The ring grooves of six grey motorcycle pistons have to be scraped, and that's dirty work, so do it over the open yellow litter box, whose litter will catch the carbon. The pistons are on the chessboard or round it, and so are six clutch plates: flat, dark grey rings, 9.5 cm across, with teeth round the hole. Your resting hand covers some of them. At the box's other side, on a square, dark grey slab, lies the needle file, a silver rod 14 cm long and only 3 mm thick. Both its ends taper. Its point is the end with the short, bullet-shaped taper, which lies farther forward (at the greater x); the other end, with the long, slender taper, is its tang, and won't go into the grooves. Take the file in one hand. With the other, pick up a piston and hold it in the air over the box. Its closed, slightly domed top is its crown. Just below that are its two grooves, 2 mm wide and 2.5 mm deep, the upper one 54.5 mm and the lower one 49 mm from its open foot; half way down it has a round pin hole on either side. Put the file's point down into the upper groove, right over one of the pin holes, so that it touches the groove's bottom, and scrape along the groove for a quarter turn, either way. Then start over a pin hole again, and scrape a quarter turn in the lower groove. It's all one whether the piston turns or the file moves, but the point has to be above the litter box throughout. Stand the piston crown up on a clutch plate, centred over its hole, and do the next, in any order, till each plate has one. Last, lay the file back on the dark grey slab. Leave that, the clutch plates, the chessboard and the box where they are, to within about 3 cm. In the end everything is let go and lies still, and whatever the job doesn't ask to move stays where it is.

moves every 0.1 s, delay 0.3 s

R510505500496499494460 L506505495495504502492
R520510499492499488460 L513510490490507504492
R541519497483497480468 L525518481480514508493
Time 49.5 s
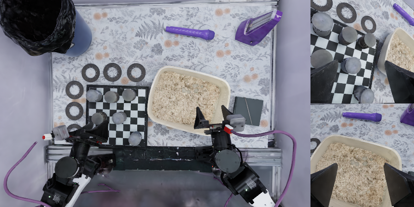C593 R544653248491532594599508507084 L437663232509547588584449518085

R554523493476495474495 L534519473474519510500
R563525491471492476500 L538517469471522512500
R561528488468489480500 L538520465469522513500
R558531487470486489500 L536523462468522515500
R553531488473484497500 L536523460468521516500
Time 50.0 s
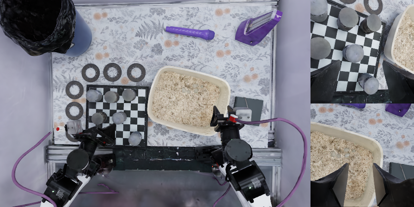C593 R559660248504548588600491501043 L444670227515565575591461515077

R553527493483483505500 L535523459468520519500
R553523499492482509500 L535520459469519519500
R548528503504480512500 L529516465474515517500
R542532506512478513500 L521512470478511515500
R528530508517479511500 L509503479486506509500
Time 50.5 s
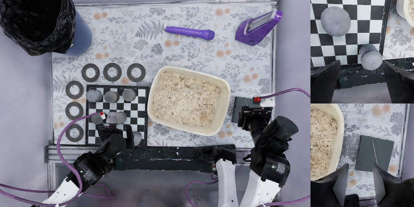C593 R589675242510577562599485503043 L461682215513592536599487498077

R517527510519481508500 L503495487493502504500
R504513513517484504500 L498492493497500501500
R499500514514487500500 L498491495
R498492513511491499500 L499491497
R498492510509494499500 L500491497
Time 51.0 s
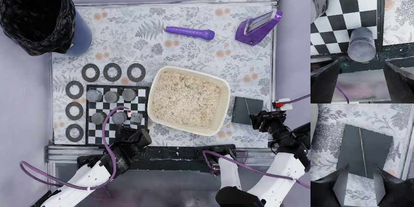C593 R605691238489576564599504513043 L468688207501599514599501486077

R498494507507496500500 L500491498
R498495506505497501500 L500493499
R498496504504498501500 L500496499
R498498503 L500498499
R499499501
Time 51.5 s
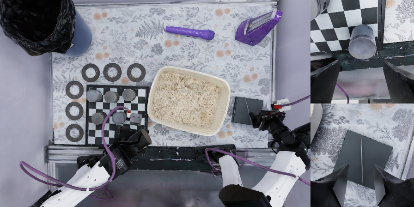C593 R605691241484571569598501522043 L468687206500599513599501486077

hold
hold
hold
hold
hold
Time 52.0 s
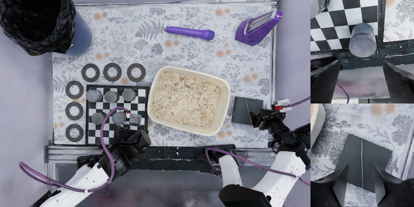C593 R604690242482568571597501524043 L468686206501599513599501486077

R499510505499500500475 L502508501500499500500
R499520511499499500475 L503516501
R499520510499499500481 L503516501
R499520512 L501524500
R502515512 L499529499
R502515513500500498500 L498532499
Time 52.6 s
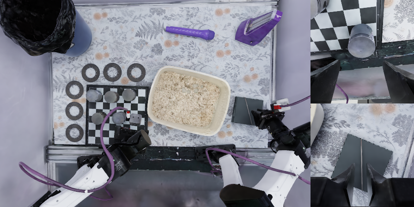C593 R604693243481568571597502524019 L468686206502599514599500487077

R502515511 L499530499
R503511507 L500523500
R503509504 L500521500
R503509502 L499519499
R502512501 L497520498498499503500
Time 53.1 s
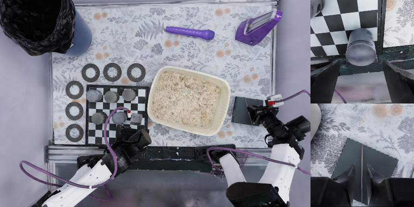C593 R603699247479568571596503526018 L468692206502599514599499487077

R501513500 L497521498498499503500
R502510500 L496519498498499503500
R502509501 L496517498498499503500
R502509501 L496515498498500503500
R501508500 L496514497498500504500
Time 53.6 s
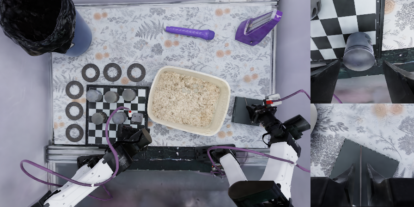C593 R603702247479567571596502526018 L469695207504599515599498488077

R501507500497501499500 L495514497498500504500
R501504500 L495514497497500504500
R501504500 L495512498498500503500
R501503500 L497507499
R501503500 L499502500
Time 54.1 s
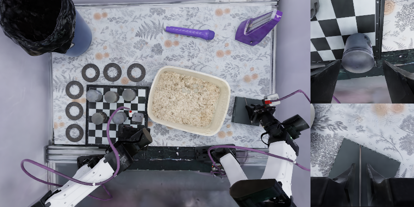C593 R604704248479567571596502526018 L469696207503599515599499488077

R501503500
R501502499
hold
hold
hold
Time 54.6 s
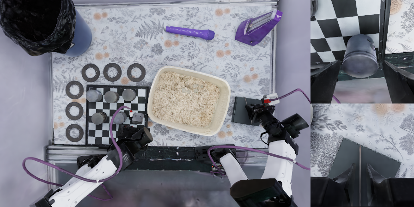C593 R604705248480568570597501526018 L469699206501599513599501488077

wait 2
R499502502
R498505503
R497507504
R498509502
R500508501
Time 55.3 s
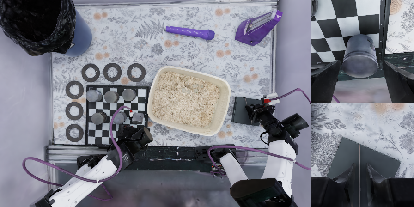C593 R604705248481569570597501525018 L469699206501599513599501488077

R501505501
R501503500
R500504499
R499504498
R499504498
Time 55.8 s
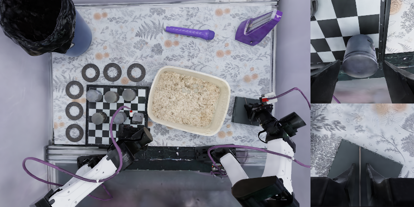C593 R603707249481569570597501526017 L469699206501599513599501488077

R499503498
R498503498
R498503498
R498503498
R498503498
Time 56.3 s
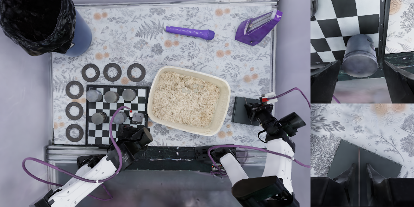C593 R604707249481568571597500526017 L469699206501599513599500488077

R498503498
R498503498
R498503498
R498503497499500501482 L499500500500500501460
R498503497499500501482 L500500500500500501460
R497503497498500502489 L500500500500500501460
R496503496498500502500 L500500501500500500460
R496503496498500502500 L500500501500499500460
R496503496498500502500 L500500501500499500460
R496503496
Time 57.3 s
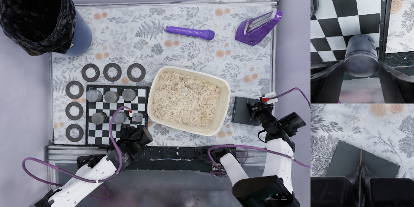C593 R604707249482568571597499526001 L468699206501599513599501488058

R496503496498500502499
R496503496498500502499
R496503496
R497503496
R497502497
R497502497
R497502497
R497502497
R497502497
R497502497
R497502497
R497502497
R497502497
R497502497
R497502497 L501487501502502498490
R497502497 L501473501503504495490
R498491497498501502499 L504446503508509489490
R498480497497502502499 L509421507513512483490
R498456497494504503499 L524408520522518474490
R501433500494506502499 L534409529528522470490
R505412508497507498499 L540433537532525472490
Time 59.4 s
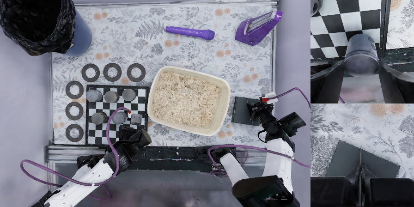C593 R604707249481568571597500526001 L468693206504599515599498486058

R506400512500507495499 L546451545534525473490
R486409506497505497499 L550460551537524474490
R468420499494503499499 L552464553539523474490
R450435494492500499499 L551463550541521475490
R442443490493498497499 L551457549542519475490
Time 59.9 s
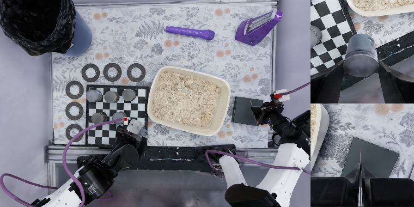C593 R601688246480576561598510520001 L477668215537584539589478461058

R440448490494494495499 L550452547543517475490
R441449491496492494499 L548447546544515475490
R442449494499490492499 L546448544543513476490
R442450495501488492499 L545450543542512478490
R441451496503486492499 L546456542540510480490
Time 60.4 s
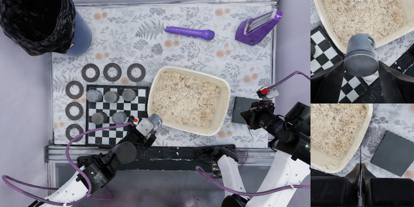C593 R578671241473586542595517527001 L490665229560559554575482436058

R441450497505485492499 L545461541539509481490
R439452500507485493499 L546469540536508482490
R436455501508485494499 L547474538534508483490
R434463513511491496499 L544476534531507485490
R432470525513497497499 L538476530528506486490
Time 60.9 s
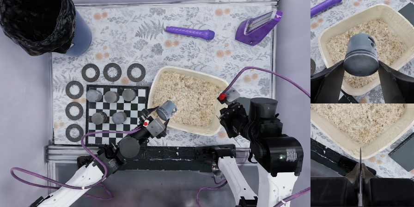C593 R553659233472593523585513552001 L504663242573531562565497424058

R447483535513505499499 L530469523525505486490
R461492541513511501499 L525460519523504486490
R477490535514511505499 L519452514520504485490
R483483531517509508499 L515447510518503486490
R484478527517505510499 L512447507516503486490
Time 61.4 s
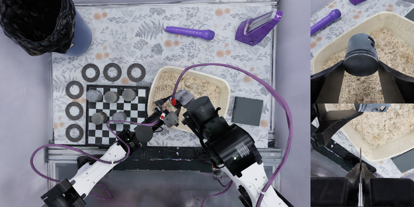C593 R530654233482598513574505567001 L516674252576520562561509421058

R484478525517504511499 L510451506514503488490
R483478524516503511499 L509454505513503488490
R483478524516502512499 L509456505512503489490
R484478522515501511499 L508459505512502489490
R487483518513501509499 L505466504510502491490
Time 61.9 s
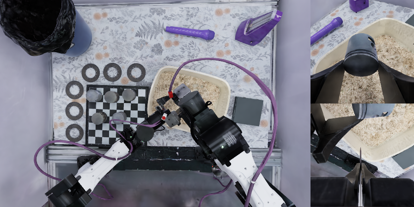C593 R530656236488598515579501561001 L518672254577514562561512421058

R491488513509500507499 L502476503507501493490
R494493508506500504499 L500485502504500495490
R496497505503500502499 L499491502502500497490
R497500503 L499495501
L499498500
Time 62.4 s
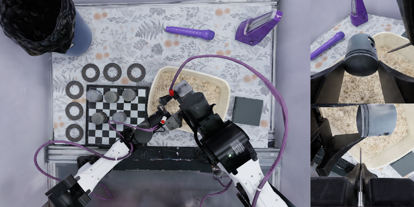C593 R527651240480594526580500560001 L521664255580502560559515421058

hold
hold
hold
hold
hold
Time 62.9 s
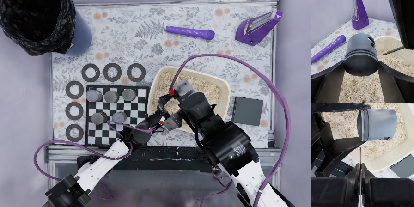C593 R526651242479593529580500559001 L520662255580499560560515421058

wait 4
R501505501498497498499 L499500499
R501508502498495496499 L498500498
R501511503497493495499 L497499498
R501510502497493495499 L497499498
R502508501498494496499 L498500498
R502506501499496497499 L498503498
R501505501498498498499 L498505499
R499505501 L498505499
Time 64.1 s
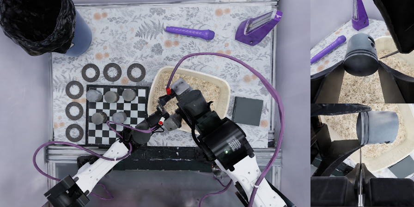C593 R525653243480594527578499562001 L520661255580499560560515421058

R498506502 L498505499
R498505503 L499505499
R498503503 L499505499
R498502503 L499504498
R499502503 L499504498
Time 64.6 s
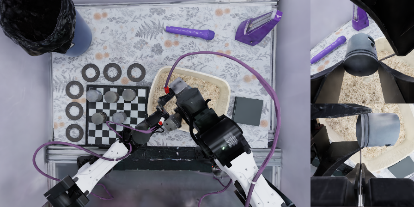C593 R525654243482595525578498563001 L520661255580499560560515421058

R499502502 L499503498
R499501502
R499501502
R499501502
hold
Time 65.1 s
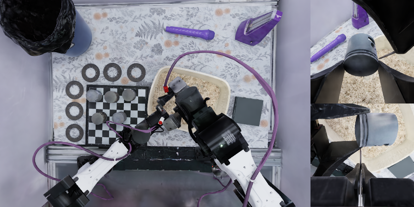C593 R525654243482595525578498563001 L520662255580500560560515421058

hold
hold
hold
hold
hold
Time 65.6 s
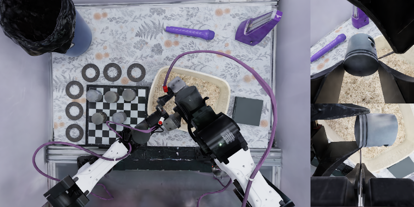C593 R525655244482595524577498564001 L519662255580500560560515421058

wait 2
R501499500500497499499
R501499501500495499499
R502499501501493498499
R503500501501491497499
R502501499500496499499
R501500498499501500499
R501501498499503500499
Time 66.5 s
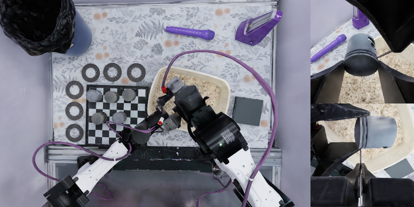C593 R525654245482595525574497567001 L519662255580500561560515421058

R500501497
R501501498
R501501498
R501501498
R501501498
R501501498
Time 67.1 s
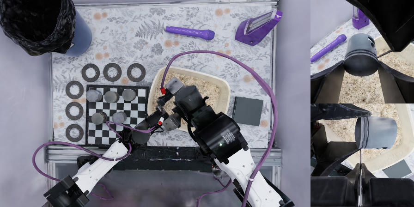C593 R525654245481595525572496569001 L519662255580500561560515421058

R502501498
R502501499
R502501499
R502501499
R502501499
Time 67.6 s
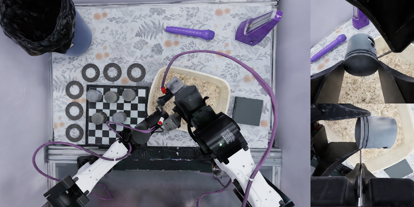C593 R525654244481595525574497567001 L519662255580500561560515421058

R502500499
R501501500
R500502501
R499502502
R499502502
R498502504499499499499 L499500502507499505490
R497502505 L497499504513499510490
R496501507500497499499 L496498506519499514490
R495498509501496500499 L494497508523499517490
R494495510503496500499 L494496508525499518490
R494493510503495501499 L494496508526499519490
R494493509503495501499 L495495507526499519490
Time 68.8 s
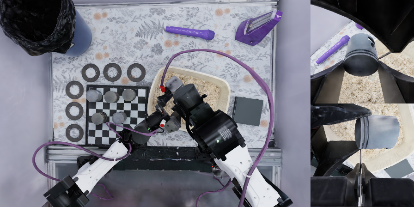C593 R524655245483596523574497567001 L519661255580500561559526423058

R494492510504495501499 L495495507526499520490
R494492509504496501499 L495495507526499520490
R494492509504496501499 L495494507527498520490
R495492509504496501499 L495494507527498520490
R495492509504497502499 L495493506527498520490
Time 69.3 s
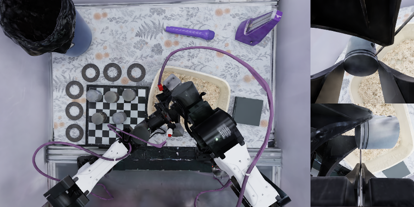C593 R523654247482595525572496569001 L517660258580499560550556434058

R495491508504497502499 L495493507526498520490
R495491508504498502499 L495493506526498520490
R494490508504498502499 L496493505526498520490
R495490508504498502499 L496492505527498521490
R495490507504499502499 L497492504527498521490
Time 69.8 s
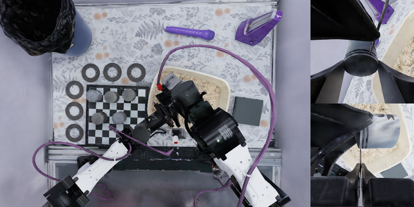C593 R522652248480594527571495570001 L516657259580499560536581454058

R496490506503499503499 L497492504527498521490
R496490505503500503499 L498492503526498520490
R497489504503500503499 L498492503526498520490
R496489503503500504499 L499492502526498520490
R496488502504501504499 L499491501526498520490
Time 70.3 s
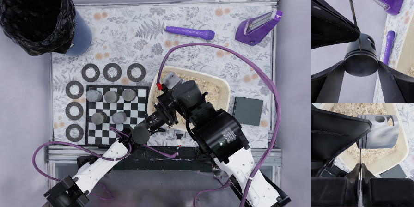C593 R521649250478593530571495570001 L515655260580499560517596479058

R496488501504502505499 L500492500527498521490
R496486501504503506499 L500491500527498521490
R497484501505503506499 L500492500527498521490
R497482500505504507499 L500492500526498520490
R497481498505503507499 L500494500520498515490
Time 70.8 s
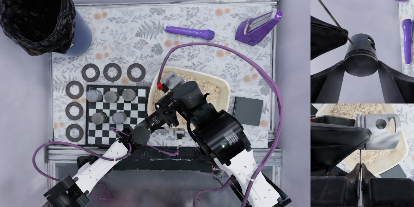C593 R521648250477592531572495569001 L515651261580499560496600507058

R499481498506502507499 L500497500513499511490
R499482498505501506499 L500500500508499507490
R498484499505500505499 L500502500504499505490
R497487500504500505499 L500502500503499504490
R497489500504500504499 L500503501502499503490
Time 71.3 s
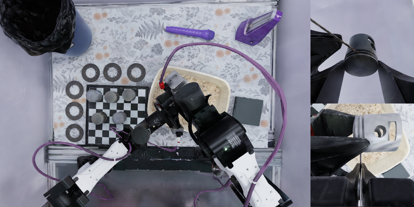C593 R521646249477592533575496566001 L515649260580498560480594529058

R497489500504500504499 L499503501501499503490
R497489500504500504499 L499503501
R498490501504500504499 L500503501
R498492502503500503499 L500503501
R498495502 L500503501
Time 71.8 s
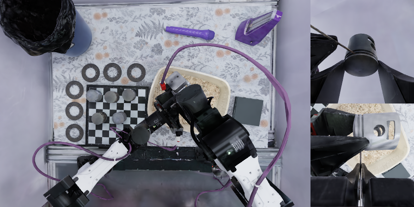C593 R521645249476591534576496565001 L515648260580498560477592533058

R498499501
R498502501
R499503500
R500503500
R500503500
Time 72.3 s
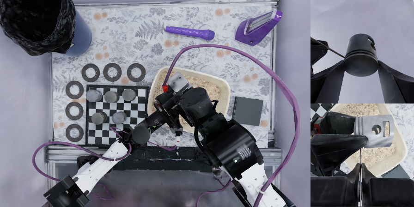C593 R521642249473589538576496565001 L515649260580500560476592532058

R500503500
R500503500
R500503500
R500503500
R500503500
R504501494500500500499
R508498489501500501499
R509497487
R509494488
R505496493501501502499 L498504501486500489490
R501503497498502501499 L497509501472501478490
R500511498495503499499 L496514500460501469490
R499516498493504498499 L496517499453501464490
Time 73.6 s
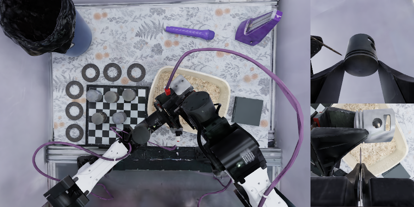C593 R523642247473588538576496565001 L515650260580500560476592531058

R499520497492504497499 L497518496450501461490
R500523496491504497499 L498519493448501460490
R502522494492503496499 L500520491447502460490
R504520493493502496499 L502519490446502460490
R505517492494501496499 L505517488446502459490
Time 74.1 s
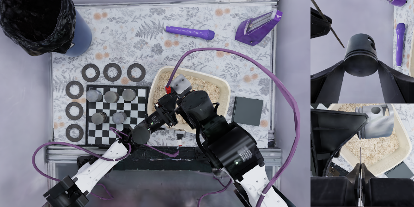C593 R522644247474590535578498562001 L515654261579500561509599488058

R506516491494501496499 L508516485446502459490
R507513490495501497499 L509514483446502459490
R509512489496500497499 L510512482446502460490
R508508490497500498499 L506509487460502470490
R506503492 L503506490474501481490
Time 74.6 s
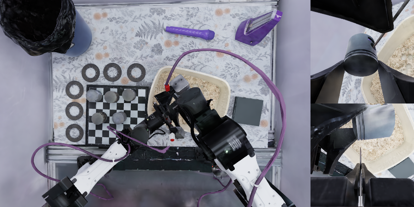C593 R524651245479594529580499560001 L516659258579500561548561438058

R504498494 L501504494486501490490
R504497495 L500503495492501495490
R503497495 L499503496496501497490
R503498495 L499503496497501498490
R502499496 L499503497
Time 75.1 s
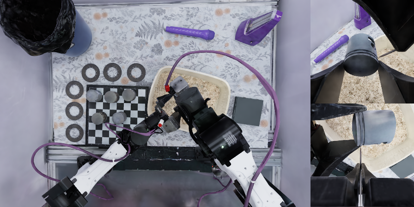C593 R525654243482595525580499560001 L518661255579500561560519422058

R501501498
hold
L501498499
L501497499
L501497499
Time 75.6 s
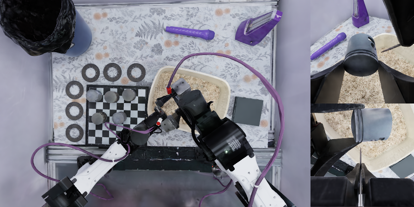C593 R525653242481594526580499560001 L518662254579501561560514421058

L500498500
hold
hold
hold
hold
hold
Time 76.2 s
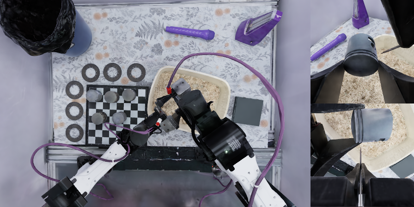C593 R525653242481594526580500560001 L518661254579500561560514421058

R500503502499498499499
R499504504499496498499
R498505505499497498499
R497503505499499499499
R497501504
R497499505
R496498504
R496498505
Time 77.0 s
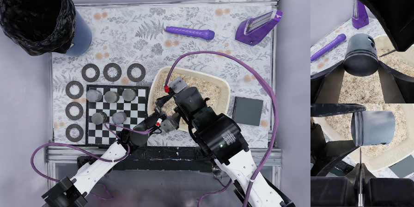C593 R525655243483596523579499562001 L518661254580500561560514421058

R496497504502499501499
R497496505
R497495504
R498495505
R497495504
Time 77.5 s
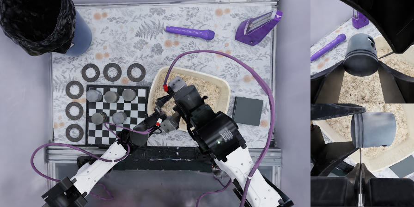C593 R525656243483596522579499562001 L518661254580500561560514421058

R497495504
R498496503
R499498503
R499499502
R499499502
R499499502
R499499502
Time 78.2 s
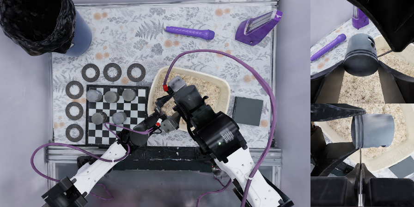C593 R524655244483596523578499562001 L518661254580500560560514421058

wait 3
R499501502
R498501503500500499499
R497502504
R497502504
R497502505 L499499501506500505490
R497501506500499500499 L499498503513500510490
R496500507501498500499 L497497505518500514490
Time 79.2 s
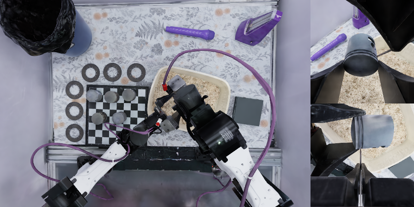C593 R524655244482596523578499562001 L518662254579500561560514422058

R495499508501497500499 L496497506521500516490
R495498508502496500499 L496496506522500517490
R495497508502497500499 L496495506523500517490
R495497508502497500499 L497495505523500518490
R496497507502497501499 L497494505524500518490
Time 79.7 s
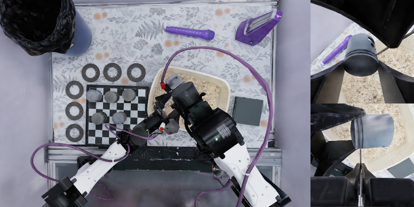C593 R523655246483596523577498564001 L517661255579500561558533426058

R496497507502497501499 L497493505524500518490
R496496507503498501499 L497493505524500518490
R496495506503498501499 L497493504524500518490
R496495506503498501499 L498492504524500518490
R497495505 L498492504524500518490
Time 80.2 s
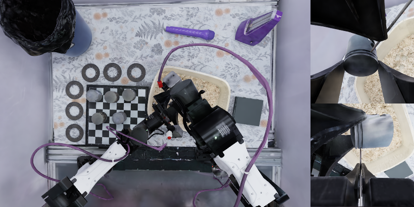C593 R522653248481595525575497566001 L515660257579500562548562438058

R497495505502499501499 L498491503524500518490
R497495504502500501499 L499491503524500518490
R498495503502500501499 L499491502524500518490
R498495502502500502499 L499490502524500518490
R498494503 L500490501524500518490
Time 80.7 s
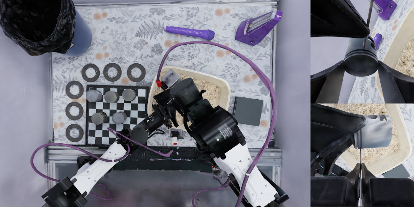C593 R520651250479594528574496567001 L514658259579500562533585458058

R498494502502501502499 L500490501524500518490
R498492502503501503499 L501490500524500518490
R499493500502502503499 L501490499524500518490
R499492500503502503499 L502489499525501518490
R499490500503503504499 L502489498525501518490
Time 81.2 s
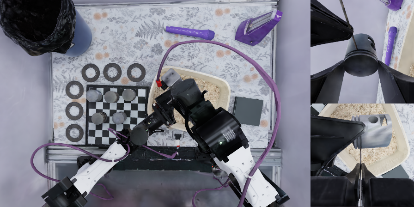C593 R520648251477592530574496567001 L513655260579500562514598483058

R499488499504504504499 L503489498525501518490
R500487499504505505499 L504489497525501518490
R499485498504505506499 L504489496525501518490
R500484497504505507499 L505490495525501518490
R500483497505505507499 L505490495525501518490
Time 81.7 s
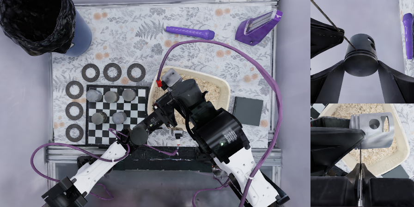C593 R520647251477592531574496567001 L513652260578500562492599510058

R501483496505505507499 L505492495518501513490
R501484496505504506499 L504496496512501509490
R500487497504504505499 L504498497506501505490
R500489498504503505499 L503499498503501503490
R500491498503503504499 L503500498
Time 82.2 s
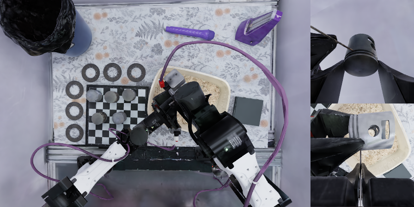C593 R520645250476591533576497564001 L513649260578499562474590534058

R500492499503502504499 L503500498
R500492498503502504499 L503500498
R500494499503502503499 L502500498
R500496499 L502500499
hold
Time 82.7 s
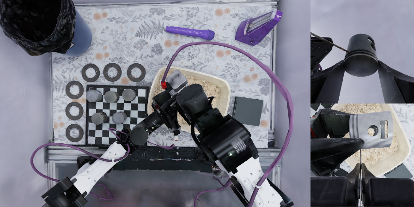C593 R520643249474590535578498563001 L513648259579499562471588537058

R500505500
R501507499497500498499 L499499502
R501507499497500498499 L499498502
R501507499497500498499 L499498502
R501506499498499498499 L499498502
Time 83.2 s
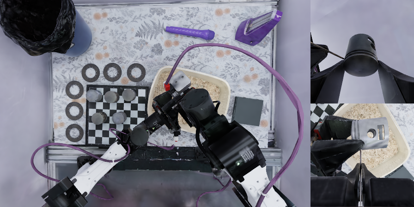C593 R520640249471587539579499562001 L514649259580500561471588538058

R500505499 L499497502
R501504500 L499497502
R500502500 L499496501
R501502500 L499496501
L500496500
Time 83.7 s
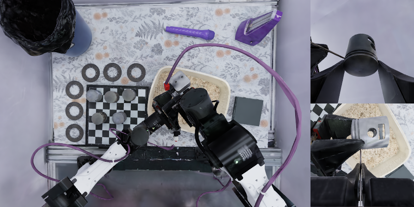C593 R520641249472588538579499562001 L514649259579501561470588537058

L500495500
L500495500
L500495500
L500495500
L501495499
R502498497 L500495500
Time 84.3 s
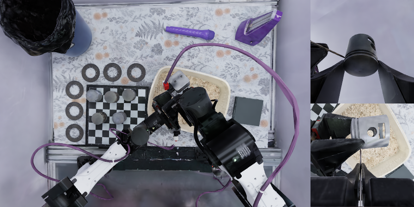C593 R520642249472588537579498562001 L514650259579502561470588537058

R504497495 L500496500
R505496493501501501499 L500496500
R506495491
R507494490
R507491490503501503499
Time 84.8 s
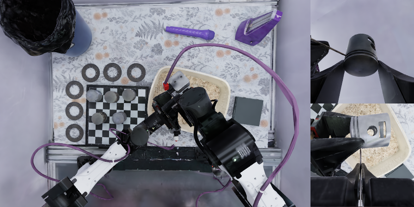C593 R521642249473589537578498562001 L514649259579500561471588538058

R508490490503501503499 L501502500
R506490491503500503499 L500503500
R504491494503500503499 L500503500
R503493495502500502499 L500503500
R503494495 L500504500
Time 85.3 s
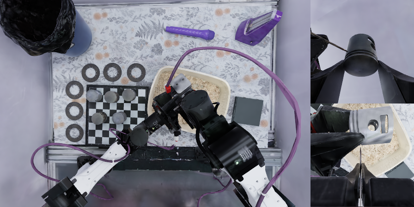C593 R522643247473589537578498562001 L514648259579499561472588538058

R502494495 L500504500
R502494495 L500503501
R502494496 L500503500
R502496497 L500503500
R501498499 L500503500
L500502500
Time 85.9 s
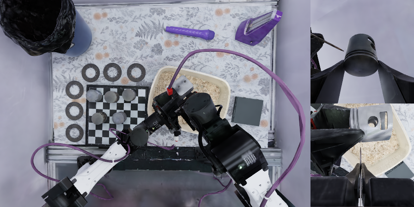C593 R523641246472588538578498562001 L514648259579499561472588538058

R499501501
R499501501
R499502501
hold
hold
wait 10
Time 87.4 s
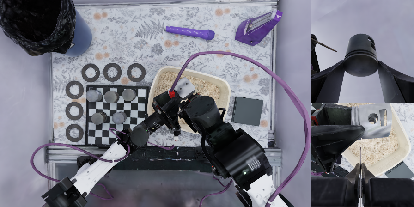C593 R523641245471588539578498562001 L514648259579500561471588538058

R502502497 L488500492496500502490
R504506494499500499499 L477501484492500503490
R508511489497500498499 L458503472485500507490
R512511485497501498499 L443508463478499510490
R515510481498501498499 L439522476470495513490
R516510479498500498499 L438538494464490516490
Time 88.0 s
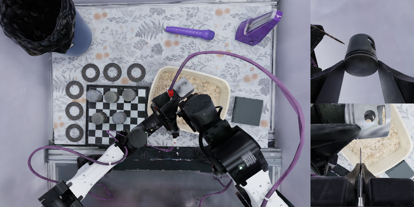C593 R524644245474590535578498562001 L511646256579502561470589536058

R514507482499500499499 L439559521455483520490
R511505486499501500499 L441571537449478522490
R507501492 L440565541447475519490
R503498495 L439562539446473516490
R502496497 L438564535445472513490
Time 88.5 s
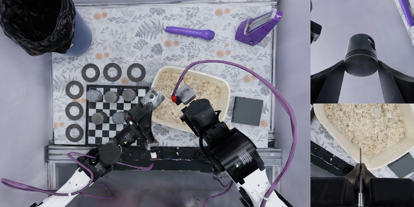C593 R529650238479593529578499562001 L488642252571525566462592507058

R501495498 L437564530445470511490
R501495498 L437562526446469508490
R501494498503500502499 L437558522446468507490
R501494498502500502499 L437555518447467505490
R500496499 L438553514447467504490
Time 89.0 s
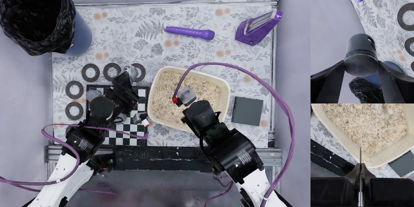C593 R530652237479594528578499562001 L466652274541566562461575446058

L444564508451469502490
L451573502454471500490
L467592484457478501490
L482601472460484501490
L492592463465490501490
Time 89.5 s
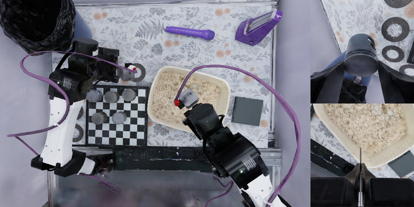C593 R530650236478593530578499562001 L444664294519590539491542410058

L497577465472493501490
L500553473480495500490
L500537479485497500490
L501525482488498499490
L501522482488499499490
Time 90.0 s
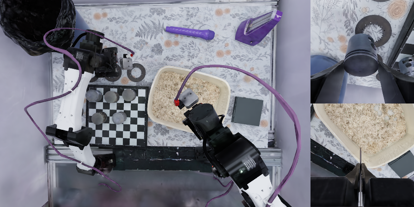C593 R530650236478593530578499562001 L437691292513599512507511401058

L501522481488499499490
L500522480487500500490
L499521480488500500490
L499517482489500501490
L499509487493500500490
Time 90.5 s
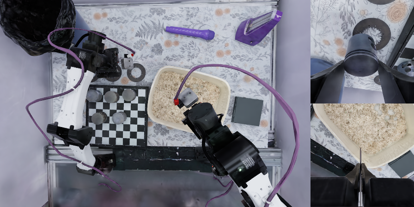C593 R530651236478593529578499562001 L437693291513599510509509401058

L499501494
L500496499
L499496500
L499496501
L499496502
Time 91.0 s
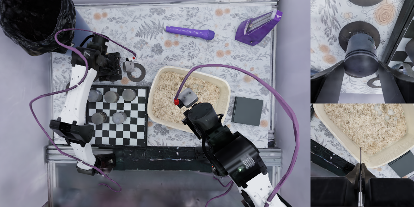C593 R530651236478593529578499562001 L437699287513599500509499400058

L499495502
L499495502
L499495502
L499495502
L499496502
L499496501
L499498502
L498500503
L497502504
L497504505
L497505505
L498506505
L499506505
L499507505
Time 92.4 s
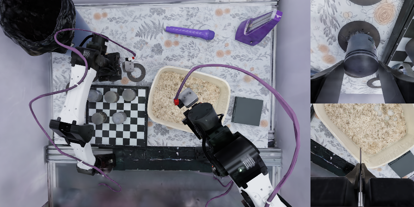C593 R530650236478593529578499562001 L437700287513599499510498400058

L499507504
L499507504
L499507504
L499507504
L499507503
L499507502
L500506501
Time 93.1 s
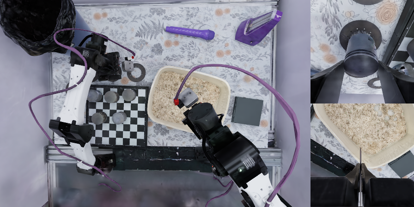C593 R530650236478593529578499562001 L437700287513599501510499401058

L500506500
L500506499
L500506498
L500504499
hold
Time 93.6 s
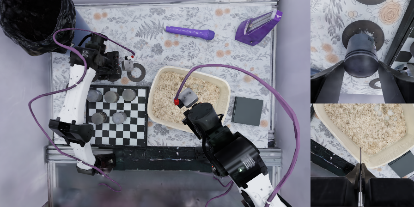C593 R530650236478593529578499562001 L436700288514599502510500400058

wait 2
L500503499499500501490
L500507499
L500509500498500501490
L500508500
L500505500
L500502501
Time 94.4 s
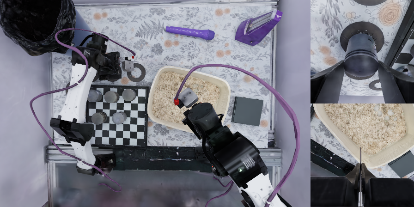C593 R530650236478593529578499562001 L436702288513599500509499400058

L501502501499500501529
L501502501499500501529
L501502501500500501527
hold
L500496500
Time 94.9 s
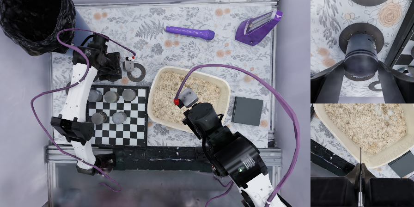C593 R530650236478593529578499562001 L436704288513599499509498400070

L500496499
L500496499
L501486499502500500500
L501476499505500499500
L500462500508500498500
L500449501511500497500
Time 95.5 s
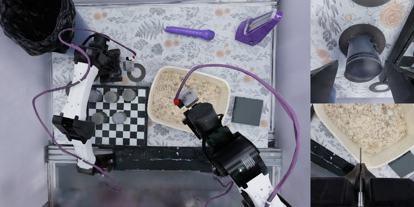C593 R530650236478593529578499562001 L436705288512599498509497400085

L502442506512498497492
L503443508512498497492
L506457481506485498494
L507471451499473498500
L508484420494462498500
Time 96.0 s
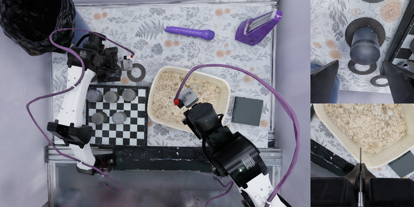C593 R530650236478593529578499562001 L436694289514599506509505401080

L512485416496457498500
L512489433500460498500
L510495450501464499500
L507499477503474499500
L505502492503483499500
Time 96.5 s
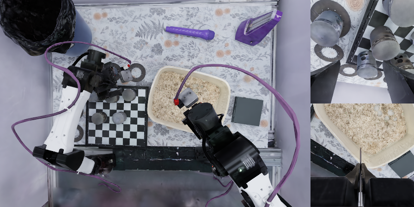C593 R530650236478593529578499562001 L438687265511599502538498408077

L503500503504490499500
L502498505504494499500
L501498504503496499500
L501498502503497499500
L501498502502498499500
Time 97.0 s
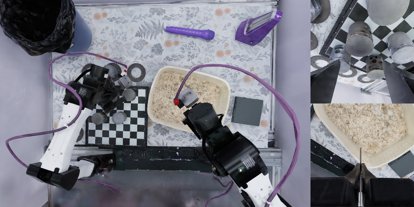C593 R530650236478593529578499562001 L440687255509599504559498419077

L501497501
L500497501
L501498501
L500498501
hold
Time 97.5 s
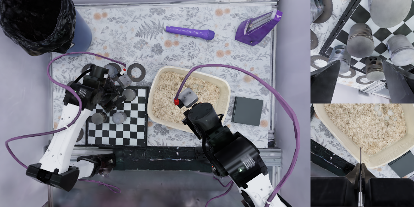C593 R530650236478593529578499562001 L440687255510599506562499421077

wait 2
L501506501
L501513502500503500500
L501520502
L500524501
L500524501
L500521502
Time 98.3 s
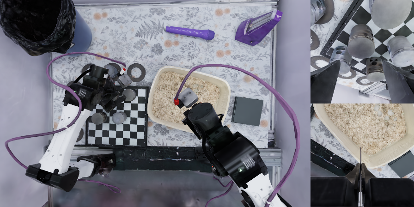C593 R530650236478593529578499562001 L440688256510599507562500421077

L501519502
L500517502
L500517501
L500517500
L500519499
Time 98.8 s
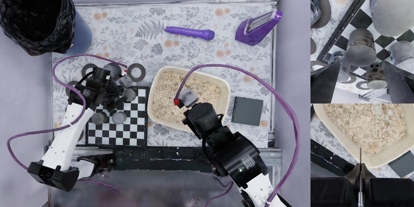C593 R530650236478593529578499562001 L440693256510599508561500421077

L500516499
L499513499
L500511499
L499511499
L499511498497502501500
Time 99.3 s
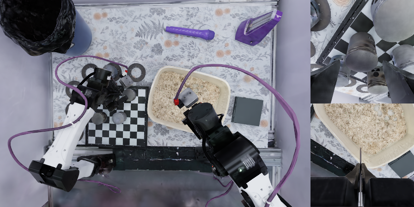C593 R530650236478593529578499562001 L440696256511599509561500421077

L499511498497502501500
L500510497497501501500
L500509497
L499508498
L499504499
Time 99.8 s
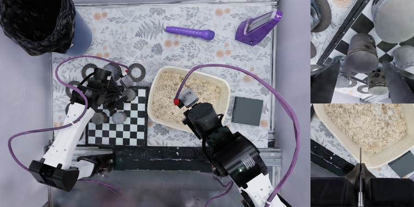C593 R530650236478593529578499562001 L440697257511599509561501421077

hold
hold
hold
L500499500500500500460
L500499500500500500460
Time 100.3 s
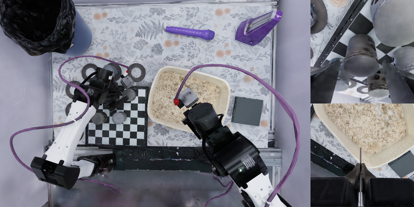C593 R530650236478593529578499562001 L440699256510599507560499420077

L500499500500500500460
L500499500500500500460
L500499500500500500460
L500499500500500500460
hold
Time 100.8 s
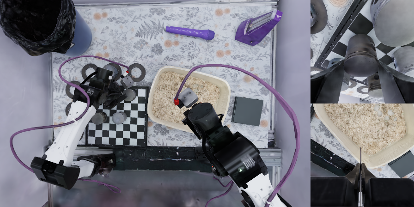C593 R530650236478593529578499562001 L440699256510599507560499420057

hold
L500486501503499499490
L501473501506498498490
L502446504513496496490
L503420507520494493490
L518401511531496488490
L533394513539497484490
L555415501540502480490
L573437494539507477490
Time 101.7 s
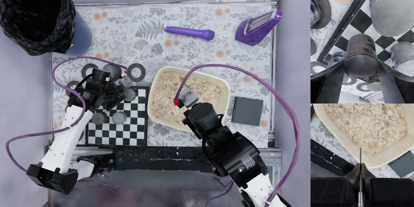C593 R530650236478593529578499562001 L440690256512598514561503421057

L579457489535509473490
L579464490533509471490
L577459497532507467490
L577452500532506464490
L573446501530505461490
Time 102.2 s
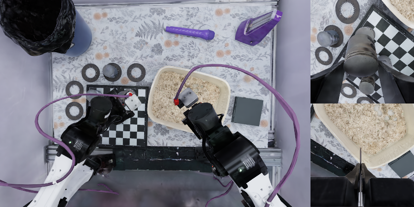C593 R530650236478593529578499562001 L461668250535581547555522419057

L572443500528506460490
L567443502525505460490
L564443503523504460490
L559446510521502461490
L556452516519501463490
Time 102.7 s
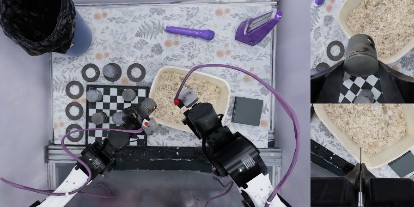C593 R530650236478593529578499562001 L486665243563554556551526418057

R498501504 L553466527516499466490
R495501507501501501499 L550476532513498469490
R491504512 L543478531512498472490
R488506516500502501499 L537475528511498474490
R488507516 L529467521511498476490
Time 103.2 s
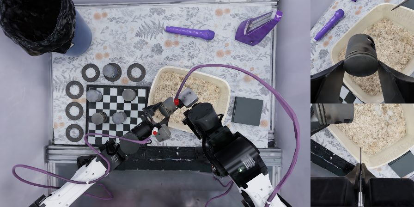C593 R530650236478593530578499562001 L506664245578526557553523418057

R489506514 L524461518511498478490
R493503509 L517454513510498480490
R496500506 L513450510510499482490
R497500504 L510448508509499483490
R498500503 L510449507509499484490
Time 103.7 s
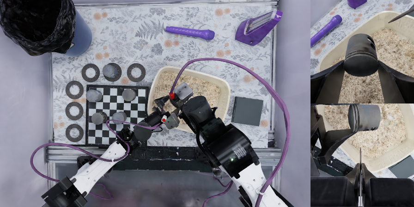C593 R527653241478593529579499562001 L516674253579517559556519419057

R498501503 L509452507508499485490
R498501502 L508454506508499486490
R499501502 L507457506508499487490
L505467503506499490490
L502479501504499493490
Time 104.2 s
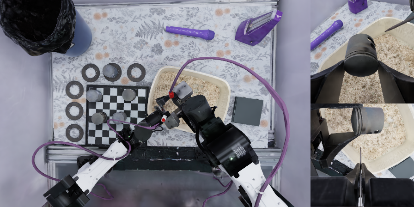C593 R526652241477593530579499562001 L517670254579512559557517420057

L501487500503500496490
L499493500
L499496500
hold
hold
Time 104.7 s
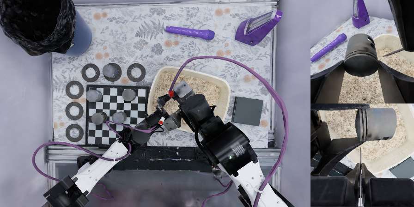C593 R526653242477593530579500561001 L519662255580501561560516421057

hold
hold
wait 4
L499502499
L499503500
L499504500
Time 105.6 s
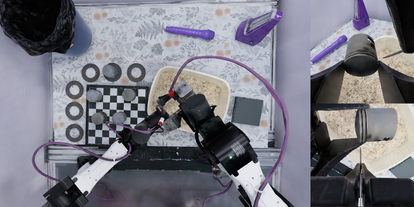C593 R526653242477593530579500561001 L519660255580499561560516422057

L499504500
R499501503500497498499 L500504499
R499502505501494497499 L500504499
R499502505501493497499 L500503499
R499503504500495497499 L499503500
R498502504500498498499 L499502500
R497502504
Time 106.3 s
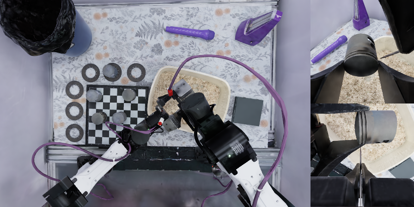C593 R525653243478593530579499562001 L519660255580499561560516422057

R498503503 L500502499
R498502502
R498501503500499499499
R498501503
R498501502500498499499
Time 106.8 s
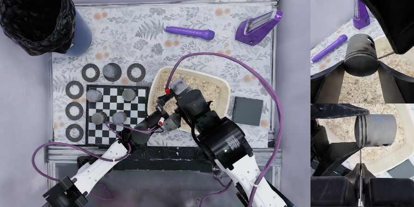C593 R525654244478593529577498563001 L519661255579500561560516422057

R499501502
R499501502
hold
hold
hold
hold
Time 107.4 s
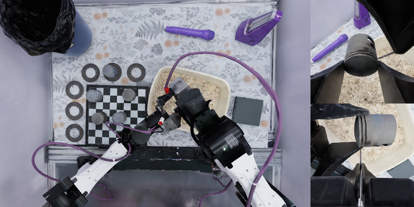C593 R524654244479594528577498564001 L519661255579501561560517422057

hold
hold
hold
hold
hold
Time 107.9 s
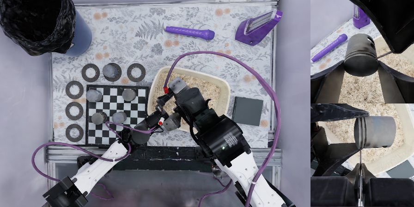C593 R524654245479594528576498565001 L519661255579501561560517422057

hold
R499500501
R498500502
R498501503
R498501503
R497501505500500499499 L499499502506500505490
R496501506 L497498504512499509490
R495500508500498499499 L496497506518499514490
R496499508 L496497506521500516490
R496498509502498500499 L496496506523500518490
R495497508502498501499 L496496505524500518490
R495496508503498501499 L497496505524500519490
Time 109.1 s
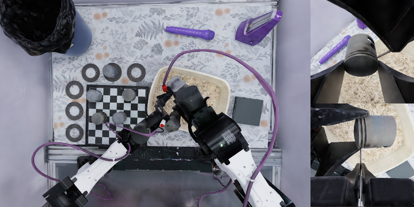C593 R523654246479594527576498565001 L518661256579500561559528424057

R495496508503498501499 L497496505524500519490
R495496508503498501499 L497496505524499520490
R495495508502498501499 L497496504524499520490
R495494507502499501499 L497496504524499520490
R495494507503499501499 L497496504523499520490
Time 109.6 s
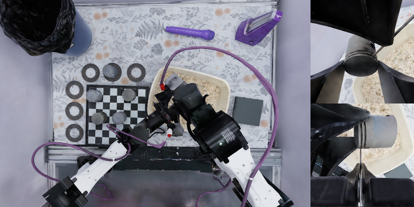C593 R522653248478593529574497567001 L516659258579499561550558436057

R495494506503500502499 L498496503523500520490
R496494505503500502499 L499496502523500520490
R497493505503500502499 L499495502523500520490
R496493505503501502499 L499495502523499521490
R496492505503501503499 L499495501524499521490
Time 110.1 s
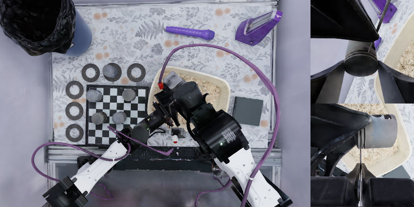C593 R521651250477592531574496567001 L515656260579498561536582455057

R496492504503501503499 L499494501524499521490
R498493504502502503499 L500494500524499521490
R497492503502502503499 L501494500523500520490
R497491502503503504499 L501494499523500520490
R497490501503503504499 L502494498523500520490
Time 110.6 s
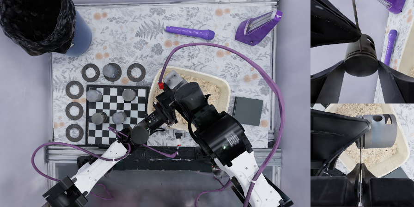C593 R520648251475591533574496567001 L514653261579498561517596480057

R498490501503504504499 L502494498524500521490
R498488501503505505499 L503494497524500521490
R498486500504505506499 L503494497524500521490
R499485499504505506499 L504495496523500521490
R500486498504505506499 L504498497517500516490
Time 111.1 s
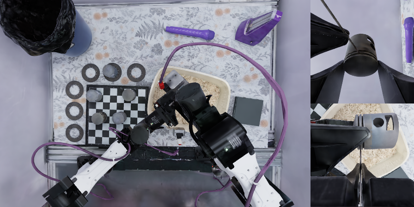C593 R520647251474590534575496567001 L514650261579498561497600507057

R501485498505504506499 L504501497510500512490
R500486498504504506499 L503503498505500508490
R500488498504503505499 L503505499502500506490
R499490499503502504499 L503507499500500505490
R499491499503502504499 L503507499499500504490
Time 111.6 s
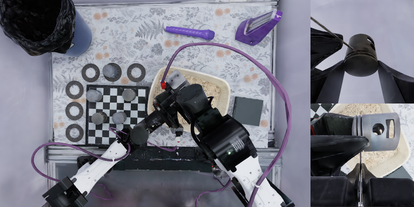C593 R520645250473589536577497564001 L514647261579497561481594528057

R499491500503502504499 L503507499499500504490
R500492500503502503499 L503507499498500503490
R499493500503501503499 L503506499
R499497501 L502504500
L501499500
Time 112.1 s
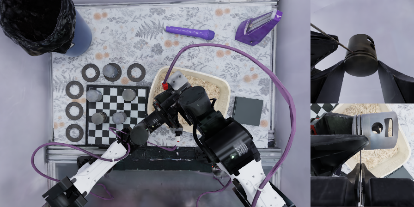C593 R520644250472588537578498563001 L514647261579498561478593530057

R500503500 L500496502
R501505498498500498499 L499495503
R502505497497500498499 L499494503
R502505498497500498499 L499494502
R503505498497500498499 L499494502
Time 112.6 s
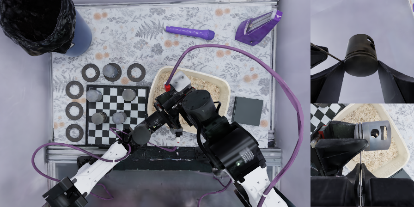C593 R519641250468585542578498562001 L515650260579503561475593528057

R502505498497500498499 L499494502
R502505497497500498499 L499494502
R504504495498500498499 L499494502
R506503492 L500495501
R507502490 L500495501
R508501490 L500496500
R508500489500500500499 L500497500
R509499489
R508499489
R506498491 L500506500
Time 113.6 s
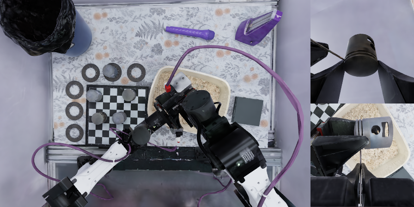C593 R520641249470586540578498562001 L515649260579501561477593529057

R505499492 L500508501
R504500494 L500508500
R504500495 L500507500
R504500495 L501507500
R504500494 L500507500
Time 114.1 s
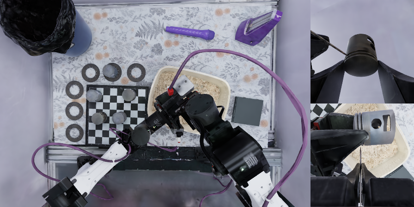C593 R522641248470586541578498562001 L515647260579498561479593531057

R504500495 L500507500
R503499496 L500506500
R501499498 L500505500
L500504500
L500503500
L500502500
hold
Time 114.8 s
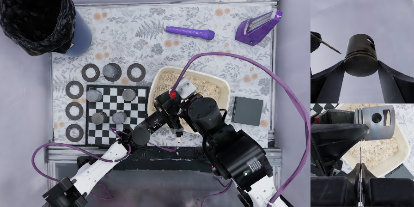C593 R523641246469586541578498562001 L515648260579500561477593530057

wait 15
R498502502 L499506501487501490490
R497504504499501500499 L498512502473501480490
R497510504497502499499 L498516502461501471490
R497514504496502498499 L499519500454501466490
R498516502495502497499 L501520497451502463490
R499515500495502498499 L502520496450502462490
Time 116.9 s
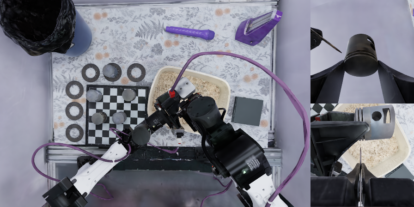C593 R523642246470587540578498562001 L515649260579500561486597518057

R501514498496502498499 L504519493449502461490
R503514496496502498499 L506518491448502461490
R504512494497501498499 L507517489448502461490
R505509494498501498499 L508515488448502461490
R506507493499500499499 L509512486448501461490
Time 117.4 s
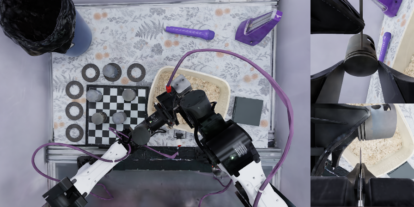C593 R523648246475591534579499561001 L515655260579500561527589464057

R507504492500500500499 L510510485448501461490
R506499494 L508507488462501471490
R503494496503500502499 L505504492475501482490
R501492499504500502499 L502503496487500491490
R500493499503500502499 L500502498494500495490
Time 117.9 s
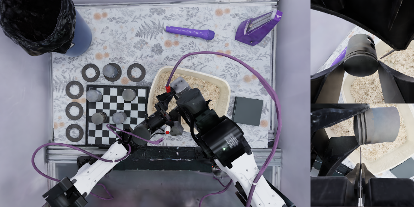C593 R525654243480594527580500560001 L518660256579500561557536426057

R501493500503500502499 L500501498497500498490
R501493500503501502499
R501493500503500502499
R500494500503500502499
R499496501
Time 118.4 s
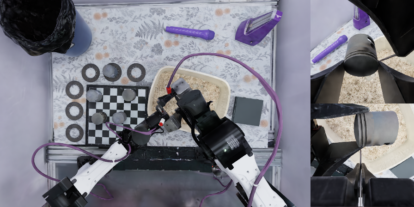C593 R525654243479594528580500561001 L519660255579500561560517422057

R499499502
R498501502
R499501502
hold
hold
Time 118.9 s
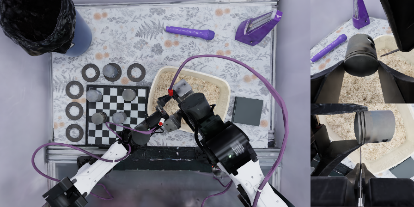C593 R525652242477593530580500560001 L519661254579501561560516422057

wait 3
R499504501498500499499
R498506503498499498499
R497506504498499498499
R497507505498499498499
R497505505
R498503504
R498501503
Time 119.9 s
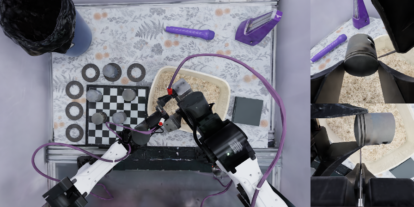C593 R525653243478593529580500560001 L519661254579501561560516422057

R499501503499498499499
R498501503
R499501503
R499499502
R499497501
R500496501 L501498499
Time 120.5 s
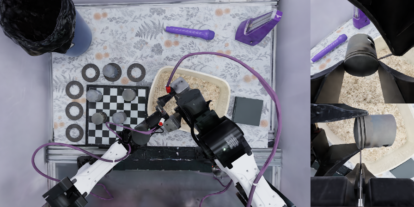C593 R524655244479594528579500561001 L519661255579501561560517422057

R500498500 L501498499
L501498499
L501498499
L501498499
L501498499
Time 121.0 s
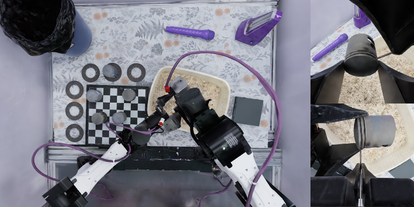C593 R524654244479594528579499562001 L519661255579501562561517422057

L501498499
L501498499
L501498499
R499501501 L501498499
R498501502 L501498499
R498502503 L501498499
R498502503
R497501505500500499499 L499498502506500504490
R496501507 L497497504513500509490
R495500508501499499499 L496496506518500513490
R494498510502498500499 L496496506522500515490
R494496510504498500499 L496495506523500517490
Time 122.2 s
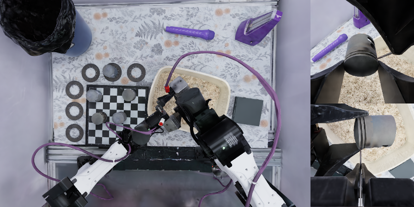C593 R524654244479594527578500562001 L519661255579501561560519422057

R493494511504497501499 L496494506524500517490
R493493511505498501499 L495494506524500518490
R493492511505498502499 L495493507525499518490
R493491511505498502499 L495493506525499518490
R492491511505498502499 L496493506525499518490
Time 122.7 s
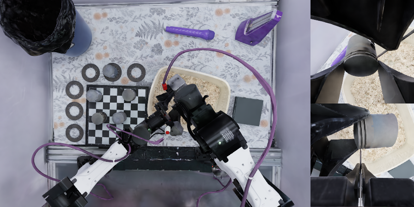C593 R523655246480594526578499563001 L518660256580501561554546429057

R493491511505499502499 L495492506525499518490
R493492510505499502499 L495492506525499518490
R493491510505499503499 L496492506525499519490
R493490510506499503499 L496492505525499519490
R493489510506500503499 L496492504525499519490
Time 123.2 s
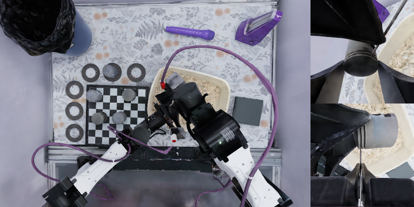C593 R522653248479594528577499564001 L516658258580500560541573445057

R493489509506500503499 L496492504525498519490
R493488509506501504499 L497491504525498519490
R493488508506501504499 L497492504525498519490
R494488508506502504499 L497492503524498519490
R494487507506502504499 L498492503524498519490
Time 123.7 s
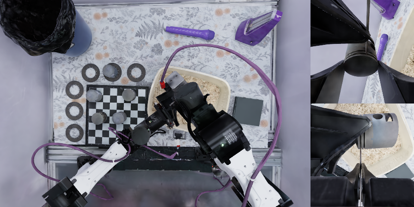C593 R521650249477592530576498565001 L515655259580500560523592468057

R494486507506502505499 L498492502524498519490
R494486506506503505499 L498491502525498519490
R494485505506504506499 L499491502525498519490
R495484504506504506499 L499492501525498519490
R495483503506505507499 L500492500525498519490
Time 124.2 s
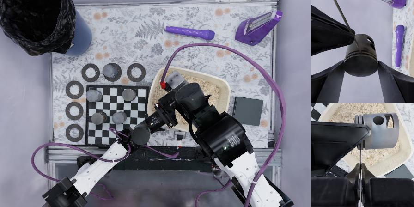C593 R521648249475591532576498564001 L515652260580500560504600495057

R496481503507505507499 L501492499524498519490
R497481501507504507499 L500495500518498514490
R498481500507504507499 L500498501512498510490
R498482501507503507499 L499500502506498506490
R497484501507502506499 L499501502503498504490
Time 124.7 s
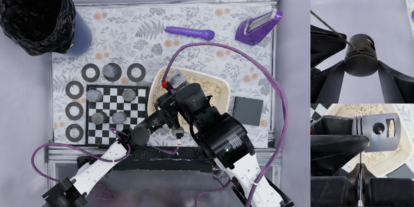C593 R520647249475591533578499562001 L515649260580500560484596522057

R497486502506502505499 L499503502502498503490
R496487503505502505499 L499503502501498502490
R496488503505502505499 L499504502
R496488503505501505499 L499504503
R497490503505501504499 L499504503
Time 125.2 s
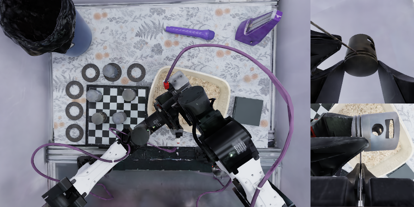C593 R521645249474590535579500561001 L515647259580499560479593530057

R497493503504500503499 L500504502
R497498503 L500504501
R498502503 L501504501
R499503502 L501504501
R499504502 L501504500
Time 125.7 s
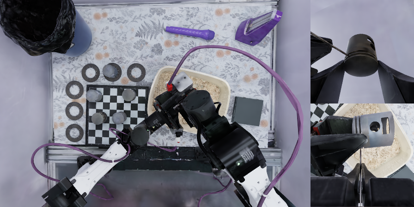C593 R520642249470587540580500560001 L515647260579499561478593530057

R500504501 L502503500
R500504501 L502502499
R500504501 L502502499
R500504500 L502502500
R500504500
R500503500
R501503500
R501502499
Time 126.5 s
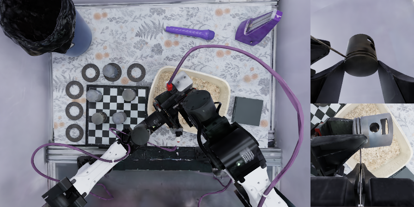C593 R520641249469586541580500560001 L514648260579500562477593529057

L501498499
L501498499
L501498499
L501498499
L501498499
L501498499
L501498499
L501498499
R505499493 L500498499
R509496488501500501499 L500498499
R510496487 L500498499
R510495486 L499498500
R506497492 L496504503486498490490
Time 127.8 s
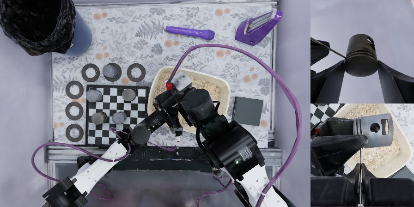C593 R520642249470587540580500560001 L515649260579501561477593529057

R502502496499500499499 L493511504472498481490
R501509498497500497499 L493517503459498472490
R501513498495499496499 L493520502452498467490
R503518497494500495499 L494521499448498464490
R504521496493499495499 L494521497447499463490
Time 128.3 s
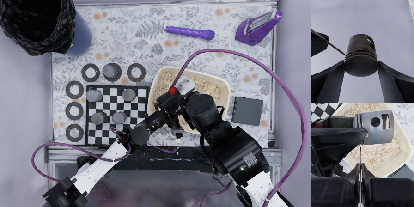C593 R522642247470586541580500559001 L515649260581499559487597520057

R506521493493499495499 L496521494446499462490
R506518492494499495499 L498520492446499462490
R507516490494499495499 L499518490445499462490
R508514489495499496499 L501515489445498462490
R509512488495500496499 L502512487445498462490
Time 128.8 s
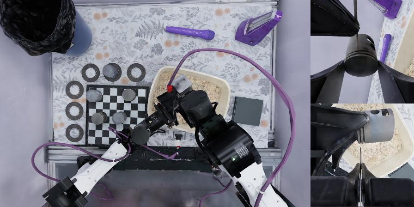C593 R522647247473590536580500560001 L516655259581499559526590465057

R510511486496500497499 L503510486445498462490
R509504488 L500507489459498472490
R508500490 L498504493473498482490
R506496493 L495502496485497490490
R505497494 L494501498491497495490
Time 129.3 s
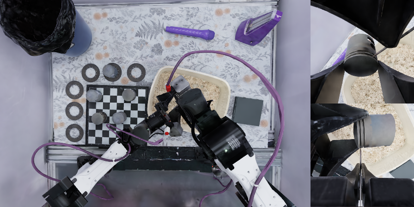C593 R524653245478593530580500560001 L518660256581499559555538425057

R504498494 L494501498494497497490
R504498494 L494501499496498498490
R503499495 L493500499497498499490
R503500497 L494499500
R502501498 L496497501
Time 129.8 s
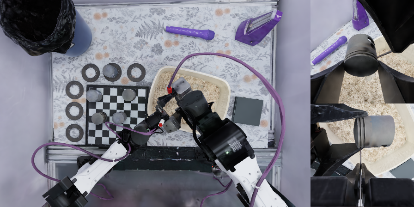C593 R524653243477593530580500560001 L519661254581500559558518421057

R502502498 L497499502
R501502498 L498504502
R501502498 L499506502
R501502498 L500505501
L500504501
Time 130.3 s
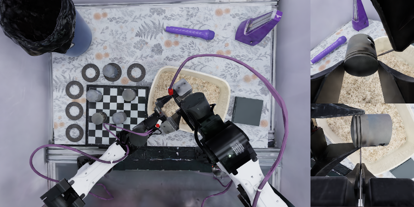C593 R525652243477592531580500560001 L518659253580499560559516421057

L500503500
L501502500
hold
hold
R498501503499502500499
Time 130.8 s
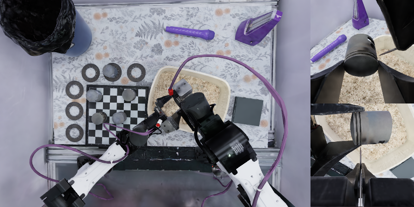C593 R525653242478593530580500560001 L518660253580500560559515421057

R496502504498503500499
R495503505498503500499
R494503506498503500499
R495501507
R495499506
R496497506
R495496505501501501499
R496496505
R495496505
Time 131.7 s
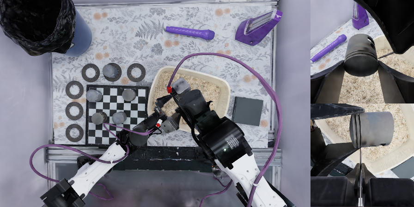C593 R525655243479594527581501559001 L518660253580500560559516421057

R496496505
R496496505
R497497504
R498498503
R499499502
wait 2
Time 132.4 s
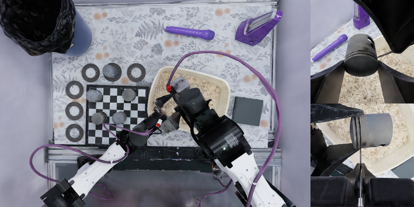C593 R524654244479594528581501559001 L518660254579500561560516422057

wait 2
R498501503
R497502504
R497502504
R497502504
R496501506500499500499 L499498501507500505490
R495500507 L497497503513500509490
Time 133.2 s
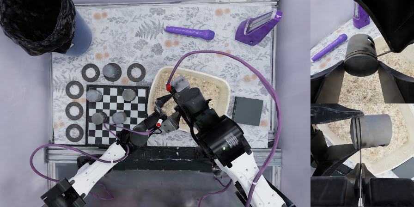C593 R524654244479594528581501558001 L518661254579500561560516422057

R494499509501498500499 L496496505518500513490
R494498509502497500499 L495495506521500515490
R494496509503496501499 L495494506523500517490
R494495510504496501499 L496494505524500517490
R494494510504496501499 L496493505524500518490
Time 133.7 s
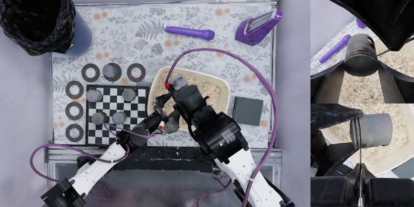C593 R523654245480594527581501558001 L517661255579501561559528424057

R494495509504496501499 L496492505524500518490
R495495509503496501499 L496492505524500518490
R495494509504496501499 L496491505524500518490
R495493509504496501499 L496491505524500518490
R495493507504497502499 L497490504525500518490
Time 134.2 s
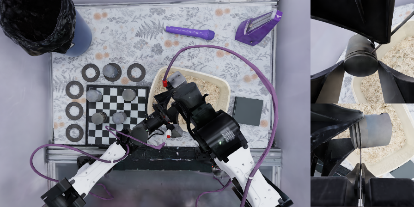C593 R522653247479594528580500560001 L515659257579501561550558435057

R495493507504497502499 L497489504525500518490
R496493507504498502499 L497489503525500518490
R495492506504498502499 L497489503524500518490
R496492506504498502499 L498488503524500517490
R496492505503498502499 L498488502524499517490
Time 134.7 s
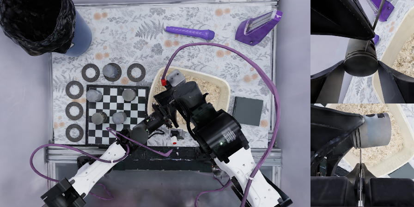C593 R520651249477592531580500561001 L514657259579501561535582454057

R497492505503499502499 L498488501525500518490
R497492504503499502499 L499488501525500518490
R497492503503499502499 L499487500525500518490
R497492502503499503499 L500487500525500518490
R498491502503500503499 L500487499525500518490
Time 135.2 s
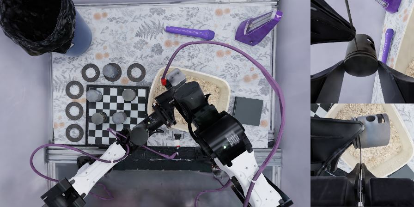C593 R519648250475591534580499561001 L513655260579501561516596478057

R498490501504501504499 L501487498525500518490
R497489501504501505499 L501487498525500517490
R498487500504502505499 L502487497525500517490
R498485500505502506499 L503486496525501517490
R498483499506502507499 L503487495525501518490
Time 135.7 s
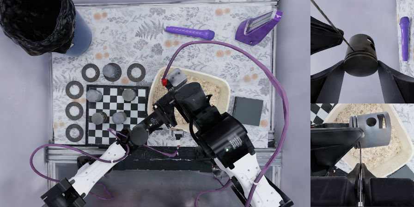C593 R519646250474590535580500560001 L513652260579501562495600504057

R498482498506503507499 L504487495525501518490
R499482497506502507499 L503489495519501513490
R499483497506502507499 L503492496513501508490
R499486499505501506499 L502494497507501504490
R498488499505500505499 L502494497505501502490
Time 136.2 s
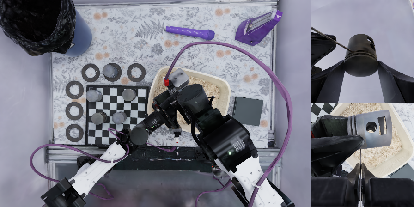C593 R520645250474589536581501558001 L513649260579501562475592529057

R498490500504500504499 L501495498503501501490
R497491500504499504499 L501495498
R498492500503500504499 L501495498
R498492500503500504499 L501496498
R498494500502500503499 L501496498
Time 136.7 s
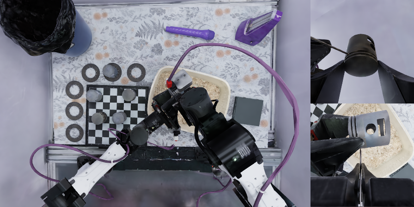C593 R520643249472588538582501557001 L514648259579501562470588536057

R498498500 L500496499
L500496499
R500502499 L499496500
R500502499 L499496500
R500502500 L500496500
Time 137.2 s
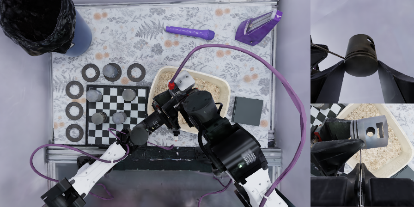C593 R520640249469585542582502557001 L514648259579501561470588538057

R500502499 L500496500
R500502499 L499497500
R500502499 L500497500
R500502499 L500497500
R500502499 L500497500
R502501496 L500497500
R503500494500499500499 L499497500
R505499492 L500497500
R507499490 L500497500
R508498489 L499497500
R509499488501499500499 L498497501
R508501489 L498497502
R508503491 L498497502
R506502495 L498497502
R505503497 L498497501
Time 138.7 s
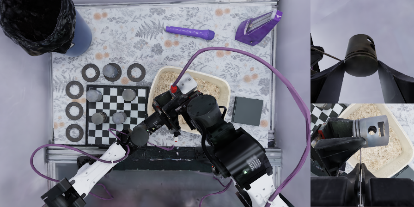C593 R520639247467584542582503557001 L515648258580501560470588538057

R505504498 L499497501
R505504498 L499498500
R505502499
R504500500
R503499500
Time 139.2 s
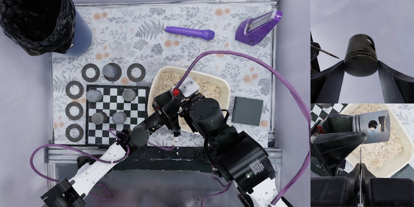C593 R521639246467584542582503557001 L515648258580501560470588538057

R502500500
hold
hold
hold
hold
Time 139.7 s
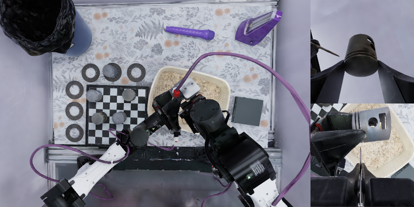C593 R522639245467584542582503557001 L515647258580501560470588538057

hold
hold
hold
hold
hold
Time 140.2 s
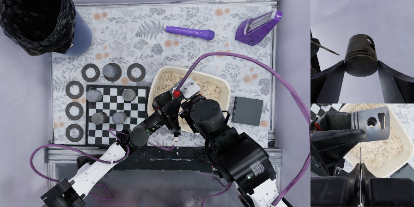C593 R522639246468585542582502557001 L515647258580501560471588538057

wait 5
R502504497499501499499 L490501493495500501490
R504507494498501499499 L480502485491500502490
R509513489496500498499 L460504472483499504490
R512514484496501497499 L446512463475499508490
R514515481496500497499 L435526470468494511490
R514516479496500497499 L431540482463490513490
R513514483496501498499 L427560503457483515490
R510511486497501498499 L424576517452478517490
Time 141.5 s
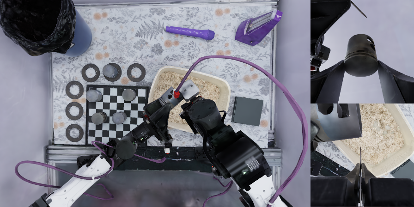C593 R525645243471588538582502557001 L503638249580502560474592530057

R506505492 L422577520450474515490
R503502496 L420563516452472511490
R502500498 L418550509455470506490
R501499499 L417543504456468502490
R501499498 L420543503457466500490
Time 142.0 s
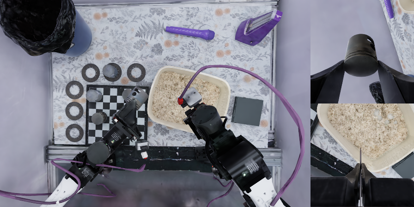C593 R529650237474590534582502557001 L474645252562534571467593485057

R501499499 L424546504457465498490
R501499499 L428550504456465496490
L429550501457464494490
L429545497459463492490
L431541495461462490490
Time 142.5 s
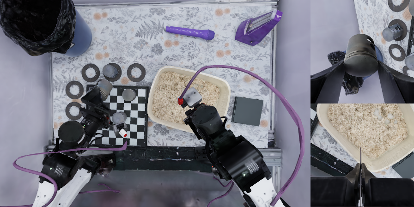C593 R529650237474590534582502557001 L443651259532561573487579440057

L433538495462462489490
L434538495462462487490
L435539492462461486490
L436540488462461484490
L444554488465463484490
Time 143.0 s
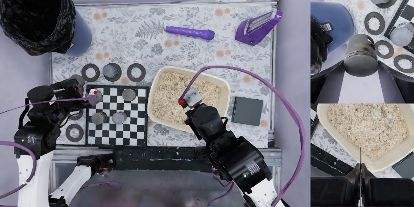C593 R529649237474590535582502557001 L413658266507582557531553421057

L453566489467466483490
L477583481469475484490
L495592476471482485490
L509582472475488487490
L513572473478492489490
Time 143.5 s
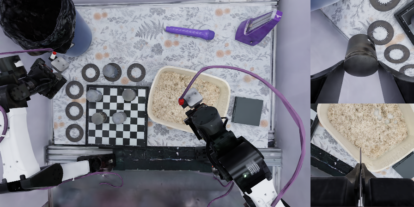C593 R529649237474590535582502557001 L387671272498594534572525435057

L510550478483494491490
L509535480486497493490
L509524480488498494490
L509521478488499494490
L509521476487499494490
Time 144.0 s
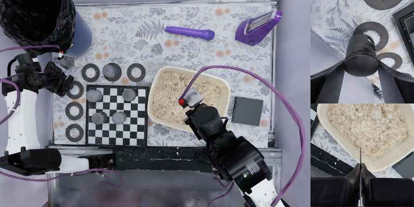C593 R529649237474590535582502557001 L385692270502598518582509443057

L509521475486500494490
L508518476487500494490
L507515479489500495490
L505509483492500496490
L502502489495500498490
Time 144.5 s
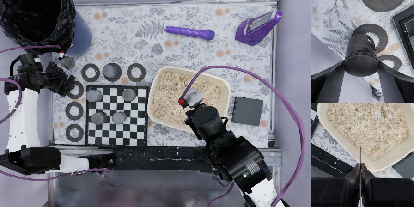C593 R529649237474590535582502557001 L386695270503599517583507444057

L500498495
L499498498
L498498501
L498498503
L498498503
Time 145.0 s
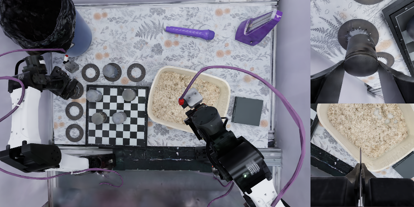C593 R529649237474590535582502557001 L388698264508599507583498444057

L499498503
L499498503
L499498503
L499498503
L499498503
L499498503
L498502504
L497505505
L497506505
L497508505
L496509505
L497506505
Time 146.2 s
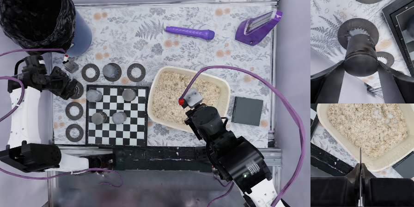C593 R529649237474590535582502557001 L388698264508599507583498444057

L496507504
L497507503
L497506503
L497506502
L498505502
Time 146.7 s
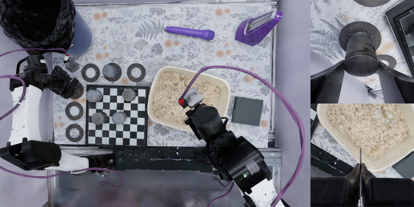C593 R529649237474590535582502557001 L387700266508599508583498444057

L498504501
L498504501
L498503500
L498503501
L499503500
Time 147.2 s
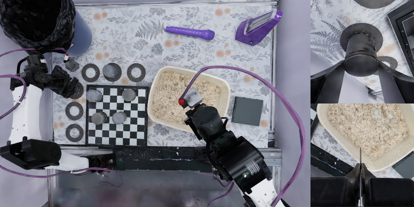C593 R529649237474590535582502557001 L387701266508599508583498444057

L499503500
L500502499
L500502498
L500502498
L500502498
L501502497
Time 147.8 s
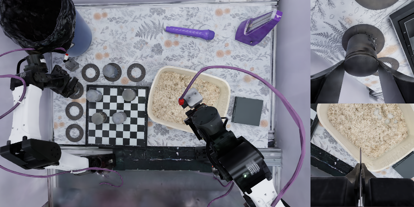C593 R529649237474590535582502557001 L386701267507599509583499444057

L501502498
L500501498
L500501498
L500501498
L501501496
L501501495
L501499496
L500497499
L499494501
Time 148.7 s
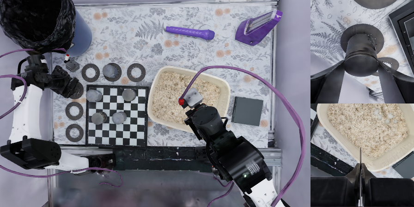C593 R529649237474590535582502557001 L386703266508599508583498444057

L499494501
L499494501
L499494501
L499494501
L499495501
L499495501
L500495501
L500495501
L500495501
L500495501
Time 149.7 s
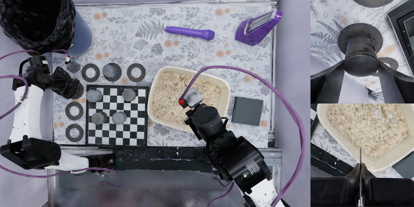C593 R529649237474590535582502557001 L387703265508599507583497444057

L500497500
hold
hold
hold
hold
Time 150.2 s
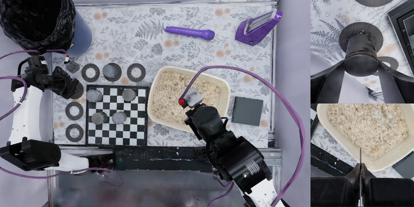C593 R529649237474590535582502557001 L386702265507599508583498444057

L500503501498500500490
L500505501
L500506501
L500507502497500499490
L501507502
L501507502
L500507502498500499529
L500507502498500499529
L500507502498500499528
L501507502
L501507501
L501507499
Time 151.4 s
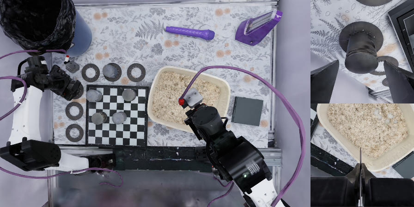C593 R529649237474590535582502557001 L386702265507599508583499444083

L501504499
L501490500502500500500
L501479501506500501500
L501465501510500502500
L500452502514500504500
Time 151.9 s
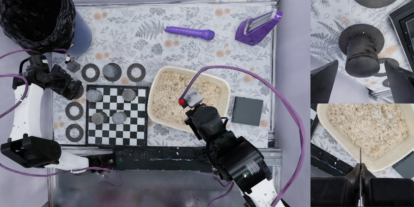C593 R529649237474590535582502557001 L386704266508600506583497444085

L501442502513498503492
L503441499509497502492
L527456492502484499493
L551470486498471497500
L573484476496460496500
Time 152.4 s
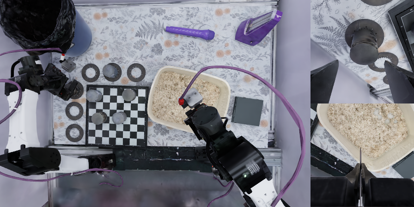C593 R529649237474590535582502557001 L386693267505599515583504444081

L587490473496455496500
L574495472497457497500
L555497477498460499500
L529498486499470500500
L512497491501479501500
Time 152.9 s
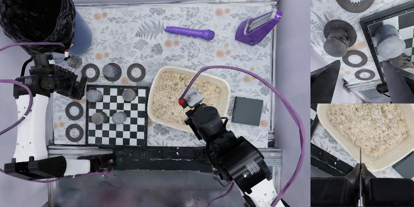C593 R529649237474590535582502557001 L407686263504599513595501469077

L503496493501487501500
L501496493501492501500
L501496494502495501500
L500496494502497501500
L500496496
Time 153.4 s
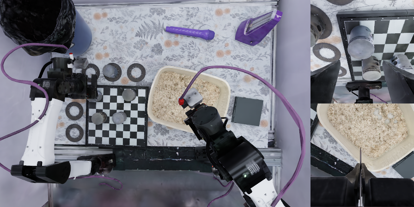C593 R529649237474590535582502557001 L418686260502599511600499496077

L500496500
L500498502
L500501502
L500502502
L500502502
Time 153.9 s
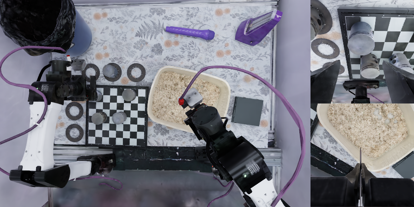C593 R529649237474590535582502557001 L417685258500599512600500500077

hold
hold
hold
hold
L500511499
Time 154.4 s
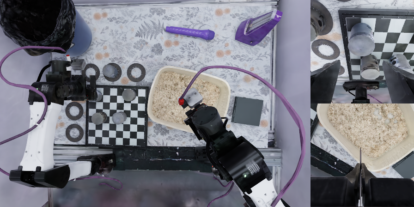C593 R529649237474590535582502557001 L417685258500599513600500500077

L500520499
L500520499
L500519502
L501515505
L501517505
L501515504
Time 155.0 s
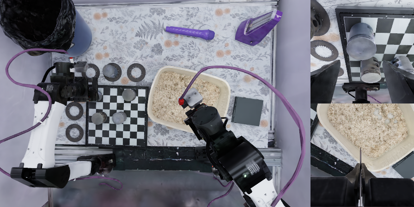C593 R529649237474590535582502557001 L417690257500599510600500500077

L500512504
L500511504
L500511503
L500512503
L500512502
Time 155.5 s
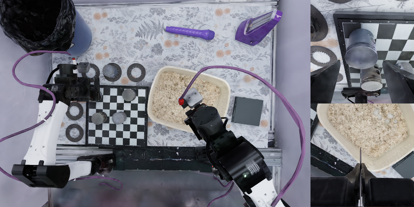C593 R529649237474590535582502557001 L417695257500599512600500500077

L500510502
L500508501
L500506501
L501506500
L501505500
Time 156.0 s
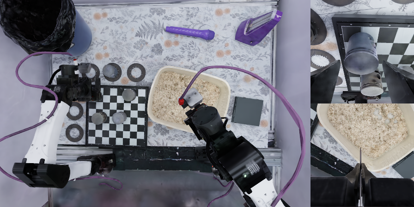C593 R529649237474590535582502557001 L417698258500599513600500500077

L501505500
L500505499
L500505499
L500504499
L500503500
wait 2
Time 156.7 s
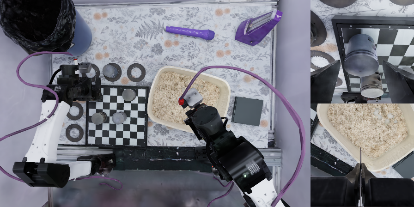C593 R529649237474590535582502557001 L417699258500599513600500500077

hold
hold
L500499500500500500460
L500499500500500500460
L500499500500500500460
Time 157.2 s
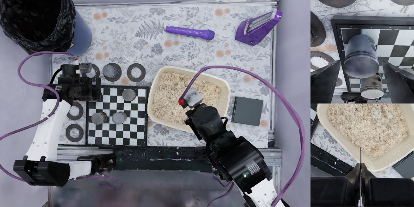C593 R529649237474590535582502557001 L417699258500599512600500500077

L500499500500500500460
L500499500500500500460
L500499500500500500460
hold
hold
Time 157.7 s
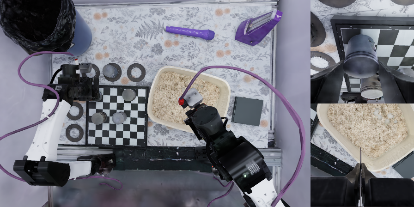C593 R529649237474590535582502557001 L417699258500599512600500500058

L500486500503500500490
L500473501506501500490
L500447503513502500490
L500421505519502500490
L514402509530507499490
L527397512538512499490
L553421501538521497490
L571444496536528496490
L581465493535531494490
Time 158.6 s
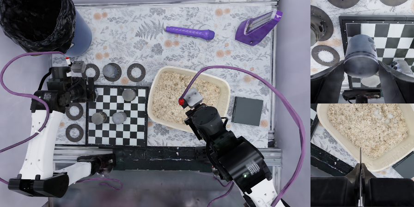C593 R529649237474590535582502557001 L418683259501596527600500498058

L584473494534531492490
L585469498537530488490
L587461501539529485490
L589455501540528481490
L591451500539527478490
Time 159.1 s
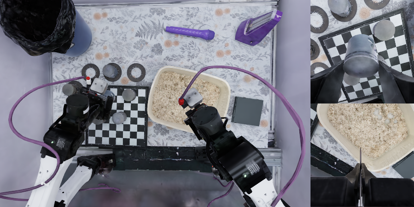C593 R529649237474590535582502557001 L445669251520581555593503463058

L589450499538525476490
L587448498536524474490
L582447498535521473490
L579445498533519472490
L573451506531515472490
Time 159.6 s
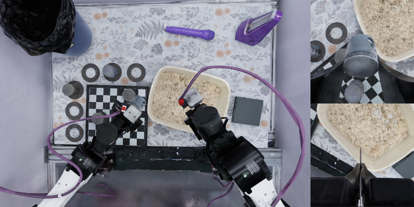C593 R529649237474590535582502557001 L476666245552556564574507433058

L566459513528511473490
R498501503499499500499 L558470523525507476490
R496502506 L553475529523505477490
R492505511499497498499 L545475529521503479490
R488506515498496497499 L539473526519503480490
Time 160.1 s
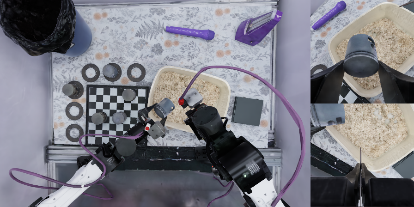C593 R529649237474590535582502557001 L502663244574528561560512421058

R488504515499496498499 L531464520518503481490
R489501515500496499499 L526455517517503481490
R493498509502497500499 L520447512516502482490
R495495506503498501499 L516444508515502484490
R496494504503498502499 L512446505513502486490
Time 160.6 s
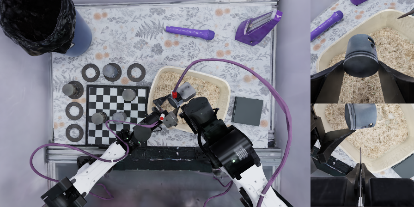C593 R527653240478593530581501558001 L515675253577518561560515421058

R497494504503499502499 L510451505512502487490
R497494504503499502499 L509454504511502488490
R496494504503499502499 L509456503510502488490
R497494504502499502499 L508459503509502489490
R498496503 L505467502508501491490
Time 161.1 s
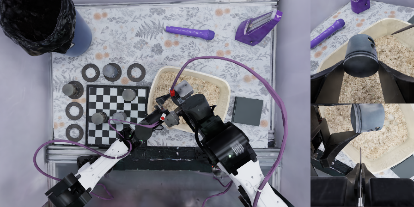C593 R526654241478593529581500559001 L517672255578512562560515422058

R499498502 L502478500505501494490
L500487499503500496490
L499493499
L499496499
L499498499
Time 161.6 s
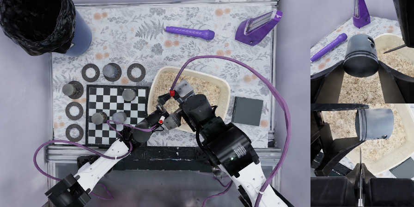C593 R526652242477592532580500560001 L519663256579500561560516422058

hold
hold
hold
hold
hold
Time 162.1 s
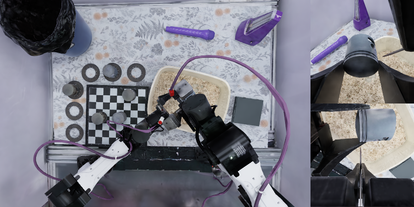C593 R525652242477592531580500560001 L520662256579498561560516422058

L499503500
L499504500
L499505500
L499504500
R500503502500496498499 L499504500
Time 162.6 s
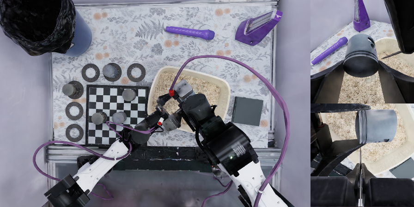C593 R525652242477592531580500560001 L520660255579497561560516422058

R500505504501493496499 L499504500
R499506505501491495499 L499504500
R498505505500494496499 L499504500
R498503505500498498499 L500503500
R498502505 L499503500
R498501504 L500503500
R498501504 L500502500
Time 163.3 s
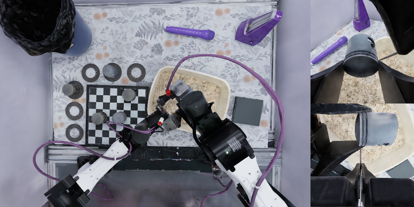C593 R525654244478593529576498565001 L520661255579498561560516422058

R498501504500500499499
R499501504
R499500503
hold
hold
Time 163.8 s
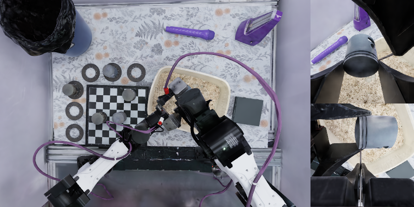C593 R524654245478593528576498565001 L519661256579498561561516422058

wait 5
R500501501
R499501502
R499502503
R499502503500499499499
R498501505 L499499501507501505490
R497500506501498500499 L498498503514501510490
R495499508 L497497505520500515490
R495497510503497500499 L496496506523500517490
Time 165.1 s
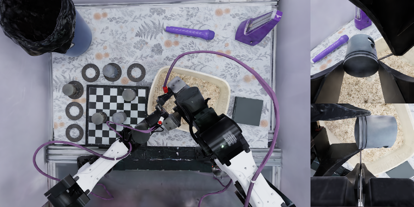C593 R524655245479594527576498565001 L519661256578499562561516423058

R494496511503497501499 L495496507525499518490
R494495511504497501499 L495495507525499519490
R494494511504498502499 L495494507526499519490
R494493511505498502499 L495494507526499519490
R494492511505499503499 L495493507526499520490
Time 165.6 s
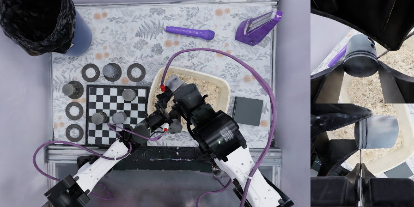C593 R523655247480594526574497567001 L518661257579499561556541428058

R494492510505499503499 L495493507527499520490
R494492510505499503499 L495492506527498520490
R493492510505500503499 L495492506527498520490
R494491510505500503499 L495491506527498520490
R494491509505501503499 L495491506527498520490
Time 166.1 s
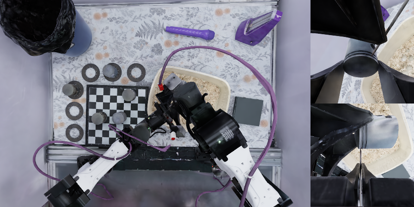C593 R522653248478594528572496569001 L517659259580499561544570444058

R494491508505501504499 L496490505527498519490
R494490508505501504499 L496490504526498519490
R494489507505502504499 L496490504526498519490
R494488507505502505499 L496490504527498520490
R495488506505503505499 L497490503527497520490
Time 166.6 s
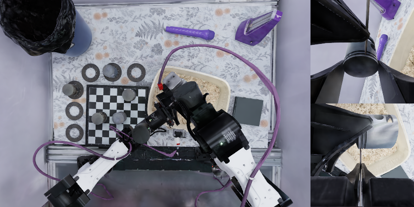C593 R521651250477592530572495569001 L516656260580499560526591467058

R495489505505503505499 L497489502527497520490
R495488505505504506499 L498490502527497520490
R495487504505504506499 L498490501527498520490
R496485503505505507499 L499490500527498520490
R496483502506505508499 L500490499527498520490
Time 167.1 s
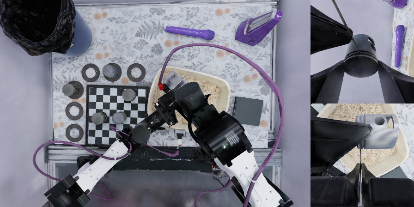C593 R521649250475591532573495569001 L515653261580499560505600495058

R496482501506506508499 L500490499527498520490
R497481501506506509499 L501491498527498520490
R498480500507505509499 L500493499520498515490
R498481499507504508499 L500496500513498510490
R498482500507504508499 L499499500507498506490
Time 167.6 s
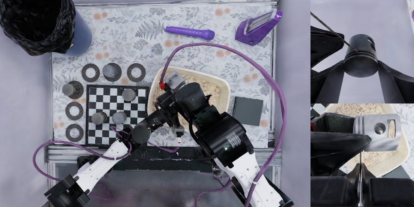C593 R521647250475591533575496566001 L515650261580498560484596524058

R497485501506503507499 L499501501504498504490
R497487502505503506499 L499502502502498503490
R497489502505502506499 L499503502501498503490
R497489502505502505499 L499503502
R497489502505502505499 L499503502
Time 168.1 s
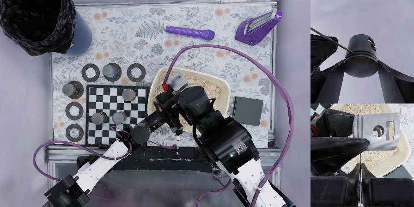C593 R521645249473590536577497564001 L516648260580497560476590536058

R497492503504501504499 L499503501
R497496503502501502499 L500503501
R498501502
R499503501
R500504500 L500498500
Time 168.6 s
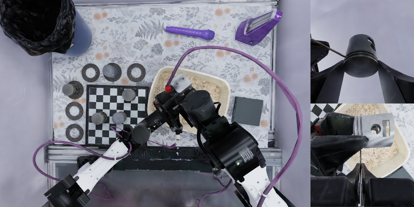C593 R521642249470586540578498563001 L515648261579499561473589537058

R501504499 L500497499
R501505499498499498499 L500497500
R501505499 L500497500
R502505498 L500497500
R502505498 L500497500
R502504498 L500496499
R502504498 L500496499
R504503495 L500496499
R505502493 L500496499
R507500491500500500499 L500496499
R508499489 L500496499
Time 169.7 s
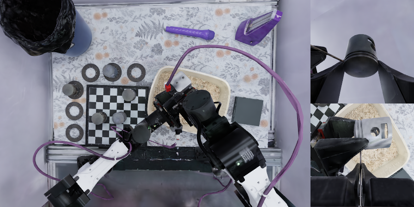C593 R520641250469586541578498562001 L515649261579500562472589536058

R509499488 L500496500
R509496488 L500497500
R509495488
R508496489 L499501501
R507497490 L499502502
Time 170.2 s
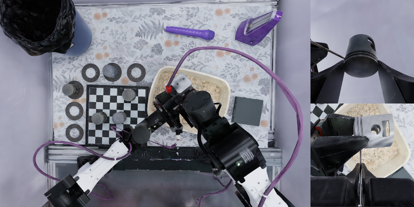C593 R521642249470586541578498562001 L515648260579499561473589537058

R507498491 L499503502
R506498492 L499503502
R506498492 L499503502
R506498492 L499503502
R506498492 L499503501
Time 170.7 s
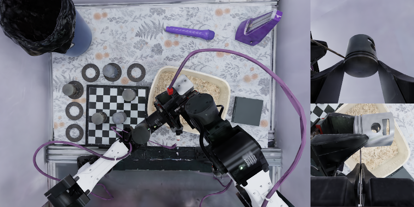C593 R521642248469586541578498562001 L516648260579498561474589537058

R505498494 L500503501
R502499497 L500502500
L500502501
R499502501
R499502501
R499502502
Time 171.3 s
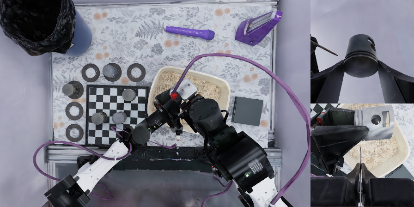C593 R523640246469585542578498562001 L516648260579498561473589537058

R499502502
R499502502
R499502502
R499501501
R499501501
R499501501
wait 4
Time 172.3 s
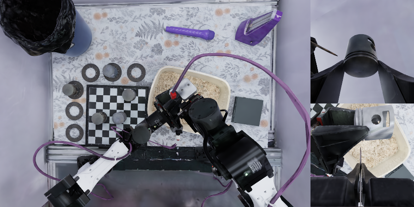C593 R523641246469586541578498562001 L516649260579499561473589536058

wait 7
R498502503 L499503500488501490490
R496503505499501500499 L497508501476501481490
R496508505498501499499 L496512501465502473490
R495512505496502499499 L495514500459502469490
R497513503496502499499 L496516498456502466490
R498513501496503499499 L497517495455502465490
R499514500495503499499 L499517493454502465490
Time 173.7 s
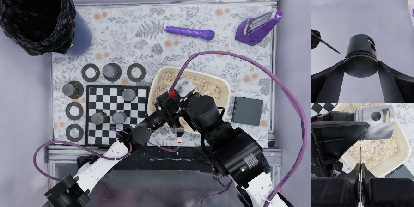C593 R522643247470587540578498562001 L515651261579499561487597518058

R500513499495503498499 L499517492453502465490
R501513497496502498499 L500516490453502464490
R503513496496502498499 L502516489453502464490
R504512493496502498499 L504516486452502465490
R505509493497502499499 L505516486452502465490
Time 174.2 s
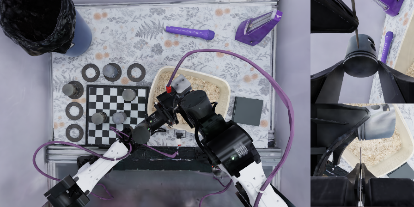C593 R522648247474590535579499561001 L515656260579499561526591469058

R505506492 L505513485452502465490
R506504491499501500499 L506512484452502465490
R505499493 L504509487465502474490
R503494495502501502499 L501507490477501484490
R502493497502501503499 L499505493488501492490
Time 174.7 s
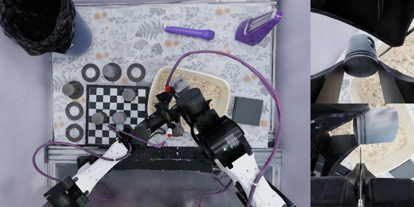C593 R524654244479593529579500561001 L518659257579498561555546430058

R502494497502501502499 L497505494493501496490
R502494497502501502499 L497504495496501498490
R502494497502501502499 L497504496
R501495498 L497505496
R501497499 L497505496
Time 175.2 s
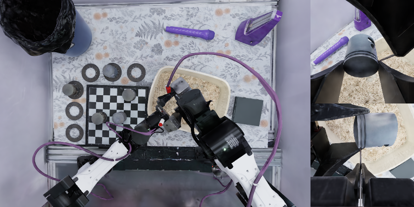C593 R525654244479594528579500561001 L519660255579498561560518422058

L498504498
hold
hold
hold
hold
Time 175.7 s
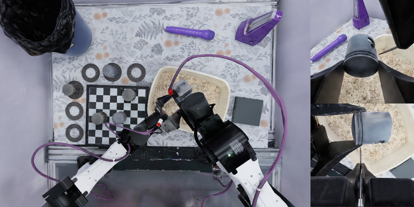C593 R525653243477593530580500560001 L518662254580499561560516421058

hold
R500503501
R500504502499499498499
R499505502
R498504504
R497504504
R497504504498499499499
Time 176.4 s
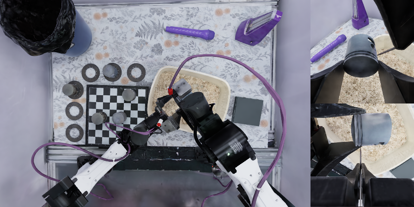C593 R525653243477593530580500560001 L519662254580499560559516421058

R497503504
R498502503499498499499
R498501502
R498500502
R499500502
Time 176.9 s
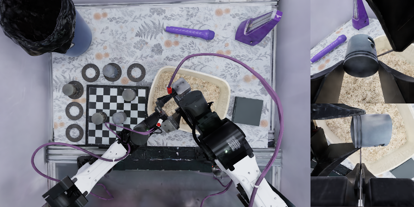C593 R525654243478593529580500560001 L519661254580499560559516421058

R499500502
R499498501
R499497501
R499497501
hold
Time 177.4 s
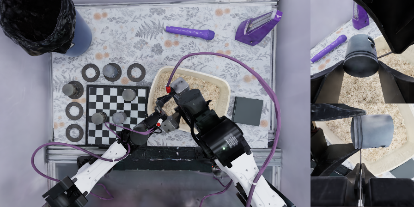C593 R524655244479594528579500561001 L518661254580499560560516421058

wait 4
R499501501
R499502501499500499499
R498502502
R498501503 L500500501506500505490
R497500505 L499499502513500509490
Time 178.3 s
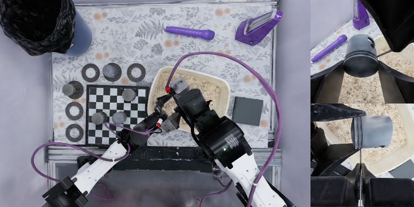C593 R524654244478593529579499562001 L518661254580499560560516421058

R496499506501499500499 L498498504518500513490
R496497507502498500499 L497497504521499516490
R496496507502497500499 L497497504523499517490
R496495508503497501499 L497496504524499518490
R496495507503498501499 L496496505524499518490
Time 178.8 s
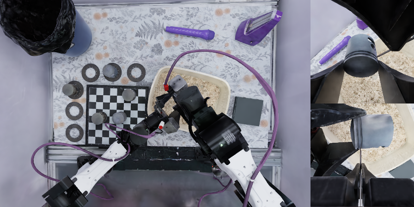C593 R523655245479594527579499562001 L517661255579499561559529424058

R496495507503498501499 L496495505524499518490
R495495506503498501499 L496495505524499518490
R496494507503499501499 L497494504524499518490
R496494506503499502499 L497494504524499518490
R496493506503500502499 L498494503524499519490
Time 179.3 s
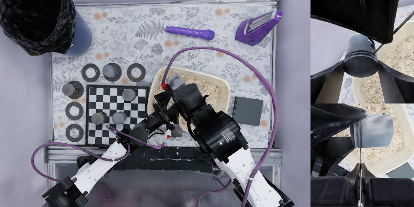C593 R522653247478593529577498564001 L516660258579499561550559436058

R497493505503500502499 L498493503524499519490
R496492505503500502499 L498493503524499519490
R497493504503500502499 L498492503524499518490
R497492503503501502499 L498492502524499519490
R498493502503501503499 L499492501524499519490
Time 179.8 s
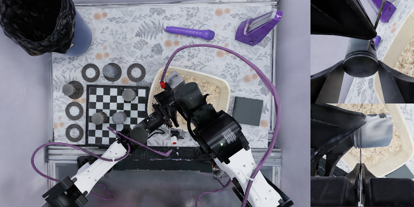C593 R521651249476592531577498564001 L514657259579499561536582456058

R498491502503502503499 L500492500524500519490
R498491502503502503499 L500492500524499519490
R498489502503503504499 L500491500524499519490
R498489500503504504499 L502491498524500519490
R499489500503504505499 L502491498524500519490
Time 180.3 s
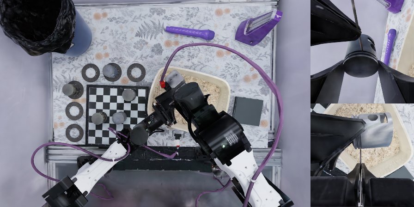C593 R520649250475591533577498564001 L514654260579499561517597481058

R499488499503505505499 L502491497524500519490
R499486499504505506499 L503492497524500519490
R499484498504505506499 L504492496524500519490
R500483497504506507499 L504492495524500518490
R500482496505505507499 L504494496518501514490
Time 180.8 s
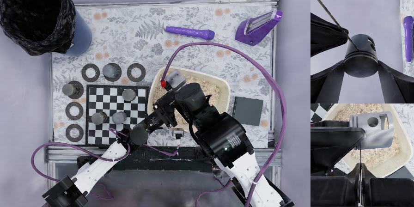C593 R520648250474590534578498563001 L513651260579499561496600508058

R501483496505504507499 L503497497511501509490
R501485496505503506499 L503500497505501505490
R500487497504503505499 L504501497502501503490
R499490498503502505499 L503502497
R499492499503502504499 L503502498
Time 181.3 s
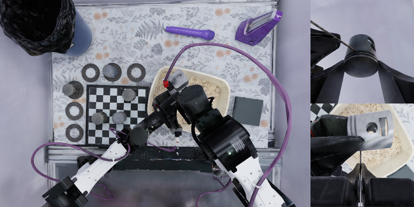C593 R520646250473589536580500560001 L514648260579498561480593529058

R500492499503502504499 L502502499
R499492499503502503499 L501502499
R500494499502501503499 L501502500
L501502500
L501502500
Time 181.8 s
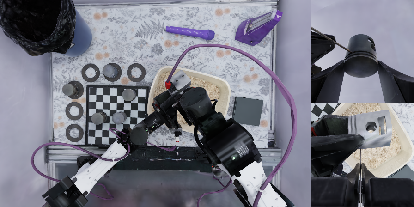C593 R520644249471588539581500559001 L514648260579498561478593531058

R500503500
R500503500
R500503500
R500503500
R500503499
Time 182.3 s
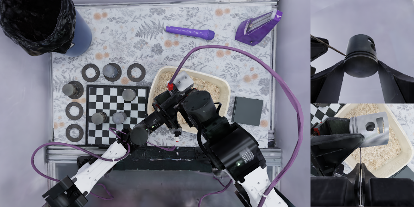C593 R520642249470586541581501558001 L514649260579499561478593531058

R500503500
R500503500
R500503500
R504501494
R508499488501500500499
R510498487
R510495487
R505495495502500501499 L499504501487501490490
R501501500500499499499 L498509502473501479490
R500510502497499497499 L499514502461502470490
R500515502496498495499 L499517502454502465490
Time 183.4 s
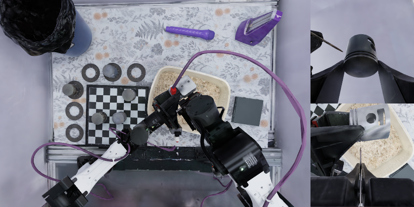C593 R522642246469586541581501558001 L514649260579499561478593530058

R501519501495498494499 L501518499450502462490
R502521500494498493499 L502519497448502460490
R504520498495498494499 L504518495447502460490
R505518496495498495499 L506517493447502460490
R506517494495499495499 L507515491447502459490
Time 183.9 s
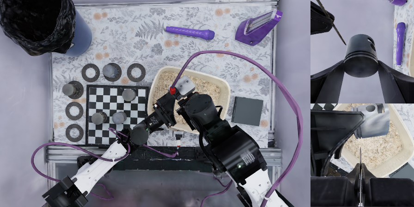C593 R522645246471588538581501559001 L514654260579499561510599489058

R507514493496499496499 L509513489447502459490
R507511492497499497499 L510511487446502459490
R509509490498499497499 L511508486447502459490
R507503492 L508505489460501470490
R505498495 L505502493474501480490
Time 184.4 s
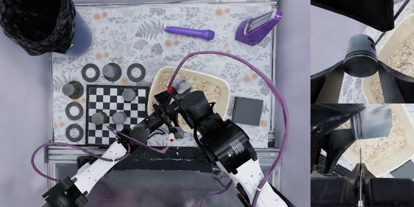C593 R524652244476592532581500559001 L516660258579499561548563438058

R503496498 L503501496486500489490
R502497499 L501500498492500494490
R502498499 L500499499496500496490
R502498499 L500499500497500497490
R502498499
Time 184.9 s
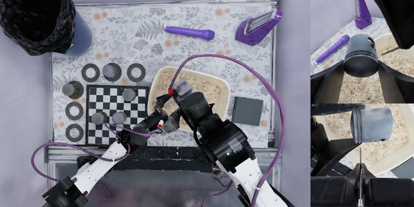C593 R525654243478593530581500559001 L518661255579499561560521422058

R502498499
R501499499
hold
hold
hold
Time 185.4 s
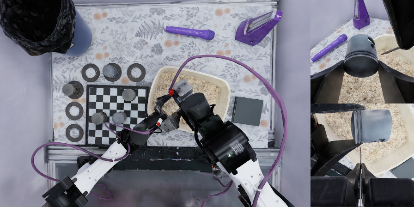C593 R525653242477592530580500560001 L518662254579499561560516422058

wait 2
R499501502499499499499
R499503503
R497503504
R496504505498501499499
R495504506
R494505507497501499499
R495503507
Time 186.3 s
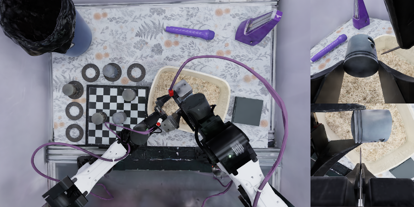C593 R525653242477592530579500561001 L518661254579499561560516422058

R495501507
R496498506
R496497505500500500499
R496497505
R496497505
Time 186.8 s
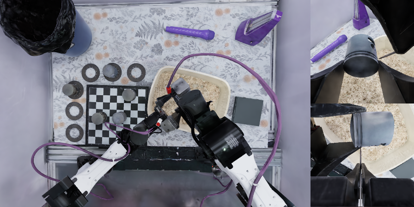C593 R525655243479594528579500561001 L518661254579499561560516422058

R497498504
R498498503
R499499501
hold
hold
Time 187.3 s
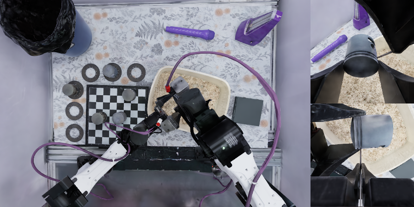C593 R524655244479594528579500561001 L518661254579499561560516422058

hold
R498500502
R498501503
R497501504
R497501504
R496501505 L499500502507500505490
R496500507501499500499 L497499503513500510490
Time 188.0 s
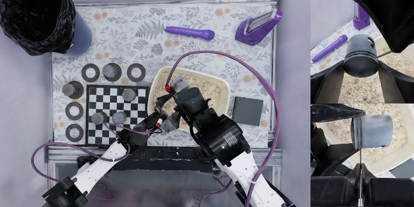C593 R524654244479594527579500561001 L518661254579499561560516422058

R495499508502498500499 L496499505519499515490
R494498509502497501499 L495498506522499517490
R494497510503497501499 L495497506524499518490
R494496510503497501499 L495496507525499519490
R494495510504498501499 L495495506525499519490
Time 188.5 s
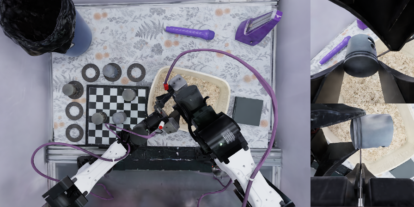C593 R523655245480594527579500561001 L517661255579499561559529425058

R494494509504498502499 L495495506526499520490
R494493509504498502499 L495494506526499520490
R495493508504498502499 L496494505526499520490
R495493508504499502499 L496494505526499520490
R495493507504499502499 L496493504526499520490
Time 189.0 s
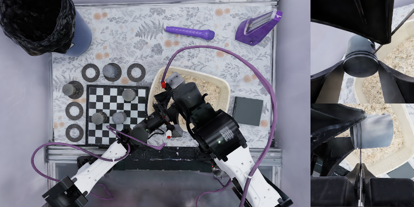C593 R522653248479594528577499563001 L516659258579499561549560438058

R495492507504499502499 L497493504526499520490
R496492506504500502499 L497492503526499520490
R496492505504500503499 L497492503525499520490
R496492505504500503499 L498492502525499519490
R497491504503501503499 L498491502525499519490
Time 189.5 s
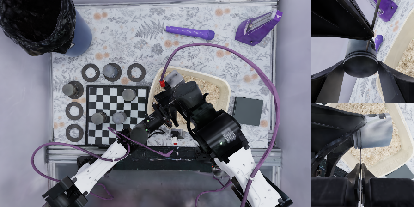C593 R520651250477592531577498564001 L514657259579499561533585459058

R496489504504502504499 L499491501526499520490
R497489503504502504499 L499491501526499520490
R497490502503503504499 L500491500526499520490
R497489501504503505499 L500491499526500520490
R497487501504504506499 L501491498526500520490
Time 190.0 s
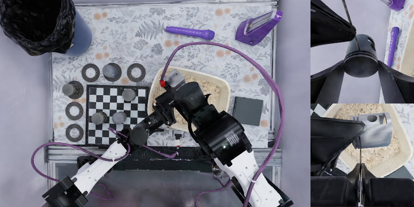C593 R520648250475591533577498564001 L513654260579499561513598486058

R498486500504505506499 L502492498526500520490
R498484500505505507499 L502492497526500520490
R499482499505505507499 L503492496525500520490
R499482498506505508499 L503493496525500520490
R500482497506505508499 L503496496518500515490
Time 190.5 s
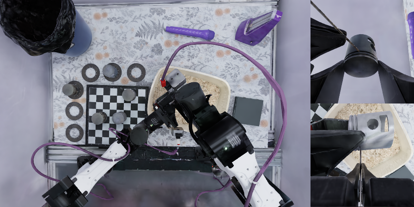C593 R520647250474590534578499562001 L513650260579498561491598515058

R500482496506504508499 L502499497512500511490
R500485497505503507499 L502502498506500507490
R499489499504503505499 L501503499503500505490
R499492500503502504499 L501504499501500503490
R499493501503502504499 L501504500
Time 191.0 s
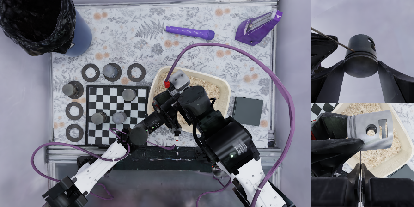C593 R520644249472589537580500560001 L514647260579497561475589537058

R499493501503502504499 L501505500
R499493501503502504499 L501505500
R498493501503502503499 L501505500
R498494501503501503499 L501504500
R498497501 L501504500
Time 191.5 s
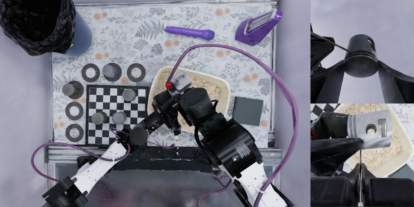C593 R520643249472588538581501559001 L514647260579497561473588539058

L501503500
R500502500
R501504500
R501504499
R501504499
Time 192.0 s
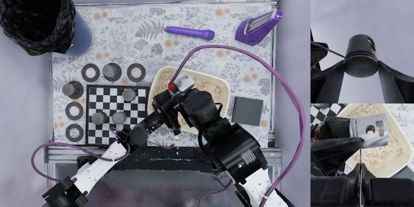C593 R520641249469585542582502558001 L514648260579499561471588539058

R501504499
R501504499
R501504499
R501503499
R501502499 L500498499
L500497499
L500497499
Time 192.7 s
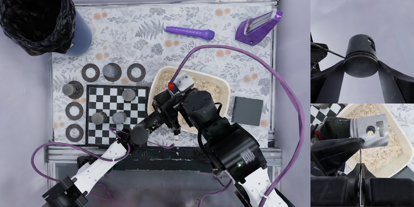C593 R520641249469586542582502558001 L514649260579500561471588538058

R505499494 L500498499
R509497488501500500499 L500497499
R510496487 L500497499
R510494487
R508495489 L488503495494500501490
R508502488499500500499 L477505488488499503490
R511511484497500498499 L457507474478499504490
R513514482496500497499 L441507462471498504490
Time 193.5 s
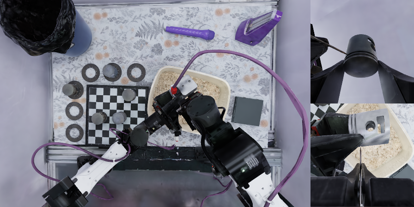C593 R522641247469585542582501558001 L515647258580497560473588540058

R515516480496500497499 L429513465464494504490
R515515480496500497499 L426527473460490506490
R512512483497500498499 L422548489453484509490
R510509486497500498499 L418567500448478512490
R506504492 L414572502445473510490
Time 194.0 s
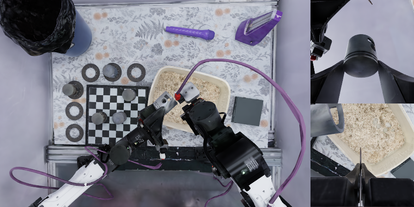C593 R526647241472589537582501557001 L498637247580504560478595524058

R503501495 L412560497447470507490
R502499497 L411547490451467502490
R502499497 L412539485454464499490
R502499497 L416539484456462497490
R502499497 L419539484457461496490
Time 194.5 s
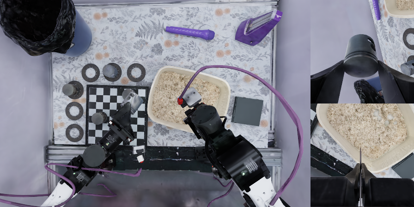C593 R529650237474590535582501557001 L469648247561539569476592470058

R502498497 L422538482459459495490
R502499497 L426537480460458493490
R502499497 L430535478462458492490
R502499498 L432532478465457490490
R501500498 L435528477467456489490
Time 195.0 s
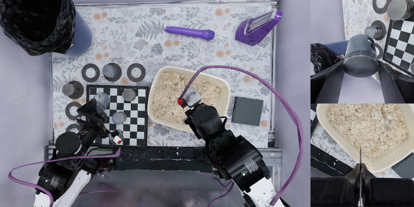C593 R529650237474590535582501557001 L439655248532564570508572431058

L439527476468455488490
L441524475469455487490
L443523475470455486490
L443523473472454485490
L446523472473454484490
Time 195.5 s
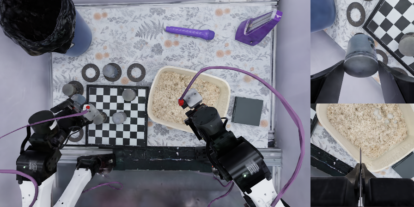C593 R529650237474590535582501557001 L413662247506581558554546430058

L451535475475455484490
L456546480477457483490
L476566478477466484490
L492577477478473485490
L505572475481482488490
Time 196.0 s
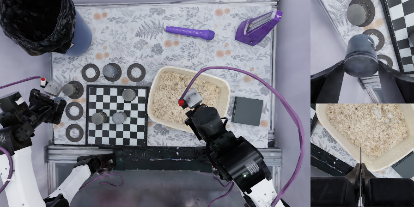C593 R529650236475590534582501557001 L389669246493592538591521464058

L510564472481486489490
L508540477486490492490
L506522480489493494490
L506511480491495495490
L507509477490496495490
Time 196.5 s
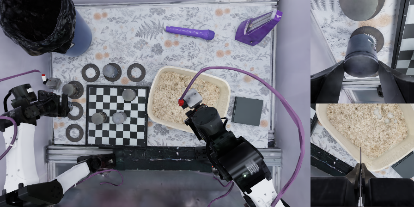C593 R529650236475590534582501557001 L384693243497598520599505487058

L507509475489497495490
L508509474489497494490
L508509474489498495490
L507508476489498495490
L506505481491499496490
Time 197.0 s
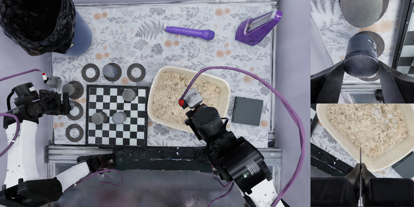C593 R529650237474590535582501557001 L384695245497598521599505491058

L505502487494500497490
L503500492496500499490
L502499496
hold
hold
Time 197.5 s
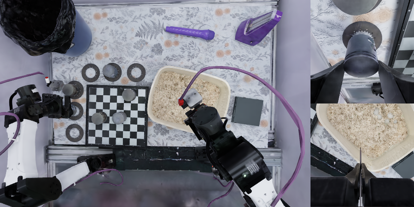C593 R529650237475590535582501557001 L386697239501599512600500492058

L499499502
L499499502
L499499502
L499499502
L499499502
L499499502
L499499502
L499499502
L498504502
L498507502
L498508502
L499511501
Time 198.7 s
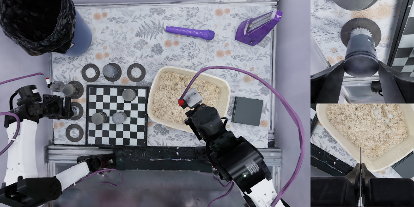C593 R529650237475590534582501557001 L386697238501599510600500493058

L500512500
L500513500
L500512500
L499512500
L500511501
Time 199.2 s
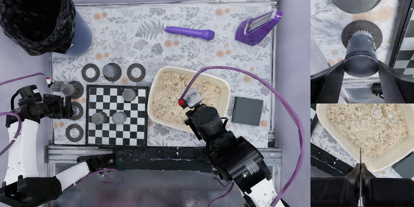C593 R529650237475590535582501557001 L386699238500599511600500493058

L500510500
L500508500
L500506500
L500506500
L501506499
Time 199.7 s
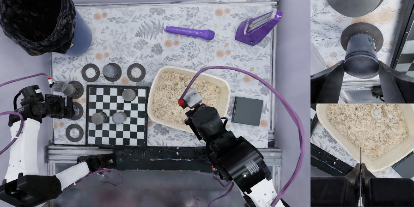C593 R529650237475590535582501557001 L385701239500599512600500493058

L500506499
L500505499
L500503500
hold
hold
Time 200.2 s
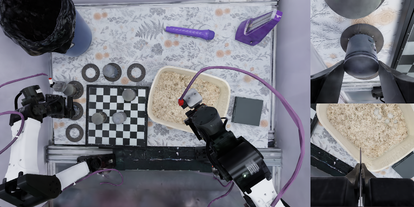C593 R529650237475590535582501557001 L385702239501599511600500493058

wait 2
L501499498
L501499496
L501499496
L500498498
L500497500
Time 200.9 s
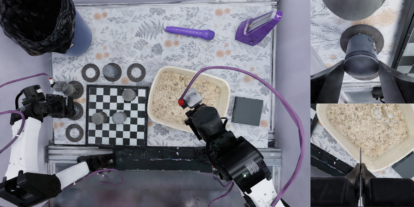C593 R529650237475590535582501557001 L386703238501599511600500493058

L500496501
L500496501
L500496501
L500496501
L499496501
L500496501
L500497501
L500497501
L499497501
L499498500
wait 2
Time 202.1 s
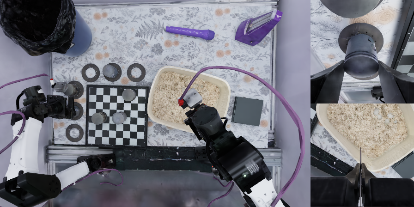C593 R529650237475590535582501557001 L386703238501599510600500493058

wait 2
L500502501499500499490
L499505502
L499506502498500498490
L499507503
L499507503
L499507503
L499506503498500498528
L499506503498500499528
L499505503499500499527
L499502503
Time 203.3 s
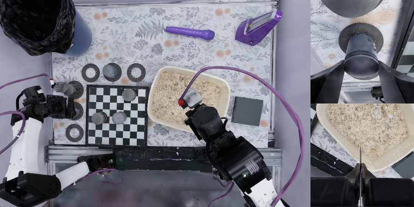C593 R529650237475590535582501557001 L386703238501599510600500493058

L499500502
L499499502
hold
L500491500504500501500
L500481500507500503500
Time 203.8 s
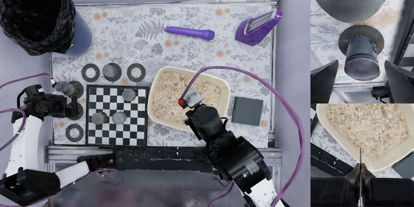C593 R529650237475590535582501557001 L386704238502600509600499493084

L499467501512500505500
L500454501517500507500
L501451499514499506492
L502454496508498503492
L522466490500494498494
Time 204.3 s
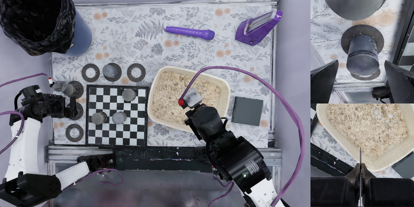C593 R529650237475590535582501557001 L385700239499599515600502493084

L542472486495489495500
L564484479493486493500
L576490476492484494500
L576495474492483496500
L573502472491481498500
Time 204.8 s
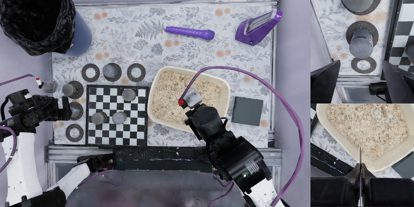C593 R529650237475590535582501557001 L390686240497597523600504496077

L560507472491482499500
L547508474492483501500
L524505480495486502500
L508504484496488503500
L498504487497491503500
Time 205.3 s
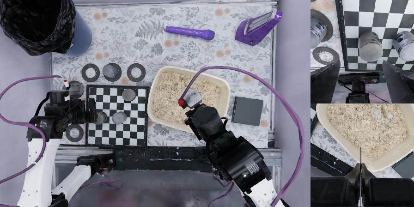C593 R529650237474590535582501557001 L420684236502599516600498504077

L496504488497494503500
L496504488498496503500
L496504488498497503500
L496503490498498503500
L498500494
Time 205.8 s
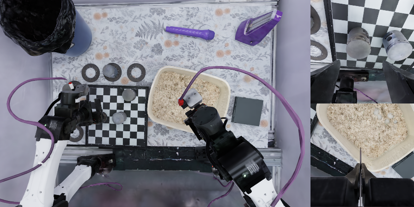C593 R529650237474590535582501557001 L425684234501599514599498513077

L499499498
hold
hold
hold
hold
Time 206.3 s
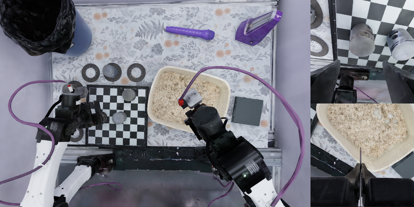C593 R529650237474590535582501557001 L423685231497599512599501516077

L501510499
L502519498
L502519500
L502518505
L502515511505500499500
L502517510504500499500
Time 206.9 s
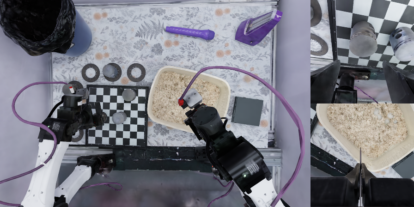C593 R529650237474590535582501557001 L423688229497600509599502516077

L502515509504500499500
L502512510504500499500
L502511510504500499500
L502510510503500499500
L502511509
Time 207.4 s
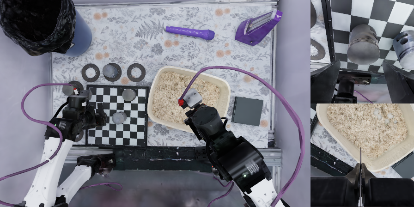C593 R529650237474590535582501557001 L423694228497600509599502516077

L502511508
L502510507
L502508506
L502505507
L502505506
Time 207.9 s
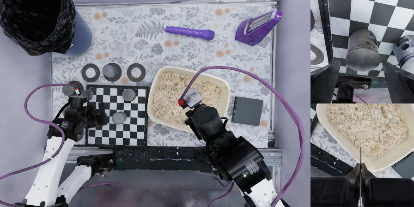C593 R529650237474590535582501557001 L423697229497599511599501516077

L502504506
L502504505
L502504505
L501503503
L501501502
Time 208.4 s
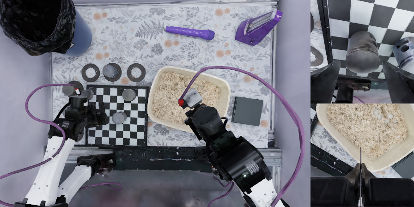C593 R529650237474590535582501557001 L423698230497599512599501516077

hold
hold
hold
hold
L500500500500500500460
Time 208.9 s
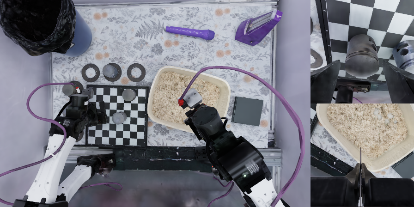C593 R529650237474590535582501557001 L423699231497599512599501516077

L500499500500500500460
L500500500500500500460
L500500500500500500460
L500500500500500500460
L500500500500500500460
hold
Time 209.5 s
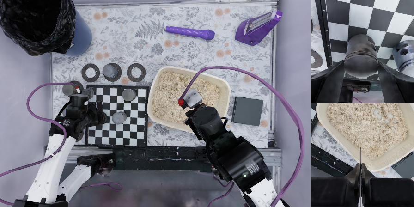C593 R529650237474590535582501557001 L424699231497599512599501516057

hold
L500487500503501500490
L500474501506502499490
L500448501512503499490
L500424503518505498490
L514410512527513497490
L527410515532521496490
L549434513532530496490
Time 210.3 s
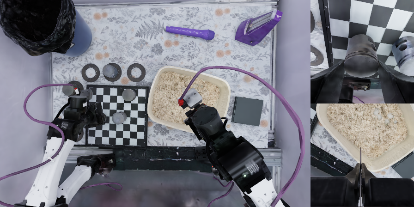C593 R529650237474590535582501557001 L424694230498599516599500516057

L563454513531536495490
L575465515533538493490
L582468520536538490490
L585468521538536488490
L587463522539534485490
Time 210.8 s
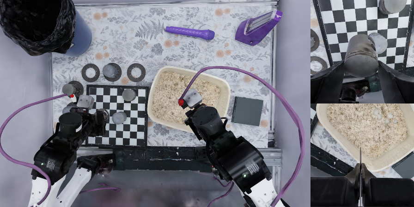C593 R529650237474590535582501557001 L438668234513587548599494485057

L586459524540530482490
L585455524539527480490
L581453523538523478490
L579451522537521478490
L575454521535518478490
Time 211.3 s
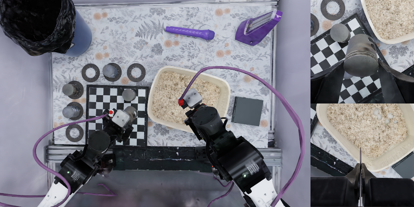C593 R529650237474590535582501557001 L468666236546566560582496442057

L571455520534516478490
L566458523532512477490
L561460526531510477490
R498501503 L556467530529507479490
R496502506500499499499 L552473533527505480490
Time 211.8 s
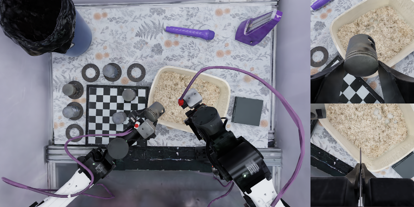C593 R529650237474590535582501557001 L493662240569539561565504424057

R492505512499498498499 L544476530524504482490
R489506517498497497499 L538475527522504483490
R489505517498497498499 L530468520520503485490
R491504515499497498499 L525460516519503485490
R495501509 L519453512517502486490
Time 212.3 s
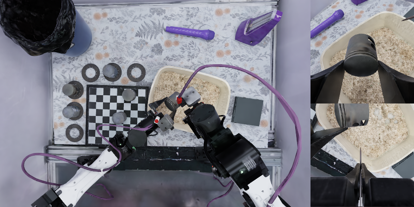C593 R528651238476591533582501557001 L511669250576521561561511421057

R498498505 L515449509516502486490
R500497503 L512449507514502487490
R500498502 L510452505513502489490
R500498502 L510455505512502490490
R500498502 L509457504511502490490
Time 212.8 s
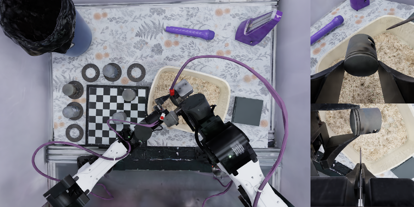C593 R525653242477592531581500559001 L516673254577514562560513421057

R500498501 L509459504510502490490
R501500501 L506470502508501492490
L502481500505501495490
L500490499503500498490
L499496499
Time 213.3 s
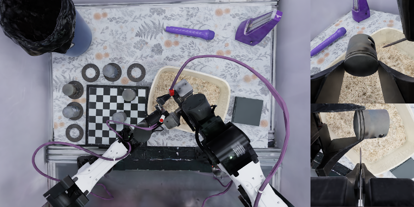C593 R525652243477592532580500559001 L518665255579505561560515422057

L499498500
hold
hold
hold
hold
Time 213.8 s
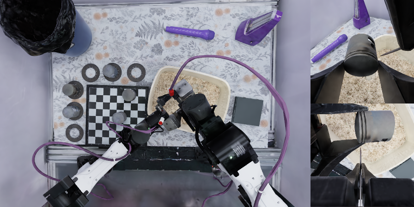C593 R525652243477592532580500560001 L519661255579500561560517422057

hold
hold
hold
hold
hold
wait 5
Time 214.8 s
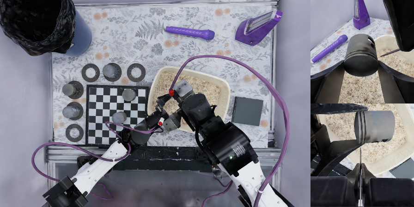C593 R525652243477592532580500560001 L519661255579500561560517422057

hold
R500503501499498499499
R499506502499497497499
R499506502499497497499
R498505503499498498499
R499503503499500499499
R498502504
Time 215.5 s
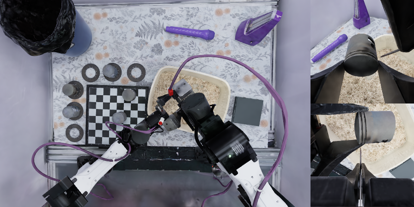C593 R525653243477592530579500561001 L519661255579501561560517422057

R498501504
R498500504
R498499504
R498498503
R499497502
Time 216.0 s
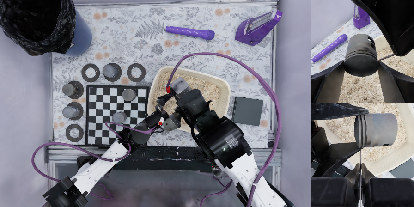C593 R524655244479593528579500561001 L519661255579501561560517422057

R499497502
R499497502
R499497502
R499497502
R499497502
R499497502
R499497502
R499497502
R500498501
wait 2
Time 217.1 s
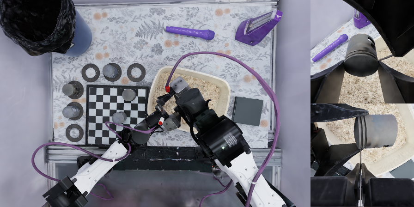C593 R524655244479593528579500561001 L519661255579501561560517422057

hold
R499500502500499499499
R498500503
R498501503
R498502503
R498501504 L500500500506501504490
R497501505500499500499 L498499502512501509490
R496500507500498499499 L497498504518501513490
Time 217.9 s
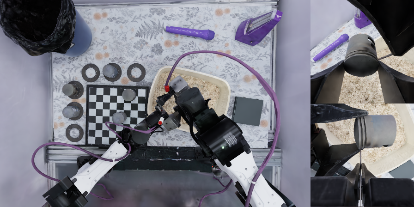C593 R524655245479593529579499562001 L518661256578501562561517423057

R495499508501497500499 L496497504521501516490
R494497509502497500499 L496497505523501517490
R495497509502497500499 L496496504523501517490
R494496508503497501499 L496495504524501518490
R495495508503497501499 L497495504524501518490
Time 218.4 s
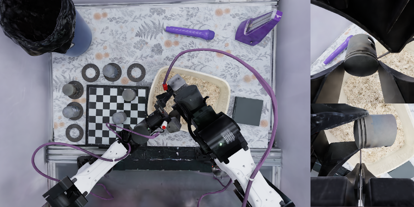C593 R523655246479594528578499563001 L517661257578501562558534426057

R495495508503497501499 L497494504524501518490
R495495508503497501499 L497494504524501518490
R495495508503498501499 L497493503525501518490
R495495507503498501499 L498493503525501518490
R496494507503499501499 L498492503525501518490
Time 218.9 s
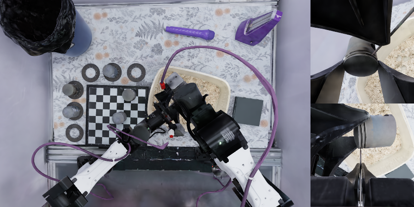C593 R522653248478593530576497565001 L516659259578501562548563439057

R496494506503499501499 L498492502525501518490
R496493506503499502499 L498492502525501518490
R496493505503499502499 L499492501524501518490
R497493505503500502499 L499491501524500518490
R497493504503500502499 L499491500525500518490
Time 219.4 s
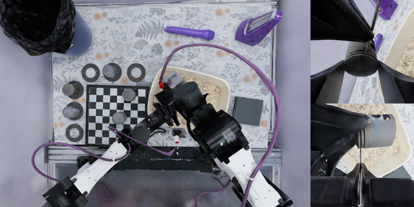C593 R521651250476592532575496566001 L515657260579501562532585459057

R497493504503500502499 L500491500525500518490
R497492504503501503499 L500491499525500518490
R497491503503501503499 L501491499525501518490
R498490503503501504499 L501491498525501518490
R498489502504502504499 L502491497524501519490
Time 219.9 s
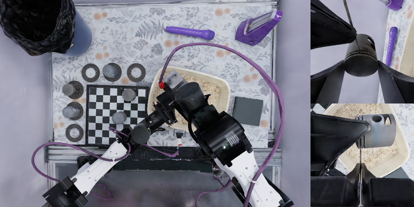C593 R520648251474590534575496567001 L514654261579501562513598483057

R498489501504502504499 L502491497525501519490
R498488500504502505499 L503491496525501519490
R499486499504503506499 L504491495525501519490
R499484499505504506499 L504492494524501518490
R499483498505504507499 L504492494524501518490
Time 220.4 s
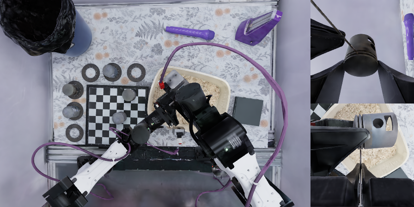C593 R520647251474590535575496567001 L514651262578500562492599510057

R500483497505504507499 L504494495518501514490
R501483497505504507499 L504497495512502510490
R500486497505503506499 L503500496507502506490
R499488498504503505499 L503501496504502503490
R498490499503502504499 L503502497502501502490
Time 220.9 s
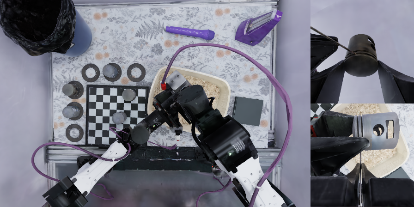C593 R520645250472589537576496565001 L514648261578500562474591533057

R499492500503502504499 L502501497
R499493500503502504499 L502502497
R499493500502502503499 L502502498
R498494500502502503499 L502502498
R498496501502501502499 L502502498
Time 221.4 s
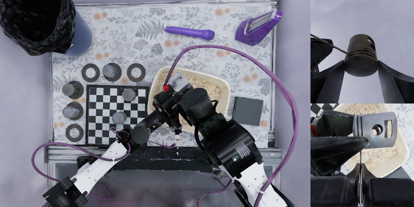C593 R520643250471588539577497564001 L515647261579500562471588537057

R499497501 L501502498
R499497502 L501502498
R499498502 L501503499
R499501502 L500502499
R499502502 L500502500
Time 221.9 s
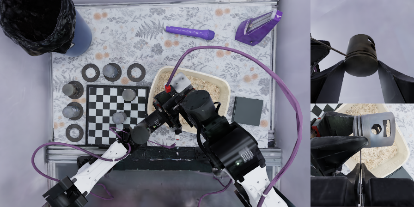C593 R521642249470586541578498563001 L515647260579500562471588538057

R499502502 L500502500
R499502502 L500502500
R499502502 L500502500
R499502502 L500502499
R499502501 L500502499
R503499495501500501499 L500502500
R507497489 L500502500
R509497488 L500502500
R510497487501500501499 L500502500
R507502491498501499499 L497507502487500491490
R505508494495501497499 L493511506475499482490
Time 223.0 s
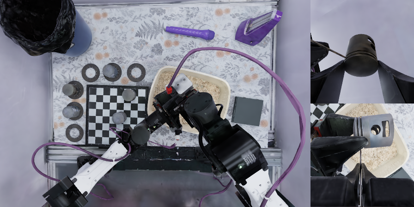C593 R521641249468585543578498563001 L515647260579500561471588538057

R503514495493501496499 L491516507463499474490
R503519495491502495499 L490519506456499469490
R504523493489502494499 L491521504453499467490
R506526491488503493499 L492521502452499466490
R508528488487503492499 L493518500451499465490
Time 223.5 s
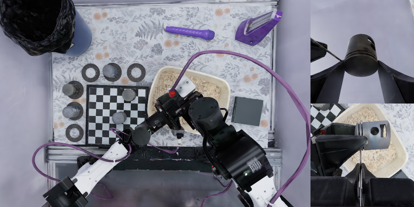C593 R520639249466582546578498563001 L516649259581499559485597521057

R509528486487502492499 L494516499451498464490
R511527484488502492499 L496514497451498464490
R513526483488502492499 L498512495451498464490
R514525482489501492499 L499510494451498464490
R515521481490501493499 L500509493451498464490
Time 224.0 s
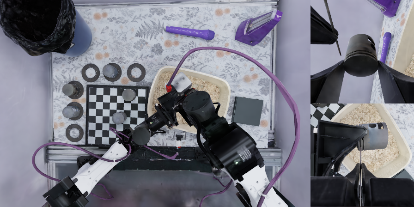C593 R520644250469585542579499561001 L516656259581501559522592468057

R516518479490501494499 L501506492451498464490
R517515477491501494499 L501505491451498464490
R515509479493501495499 L499501494463498473490
R513507480494501496499 L497498497476498482490
R512505483494501496499 L495497500487497490490
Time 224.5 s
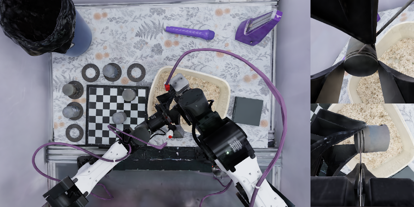C593 R521651248473589536579499561001 L518661255581501559551548429057

R512506484494501496499 L494496501493497494490
R512505484494501496499 L493496502496497496490
R512505484494501496499 L492496504497497497490
R511505485494501496499 L493496504499497498490
R511505486494501496499 L495496503
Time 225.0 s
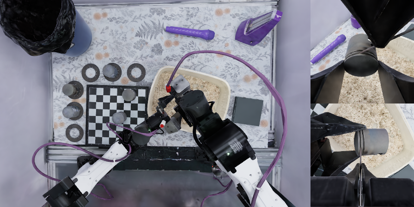C593 R522651247474590535580499561001 L520662253581501559557519420057

R510506489495500495499 L496497504
R509505492496500496499 L496498504
R506504496498500496499 L497499504
R504501500 L498499503
R502500502 L498500503
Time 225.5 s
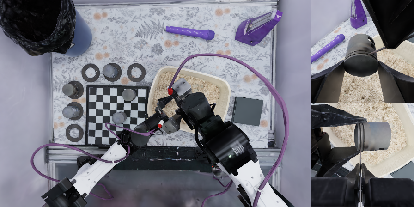C593 R523652243474591532580502560001 L519661252581501559558516420057

R500499503
R497499503
R497499503
R496499503 L501501499
R497499503 L501501499
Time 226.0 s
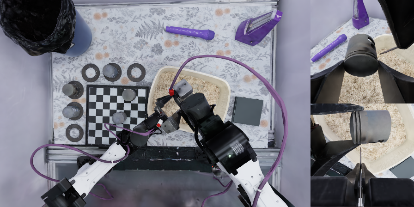C593 R526653242478593530580499560001 L518661253580500560560516421057

R496499503 L501502499
R497499503
R497499503 L501501499
R497499502
R497499502
R497499501
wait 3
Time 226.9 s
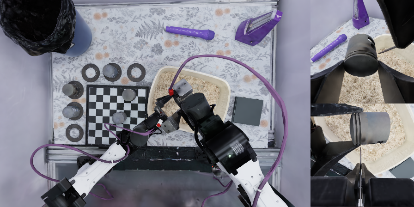C593 R525653243478592531580499560001 L518661253580500560560516421057

R498502501498504501499
R496504501496508502499
R495504501496508502499
R495503502497506502499
R496500502499504502499
R496499502499503502499
R497499501
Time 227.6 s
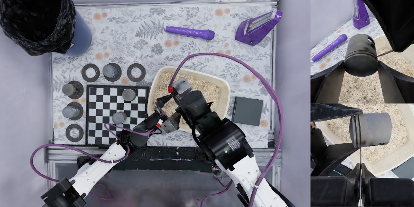C593 R525654243479593529582501557001 L518661254579500561560517422057

R497499501500502501499
R499499500
R499498500
hold
hold
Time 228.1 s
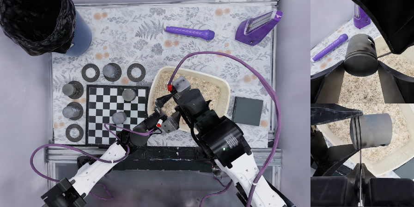C593 R524655244479593529583502556001 L518661254579500561560517422057

hold
hold
hold
hold
hold
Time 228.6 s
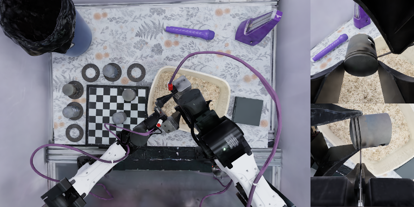C593 R524654244479593529584502555001 L518661254579500561560517422057

R498500501
R497501503
R497502503499499500499
R498503504
R497502505 L500500502506500505490
R496502505500498499499 L498499504512500509490
R494501506500497499499 L497498505518500514490
R494500508501496499499 L496498506521500516490
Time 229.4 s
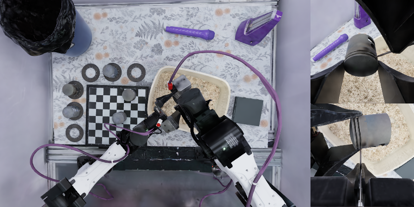C593 R523654244479593529584502555001 L517661254579500561561517422057

R495499509502496500499 L496497506522500517490
R495498509503495500499 L496496506523500518490
R495497509503495500499 L496496506524500518490
R494496510503495500499 L496495507524499519490
R494496510503495500499 L496494507524499519490
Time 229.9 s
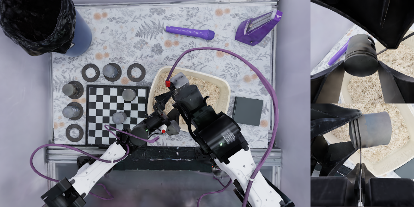C593 R522654246479594528583502555001 L516660256579500561556540427057

R495496509503495501499 L496494506524499519490
R495495508504495501499 L497493506524499518490
R495495508504496501499 L497493505524499519490
R494495507504496501499 L497493505524499519490
R495495507504497501499 L497492505525499519490
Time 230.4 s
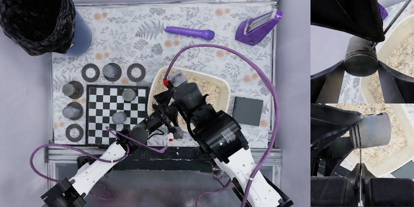C593 R521652248478593530582501558001 L515658258579500561545568442057

R496495507504497501499 L497492504524499519490
R496494507504497501499 L497492504524498519490
R496493507504497502499 L498491504524498518490
R496493506504498502499 L498491504524498519490
R496494506503498502499 L498491503525498519490
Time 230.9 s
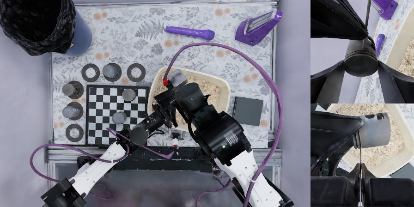C593 R520650249476591533581500559001 L514656259580500560528588463057

R496493505503498502499 L499491502525498519490
R497492504504499502499 L499491501525499519490
R497493503503499502499 L500490501525499519490
R498493502503500503499 L501491500525499519490
R498491502504500503499 L501490499525499519490
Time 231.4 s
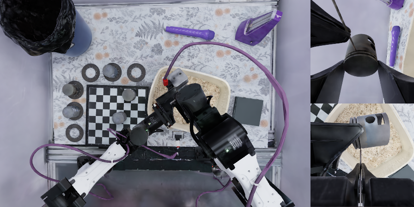C593 R519646250474590536581500559001 L513653260580500561509599488057

R498490501504501504499 L502491498524499519490
R498488500504501505499 L503491498524499519490
R499486500505502506499 L503491497525499519490
R499484499505502506499 L504491496525500519490
R498484498506502506499 L503493497519500514490
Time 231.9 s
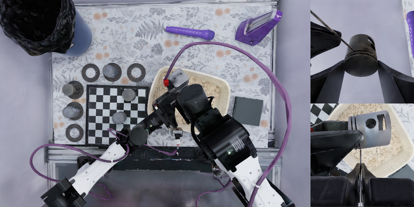C593 R520645250473589536581500559001 L513650260579500561488598515057

R499485498506502506499 L503497498512500510490
R499487499505501506499 L503500498506500506490
R499489500505501505499 L502502499503500504490
R498492501504500504499 L502503500501500503490
R497494501503499503499 L501503500501499503490
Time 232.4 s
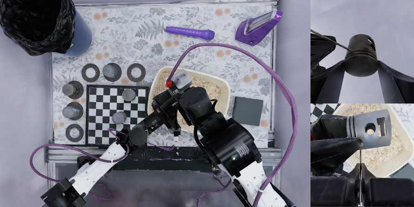C593 R520643249472588538583501556001 L513647259579499561474590536057

R498495502503500503499 L501503500
R498495502503500503499 L501503500
R498495501503499503499 L501503500
R497496501503499502499 L501503500
R498499501 L501503500
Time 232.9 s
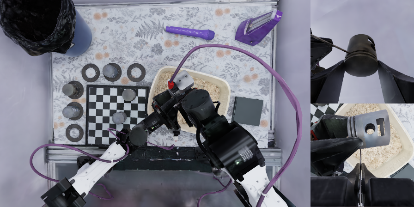C593 R520642249471587540583502556001 L514647259579499561472588538057

R499503500
R502506499497500498499 L499498502
R503507498497500498499 L499497502
R503506498497500498499 L499497502
R502506497497500498499 L499497502
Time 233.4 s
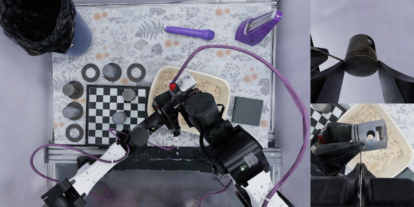C593 R519639250467584544583503556001 L514648259580501561470588538057

R501505497497499498499 L499496502
R501505497497500498499 L499496502
R504504494 L499496502
R506502492498500499499 L499495502
R508501490 L499495501
R509500488499500499499 L499495501
R509497486 L499493501
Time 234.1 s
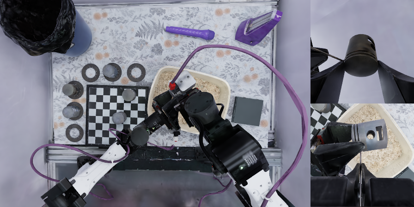C593 R519640250468584544583503556001 L514649259580502561469588537057

R509495486501499501499 L499494500
R509493487 L500496500
R507493489
R505493492
R505495495
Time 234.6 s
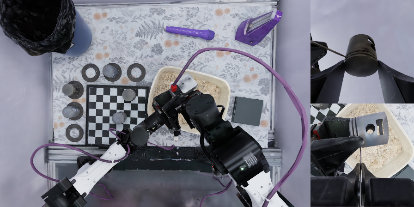C593 R521641248469585543583502556001 L514648259579500561470588538057

R505496496 L499503500
R505495496 L500502500
R505496496 L500503500
R504497497 L500503499
R503498499 L499503500
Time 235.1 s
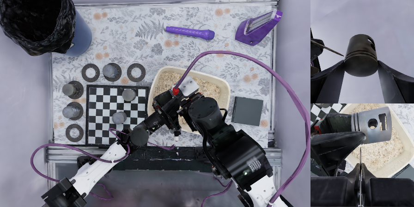C593 R521640246467585542582503557001 L514647259579499561471588539057

L499502500
L499503500
R499501502 L500502499
R499501502 L500502499
R499501502 L500502500
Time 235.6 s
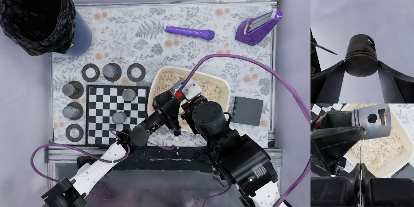C593 R522639245467584543582503557001 L514647259579500561471588538057

R500501502
R500501502
R500501502
R499501502
R499501502
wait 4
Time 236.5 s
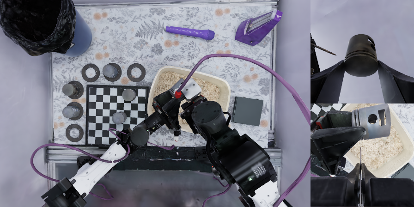C593 R522639245467584543582503557001 L514648259579501561470588538057

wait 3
R498501503500500499499 L498504501488501490490
R497503505499499498499 L498509503475501481490
R497508506498498497499 L498513503464501473490
R497511505498497496499 L499515502458501468490
R499512502497497496499 L500516500456501466490
R500514500497497496499 L501517499454501465490
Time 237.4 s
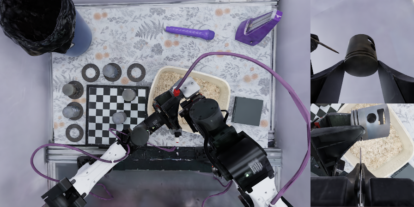C593 R522641246469585542582502557001 L514649259579501561478594527057

R502517498496497495499 L503517497454501465490
R503520497495498495499 L504516496453501464490
R504519496495498495499 L505515494453501464490
R504518494495499496499 L506514493453501464490
R505516493495499497499 L508513491453501464490
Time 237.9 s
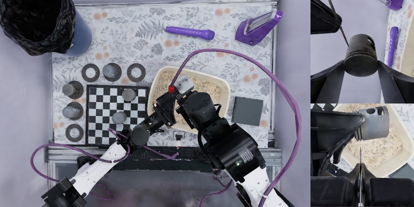C593 R522645247472588538581501559001 L514655260579501561516596478057

R506515492496500497499 L509511489453501464490
R507511490497500498499 L510509488453501464490
R507509489498500499499 L510507487453501464490
R506503491 L508504490465501474490
R505498493 L505502494478501483490
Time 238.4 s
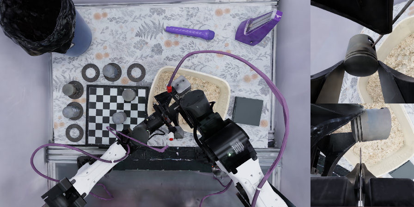C593 R523651245476592532580500560001 L516660257579501561550558435057

R502496496 L503501497489501491490
R502497497 L502500498494501495490
R501498497 L502499498497501497490
R501498497 L502499499
R501498498
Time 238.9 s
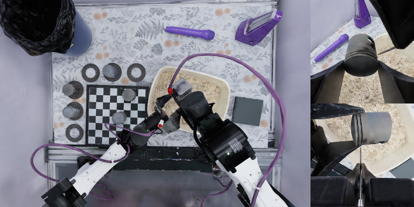C593 R525653243477593530580500560001 L518661254579501561560519422057

R501498499
hold
hold
hold
hold
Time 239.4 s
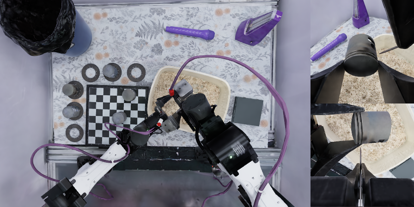C593 R525652242477592531580500560001 L518661254579501561560515421057

R498503501498499499499
R497506503498499498499
R497506503497499498499
R496506504497499498499
R496506505497499498499
R496504505
R496502504
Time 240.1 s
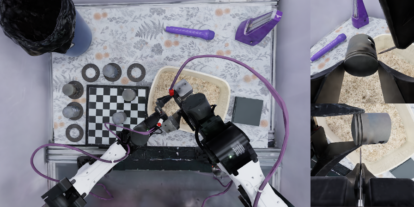C593 R525653243477592531580500560001 L518661254580501560559515421057

R497501504
R497500503
R497500504
R497500503
R497500503
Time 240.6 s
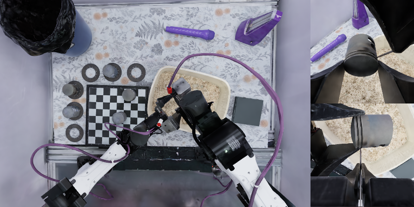C593 R525654243478593529580500560001 L518661254580500560560515421057

R497499503
R497498502
R498498502
R498498502
R499498502
R499499502
hold
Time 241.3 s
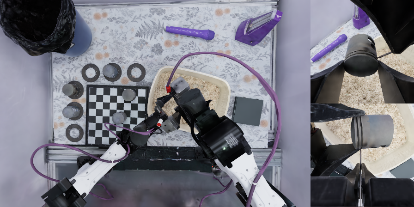C593 R524655244479594528579500561001 L518661254579500561560516422057

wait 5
R498501502
R497501503500499500499
R496502504
R496502504
R496500505 L498498501507500505490
R495498505501499500499 L497496503513500509490
R495497507501498500499 L495495504519500513490
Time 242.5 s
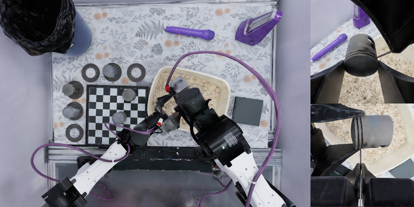C593 R524655244479594528579499561001 L518661254579501561560516422057

R494496508502497500499 L495494505521500516490
R495495508502497500499 L495494504523500517490
R495494507503497501499 L496493504524500517490
R496493507503497501499 L496493503524500518490
R496493507503497501499 L496493503524500518490
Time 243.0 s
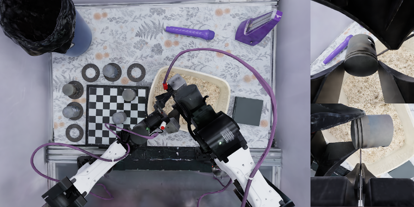C593 R523655246480594528578499562001 L517661256579501561558534426057

R496493507503497501499 L496492503524500518490
R496494506503498501499 L496492503524500518490
R496493505503498501499 L497491502524500518490
R496492506503498502499 L497491502524500518490
R497491505503498502499 L497490502524500518490
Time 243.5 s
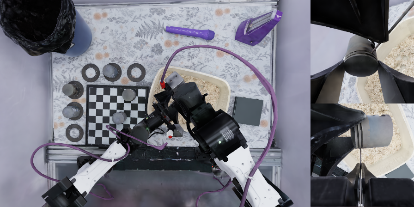C593 R522653249478593530576497565001 L515659258579501561548563438057

R497492505503499501499 L497490501525500518490
R497491503503499502499 L498490501525500518490
R497491503503499502499 L498489500525500518490
R498491503503500502499 L499489500525500518490
R498491502503500502499 L499489499525500518490
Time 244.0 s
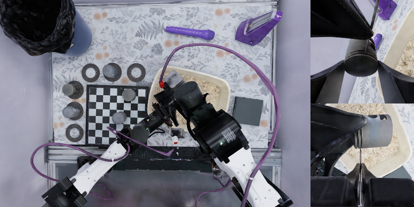C593 R521651250476592532575496566001 L514657260579501561532585458057

R498490502503500502499 L499489499525500518490
R499489502503500503499 L500489498525500518490
R499488501503501503499 L500489498525500518490
R499488501504501504499 L500489497524500518490
R498487500504501504499 L501490496524500519490
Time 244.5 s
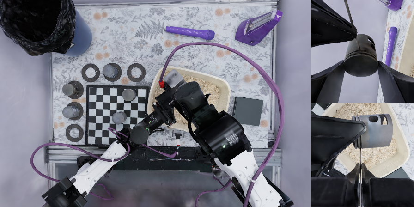C593 R520649251475590535575496566001 L513654261579500561513598483057

R499487499504502504499 L502490496524500519490
R499485498504502505499 L502490495525500519490
R500483498505503506499 L503490494525500519490
R501482497505504506499 L504490493525501519490
R501481496505504507499 L504490493524501519490
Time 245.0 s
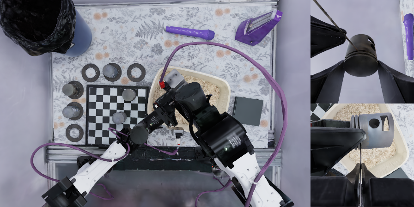C593 R520647251474590536575496566001 L513651261579500562492599509057

R501481495505504507499 L504493493518501514490
R502482494505504507499 L503496494512501510490
R501483495504503506499 L502498495506501506490
R501485496504502505499 L502500495503501504490
R500488497503502505499 L502502496501501503490
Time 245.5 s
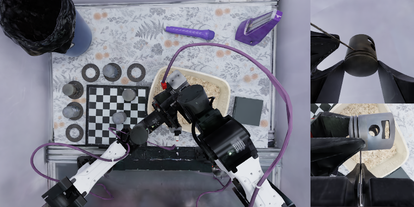C593 R520645251473589538577496564001 L514648261579499562474591534057

R500489497503502504499 L502502496
R500489497503502504499 L502503496
R499489497503502504499 L501503496
R500490498503502504499 L501503496
R500492498502501503499 L501503497
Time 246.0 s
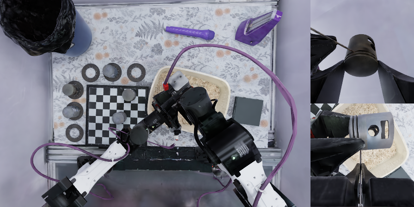C593 R521644250472588539577496563001 L514647260579499562472588538057

R499496499 L500501497
L498498499
R501506499497500498499 L495495502
R501507499497499498499 L495496503
R501507499497499498499 L495496503
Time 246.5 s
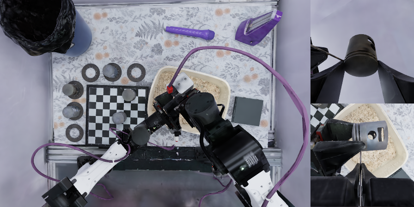C593 R520640250468584544579498562001 L515649259580502560470588537057

R501506499498499498499 L495496503
R500506498498499498499 L496496502
R500506498498499498499 L497496501
R501506499498499498499 L497496501
R501506499 L497496501
R501506499 L497496501
R501505498 L498495500
R502504498 L498495500
R502504499 L499494500
R502503499 L499494500
R502503499 L500494500
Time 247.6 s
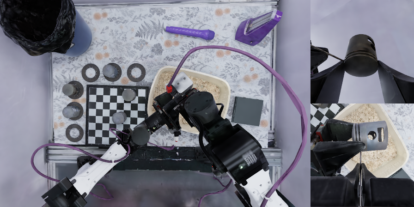C593 R520640250468585543578498562001 L515649259580503560470588537057

R502502499 L500494500
R502502499 L500494500
L500493499
L502495499
R499496502 L503500498
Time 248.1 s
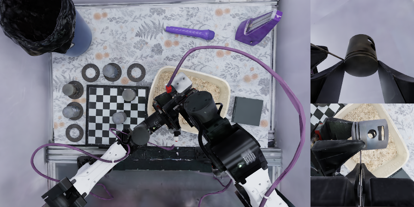C593 R520641250469585542578498563001 L515649259579503561469588536057

R499495503 L504508499
R499495503 L504515501497500504490
R499494503 L504516502497500505490
R499494503 L503516502497500505490
R501493500503501502499 L502515503497499504490
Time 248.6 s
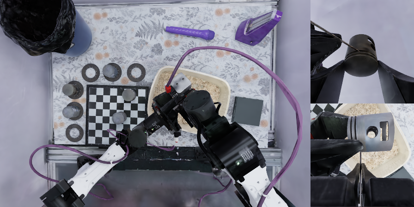C593 R521642249470587539578499563001 L514644258580496560474588540057

R503493497503501502499 L503515503497500504490
R505492495503501502499 L503514503497500504490
R506491493504501502499 L502513503498500503490
R507491492504501503499 L503510502498500503490
R508493491503501502499 L502505501
R507496491 L500497500
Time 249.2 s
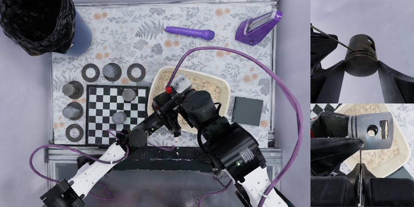C593 R521642249469586540578498563001 L514646259579498561473588539057

R505498493 L499492500
R504500494 L499491500502499498490
R504501495 L499491500502499498490
R504501495 L499491500502499498490
R504501495 L498491501502499498490
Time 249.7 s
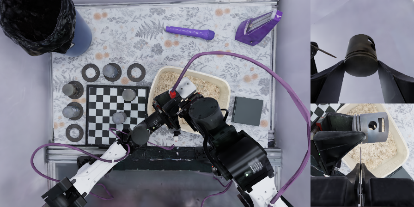C593 R522640247468584543578498563001 L515650259580503560469588536057

R504500495 L498492501502499498490
R503499496 L498493500
R502499497 L499494500
R501501498 L499495500
R501502499 L499496500
R501502499 L499497500
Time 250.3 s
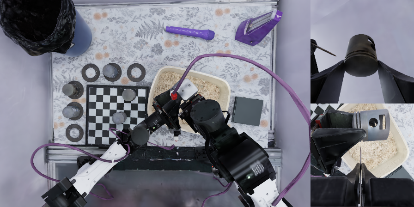C593 R523639246467584543578498563001 L515649259580502560470588537057

R501502499 L499498500
R501502499
R501502500
hold
hold
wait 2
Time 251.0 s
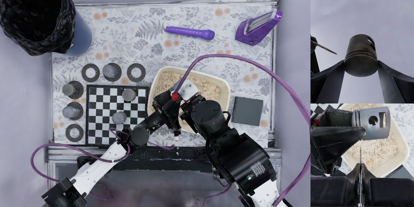C593 R523639246468584543578498562001 L515648259579501561470588537057

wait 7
R502504497 L489499492497501502490
R504507494499499499499 L479500484494501504490
R508513489497499498499 L461503472488500509490
R511513485497500498499 L449516464481500514490
R514513481498500498499 L449536477473497520490
R515514479498499498499 L454554494466494524490
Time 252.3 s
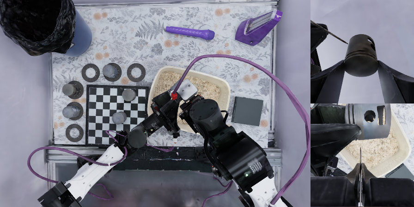C593 R524642245470586540578498562001 L512643257579499561471588538057

R513512482498499499499 L462574519458490528490
R510509486499500499499 L468583534453487531490
R505504492 L468578539450485529490
R502500495 L467577539449484527490
R501497498 L465580536446483526490
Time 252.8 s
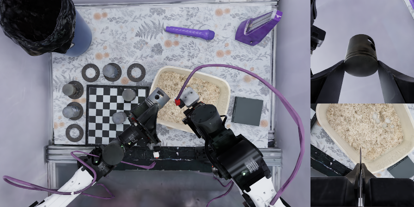C593 R529649238474590535578499562001 L494638252574521564458589519057

R501497498 L462580532445482525490
R501497499 L461578527445481523490
R501497498 L460574520446481521490
R500497499 L460572511447481519490
R500498500 L460570504449482518490
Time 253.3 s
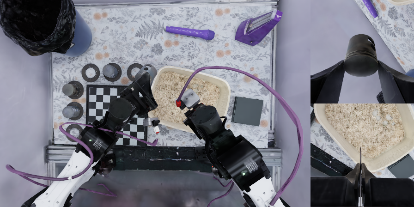C593 R530651237475591534578498562001 L484648274550564558440574470057

L462579497453483515490
L463587490456484513490
R499500501 L469603478457487513490
R498500501 L478608474459490512490
R498500501 L485598471465493511490
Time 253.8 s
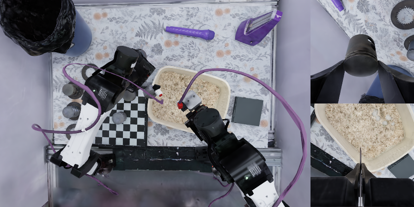C593 R530650237474590535578498562001 L475661291529588537442547433057

R499500501 L489584471470494509490
L490557473477495506490
L490538474481496504490
L490532474483497504490
L490531474483497504490
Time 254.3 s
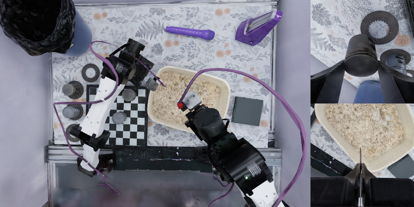C593 R530650237474590536578498562001 L470689291517598513445521419057

L490531474483497504490
L490531474483497504490
L490529475484497504490
L490524479486498504490
L491514485490498503490
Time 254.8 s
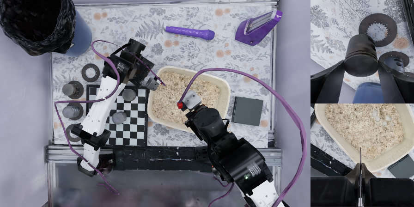C593 R530650237474590536578498562001 L471691290518598511446519418057

L494503491495499502490
L497495496
L500492500
L501492502
L502492503
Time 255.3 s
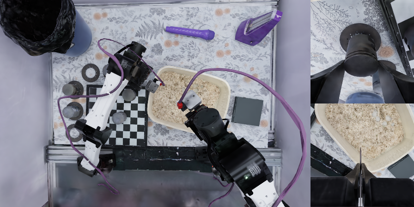C593 R530650237474590536578498562001 L468699285513599497448505415057

L502492504503501499490
L502493504503501499490
L502494503
L501495502
L501495502
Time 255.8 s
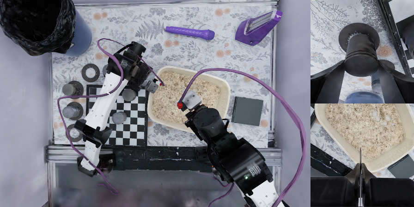C593 R530650237474590536578498562001 L468699284513599497448504415057

L501496502
L501496501
L501496501
L501496501
L501496501
L500496501
L500498500
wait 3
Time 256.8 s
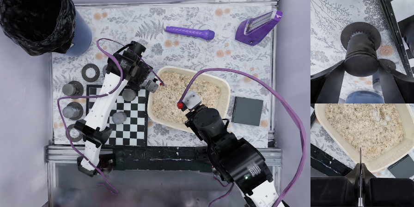C593 R530650237474590536578498562001 L468698285514599498448506415057

hold
L499502500
L499505501
L499507501
L498511502
L498514502
L498515502
L497515502
L497514502
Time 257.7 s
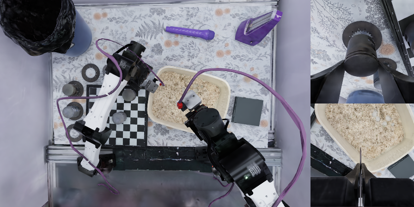C593 R530650237474590536578498562001 L468697285514599499448507415057

L497513502
L497512501
L497512501
L497512501
L496512501
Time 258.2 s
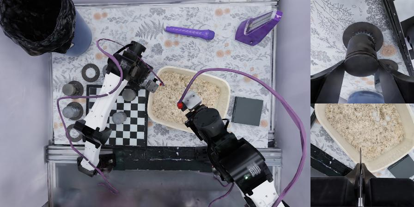C593 R530650237474590536578498562001 L468698286515599499447507415057

L496511500
L496510500
L497506501
L499503502
L500502501
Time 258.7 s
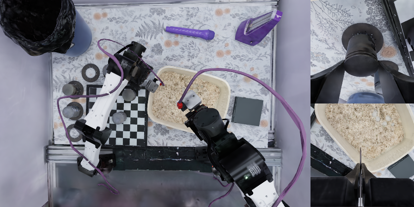C593 R530650237474590536578498562001 L468700286514599499447506415057

hold
hold
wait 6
L500503499
L500503499
L500502499
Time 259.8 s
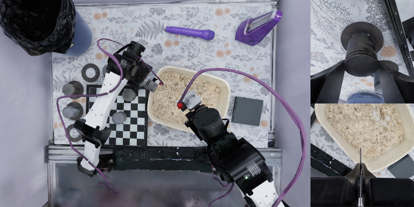C593 R530650237474590536578498562001 L468700286514599499448507415057

L500502499
hold
hold
L500498499
hold
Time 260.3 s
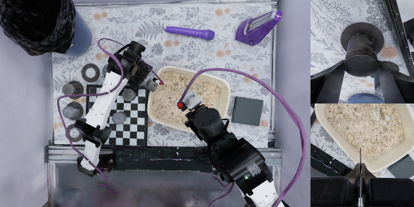C593 R530650237474590536578498562001 L468701286514599498448506415057

L500502499
L500506499499500501490
L500508499
L500509498
L500508498
L500507498
L500506498498500500529
L500507498498500500529
L500506498498500500528
L500505498
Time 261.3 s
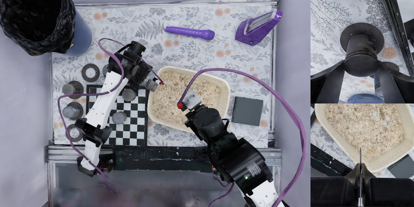C593 R530650237474590536578498562001 L467702286513599498448506415057

L500505499
L500504499
L500502499
L501489500502500499500
L501477500504500498500
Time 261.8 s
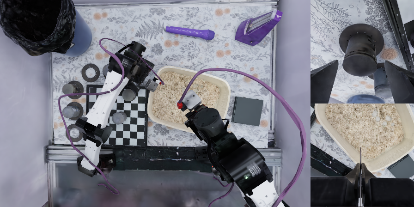C593 R530650237474590536578498562001 L467703286513599497448504415085

L501463501507500496500
L501450501510500495500
L501444501510500495492
L501444501510500495492
L500448495507501496493
L499452490505502498500
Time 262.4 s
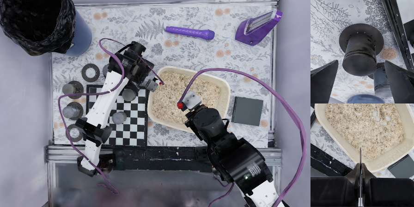C593 R530650237474590536578498562001 L467701286514599499448506415084

L495457470500506500500
L493459454498510501500
L489467436496514502500
L489476428495517502500
L493490439497515501500
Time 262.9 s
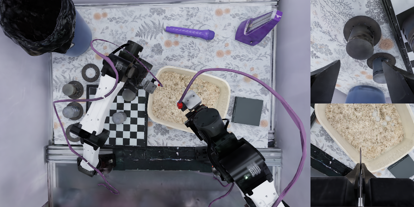C593 R530650237474590536578498562001 L466692283514599500447508416077

L496501455498512500500
L500503478501508499500
L502500492502505498500
L504493500504503497500
L503490501504502497500
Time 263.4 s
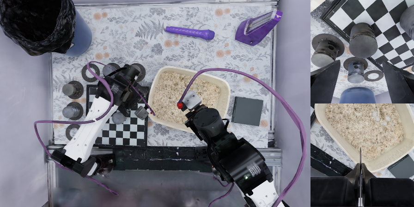C593 R530650237474590536578498562001 L461689259507599487435495425077

L502490499503502497500
L501490498503501498500
L501490498502501498500
L501492498
L501496499
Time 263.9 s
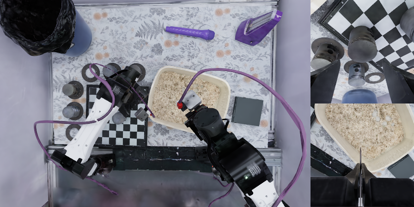C593 R530650237474590536578498562001 L461690259508599488433496426077

hold
L501502499
L501501499
L500501499
L500501499
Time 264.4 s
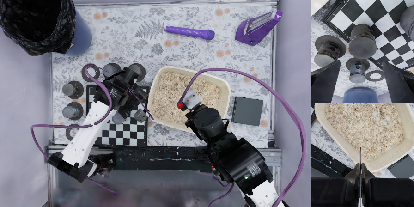C593 R530650237474590536578498562001 L461688258510599490432499427077

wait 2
L499506498500499500500
L499511497500498500500
L499518497
L500518500
L502515503503498499500
L503512505503498498500
L503510505503498498500
L502508505503498498500
L501509504503498499500
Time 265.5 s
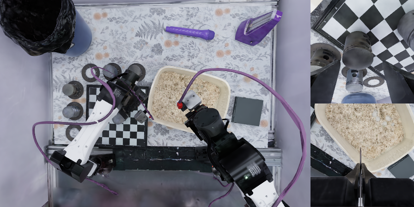C593 R530650237474590536578498562001 L461694256508599487432496427077

L501509503502498499500
L501509503502498499500
L501506503502498499500
L501504503
L500503503
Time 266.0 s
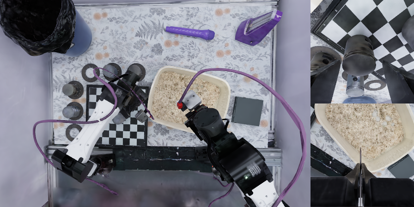C593 R530650237474590536578498562001 L461698257509599488432497427077

L500502502
L500502502
L500502501
hold
hold
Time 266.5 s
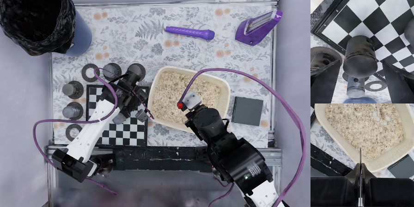C593 R530650237474590536578498562001 L461699257509599489432498427077

hold
hold
hold
hold
hold
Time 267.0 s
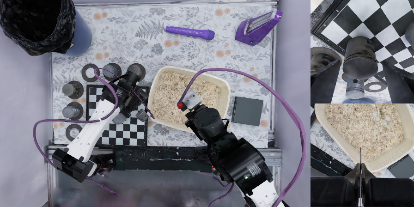C593 R530650237474590536578498562001 L461700257510599489433498426077

hold
L499499500501500500460
L500499500501500500460
L500499500500500500460
L500500501500500500460
L500500502500500500460
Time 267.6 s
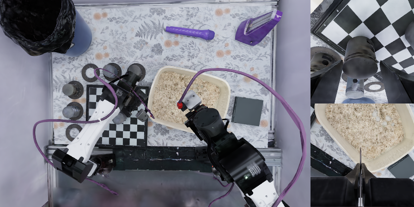C593 R530650237474590536578498562001 L461699257510599489433499426062

L501499502500500500460
L501499502
L501499502
L501487502503497499490
L501474502506494498490
L503449506512488494490
L505425511518483490490
L515410511525478483490
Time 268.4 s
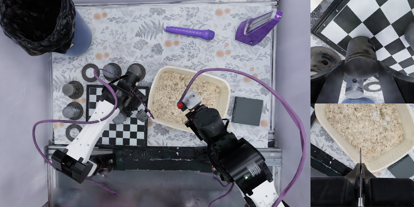C593 R530650237474590536578498562001 L461699257510599489434499425057

L524408508528474478490
L534430496525473473490
L542450493523474470490
L544472491518475467490
L546478495516475464490
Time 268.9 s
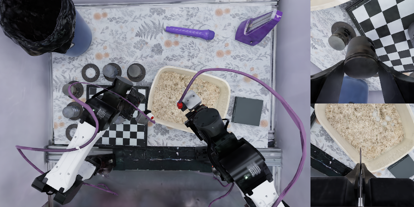C593 R530650237474590536578498562001 L465673258526595516452527416057

L547475500515477460490
L548468503515478456490
L549463503513480454490
L549459503511482452490
L548459504509484451490
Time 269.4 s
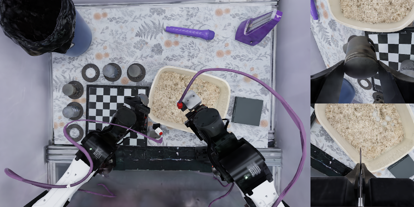C593 R530650237474590536578498562001 L479666247549578538487550414057

L546459504507486451490
L544460507506488452490
L543458510505490453490
L543460516505491454490
L543463521505492456490
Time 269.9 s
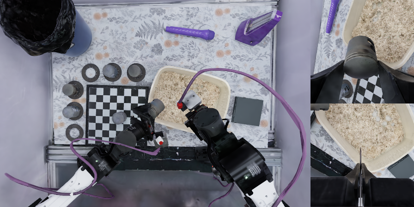C593 R530650237474590536578498562001 L493662242570550551524550417057

R497501504 L545477528503492460490
R494502507499501500499 L544490532501493464490
R490504512498501500499 L538493532500493469490
R486504517497502500499 L532491529501494471490
R485500517499503501499 L524483523503495475490
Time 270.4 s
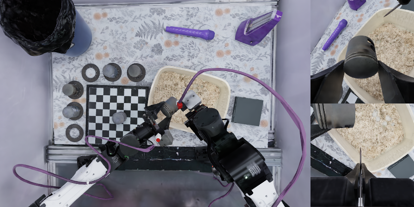C593 R530650237474590535578498562001 L508660245580522556547533418057

R486496516500503503499 L519476520505495478490
R490493511502503504499 L513470515506496482490
R493491508503502504499 L508466513508496484490
R494491506503502504499 L506465512508496486490
R495491506503502504499 L505466511508496487490
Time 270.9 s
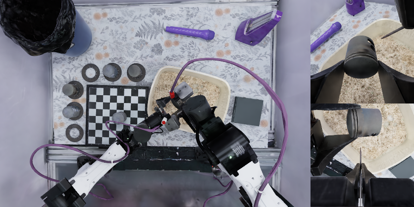C593 R527654241478593530579499561001 L518669252581513557555518418057

R495492506503502504499 L505470511508496489490
R495492506503502504499 L505471510507497490490
R496493505503501503499 L504473509507497491490
R497495504502501502499 L503477506506498492490
R498498502 L502483504505499494490
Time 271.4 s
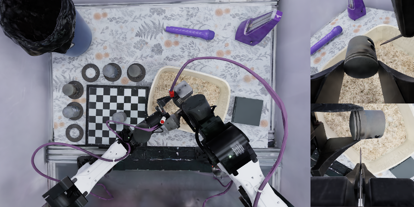C593 R526654242478593530580499561001 L519667253581508559557516419057

L501489502503500496490
L501494501502500498490
L500497500
hold
hold
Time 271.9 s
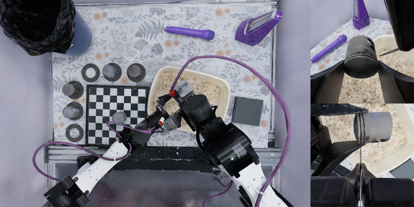C593 R525652243476591533580500560001 L520661255579499561560516422057

hold
hold
L500502499
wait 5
R500503501
R499505502498500498499
R498507503498499498499
R497507504498499498499
R498504504
R498501503
R498500502
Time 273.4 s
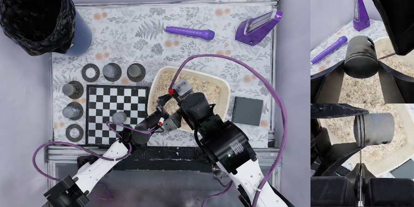C593 R525653244477592531580500560001 L520660255579498561560516422057

R499499502
R499499502500499500499
R499499502
R499499501
R499498501
R500497500 L501498499
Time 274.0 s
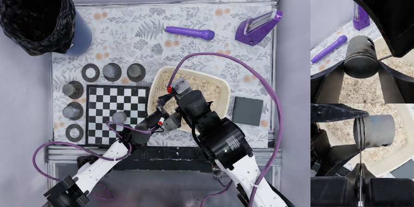C593 R524655244478593530580500560001 L520661255579499561560516422057

R500497500 L501498499
L501498499
L501498499
L500498499
L500498499
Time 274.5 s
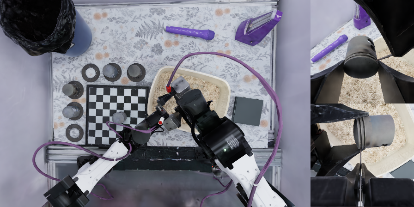C593 R524654245478593530580500560001 L519661255579500562561516422057

L501498499
L501498499
L501498499
hold
R499501501 L500498499
R498501502499500499499
R498502503
R497502503
R497503505500499499499 L499499501507500504490
R496502506 L497498503513500509490
R495501509501498500499 L496497505519500514490
R494500510 L495497506522500517490
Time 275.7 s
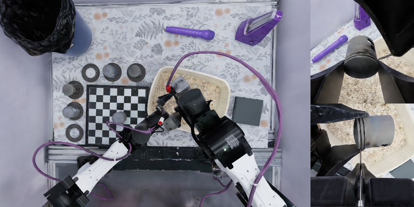C593 R524654245478593530580500560001 L519661255579499562561516422057

R493499511502498500499 L495497506524499518490
R492497511503498501499 L495496506525499519490
R493496511503498501499 L495496506525499519490
R493496511503498501499 L495495506525499519490
R493496510503499501499 L495496506525499520490
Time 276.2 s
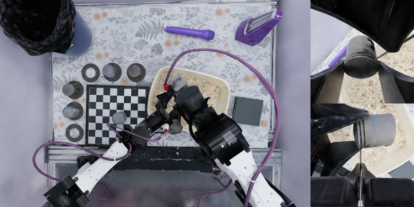C593 R523654246478593529579499562001 L518660257579498561557541428057

R493496510503499502499 L496496505525499520490
R493495510504500502499 L496496505525499520490
R493494510504500503499 L496495504525499520490
R493493509504500503499 L496495504525499520490
R494493509504501503499 L496495504525499520490
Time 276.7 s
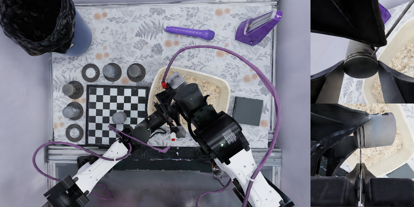C593 R521652248477592531578498563001 L516657259579498561545570445057

R493493508504501503499 L497495503525499521490
R493493508503502504499 L497495503525499521490
R494492508503503504499 L497496503525498521490
R494492507503504504499 L498496502524498521490
R493492506503504505499 L498495502524498521490
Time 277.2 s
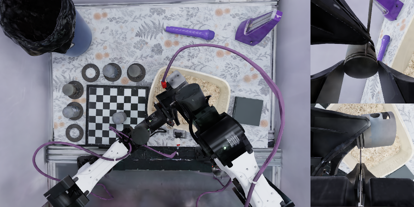C593 R521649250475591534578498563001 L516654260579497561527591469057

R494492505503505505499 L499495501524498521490
R495491505503505506499 L499495500524499521490
R495489504503506506499 L500495500524499521490
R495488503504506507499 L500495499525499521490
R495486502504506508499 L501495498525499521490
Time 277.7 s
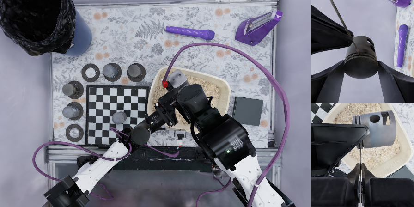C593 R520647250474590536579499561001 L515651261579497561507600497057

R496486501504505507499 L501498499518499516490
R496486500505504507499 L501501499511499511490
R496486500505503507499 L500503500505500507490
R497488501505503506499 L500505500502500505490
R496490502504503506499 L500506500500500504490
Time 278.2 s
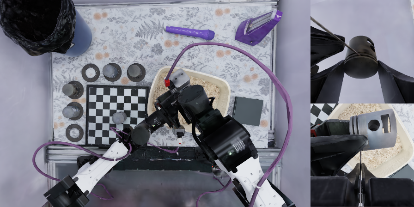C593 R520646250473589537582501558001 L515648261579496561487596523057

R496491503504502505499 L500507501500500503490
R496492503503502505499 L500507501499500503490
R496492503503502505499 L500507501
R496492503503502504499 L500507501
R495493503503501504499 L500507501
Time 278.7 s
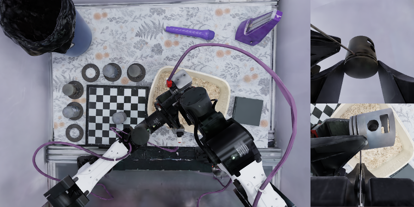C593 R520644249472588538582501557001 L515647260579496561484595527057

R496495503503500503499 L500506501
R496497504502500502499 L500504500
R497499503
R498501502
R500503500 L500497500
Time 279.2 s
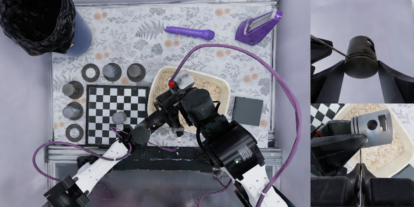C593 R520642250470586541584503555001 L515649261579499561481595526057

R501504499 L500497499
R502506498498499498499 L499496500
R502506498498500498499 L500496500
R502506498498500498499 L499496500
R502506498498500498499 L500496500
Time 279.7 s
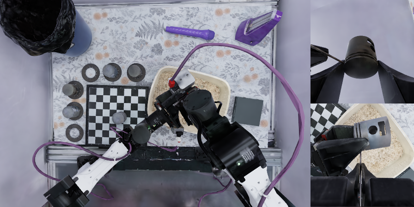C593 R519641251468584543583504555001 L515650261579500561480595525057

R502505498498500498499 L500496500
R504504495 L500496500
R506504493 L500496500
R508503491499500498499 L499497500
R509502489 L499496500
R509501488500499499499 L500497500
R509499489 L500498500
R508499489
R506498491 L499505501
R506498492 L499507502498499502490
R505499493 L499507502498498502490
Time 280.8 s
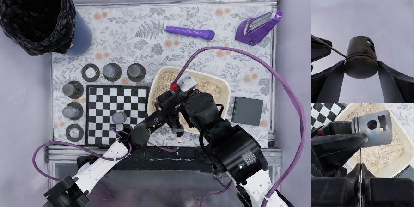C593 R520642249468585543584503555001 L515647260580497560483595528057

R505499493 L499507501498499502490
R505499493 L499507501498499502490
R505499493 L499507501498499502490
R504498494 L499507501498499502490
R504498496 L499506501
R504500498 L499505501
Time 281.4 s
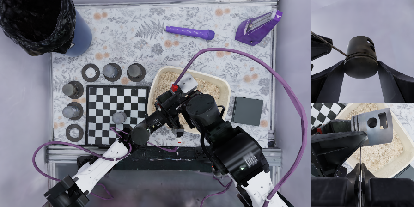C593 R521642248468585543583504555001 L516647260580496560484595528057

R503501499 L499503501
R502501499
hold
hold
hold
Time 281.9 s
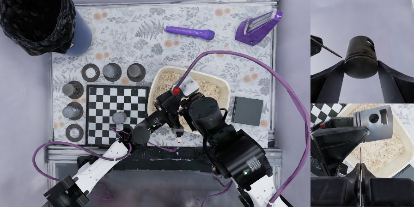C593 R521641247467584543583504556001 L515649260580498560482595527057

hold
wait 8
R499503503500500499499 L499505500487501490490
R498506505499499498499 L498510500474501480490
R498511505498497496499 L498514499462501471490
R499516505497496495499 L498514498456502466490
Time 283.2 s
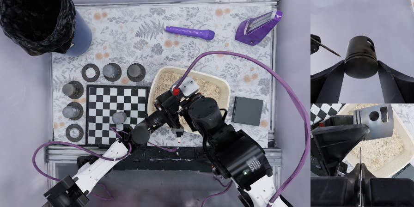C593 R522641246468585542583504556001 L515649260580499560482595526057

R501519503496496494499 L499513496453502464490
R503521500496496494499 L501512494452502462490
R504523497495497494499 L503510491452502461490
R505524496494498494499 L505508490451502461490
R506520494495499495499 L506505488451502460490
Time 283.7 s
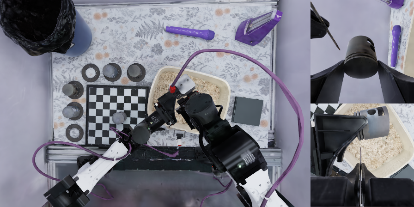C593 R521644247470587540581502558001 L515656260580500561513598483057

R506518493495499496499 L508501487451501460490
R508517491496499496499 L509499486451501460490
R509514490497499497499 L510496485452501460490
R507509491 L507493488465501470490
R505504494 L505491491478501480490
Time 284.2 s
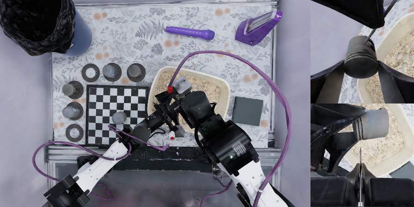C593 R523650245475591534580500559001 L516662258579501561548559436057

R503501496 L502489495489501488490
R503502497 L501488497496501493490
R502503498 L500488497499501496490
R502502498 L500488498501500497490
R501501499 L500488498
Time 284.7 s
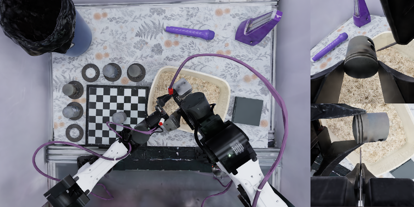C593 R524652244476592532580500560001 L519664255579501561560518422057

R500500500 L499490499
L500494499
L501497500
hold
hold
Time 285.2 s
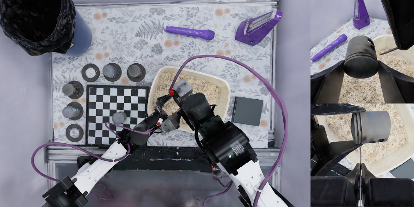C593 R525653243476592531580500560001 L518661254579499561560516422057

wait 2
R499502501498501500499
R498504502497503500499
R497504503497503500499
R496505504497502499499
R496505505497502499499
R496504505497502500499
R496502504
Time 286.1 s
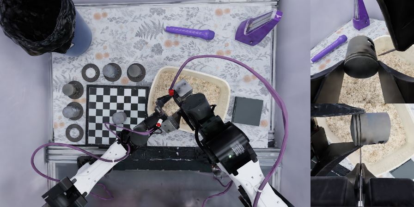C593 R525653243476592532580500560001 L518661254579499561560516422057

R497500503499501500499
R497500503
R497500503
R497500503
R497499503
R498499502
hold
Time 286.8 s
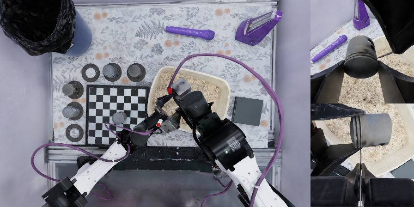C593 R524655244477593530580500560001 L518661254579499561560516422057

hold
hold
R500500501
R499500502
R499501502
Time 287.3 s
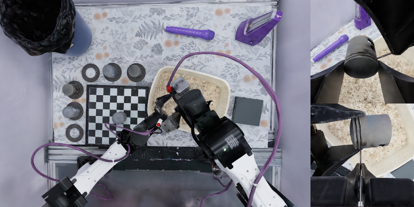C593 R524655244477593530580500559001 L518661254579499562561516423057

R498501502
R497501504 L500500501506501504490
R496500506 L498499503512501509490
R495499507500498500499 L497498504518500513490
R494498509501497500499 L496497505521500516490
R494497509502497501499 L495496505523500517490
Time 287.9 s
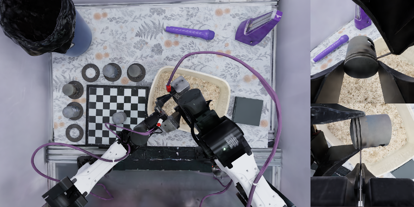C593 R524654245478593530581500559001 L518661255579499562561518423057

R494496510503497501499 L495496505524500518490
R494495510504496502499 L496496505524500519490
R493494510504496502499 L495496505524500519490
R493495510504496502499 L495496505524499519490
R493494510503497502499 L495496505524499519490
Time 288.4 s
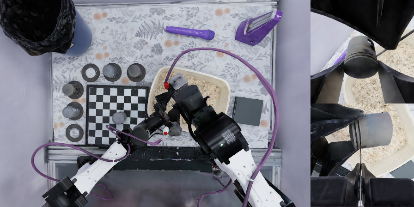C593 R522654247479593529580500559001 L517659257579498562555546431057

R493494509504497502499 L495495505524499519490
R493493509504497502499 L496495504524499519490
R494492508504497503499 L496495504524499519490
R494491508504498503499 L496495503524499519490
R494492507504498503499 L497494503524499519490
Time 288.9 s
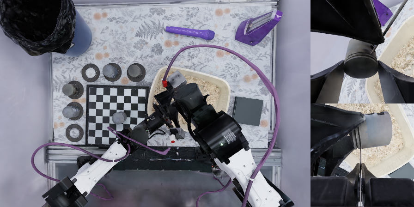C593 R521652249477592531580499560001 L515657259579498561543574448057

R494492507504498503499 L497494502524499519490
R495492506504499503499 L498495502524499520490
R495491506504500504499 L498494501524499520490
R495491505504500504499 L498494501524499520490
R495490504504501504499 L499494500523499520490
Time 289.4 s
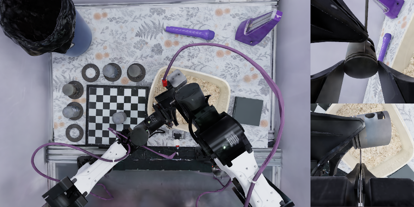C593 R520649250475591534580499560001 L514654260579497561526592471057

R495489504504502505499 L499494500523499520490
R495487503504502506499 L500494499523499520490
R496487502504502506499 L500495499523499520490
R496486501504503507499 L501496498523499520490
R496484500505503507499 L501496497523500520490
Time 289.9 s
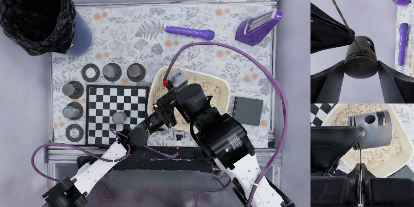C593 R520647250474590536580499560001 L514651260579497561505600498057

R497483499505504508499 L501496497524500520490
R498483498505503508499 L501499497517500516490
R498482498505502508499 L501501498511500511490
R498484498505501507499 L501504498505500507490
R498486500505500506499 L500505499502500505490
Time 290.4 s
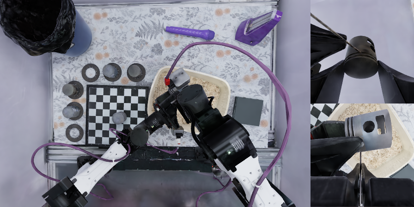C593 R520646250474589538583501556001 L514648260579497561485596525057

R498488500504500505499 L500507499500500504490
R497489500504500505499 L500507500499500503490
R497489500504500505499 L500508500
R497489500504499505499 L500508500
R497489501504499505499 L500507500
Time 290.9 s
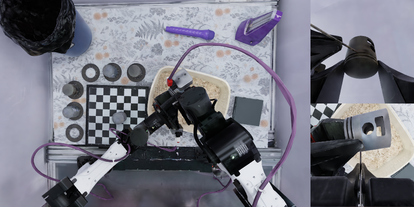C593 R520644250473588539584502555001 L514646260579496561480592532057

R497491501504499504499 L500507500
R496496502502499503499 L500505499
R497501502 L500503499
R499504501
R500505499
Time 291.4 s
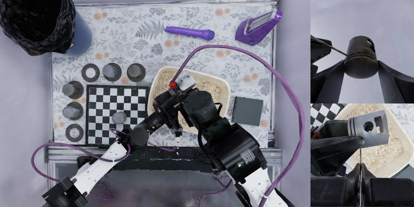C593 R520641250469585543584503555001 L514648260579498561478592531057

R500506498
R500505499
R500505499
R500505498
R499505498
R500505498
R502504496
R505503494
R506501491500500499499 L500498499
R508500489 L500498499
R509500487 L499498500
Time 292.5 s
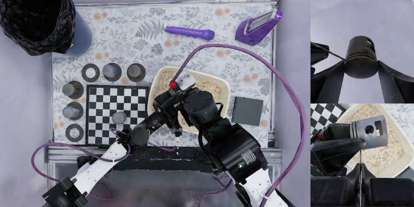C593 R519640250468584543583504555001 L514649260579500561477592531057

R510497488501500500499 L499496501
R510497488 L498496502
R508497490 L498498502
R507498491 L498499502
R507498493 L499500502
R508499494 L499501501
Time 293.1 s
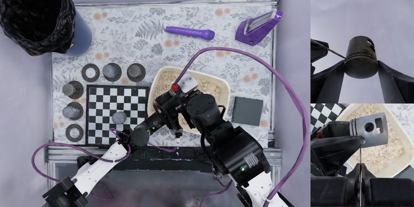C593 R520641248467584543583504555001 L515648259580499561478592531057

R509498495
R509498495502502498499
R509498496502502498499
R507498497
R505500499
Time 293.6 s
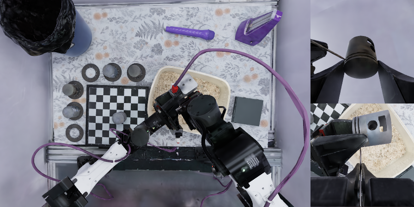C593 R520641247466584542583506556001 L515648259580498561478592532057

R503502501
R501502501
R500502501
R499502501
R499502501
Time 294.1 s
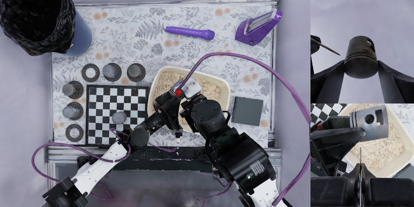C593 R522640246467584544583504555001 L515648259580498561478592532057

R498502501
R498501501
R498501501
hold
hold
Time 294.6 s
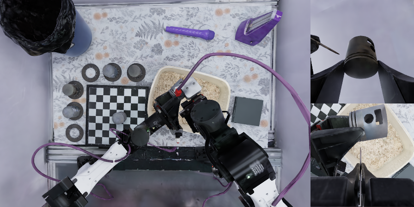C593 R522640246468584544583503555001 L515648259580499561478592531057

hold
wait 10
R502501498 L490499493498500502490
R503504496499499500499 L479499485495501504490
R507509491498499499499 L459501472490500509490
R510511487498499499499 L444504463485500512490
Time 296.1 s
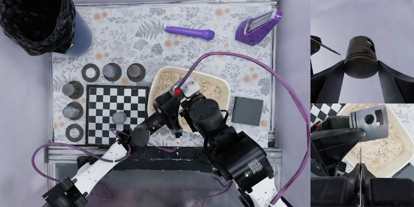C593 R522640246468584543583504555001 L515649259580499561477592531057

R513511483498500499499 L434514475480495515490
R514509483499500499499 L430527490475491518490
R513509484499500499499 L429548514468485522490
R512511484498499499499 L429564527463482524490
R510510487 L429562532460479522490
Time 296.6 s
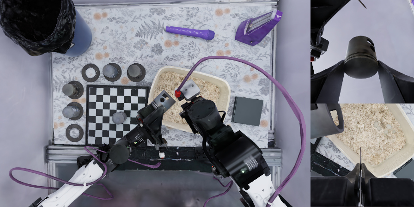C593 R525646242471588539584503555001 L497639248578507562473593525057

R509508489499499499499 L427550530462478518490
R505503493 L428544527462477514490
R503500496 L428545525460477512490
R502499498 L427548523459476510490
R502499498 L426547521458475508490
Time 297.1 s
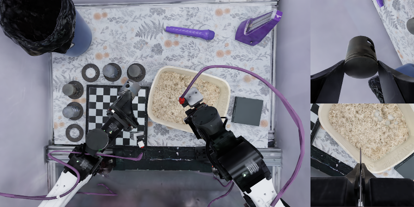C593 R528650237474590536584503555001 L468649260554544572453587483057

R502499498 L426545518458475505490
R502499498 L427543517458475502490
L427542514458474499490
L428543511458474497490
L438554510461477496490
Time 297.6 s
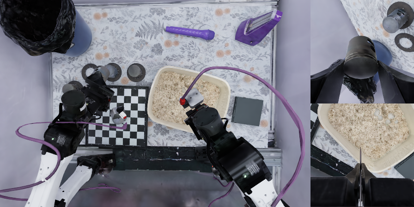C593 R529650237473589536584503555001 L439658274525574562460566437057

L447564509463480494490
L470582500467486494490
L487591494470491494490
L500583487475495494490
L504571486480497495490
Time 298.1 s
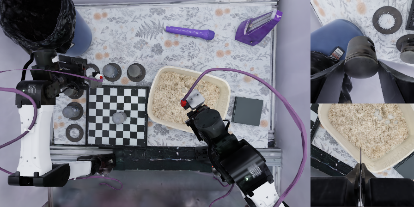C593 R529650236473589537583503555001 L411670288510592538486539409057

L505550486485498495490
L504534487488498496490
L504523487490499496490
L504520486491499496490
L504520486491499496490
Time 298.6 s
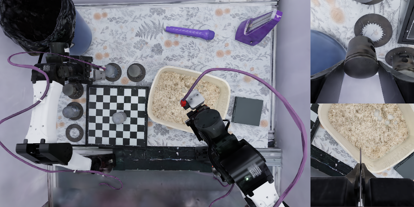C593 R529650236473589537583503555001 L409692289510597521492522403057

L504520486491499497490
L503520486490499497490
L501517486491499498490
L501511488493499499490
L500502492497500499490
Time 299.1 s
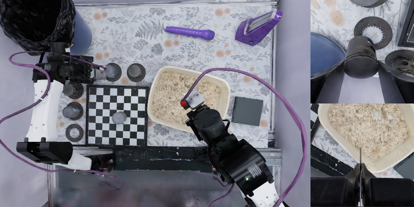C593 R529650236473589537583503555001 L409693289512597520492521402057

L499497496
L499496499
L498495500
L498495501
L499495502
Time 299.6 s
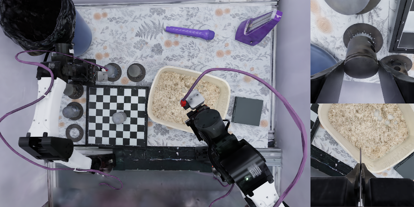C593 R529650236473589537583503555001 L410698285514598512493513401057

L500495502
L500495502
L500495502
L500495502
L500495502
L500498502
L499501502
L499502502
L499504503
L498505504
L498505505
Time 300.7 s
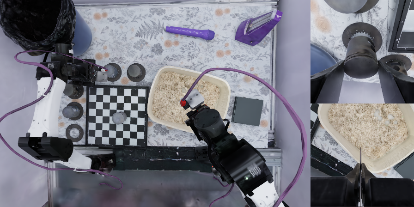C593 R529650236473589537583503555001 L410698285514598512494513401057

L498506504
L498505504
L499505504
L499504504
L499504504
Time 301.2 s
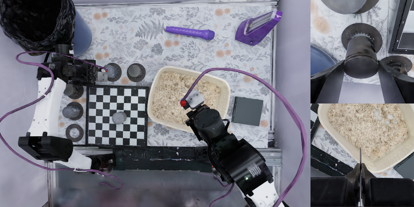C593 R529650236473589537583503555001 L409700285514598512494513401057

L499504503
L499504503
L499504502
L499503501
L500503500
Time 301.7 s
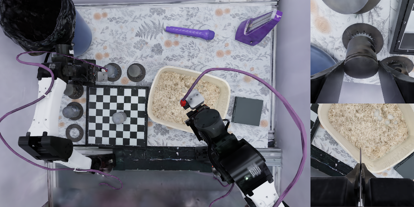C593 R529650236473589537583503555001 L409700285514598513494514401057

L500502500
L500502500
L500502500
hold
hold
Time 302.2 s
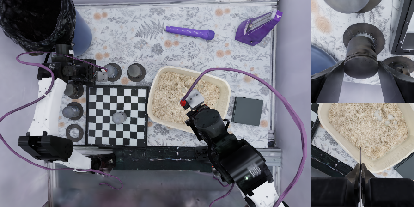C593 R529650236473589537583503555001 L409700286514598514493515401057

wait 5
L500506500498500500490
L500509500
L500511500497500500490
L500510500
L500506500
L500502501
L500501501500500501529
L500501501500500500529
L500501501500500500528
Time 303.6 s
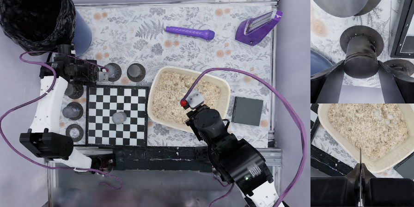C593 R529650236473589537583503555001 L409703285514598511493512401057

hold
hold
hold
hold
L500491501502500501500
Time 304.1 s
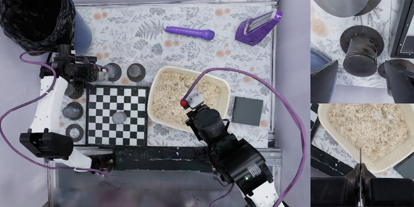C593 R529650236473589537583503555001 L409703285514598511493512401085

L500481501504500501500
L500467502508499501500
L500453502511500501500
L500442501511498501492
L501436499509497500492
L515446479503492499493
L530460457497488497500
L543476433492485496500
L551485422490484496500
L551491422490483497500
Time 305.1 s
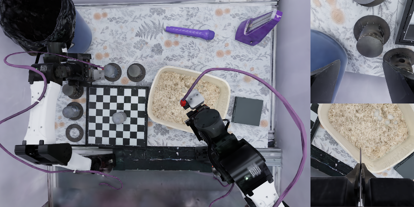C593 R529650236473589537583503555001 L410689287514597521496521402077

L547495425490482498500
L544497427491483499500
L543499426491484500500
L542498426491486501500
L542498427492488502500
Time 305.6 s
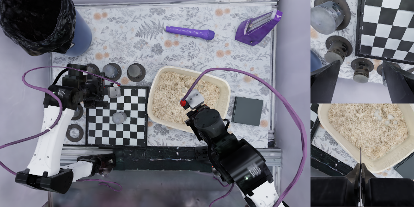C593 R529650236473589537583503555001 L429685262516598512509511401077

L534498437493489502500
L525499446493490503500
L510499465495491502500
L499499479497492502500
L494500487498494502500
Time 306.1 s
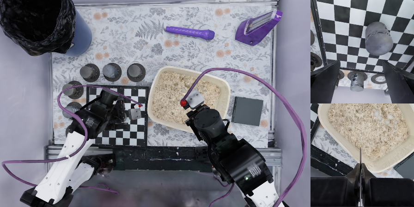C593 R529650236473589537583503555001 L448685238515599504515502401077

L494499489499496502500
L494498490499497502500
L494498490499497502500
L495498492
L496498494
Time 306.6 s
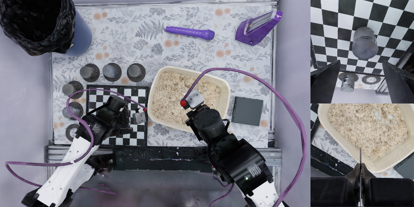C593 R529650236473589537583503555001 L451685233515599502520499402077

L498500497
hold
hold
hold
hold
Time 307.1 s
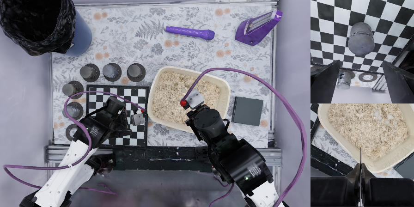C593 R529650236473589537583503555001 L449684231513599502523499403077

L501512501
L501521501
L502522502
L504520505
L506517509504501498500
L505518508503501498500
L505517507503501499500
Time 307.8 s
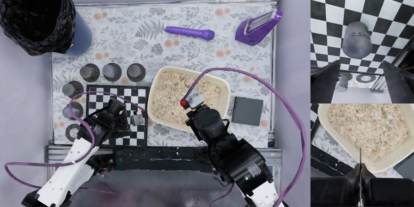C593 R529650236473589537583503555001 L448689229511599499523496403077

L506514508503501498500
L506512508
L506512507
L505512506
L505513506
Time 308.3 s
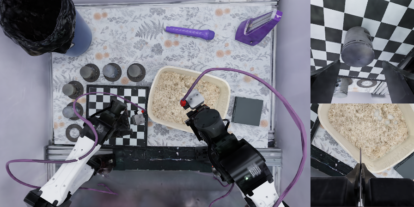C593 R529650236473589537583503555001 L448695229512599500523498403077

L504511505
L505508506
L504506505
L504505505
L504505504
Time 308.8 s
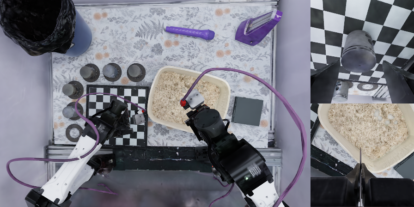C593 R529650236473589537583503555001 L448697229513599502523499403077

L504505504
L503505503
L503503503
L502501501
hold
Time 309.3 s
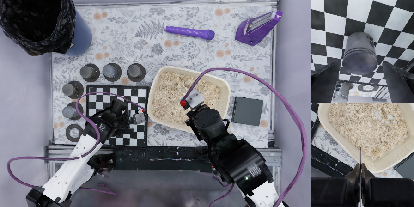C593 R529650236473589537583503555001 L449698230513599502523499403077

hold
hold
hold
L500500500499500500460
L500500500499500500460
L500500500499500500460
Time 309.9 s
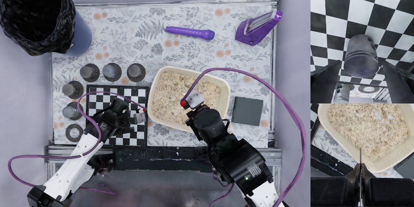C593 R529650236473589537583503555001 L449699231513599502523499403077

L500499500500500500460
L500499500500500500460
L500499500500500500460
hold
hold
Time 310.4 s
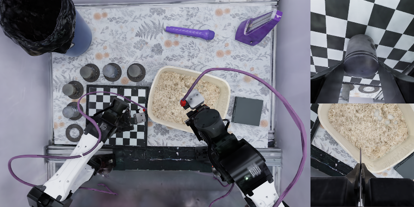C593 R529650236473589537583503555001 L449699231513599502523499403058

L500486500502498499490
L500473501505497497490
L502446503511494493490
L505421508518492489490
L523404517528492480490
L537401521534492474490
L552424517533495470490
L564444517531496468490
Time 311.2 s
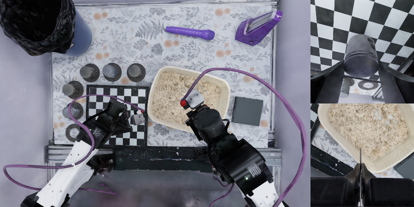C593 R529650236473589537583503555001 L450687232518598511526506403058

L568457521529496465490
L568464523526495464490
L564462525524495462490
L563454526525495460490
L561448524524495459490
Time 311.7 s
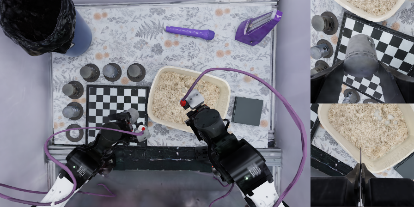C593 R529650236473589537583503555001 L469667234546580539531527409058

L559444523523495458490
L556444523522495458490
L554445524520495458490
L552453527518496461490
L550458530516496463490
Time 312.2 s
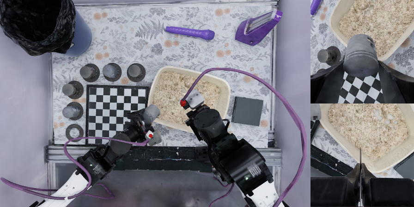C593 R529650236473589537583503555001 L489665237568553551541530414058

R497501503 L548467533514496465490
R496502506499499499499 L546472535513495467490
R492504513498497497499 L541474532512495470490
R488505519498495496499 L535474529511496473490
R488502519499495496499 L527467523510496475490
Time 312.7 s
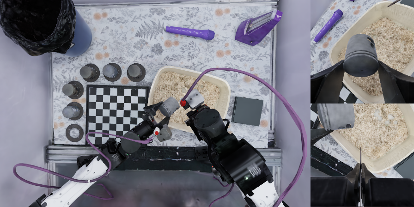C593 R529650237473589536583502555001 L507665245579527556550525417058

R489499515500495497499 L521459519511496477490
R494495509501496499499 L515451515511497479490
R497493505502497500499 L511446512511497481490
R500494502 L508445509510497483490
R500494501 L506448508510497484490
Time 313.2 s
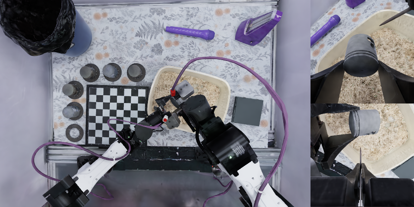C593 R525654242477592531581501558001 L517675252580518558555519419058

R500494501 L505452508509497485490
R499494500 L505454507509497486490
R500495500 L504456506508498487490
R500497499 L503463504507499489490
L501474502505499492490
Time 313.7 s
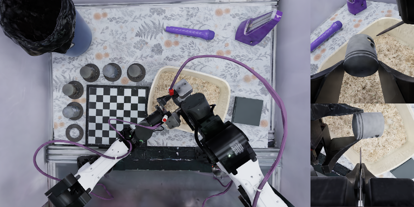C593 R525653243477592532580500560001 L518671254580512559556518420058

L499482501504499495490
L499488500503500497490
L499492499
L499495498
L499498499
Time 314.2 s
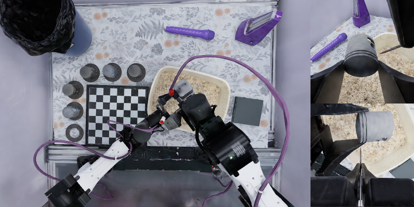C593 R525652243476592532580500560001 L520663256579501561560517422058

hold
L500504500
L500505500
L500505500
L500505500
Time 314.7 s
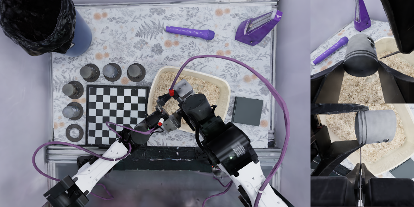C593 R525652243476592532580500560001 L519660255579498561560517422058

L500505500
L500505499
L500505499
R499502502500498499499 L500505499
R499504504500496498499 L500505499
R498505506500495497499 L500505499
R497506506499496497499 L500505500
R497505507499497498499 L500504500
R497504505 L500504500
R498502504 L500503499
R498501504 L500502500
R498501504
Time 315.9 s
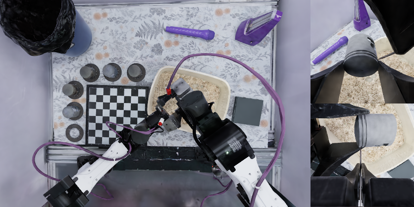C593 R525653244478593530578498563001 L519660255579499561560518422058

R498501504 L500502500
R499502503
R499502503
R499501502
R499500502
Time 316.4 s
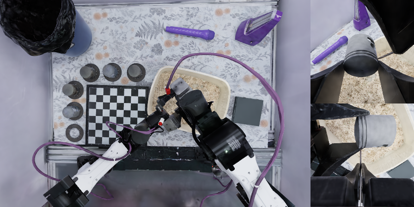C593 R525654244478593530577498563001 L519661255580499561560518422058

R498500502
R499500502
R498500501
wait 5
R498501503
R497501504500500500499
R497501504
R497501504
R497499504501499500499 L499499501506500505490
R497498505 L499497503513501509490
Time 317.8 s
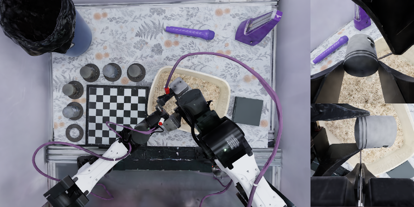C593 R524654245478593529577498564001 L519661256579499561560518422058

R496497507502498500499 L497496504518500513490
R495496509502497500499 L497496505521500516490
R495494509503497500499 L497495505523500517490
R495493509503497500499 L497494505524500518490
R495492508504497501499 L497493504524501518490
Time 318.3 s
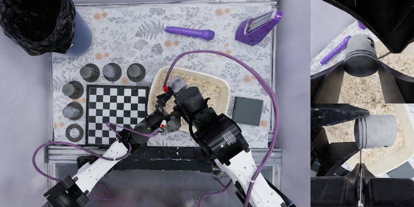C593 R523655246479593529576498564001 L518661257579500562559530425058

R496491508504497501499 L498493504525501518490
R497492507504498501499 L498492503525501518490
R497492507504498501499 L498492503525501519490
R497492506503499501499 L499491503525501519490
R497491506504499501499 L499491503525501518490
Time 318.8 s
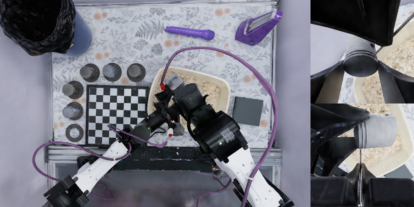C593 R522653248477593530575497566001 L516660259578500562550559437058

R497490505503499502499 L499491502525501518490
R498491505503499502499 L500490502525501518490
R498490505503500502499 L500490501525501519490
R497490504503500502499 L500490501525501519490
R497490502503500502499 L501489500525501519490
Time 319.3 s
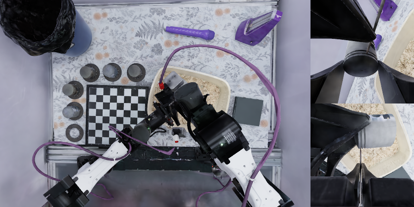C593 R521651250476591532574496567001 L515657261578500562535583457058

R498490502503501502499 L501489500525501519490
R499490501503502503499 L502489499525501519490
R499489501503502503499 L502489498525501518490
R499488501503503504499 L503489498525501518490
R499486500504504504499 L503489497525501519490
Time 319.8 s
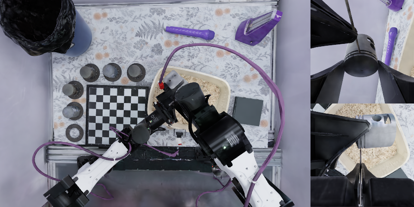C593 R520649251474590534574496567001 L514654262578500562515597482058

R499485500504504505499 L504490496525501519490
R499484499504504506499 L504490496525501519490
R500483498505505506499 L505490495525501519490
R500482497505505507499 L505491495525502519490
R501481496505505507499 L505493495518502514490
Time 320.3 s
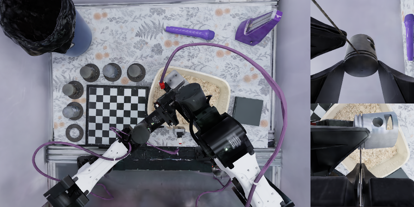C593 R520647251473590535575496566001 L514651262578499563494599509058

R502481496505504507499 L505496495512502509490
R501483497505503506499 L504499496506502506490
R500485497504502505499 L504501497503502504490
R500487497504502505499 L504501497501502503490
R500488498504502504499 L504502497
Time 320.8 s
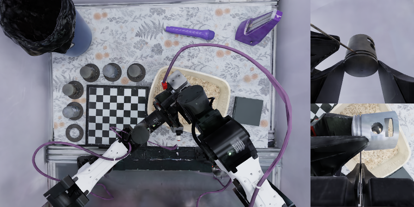C593 R520646250472589537577497563001 L514648261578498562478593530058

R500488498504502504499 L504502497
R500489498503501504499 L503502498
R500492500503501503499 L503502498
R499496501 L502500499
L500497500
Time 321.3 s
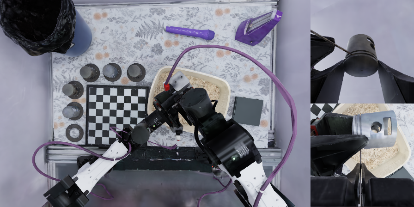C593 R520644250471587540578498562001 L515648261579499562476591533058

R502504499 L499495501
R502505499498500498499 L498494502
R502505499498500498499 L498494502
R502505498498500498499 L498494502
R502505498498500498499 L498495502
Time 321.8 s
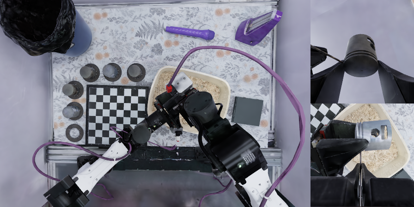C593 R520641250468584543579499562001 L516650260580501560475591532058

R502505498498500498499 L498495502
R502505498498500498499 L498494502
R502505498498500498499 L498495501
R504503496 L499495501
R506502493 L499495501
R507501491499500499499 L499495501
R507500490 L499495501
R508499489 L499495501
R509497489 L499495500
R509496489501500501499 L500496500
R507497491 L500497500
R505498492 L500498500
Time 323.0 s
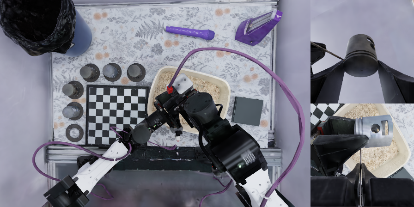C593 R521642249469585542579498562001 L516650260580501560475591532058

R503499494
R503499495
R503499495
R503499495
R503499495
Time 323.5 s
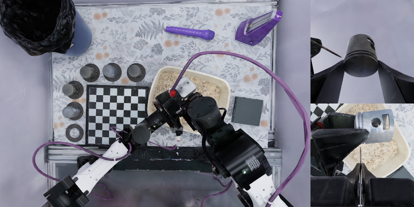C593 R522641247468585543579498562001 L516649260580500560475591532058

R503499497
R502499499
R500501500
hold
hold
hold
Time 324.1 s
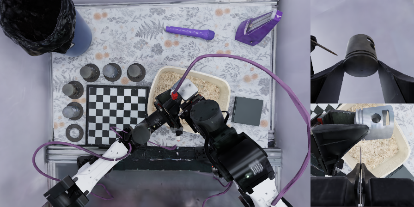C593 R523640246468585543579498562001 L516649260580500560475591532058

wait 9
R498502503 L498505500486500489490
R496505505499500499499 L496511501473501479490
R496510505497501498499 L496516500460501470490
R495514505495501497499 L496518499454502465490
R497517503494502497499 L497520496450502462490
R499518501494502497499 L498522494448502461490
R502517497495502497499 L500523491447502461490
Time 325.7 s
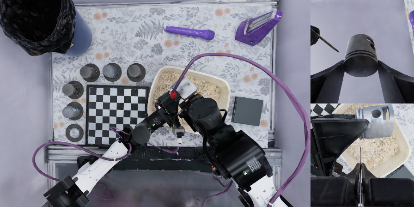C593 R523642246469586541579499562001 L515651261580500561491599512058

R503516496495502497499 L502524490446502461490
R503514495496501498499 L504524488446502461490
R504511495497501498499 L506524486445502461490
R505509493498501499499 L507522485445502461490
R506505492499501499499 L508520483445502461490
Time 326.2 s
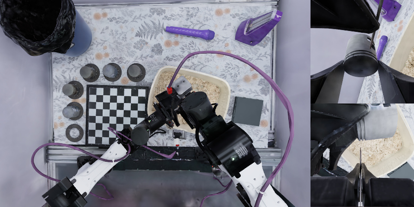C593 R523649246474590535579499561001 L516655260580498561535584457058

R505501494 L505516487459502472490
R502496497 L502514490473501482490
R501495499502501502499 L500512493485501492490
R501495499 L498511495492500496490
R501495499 L497511496495500499490
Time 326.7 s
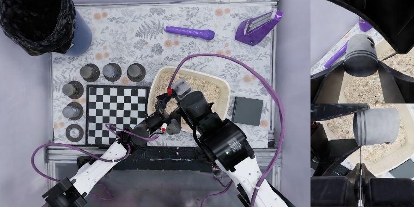C593 R525654243478593530579499561001 L519658256579498561559528424058

R500495499 L497511497496500500490
R500496499 L497510497
R500497500 L498506498
L499503499
hold
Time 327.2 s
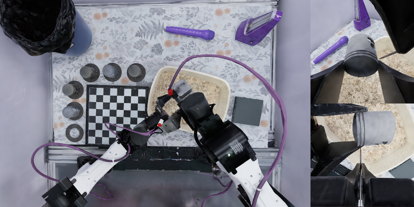C593 R525653243477592531579499561001 L519660255579499561560518422058

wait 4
R499503503500499499499
R498505504499497497499
R498506505499496497499
R498507506498496497499
R497506506498497497499
R497505506499497497499
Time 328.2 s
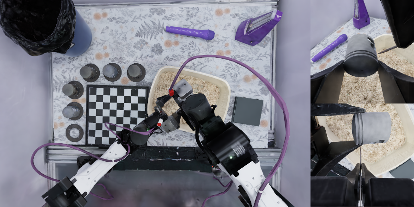C593 R525652243476592532580500561001 L518661254579500561560517422058

R496503505499497498499
R498501505500497498499
R499500505501497499499
R499500505501497499499
R498499504
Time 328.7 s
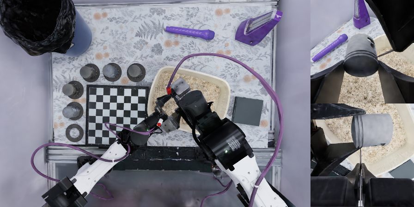C593 R524654244478593530579499561001 L518661254579500561560517422058

R498500504
R498500504
R499499504
R499499502
R499498501
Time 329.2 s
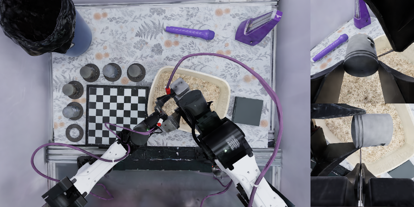C593 R524654244478593530578499563001 L518661254579500561561517422058

hold
hold
hold
hold
hold
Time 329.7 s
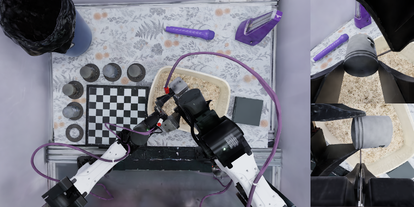C593 R524654245478593530577498564001 L518661255579500562561517423058

R499500501
R498501502499500499499
R498501502
R498502503
R497501504 L499499501507501505490
R496501506 L498499503513501509490
R495500507501499500499 L497498505518500513490
R495499509502498500499 L496497505521500516490
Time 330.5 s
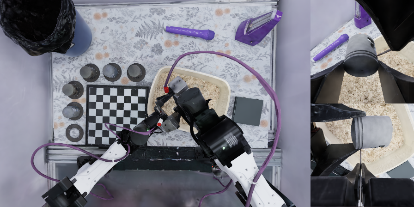C593 R524654245478593529577498564001 L518661255579500562561518423058

R494497509503497501499 L496496506523500517490
R494496509503497501499 L496495506524500518490
R494495509503498502499 L496495506524500518490
R494495509503498502499 L496494506524500518490
R494495509503498502499 L495494506525500518490
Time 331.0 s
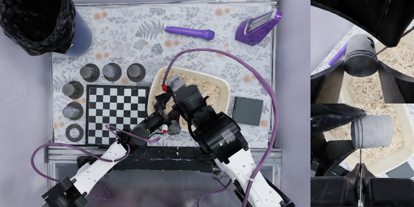C593 R523654247479594528576498565001 L517661256579500562556541428058

R494494509504498502499 L495493506525499518490
R493493509504498502499 L496493506525499518490
R493492508504499502499 L496493505524499518490
R494492508504499502499 L496493505524499518490
R495493507504500502499 L497493504524499518490
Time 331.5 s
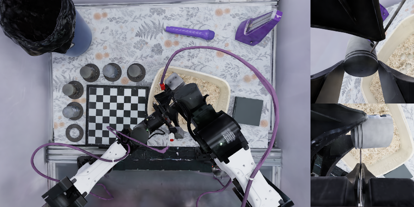C593 R522652248477593530575497566001 L515658258579499561544570443058

R495493507504500503499 L497492504524499519490
R495492507504501503499 L497492503525499519490
R495491506504501504499 L498492503525499519490
R495491506504501504499 L498492503524499519490
R495491505504502504499 L498492502524499519490
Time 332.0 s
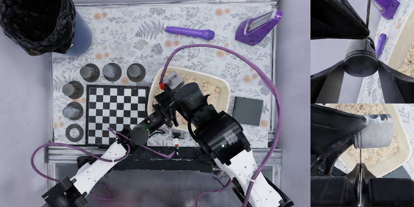C593 R521650250476592532575496567001 L514656259579499561528590465058

R495490504504502504499 L498491501524499518490
R495488504504503505499 L499491501524499519490
R496487503504504506499 L499491500525499519490
R496486503504504506499 L500492500525499519490
R496486502505504507499 L500492499524499519490
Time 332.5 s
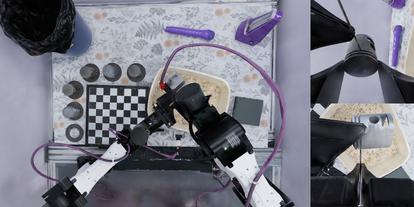C593 R520648250474590534575496566001 L514653260579499561508599491058

R497485501505505507499 L501493499524499519490
R497484501505505507499 L501494498524499519490
R498484500505505507499 L501496498518499515490
R498484499506504507499 L501499499511499510490
R499485499506503507499 L501501500506499506490
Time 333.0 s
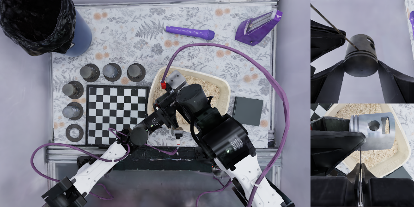C593 R520647250474590535577497564001 L514649260579499561487597519058

R499486500505502506499 L500503500503499504490
R498488501505502505499 L500505500501500503490
R497491501504502505499 L500506501
R497492501504502504499 L500506501
R498492502504502504499 L500506501
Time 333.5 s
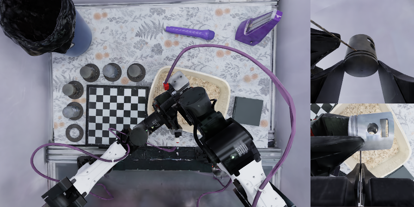C593 R521644250472588538578498562001 L514647259580497561479593531058

R498492502504501504499 L500506501
R497494502503501503499 L500506501
R497497503 L500506501
R498501503 L501505500
R498503502 L501503500
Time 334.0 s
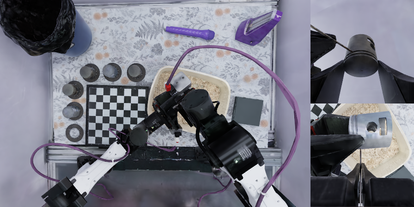C593 R521643249471587540579499561001 L514647259579498561478592532058

R499504501
R500504500
R500504499 L501498500
R500504499 L501498500
R500504499 L500498500
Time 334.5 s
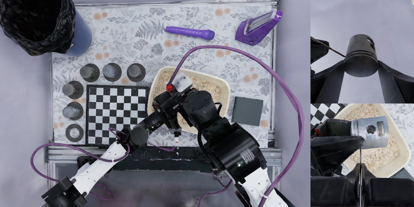C593 R520641250469585542579499561001 L514649260579500561476592530058

R500504499 L500498500
R500504500 L501498500
R501504499 L501498500
R501504500 L500498500
R505501494499500500499 L501498500
R509499488500500500499 L501497500
R510498486 L501497500
R510495486 L500496500
R516488481502498502499 L489497493497499502490
R523484475502496503499 L477500485494498505490
R547494478501499503499 L456503471487498511490
R568504483500503503499 L439503461482497514490
R583520490499508502499 L429508460478495517490
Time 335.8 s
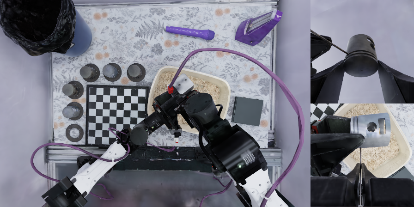C593 R521642248469585542579499561001 L514649259581500559477592531058

R580526495501509503499 L425520465475493519490
R572528499503509504499 L423543474470490524490
R569527503506509505499 L418562482465487528490
R568526505509509505499 L413570482461483529490
R568525507512508505499 L410565477461482527490
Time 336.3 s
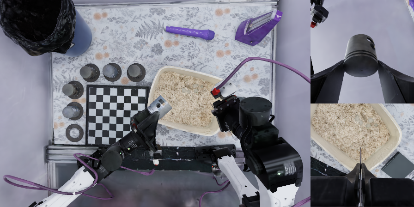C593 R549648246473585545588503547001 L494637243580510559472593522058

R567524508515506503499 L407552470462479523490
R567523510517505502499 L405541464463477520490
R567523511519502499499 L403539462462473518490
R568524514520500496499 L403541461460469516490
R558537514519495495499 L404542460458464513490
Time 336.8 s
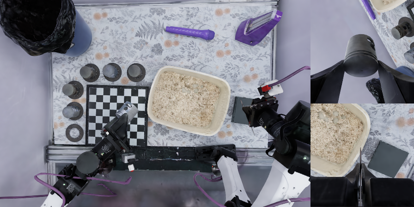C593 R580662247482581556597506523001 L464650238561548563450585484058

R546548514519492494499 L407541457458462510490
R522562509516489496499 L413536453459459506490
R506568506513488497499 L420532449460458503490
R496556504511489498499 L428531451461457499490
R494542503509491499499 L433528453463456496490
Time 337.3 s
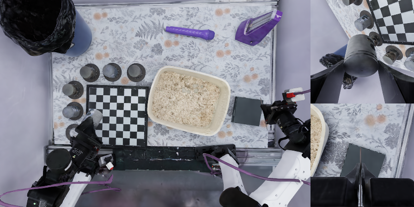C593 R605680249488572568599502516001 L430657230529575560459566437058

R498518505509494498499 L437524454467455492490
R500502506508496498499 L441520454470455490490
R499494505507497499499 L446529458473458488490
R497493502505497501499 L451539463475460486490
R494495499503497502499 L474560467476472485490
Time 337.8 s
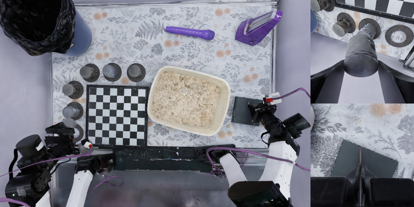C593 R604702248482568571597501524001 L400666222503592539507539408058

R493496498502498503499 L493577471477482484490
R493497497502498503499 L511576471479491485490
R493498497501499503499 L516563472482494487490
R494499497 L512535478487495491490
R495499497 L511518480490496493490
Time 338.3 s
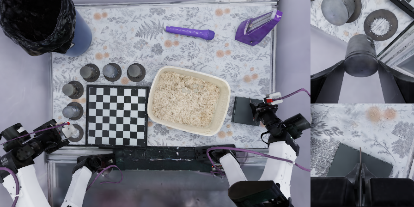C593 R605701250482565574597497526001 L383685215504598518547514413058

R497499498 L511507480491497494490
L512505477490497494490
L514505475489497493490
L514505473488497493490
L514505473488498493490
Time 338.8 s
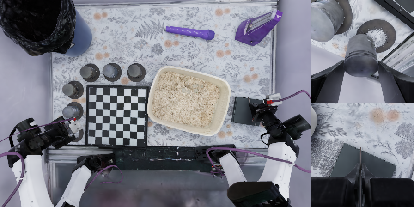C593 R604701249480564574596499526001 L383696215507599514549509413058

L514505475489498493490
L512504479490499494490
L509502484492499496490
L506501488495500497490
L504500492497500499490
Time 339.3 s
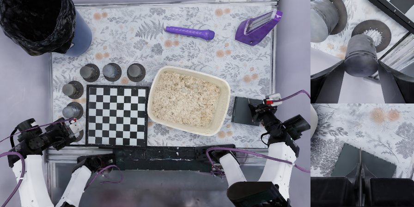C593 R603701249480564574596500526001 L385696213509599511551504414058

L501499496
hold
L499498501
L498499502
L498499502
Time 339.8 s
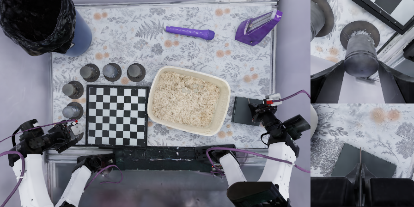C593 R603701249480564574596500526001 L387697209513599505552497415058

L498499502
L499499502
L499499502
L499499502
L499499502
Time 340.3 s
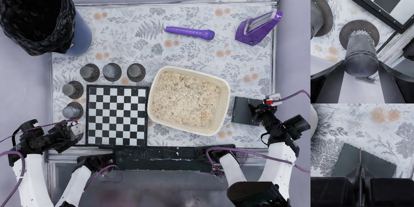C593 R603701249480564574596500526001 L387697208513599504552497415058

L499500502
hold
R500505500 L499504501
R500509500 L499507501
R500510500 L499509501
R501510501 L499510501
R503510502 L498511502
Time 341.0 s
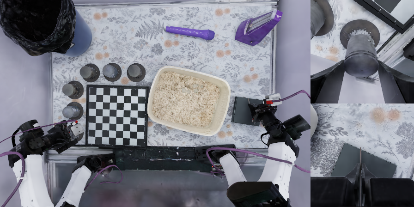C593 R603701249480564574596500526001 L387697209512599505552498415058

R502510502 L498510502
R502508501 L498510501
R502504501 L498510501
R503502501 L498510500
R502502501 L499509500
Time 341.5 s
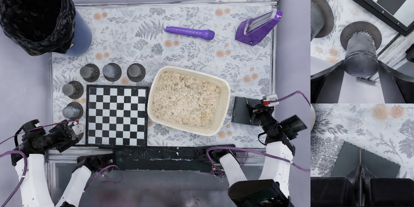C593 R603704249480564574597499526001 L387700209512599506552499415058

R501502501 L499507500
R501502501 L499506500
L499505499
L500505498
L500504498
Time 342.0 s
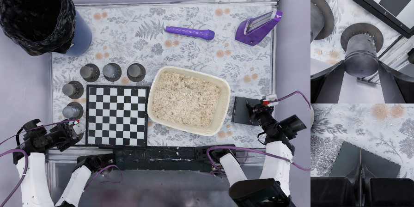C593 R603705249480564574597499526001 L386701209512599506552499415058

L500502499
hold
hold
hold
R500502501 L498502501498500498490
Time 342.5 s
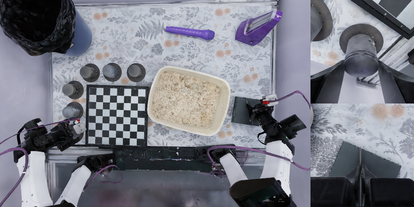C593 R603705249480565574597499526001 L386702209512599505552498415058

R500504501 L497505502497500497490
R500503500 L497505503496500497490
R500503499 L497503505498500498490
R499502499 L498503504
R498502499 L498503504
R498502499499499501514 L498503504500500500528
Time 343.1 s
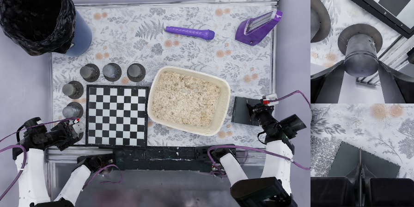C593 R604706249481564574597499526001 L386703209515599502552494415058

R499502498499500501511 L498503503500500500528
R498502498499500501509 L498503503500500500527
R498501499 L499501503
R498501499
hold
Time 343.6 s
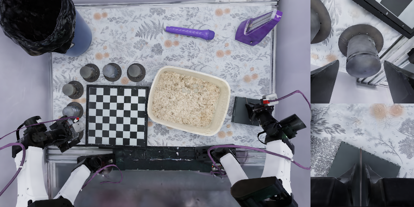C593 R604706249481564574597499526012 L385704210515599501552493415083

hold
R499489499 L500489501505500503500
R499477499 L500479501511500508500
R499466499 L499466502519500513500
R503454503 L500457501524500517500
R503451503502500498500 L501456500517500512500
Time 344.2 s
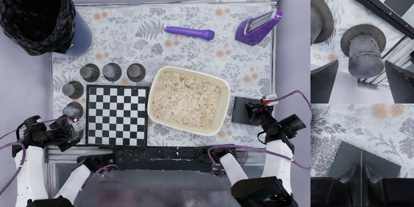C593 R603706249480565573597501526012 L385704210514599503552495415084

R501454501 L502460498508500505500
R498468499 L502476497
R498479498 L501485500
R497489498 L502494498
R499491499 L502494499
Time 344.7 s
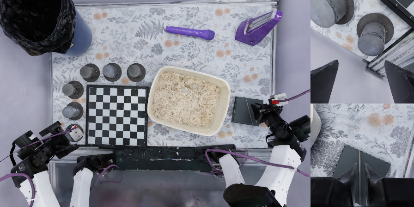C593 R604693250481564574597499526012 L384688211498597525550523417084

R501490502 L500494501
R502489503 L499494502
R503489503502500498500 L499493502
R503491503 L499494502
R502495501 L499496502
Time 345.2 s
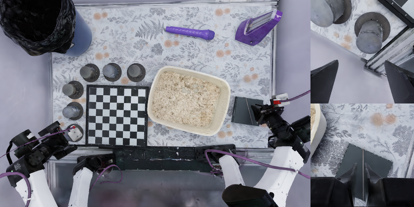C593 R603691248479566573597502526012 L385688210500598522551519416084

L500498501
hold
hold
hold
hold
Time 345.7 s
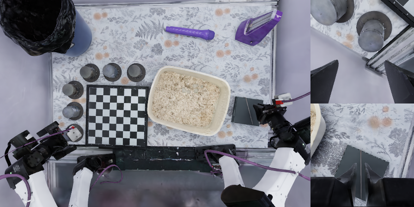C593 R604689249481565574597500526012 L385686210499597524551521416084

hold
hold
hold
hold
hold
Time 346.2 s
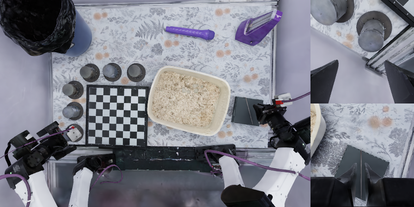C593 R604689249481565574597500526012 L385686210499597524551521416084

hold
hold
hold
hold
hold
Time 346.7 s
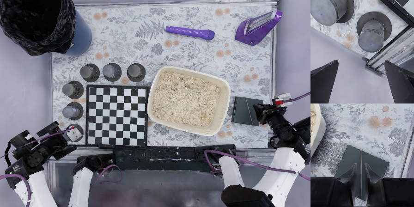C593 R604689249481565574597500526012 L385686211499597524551521416084

done
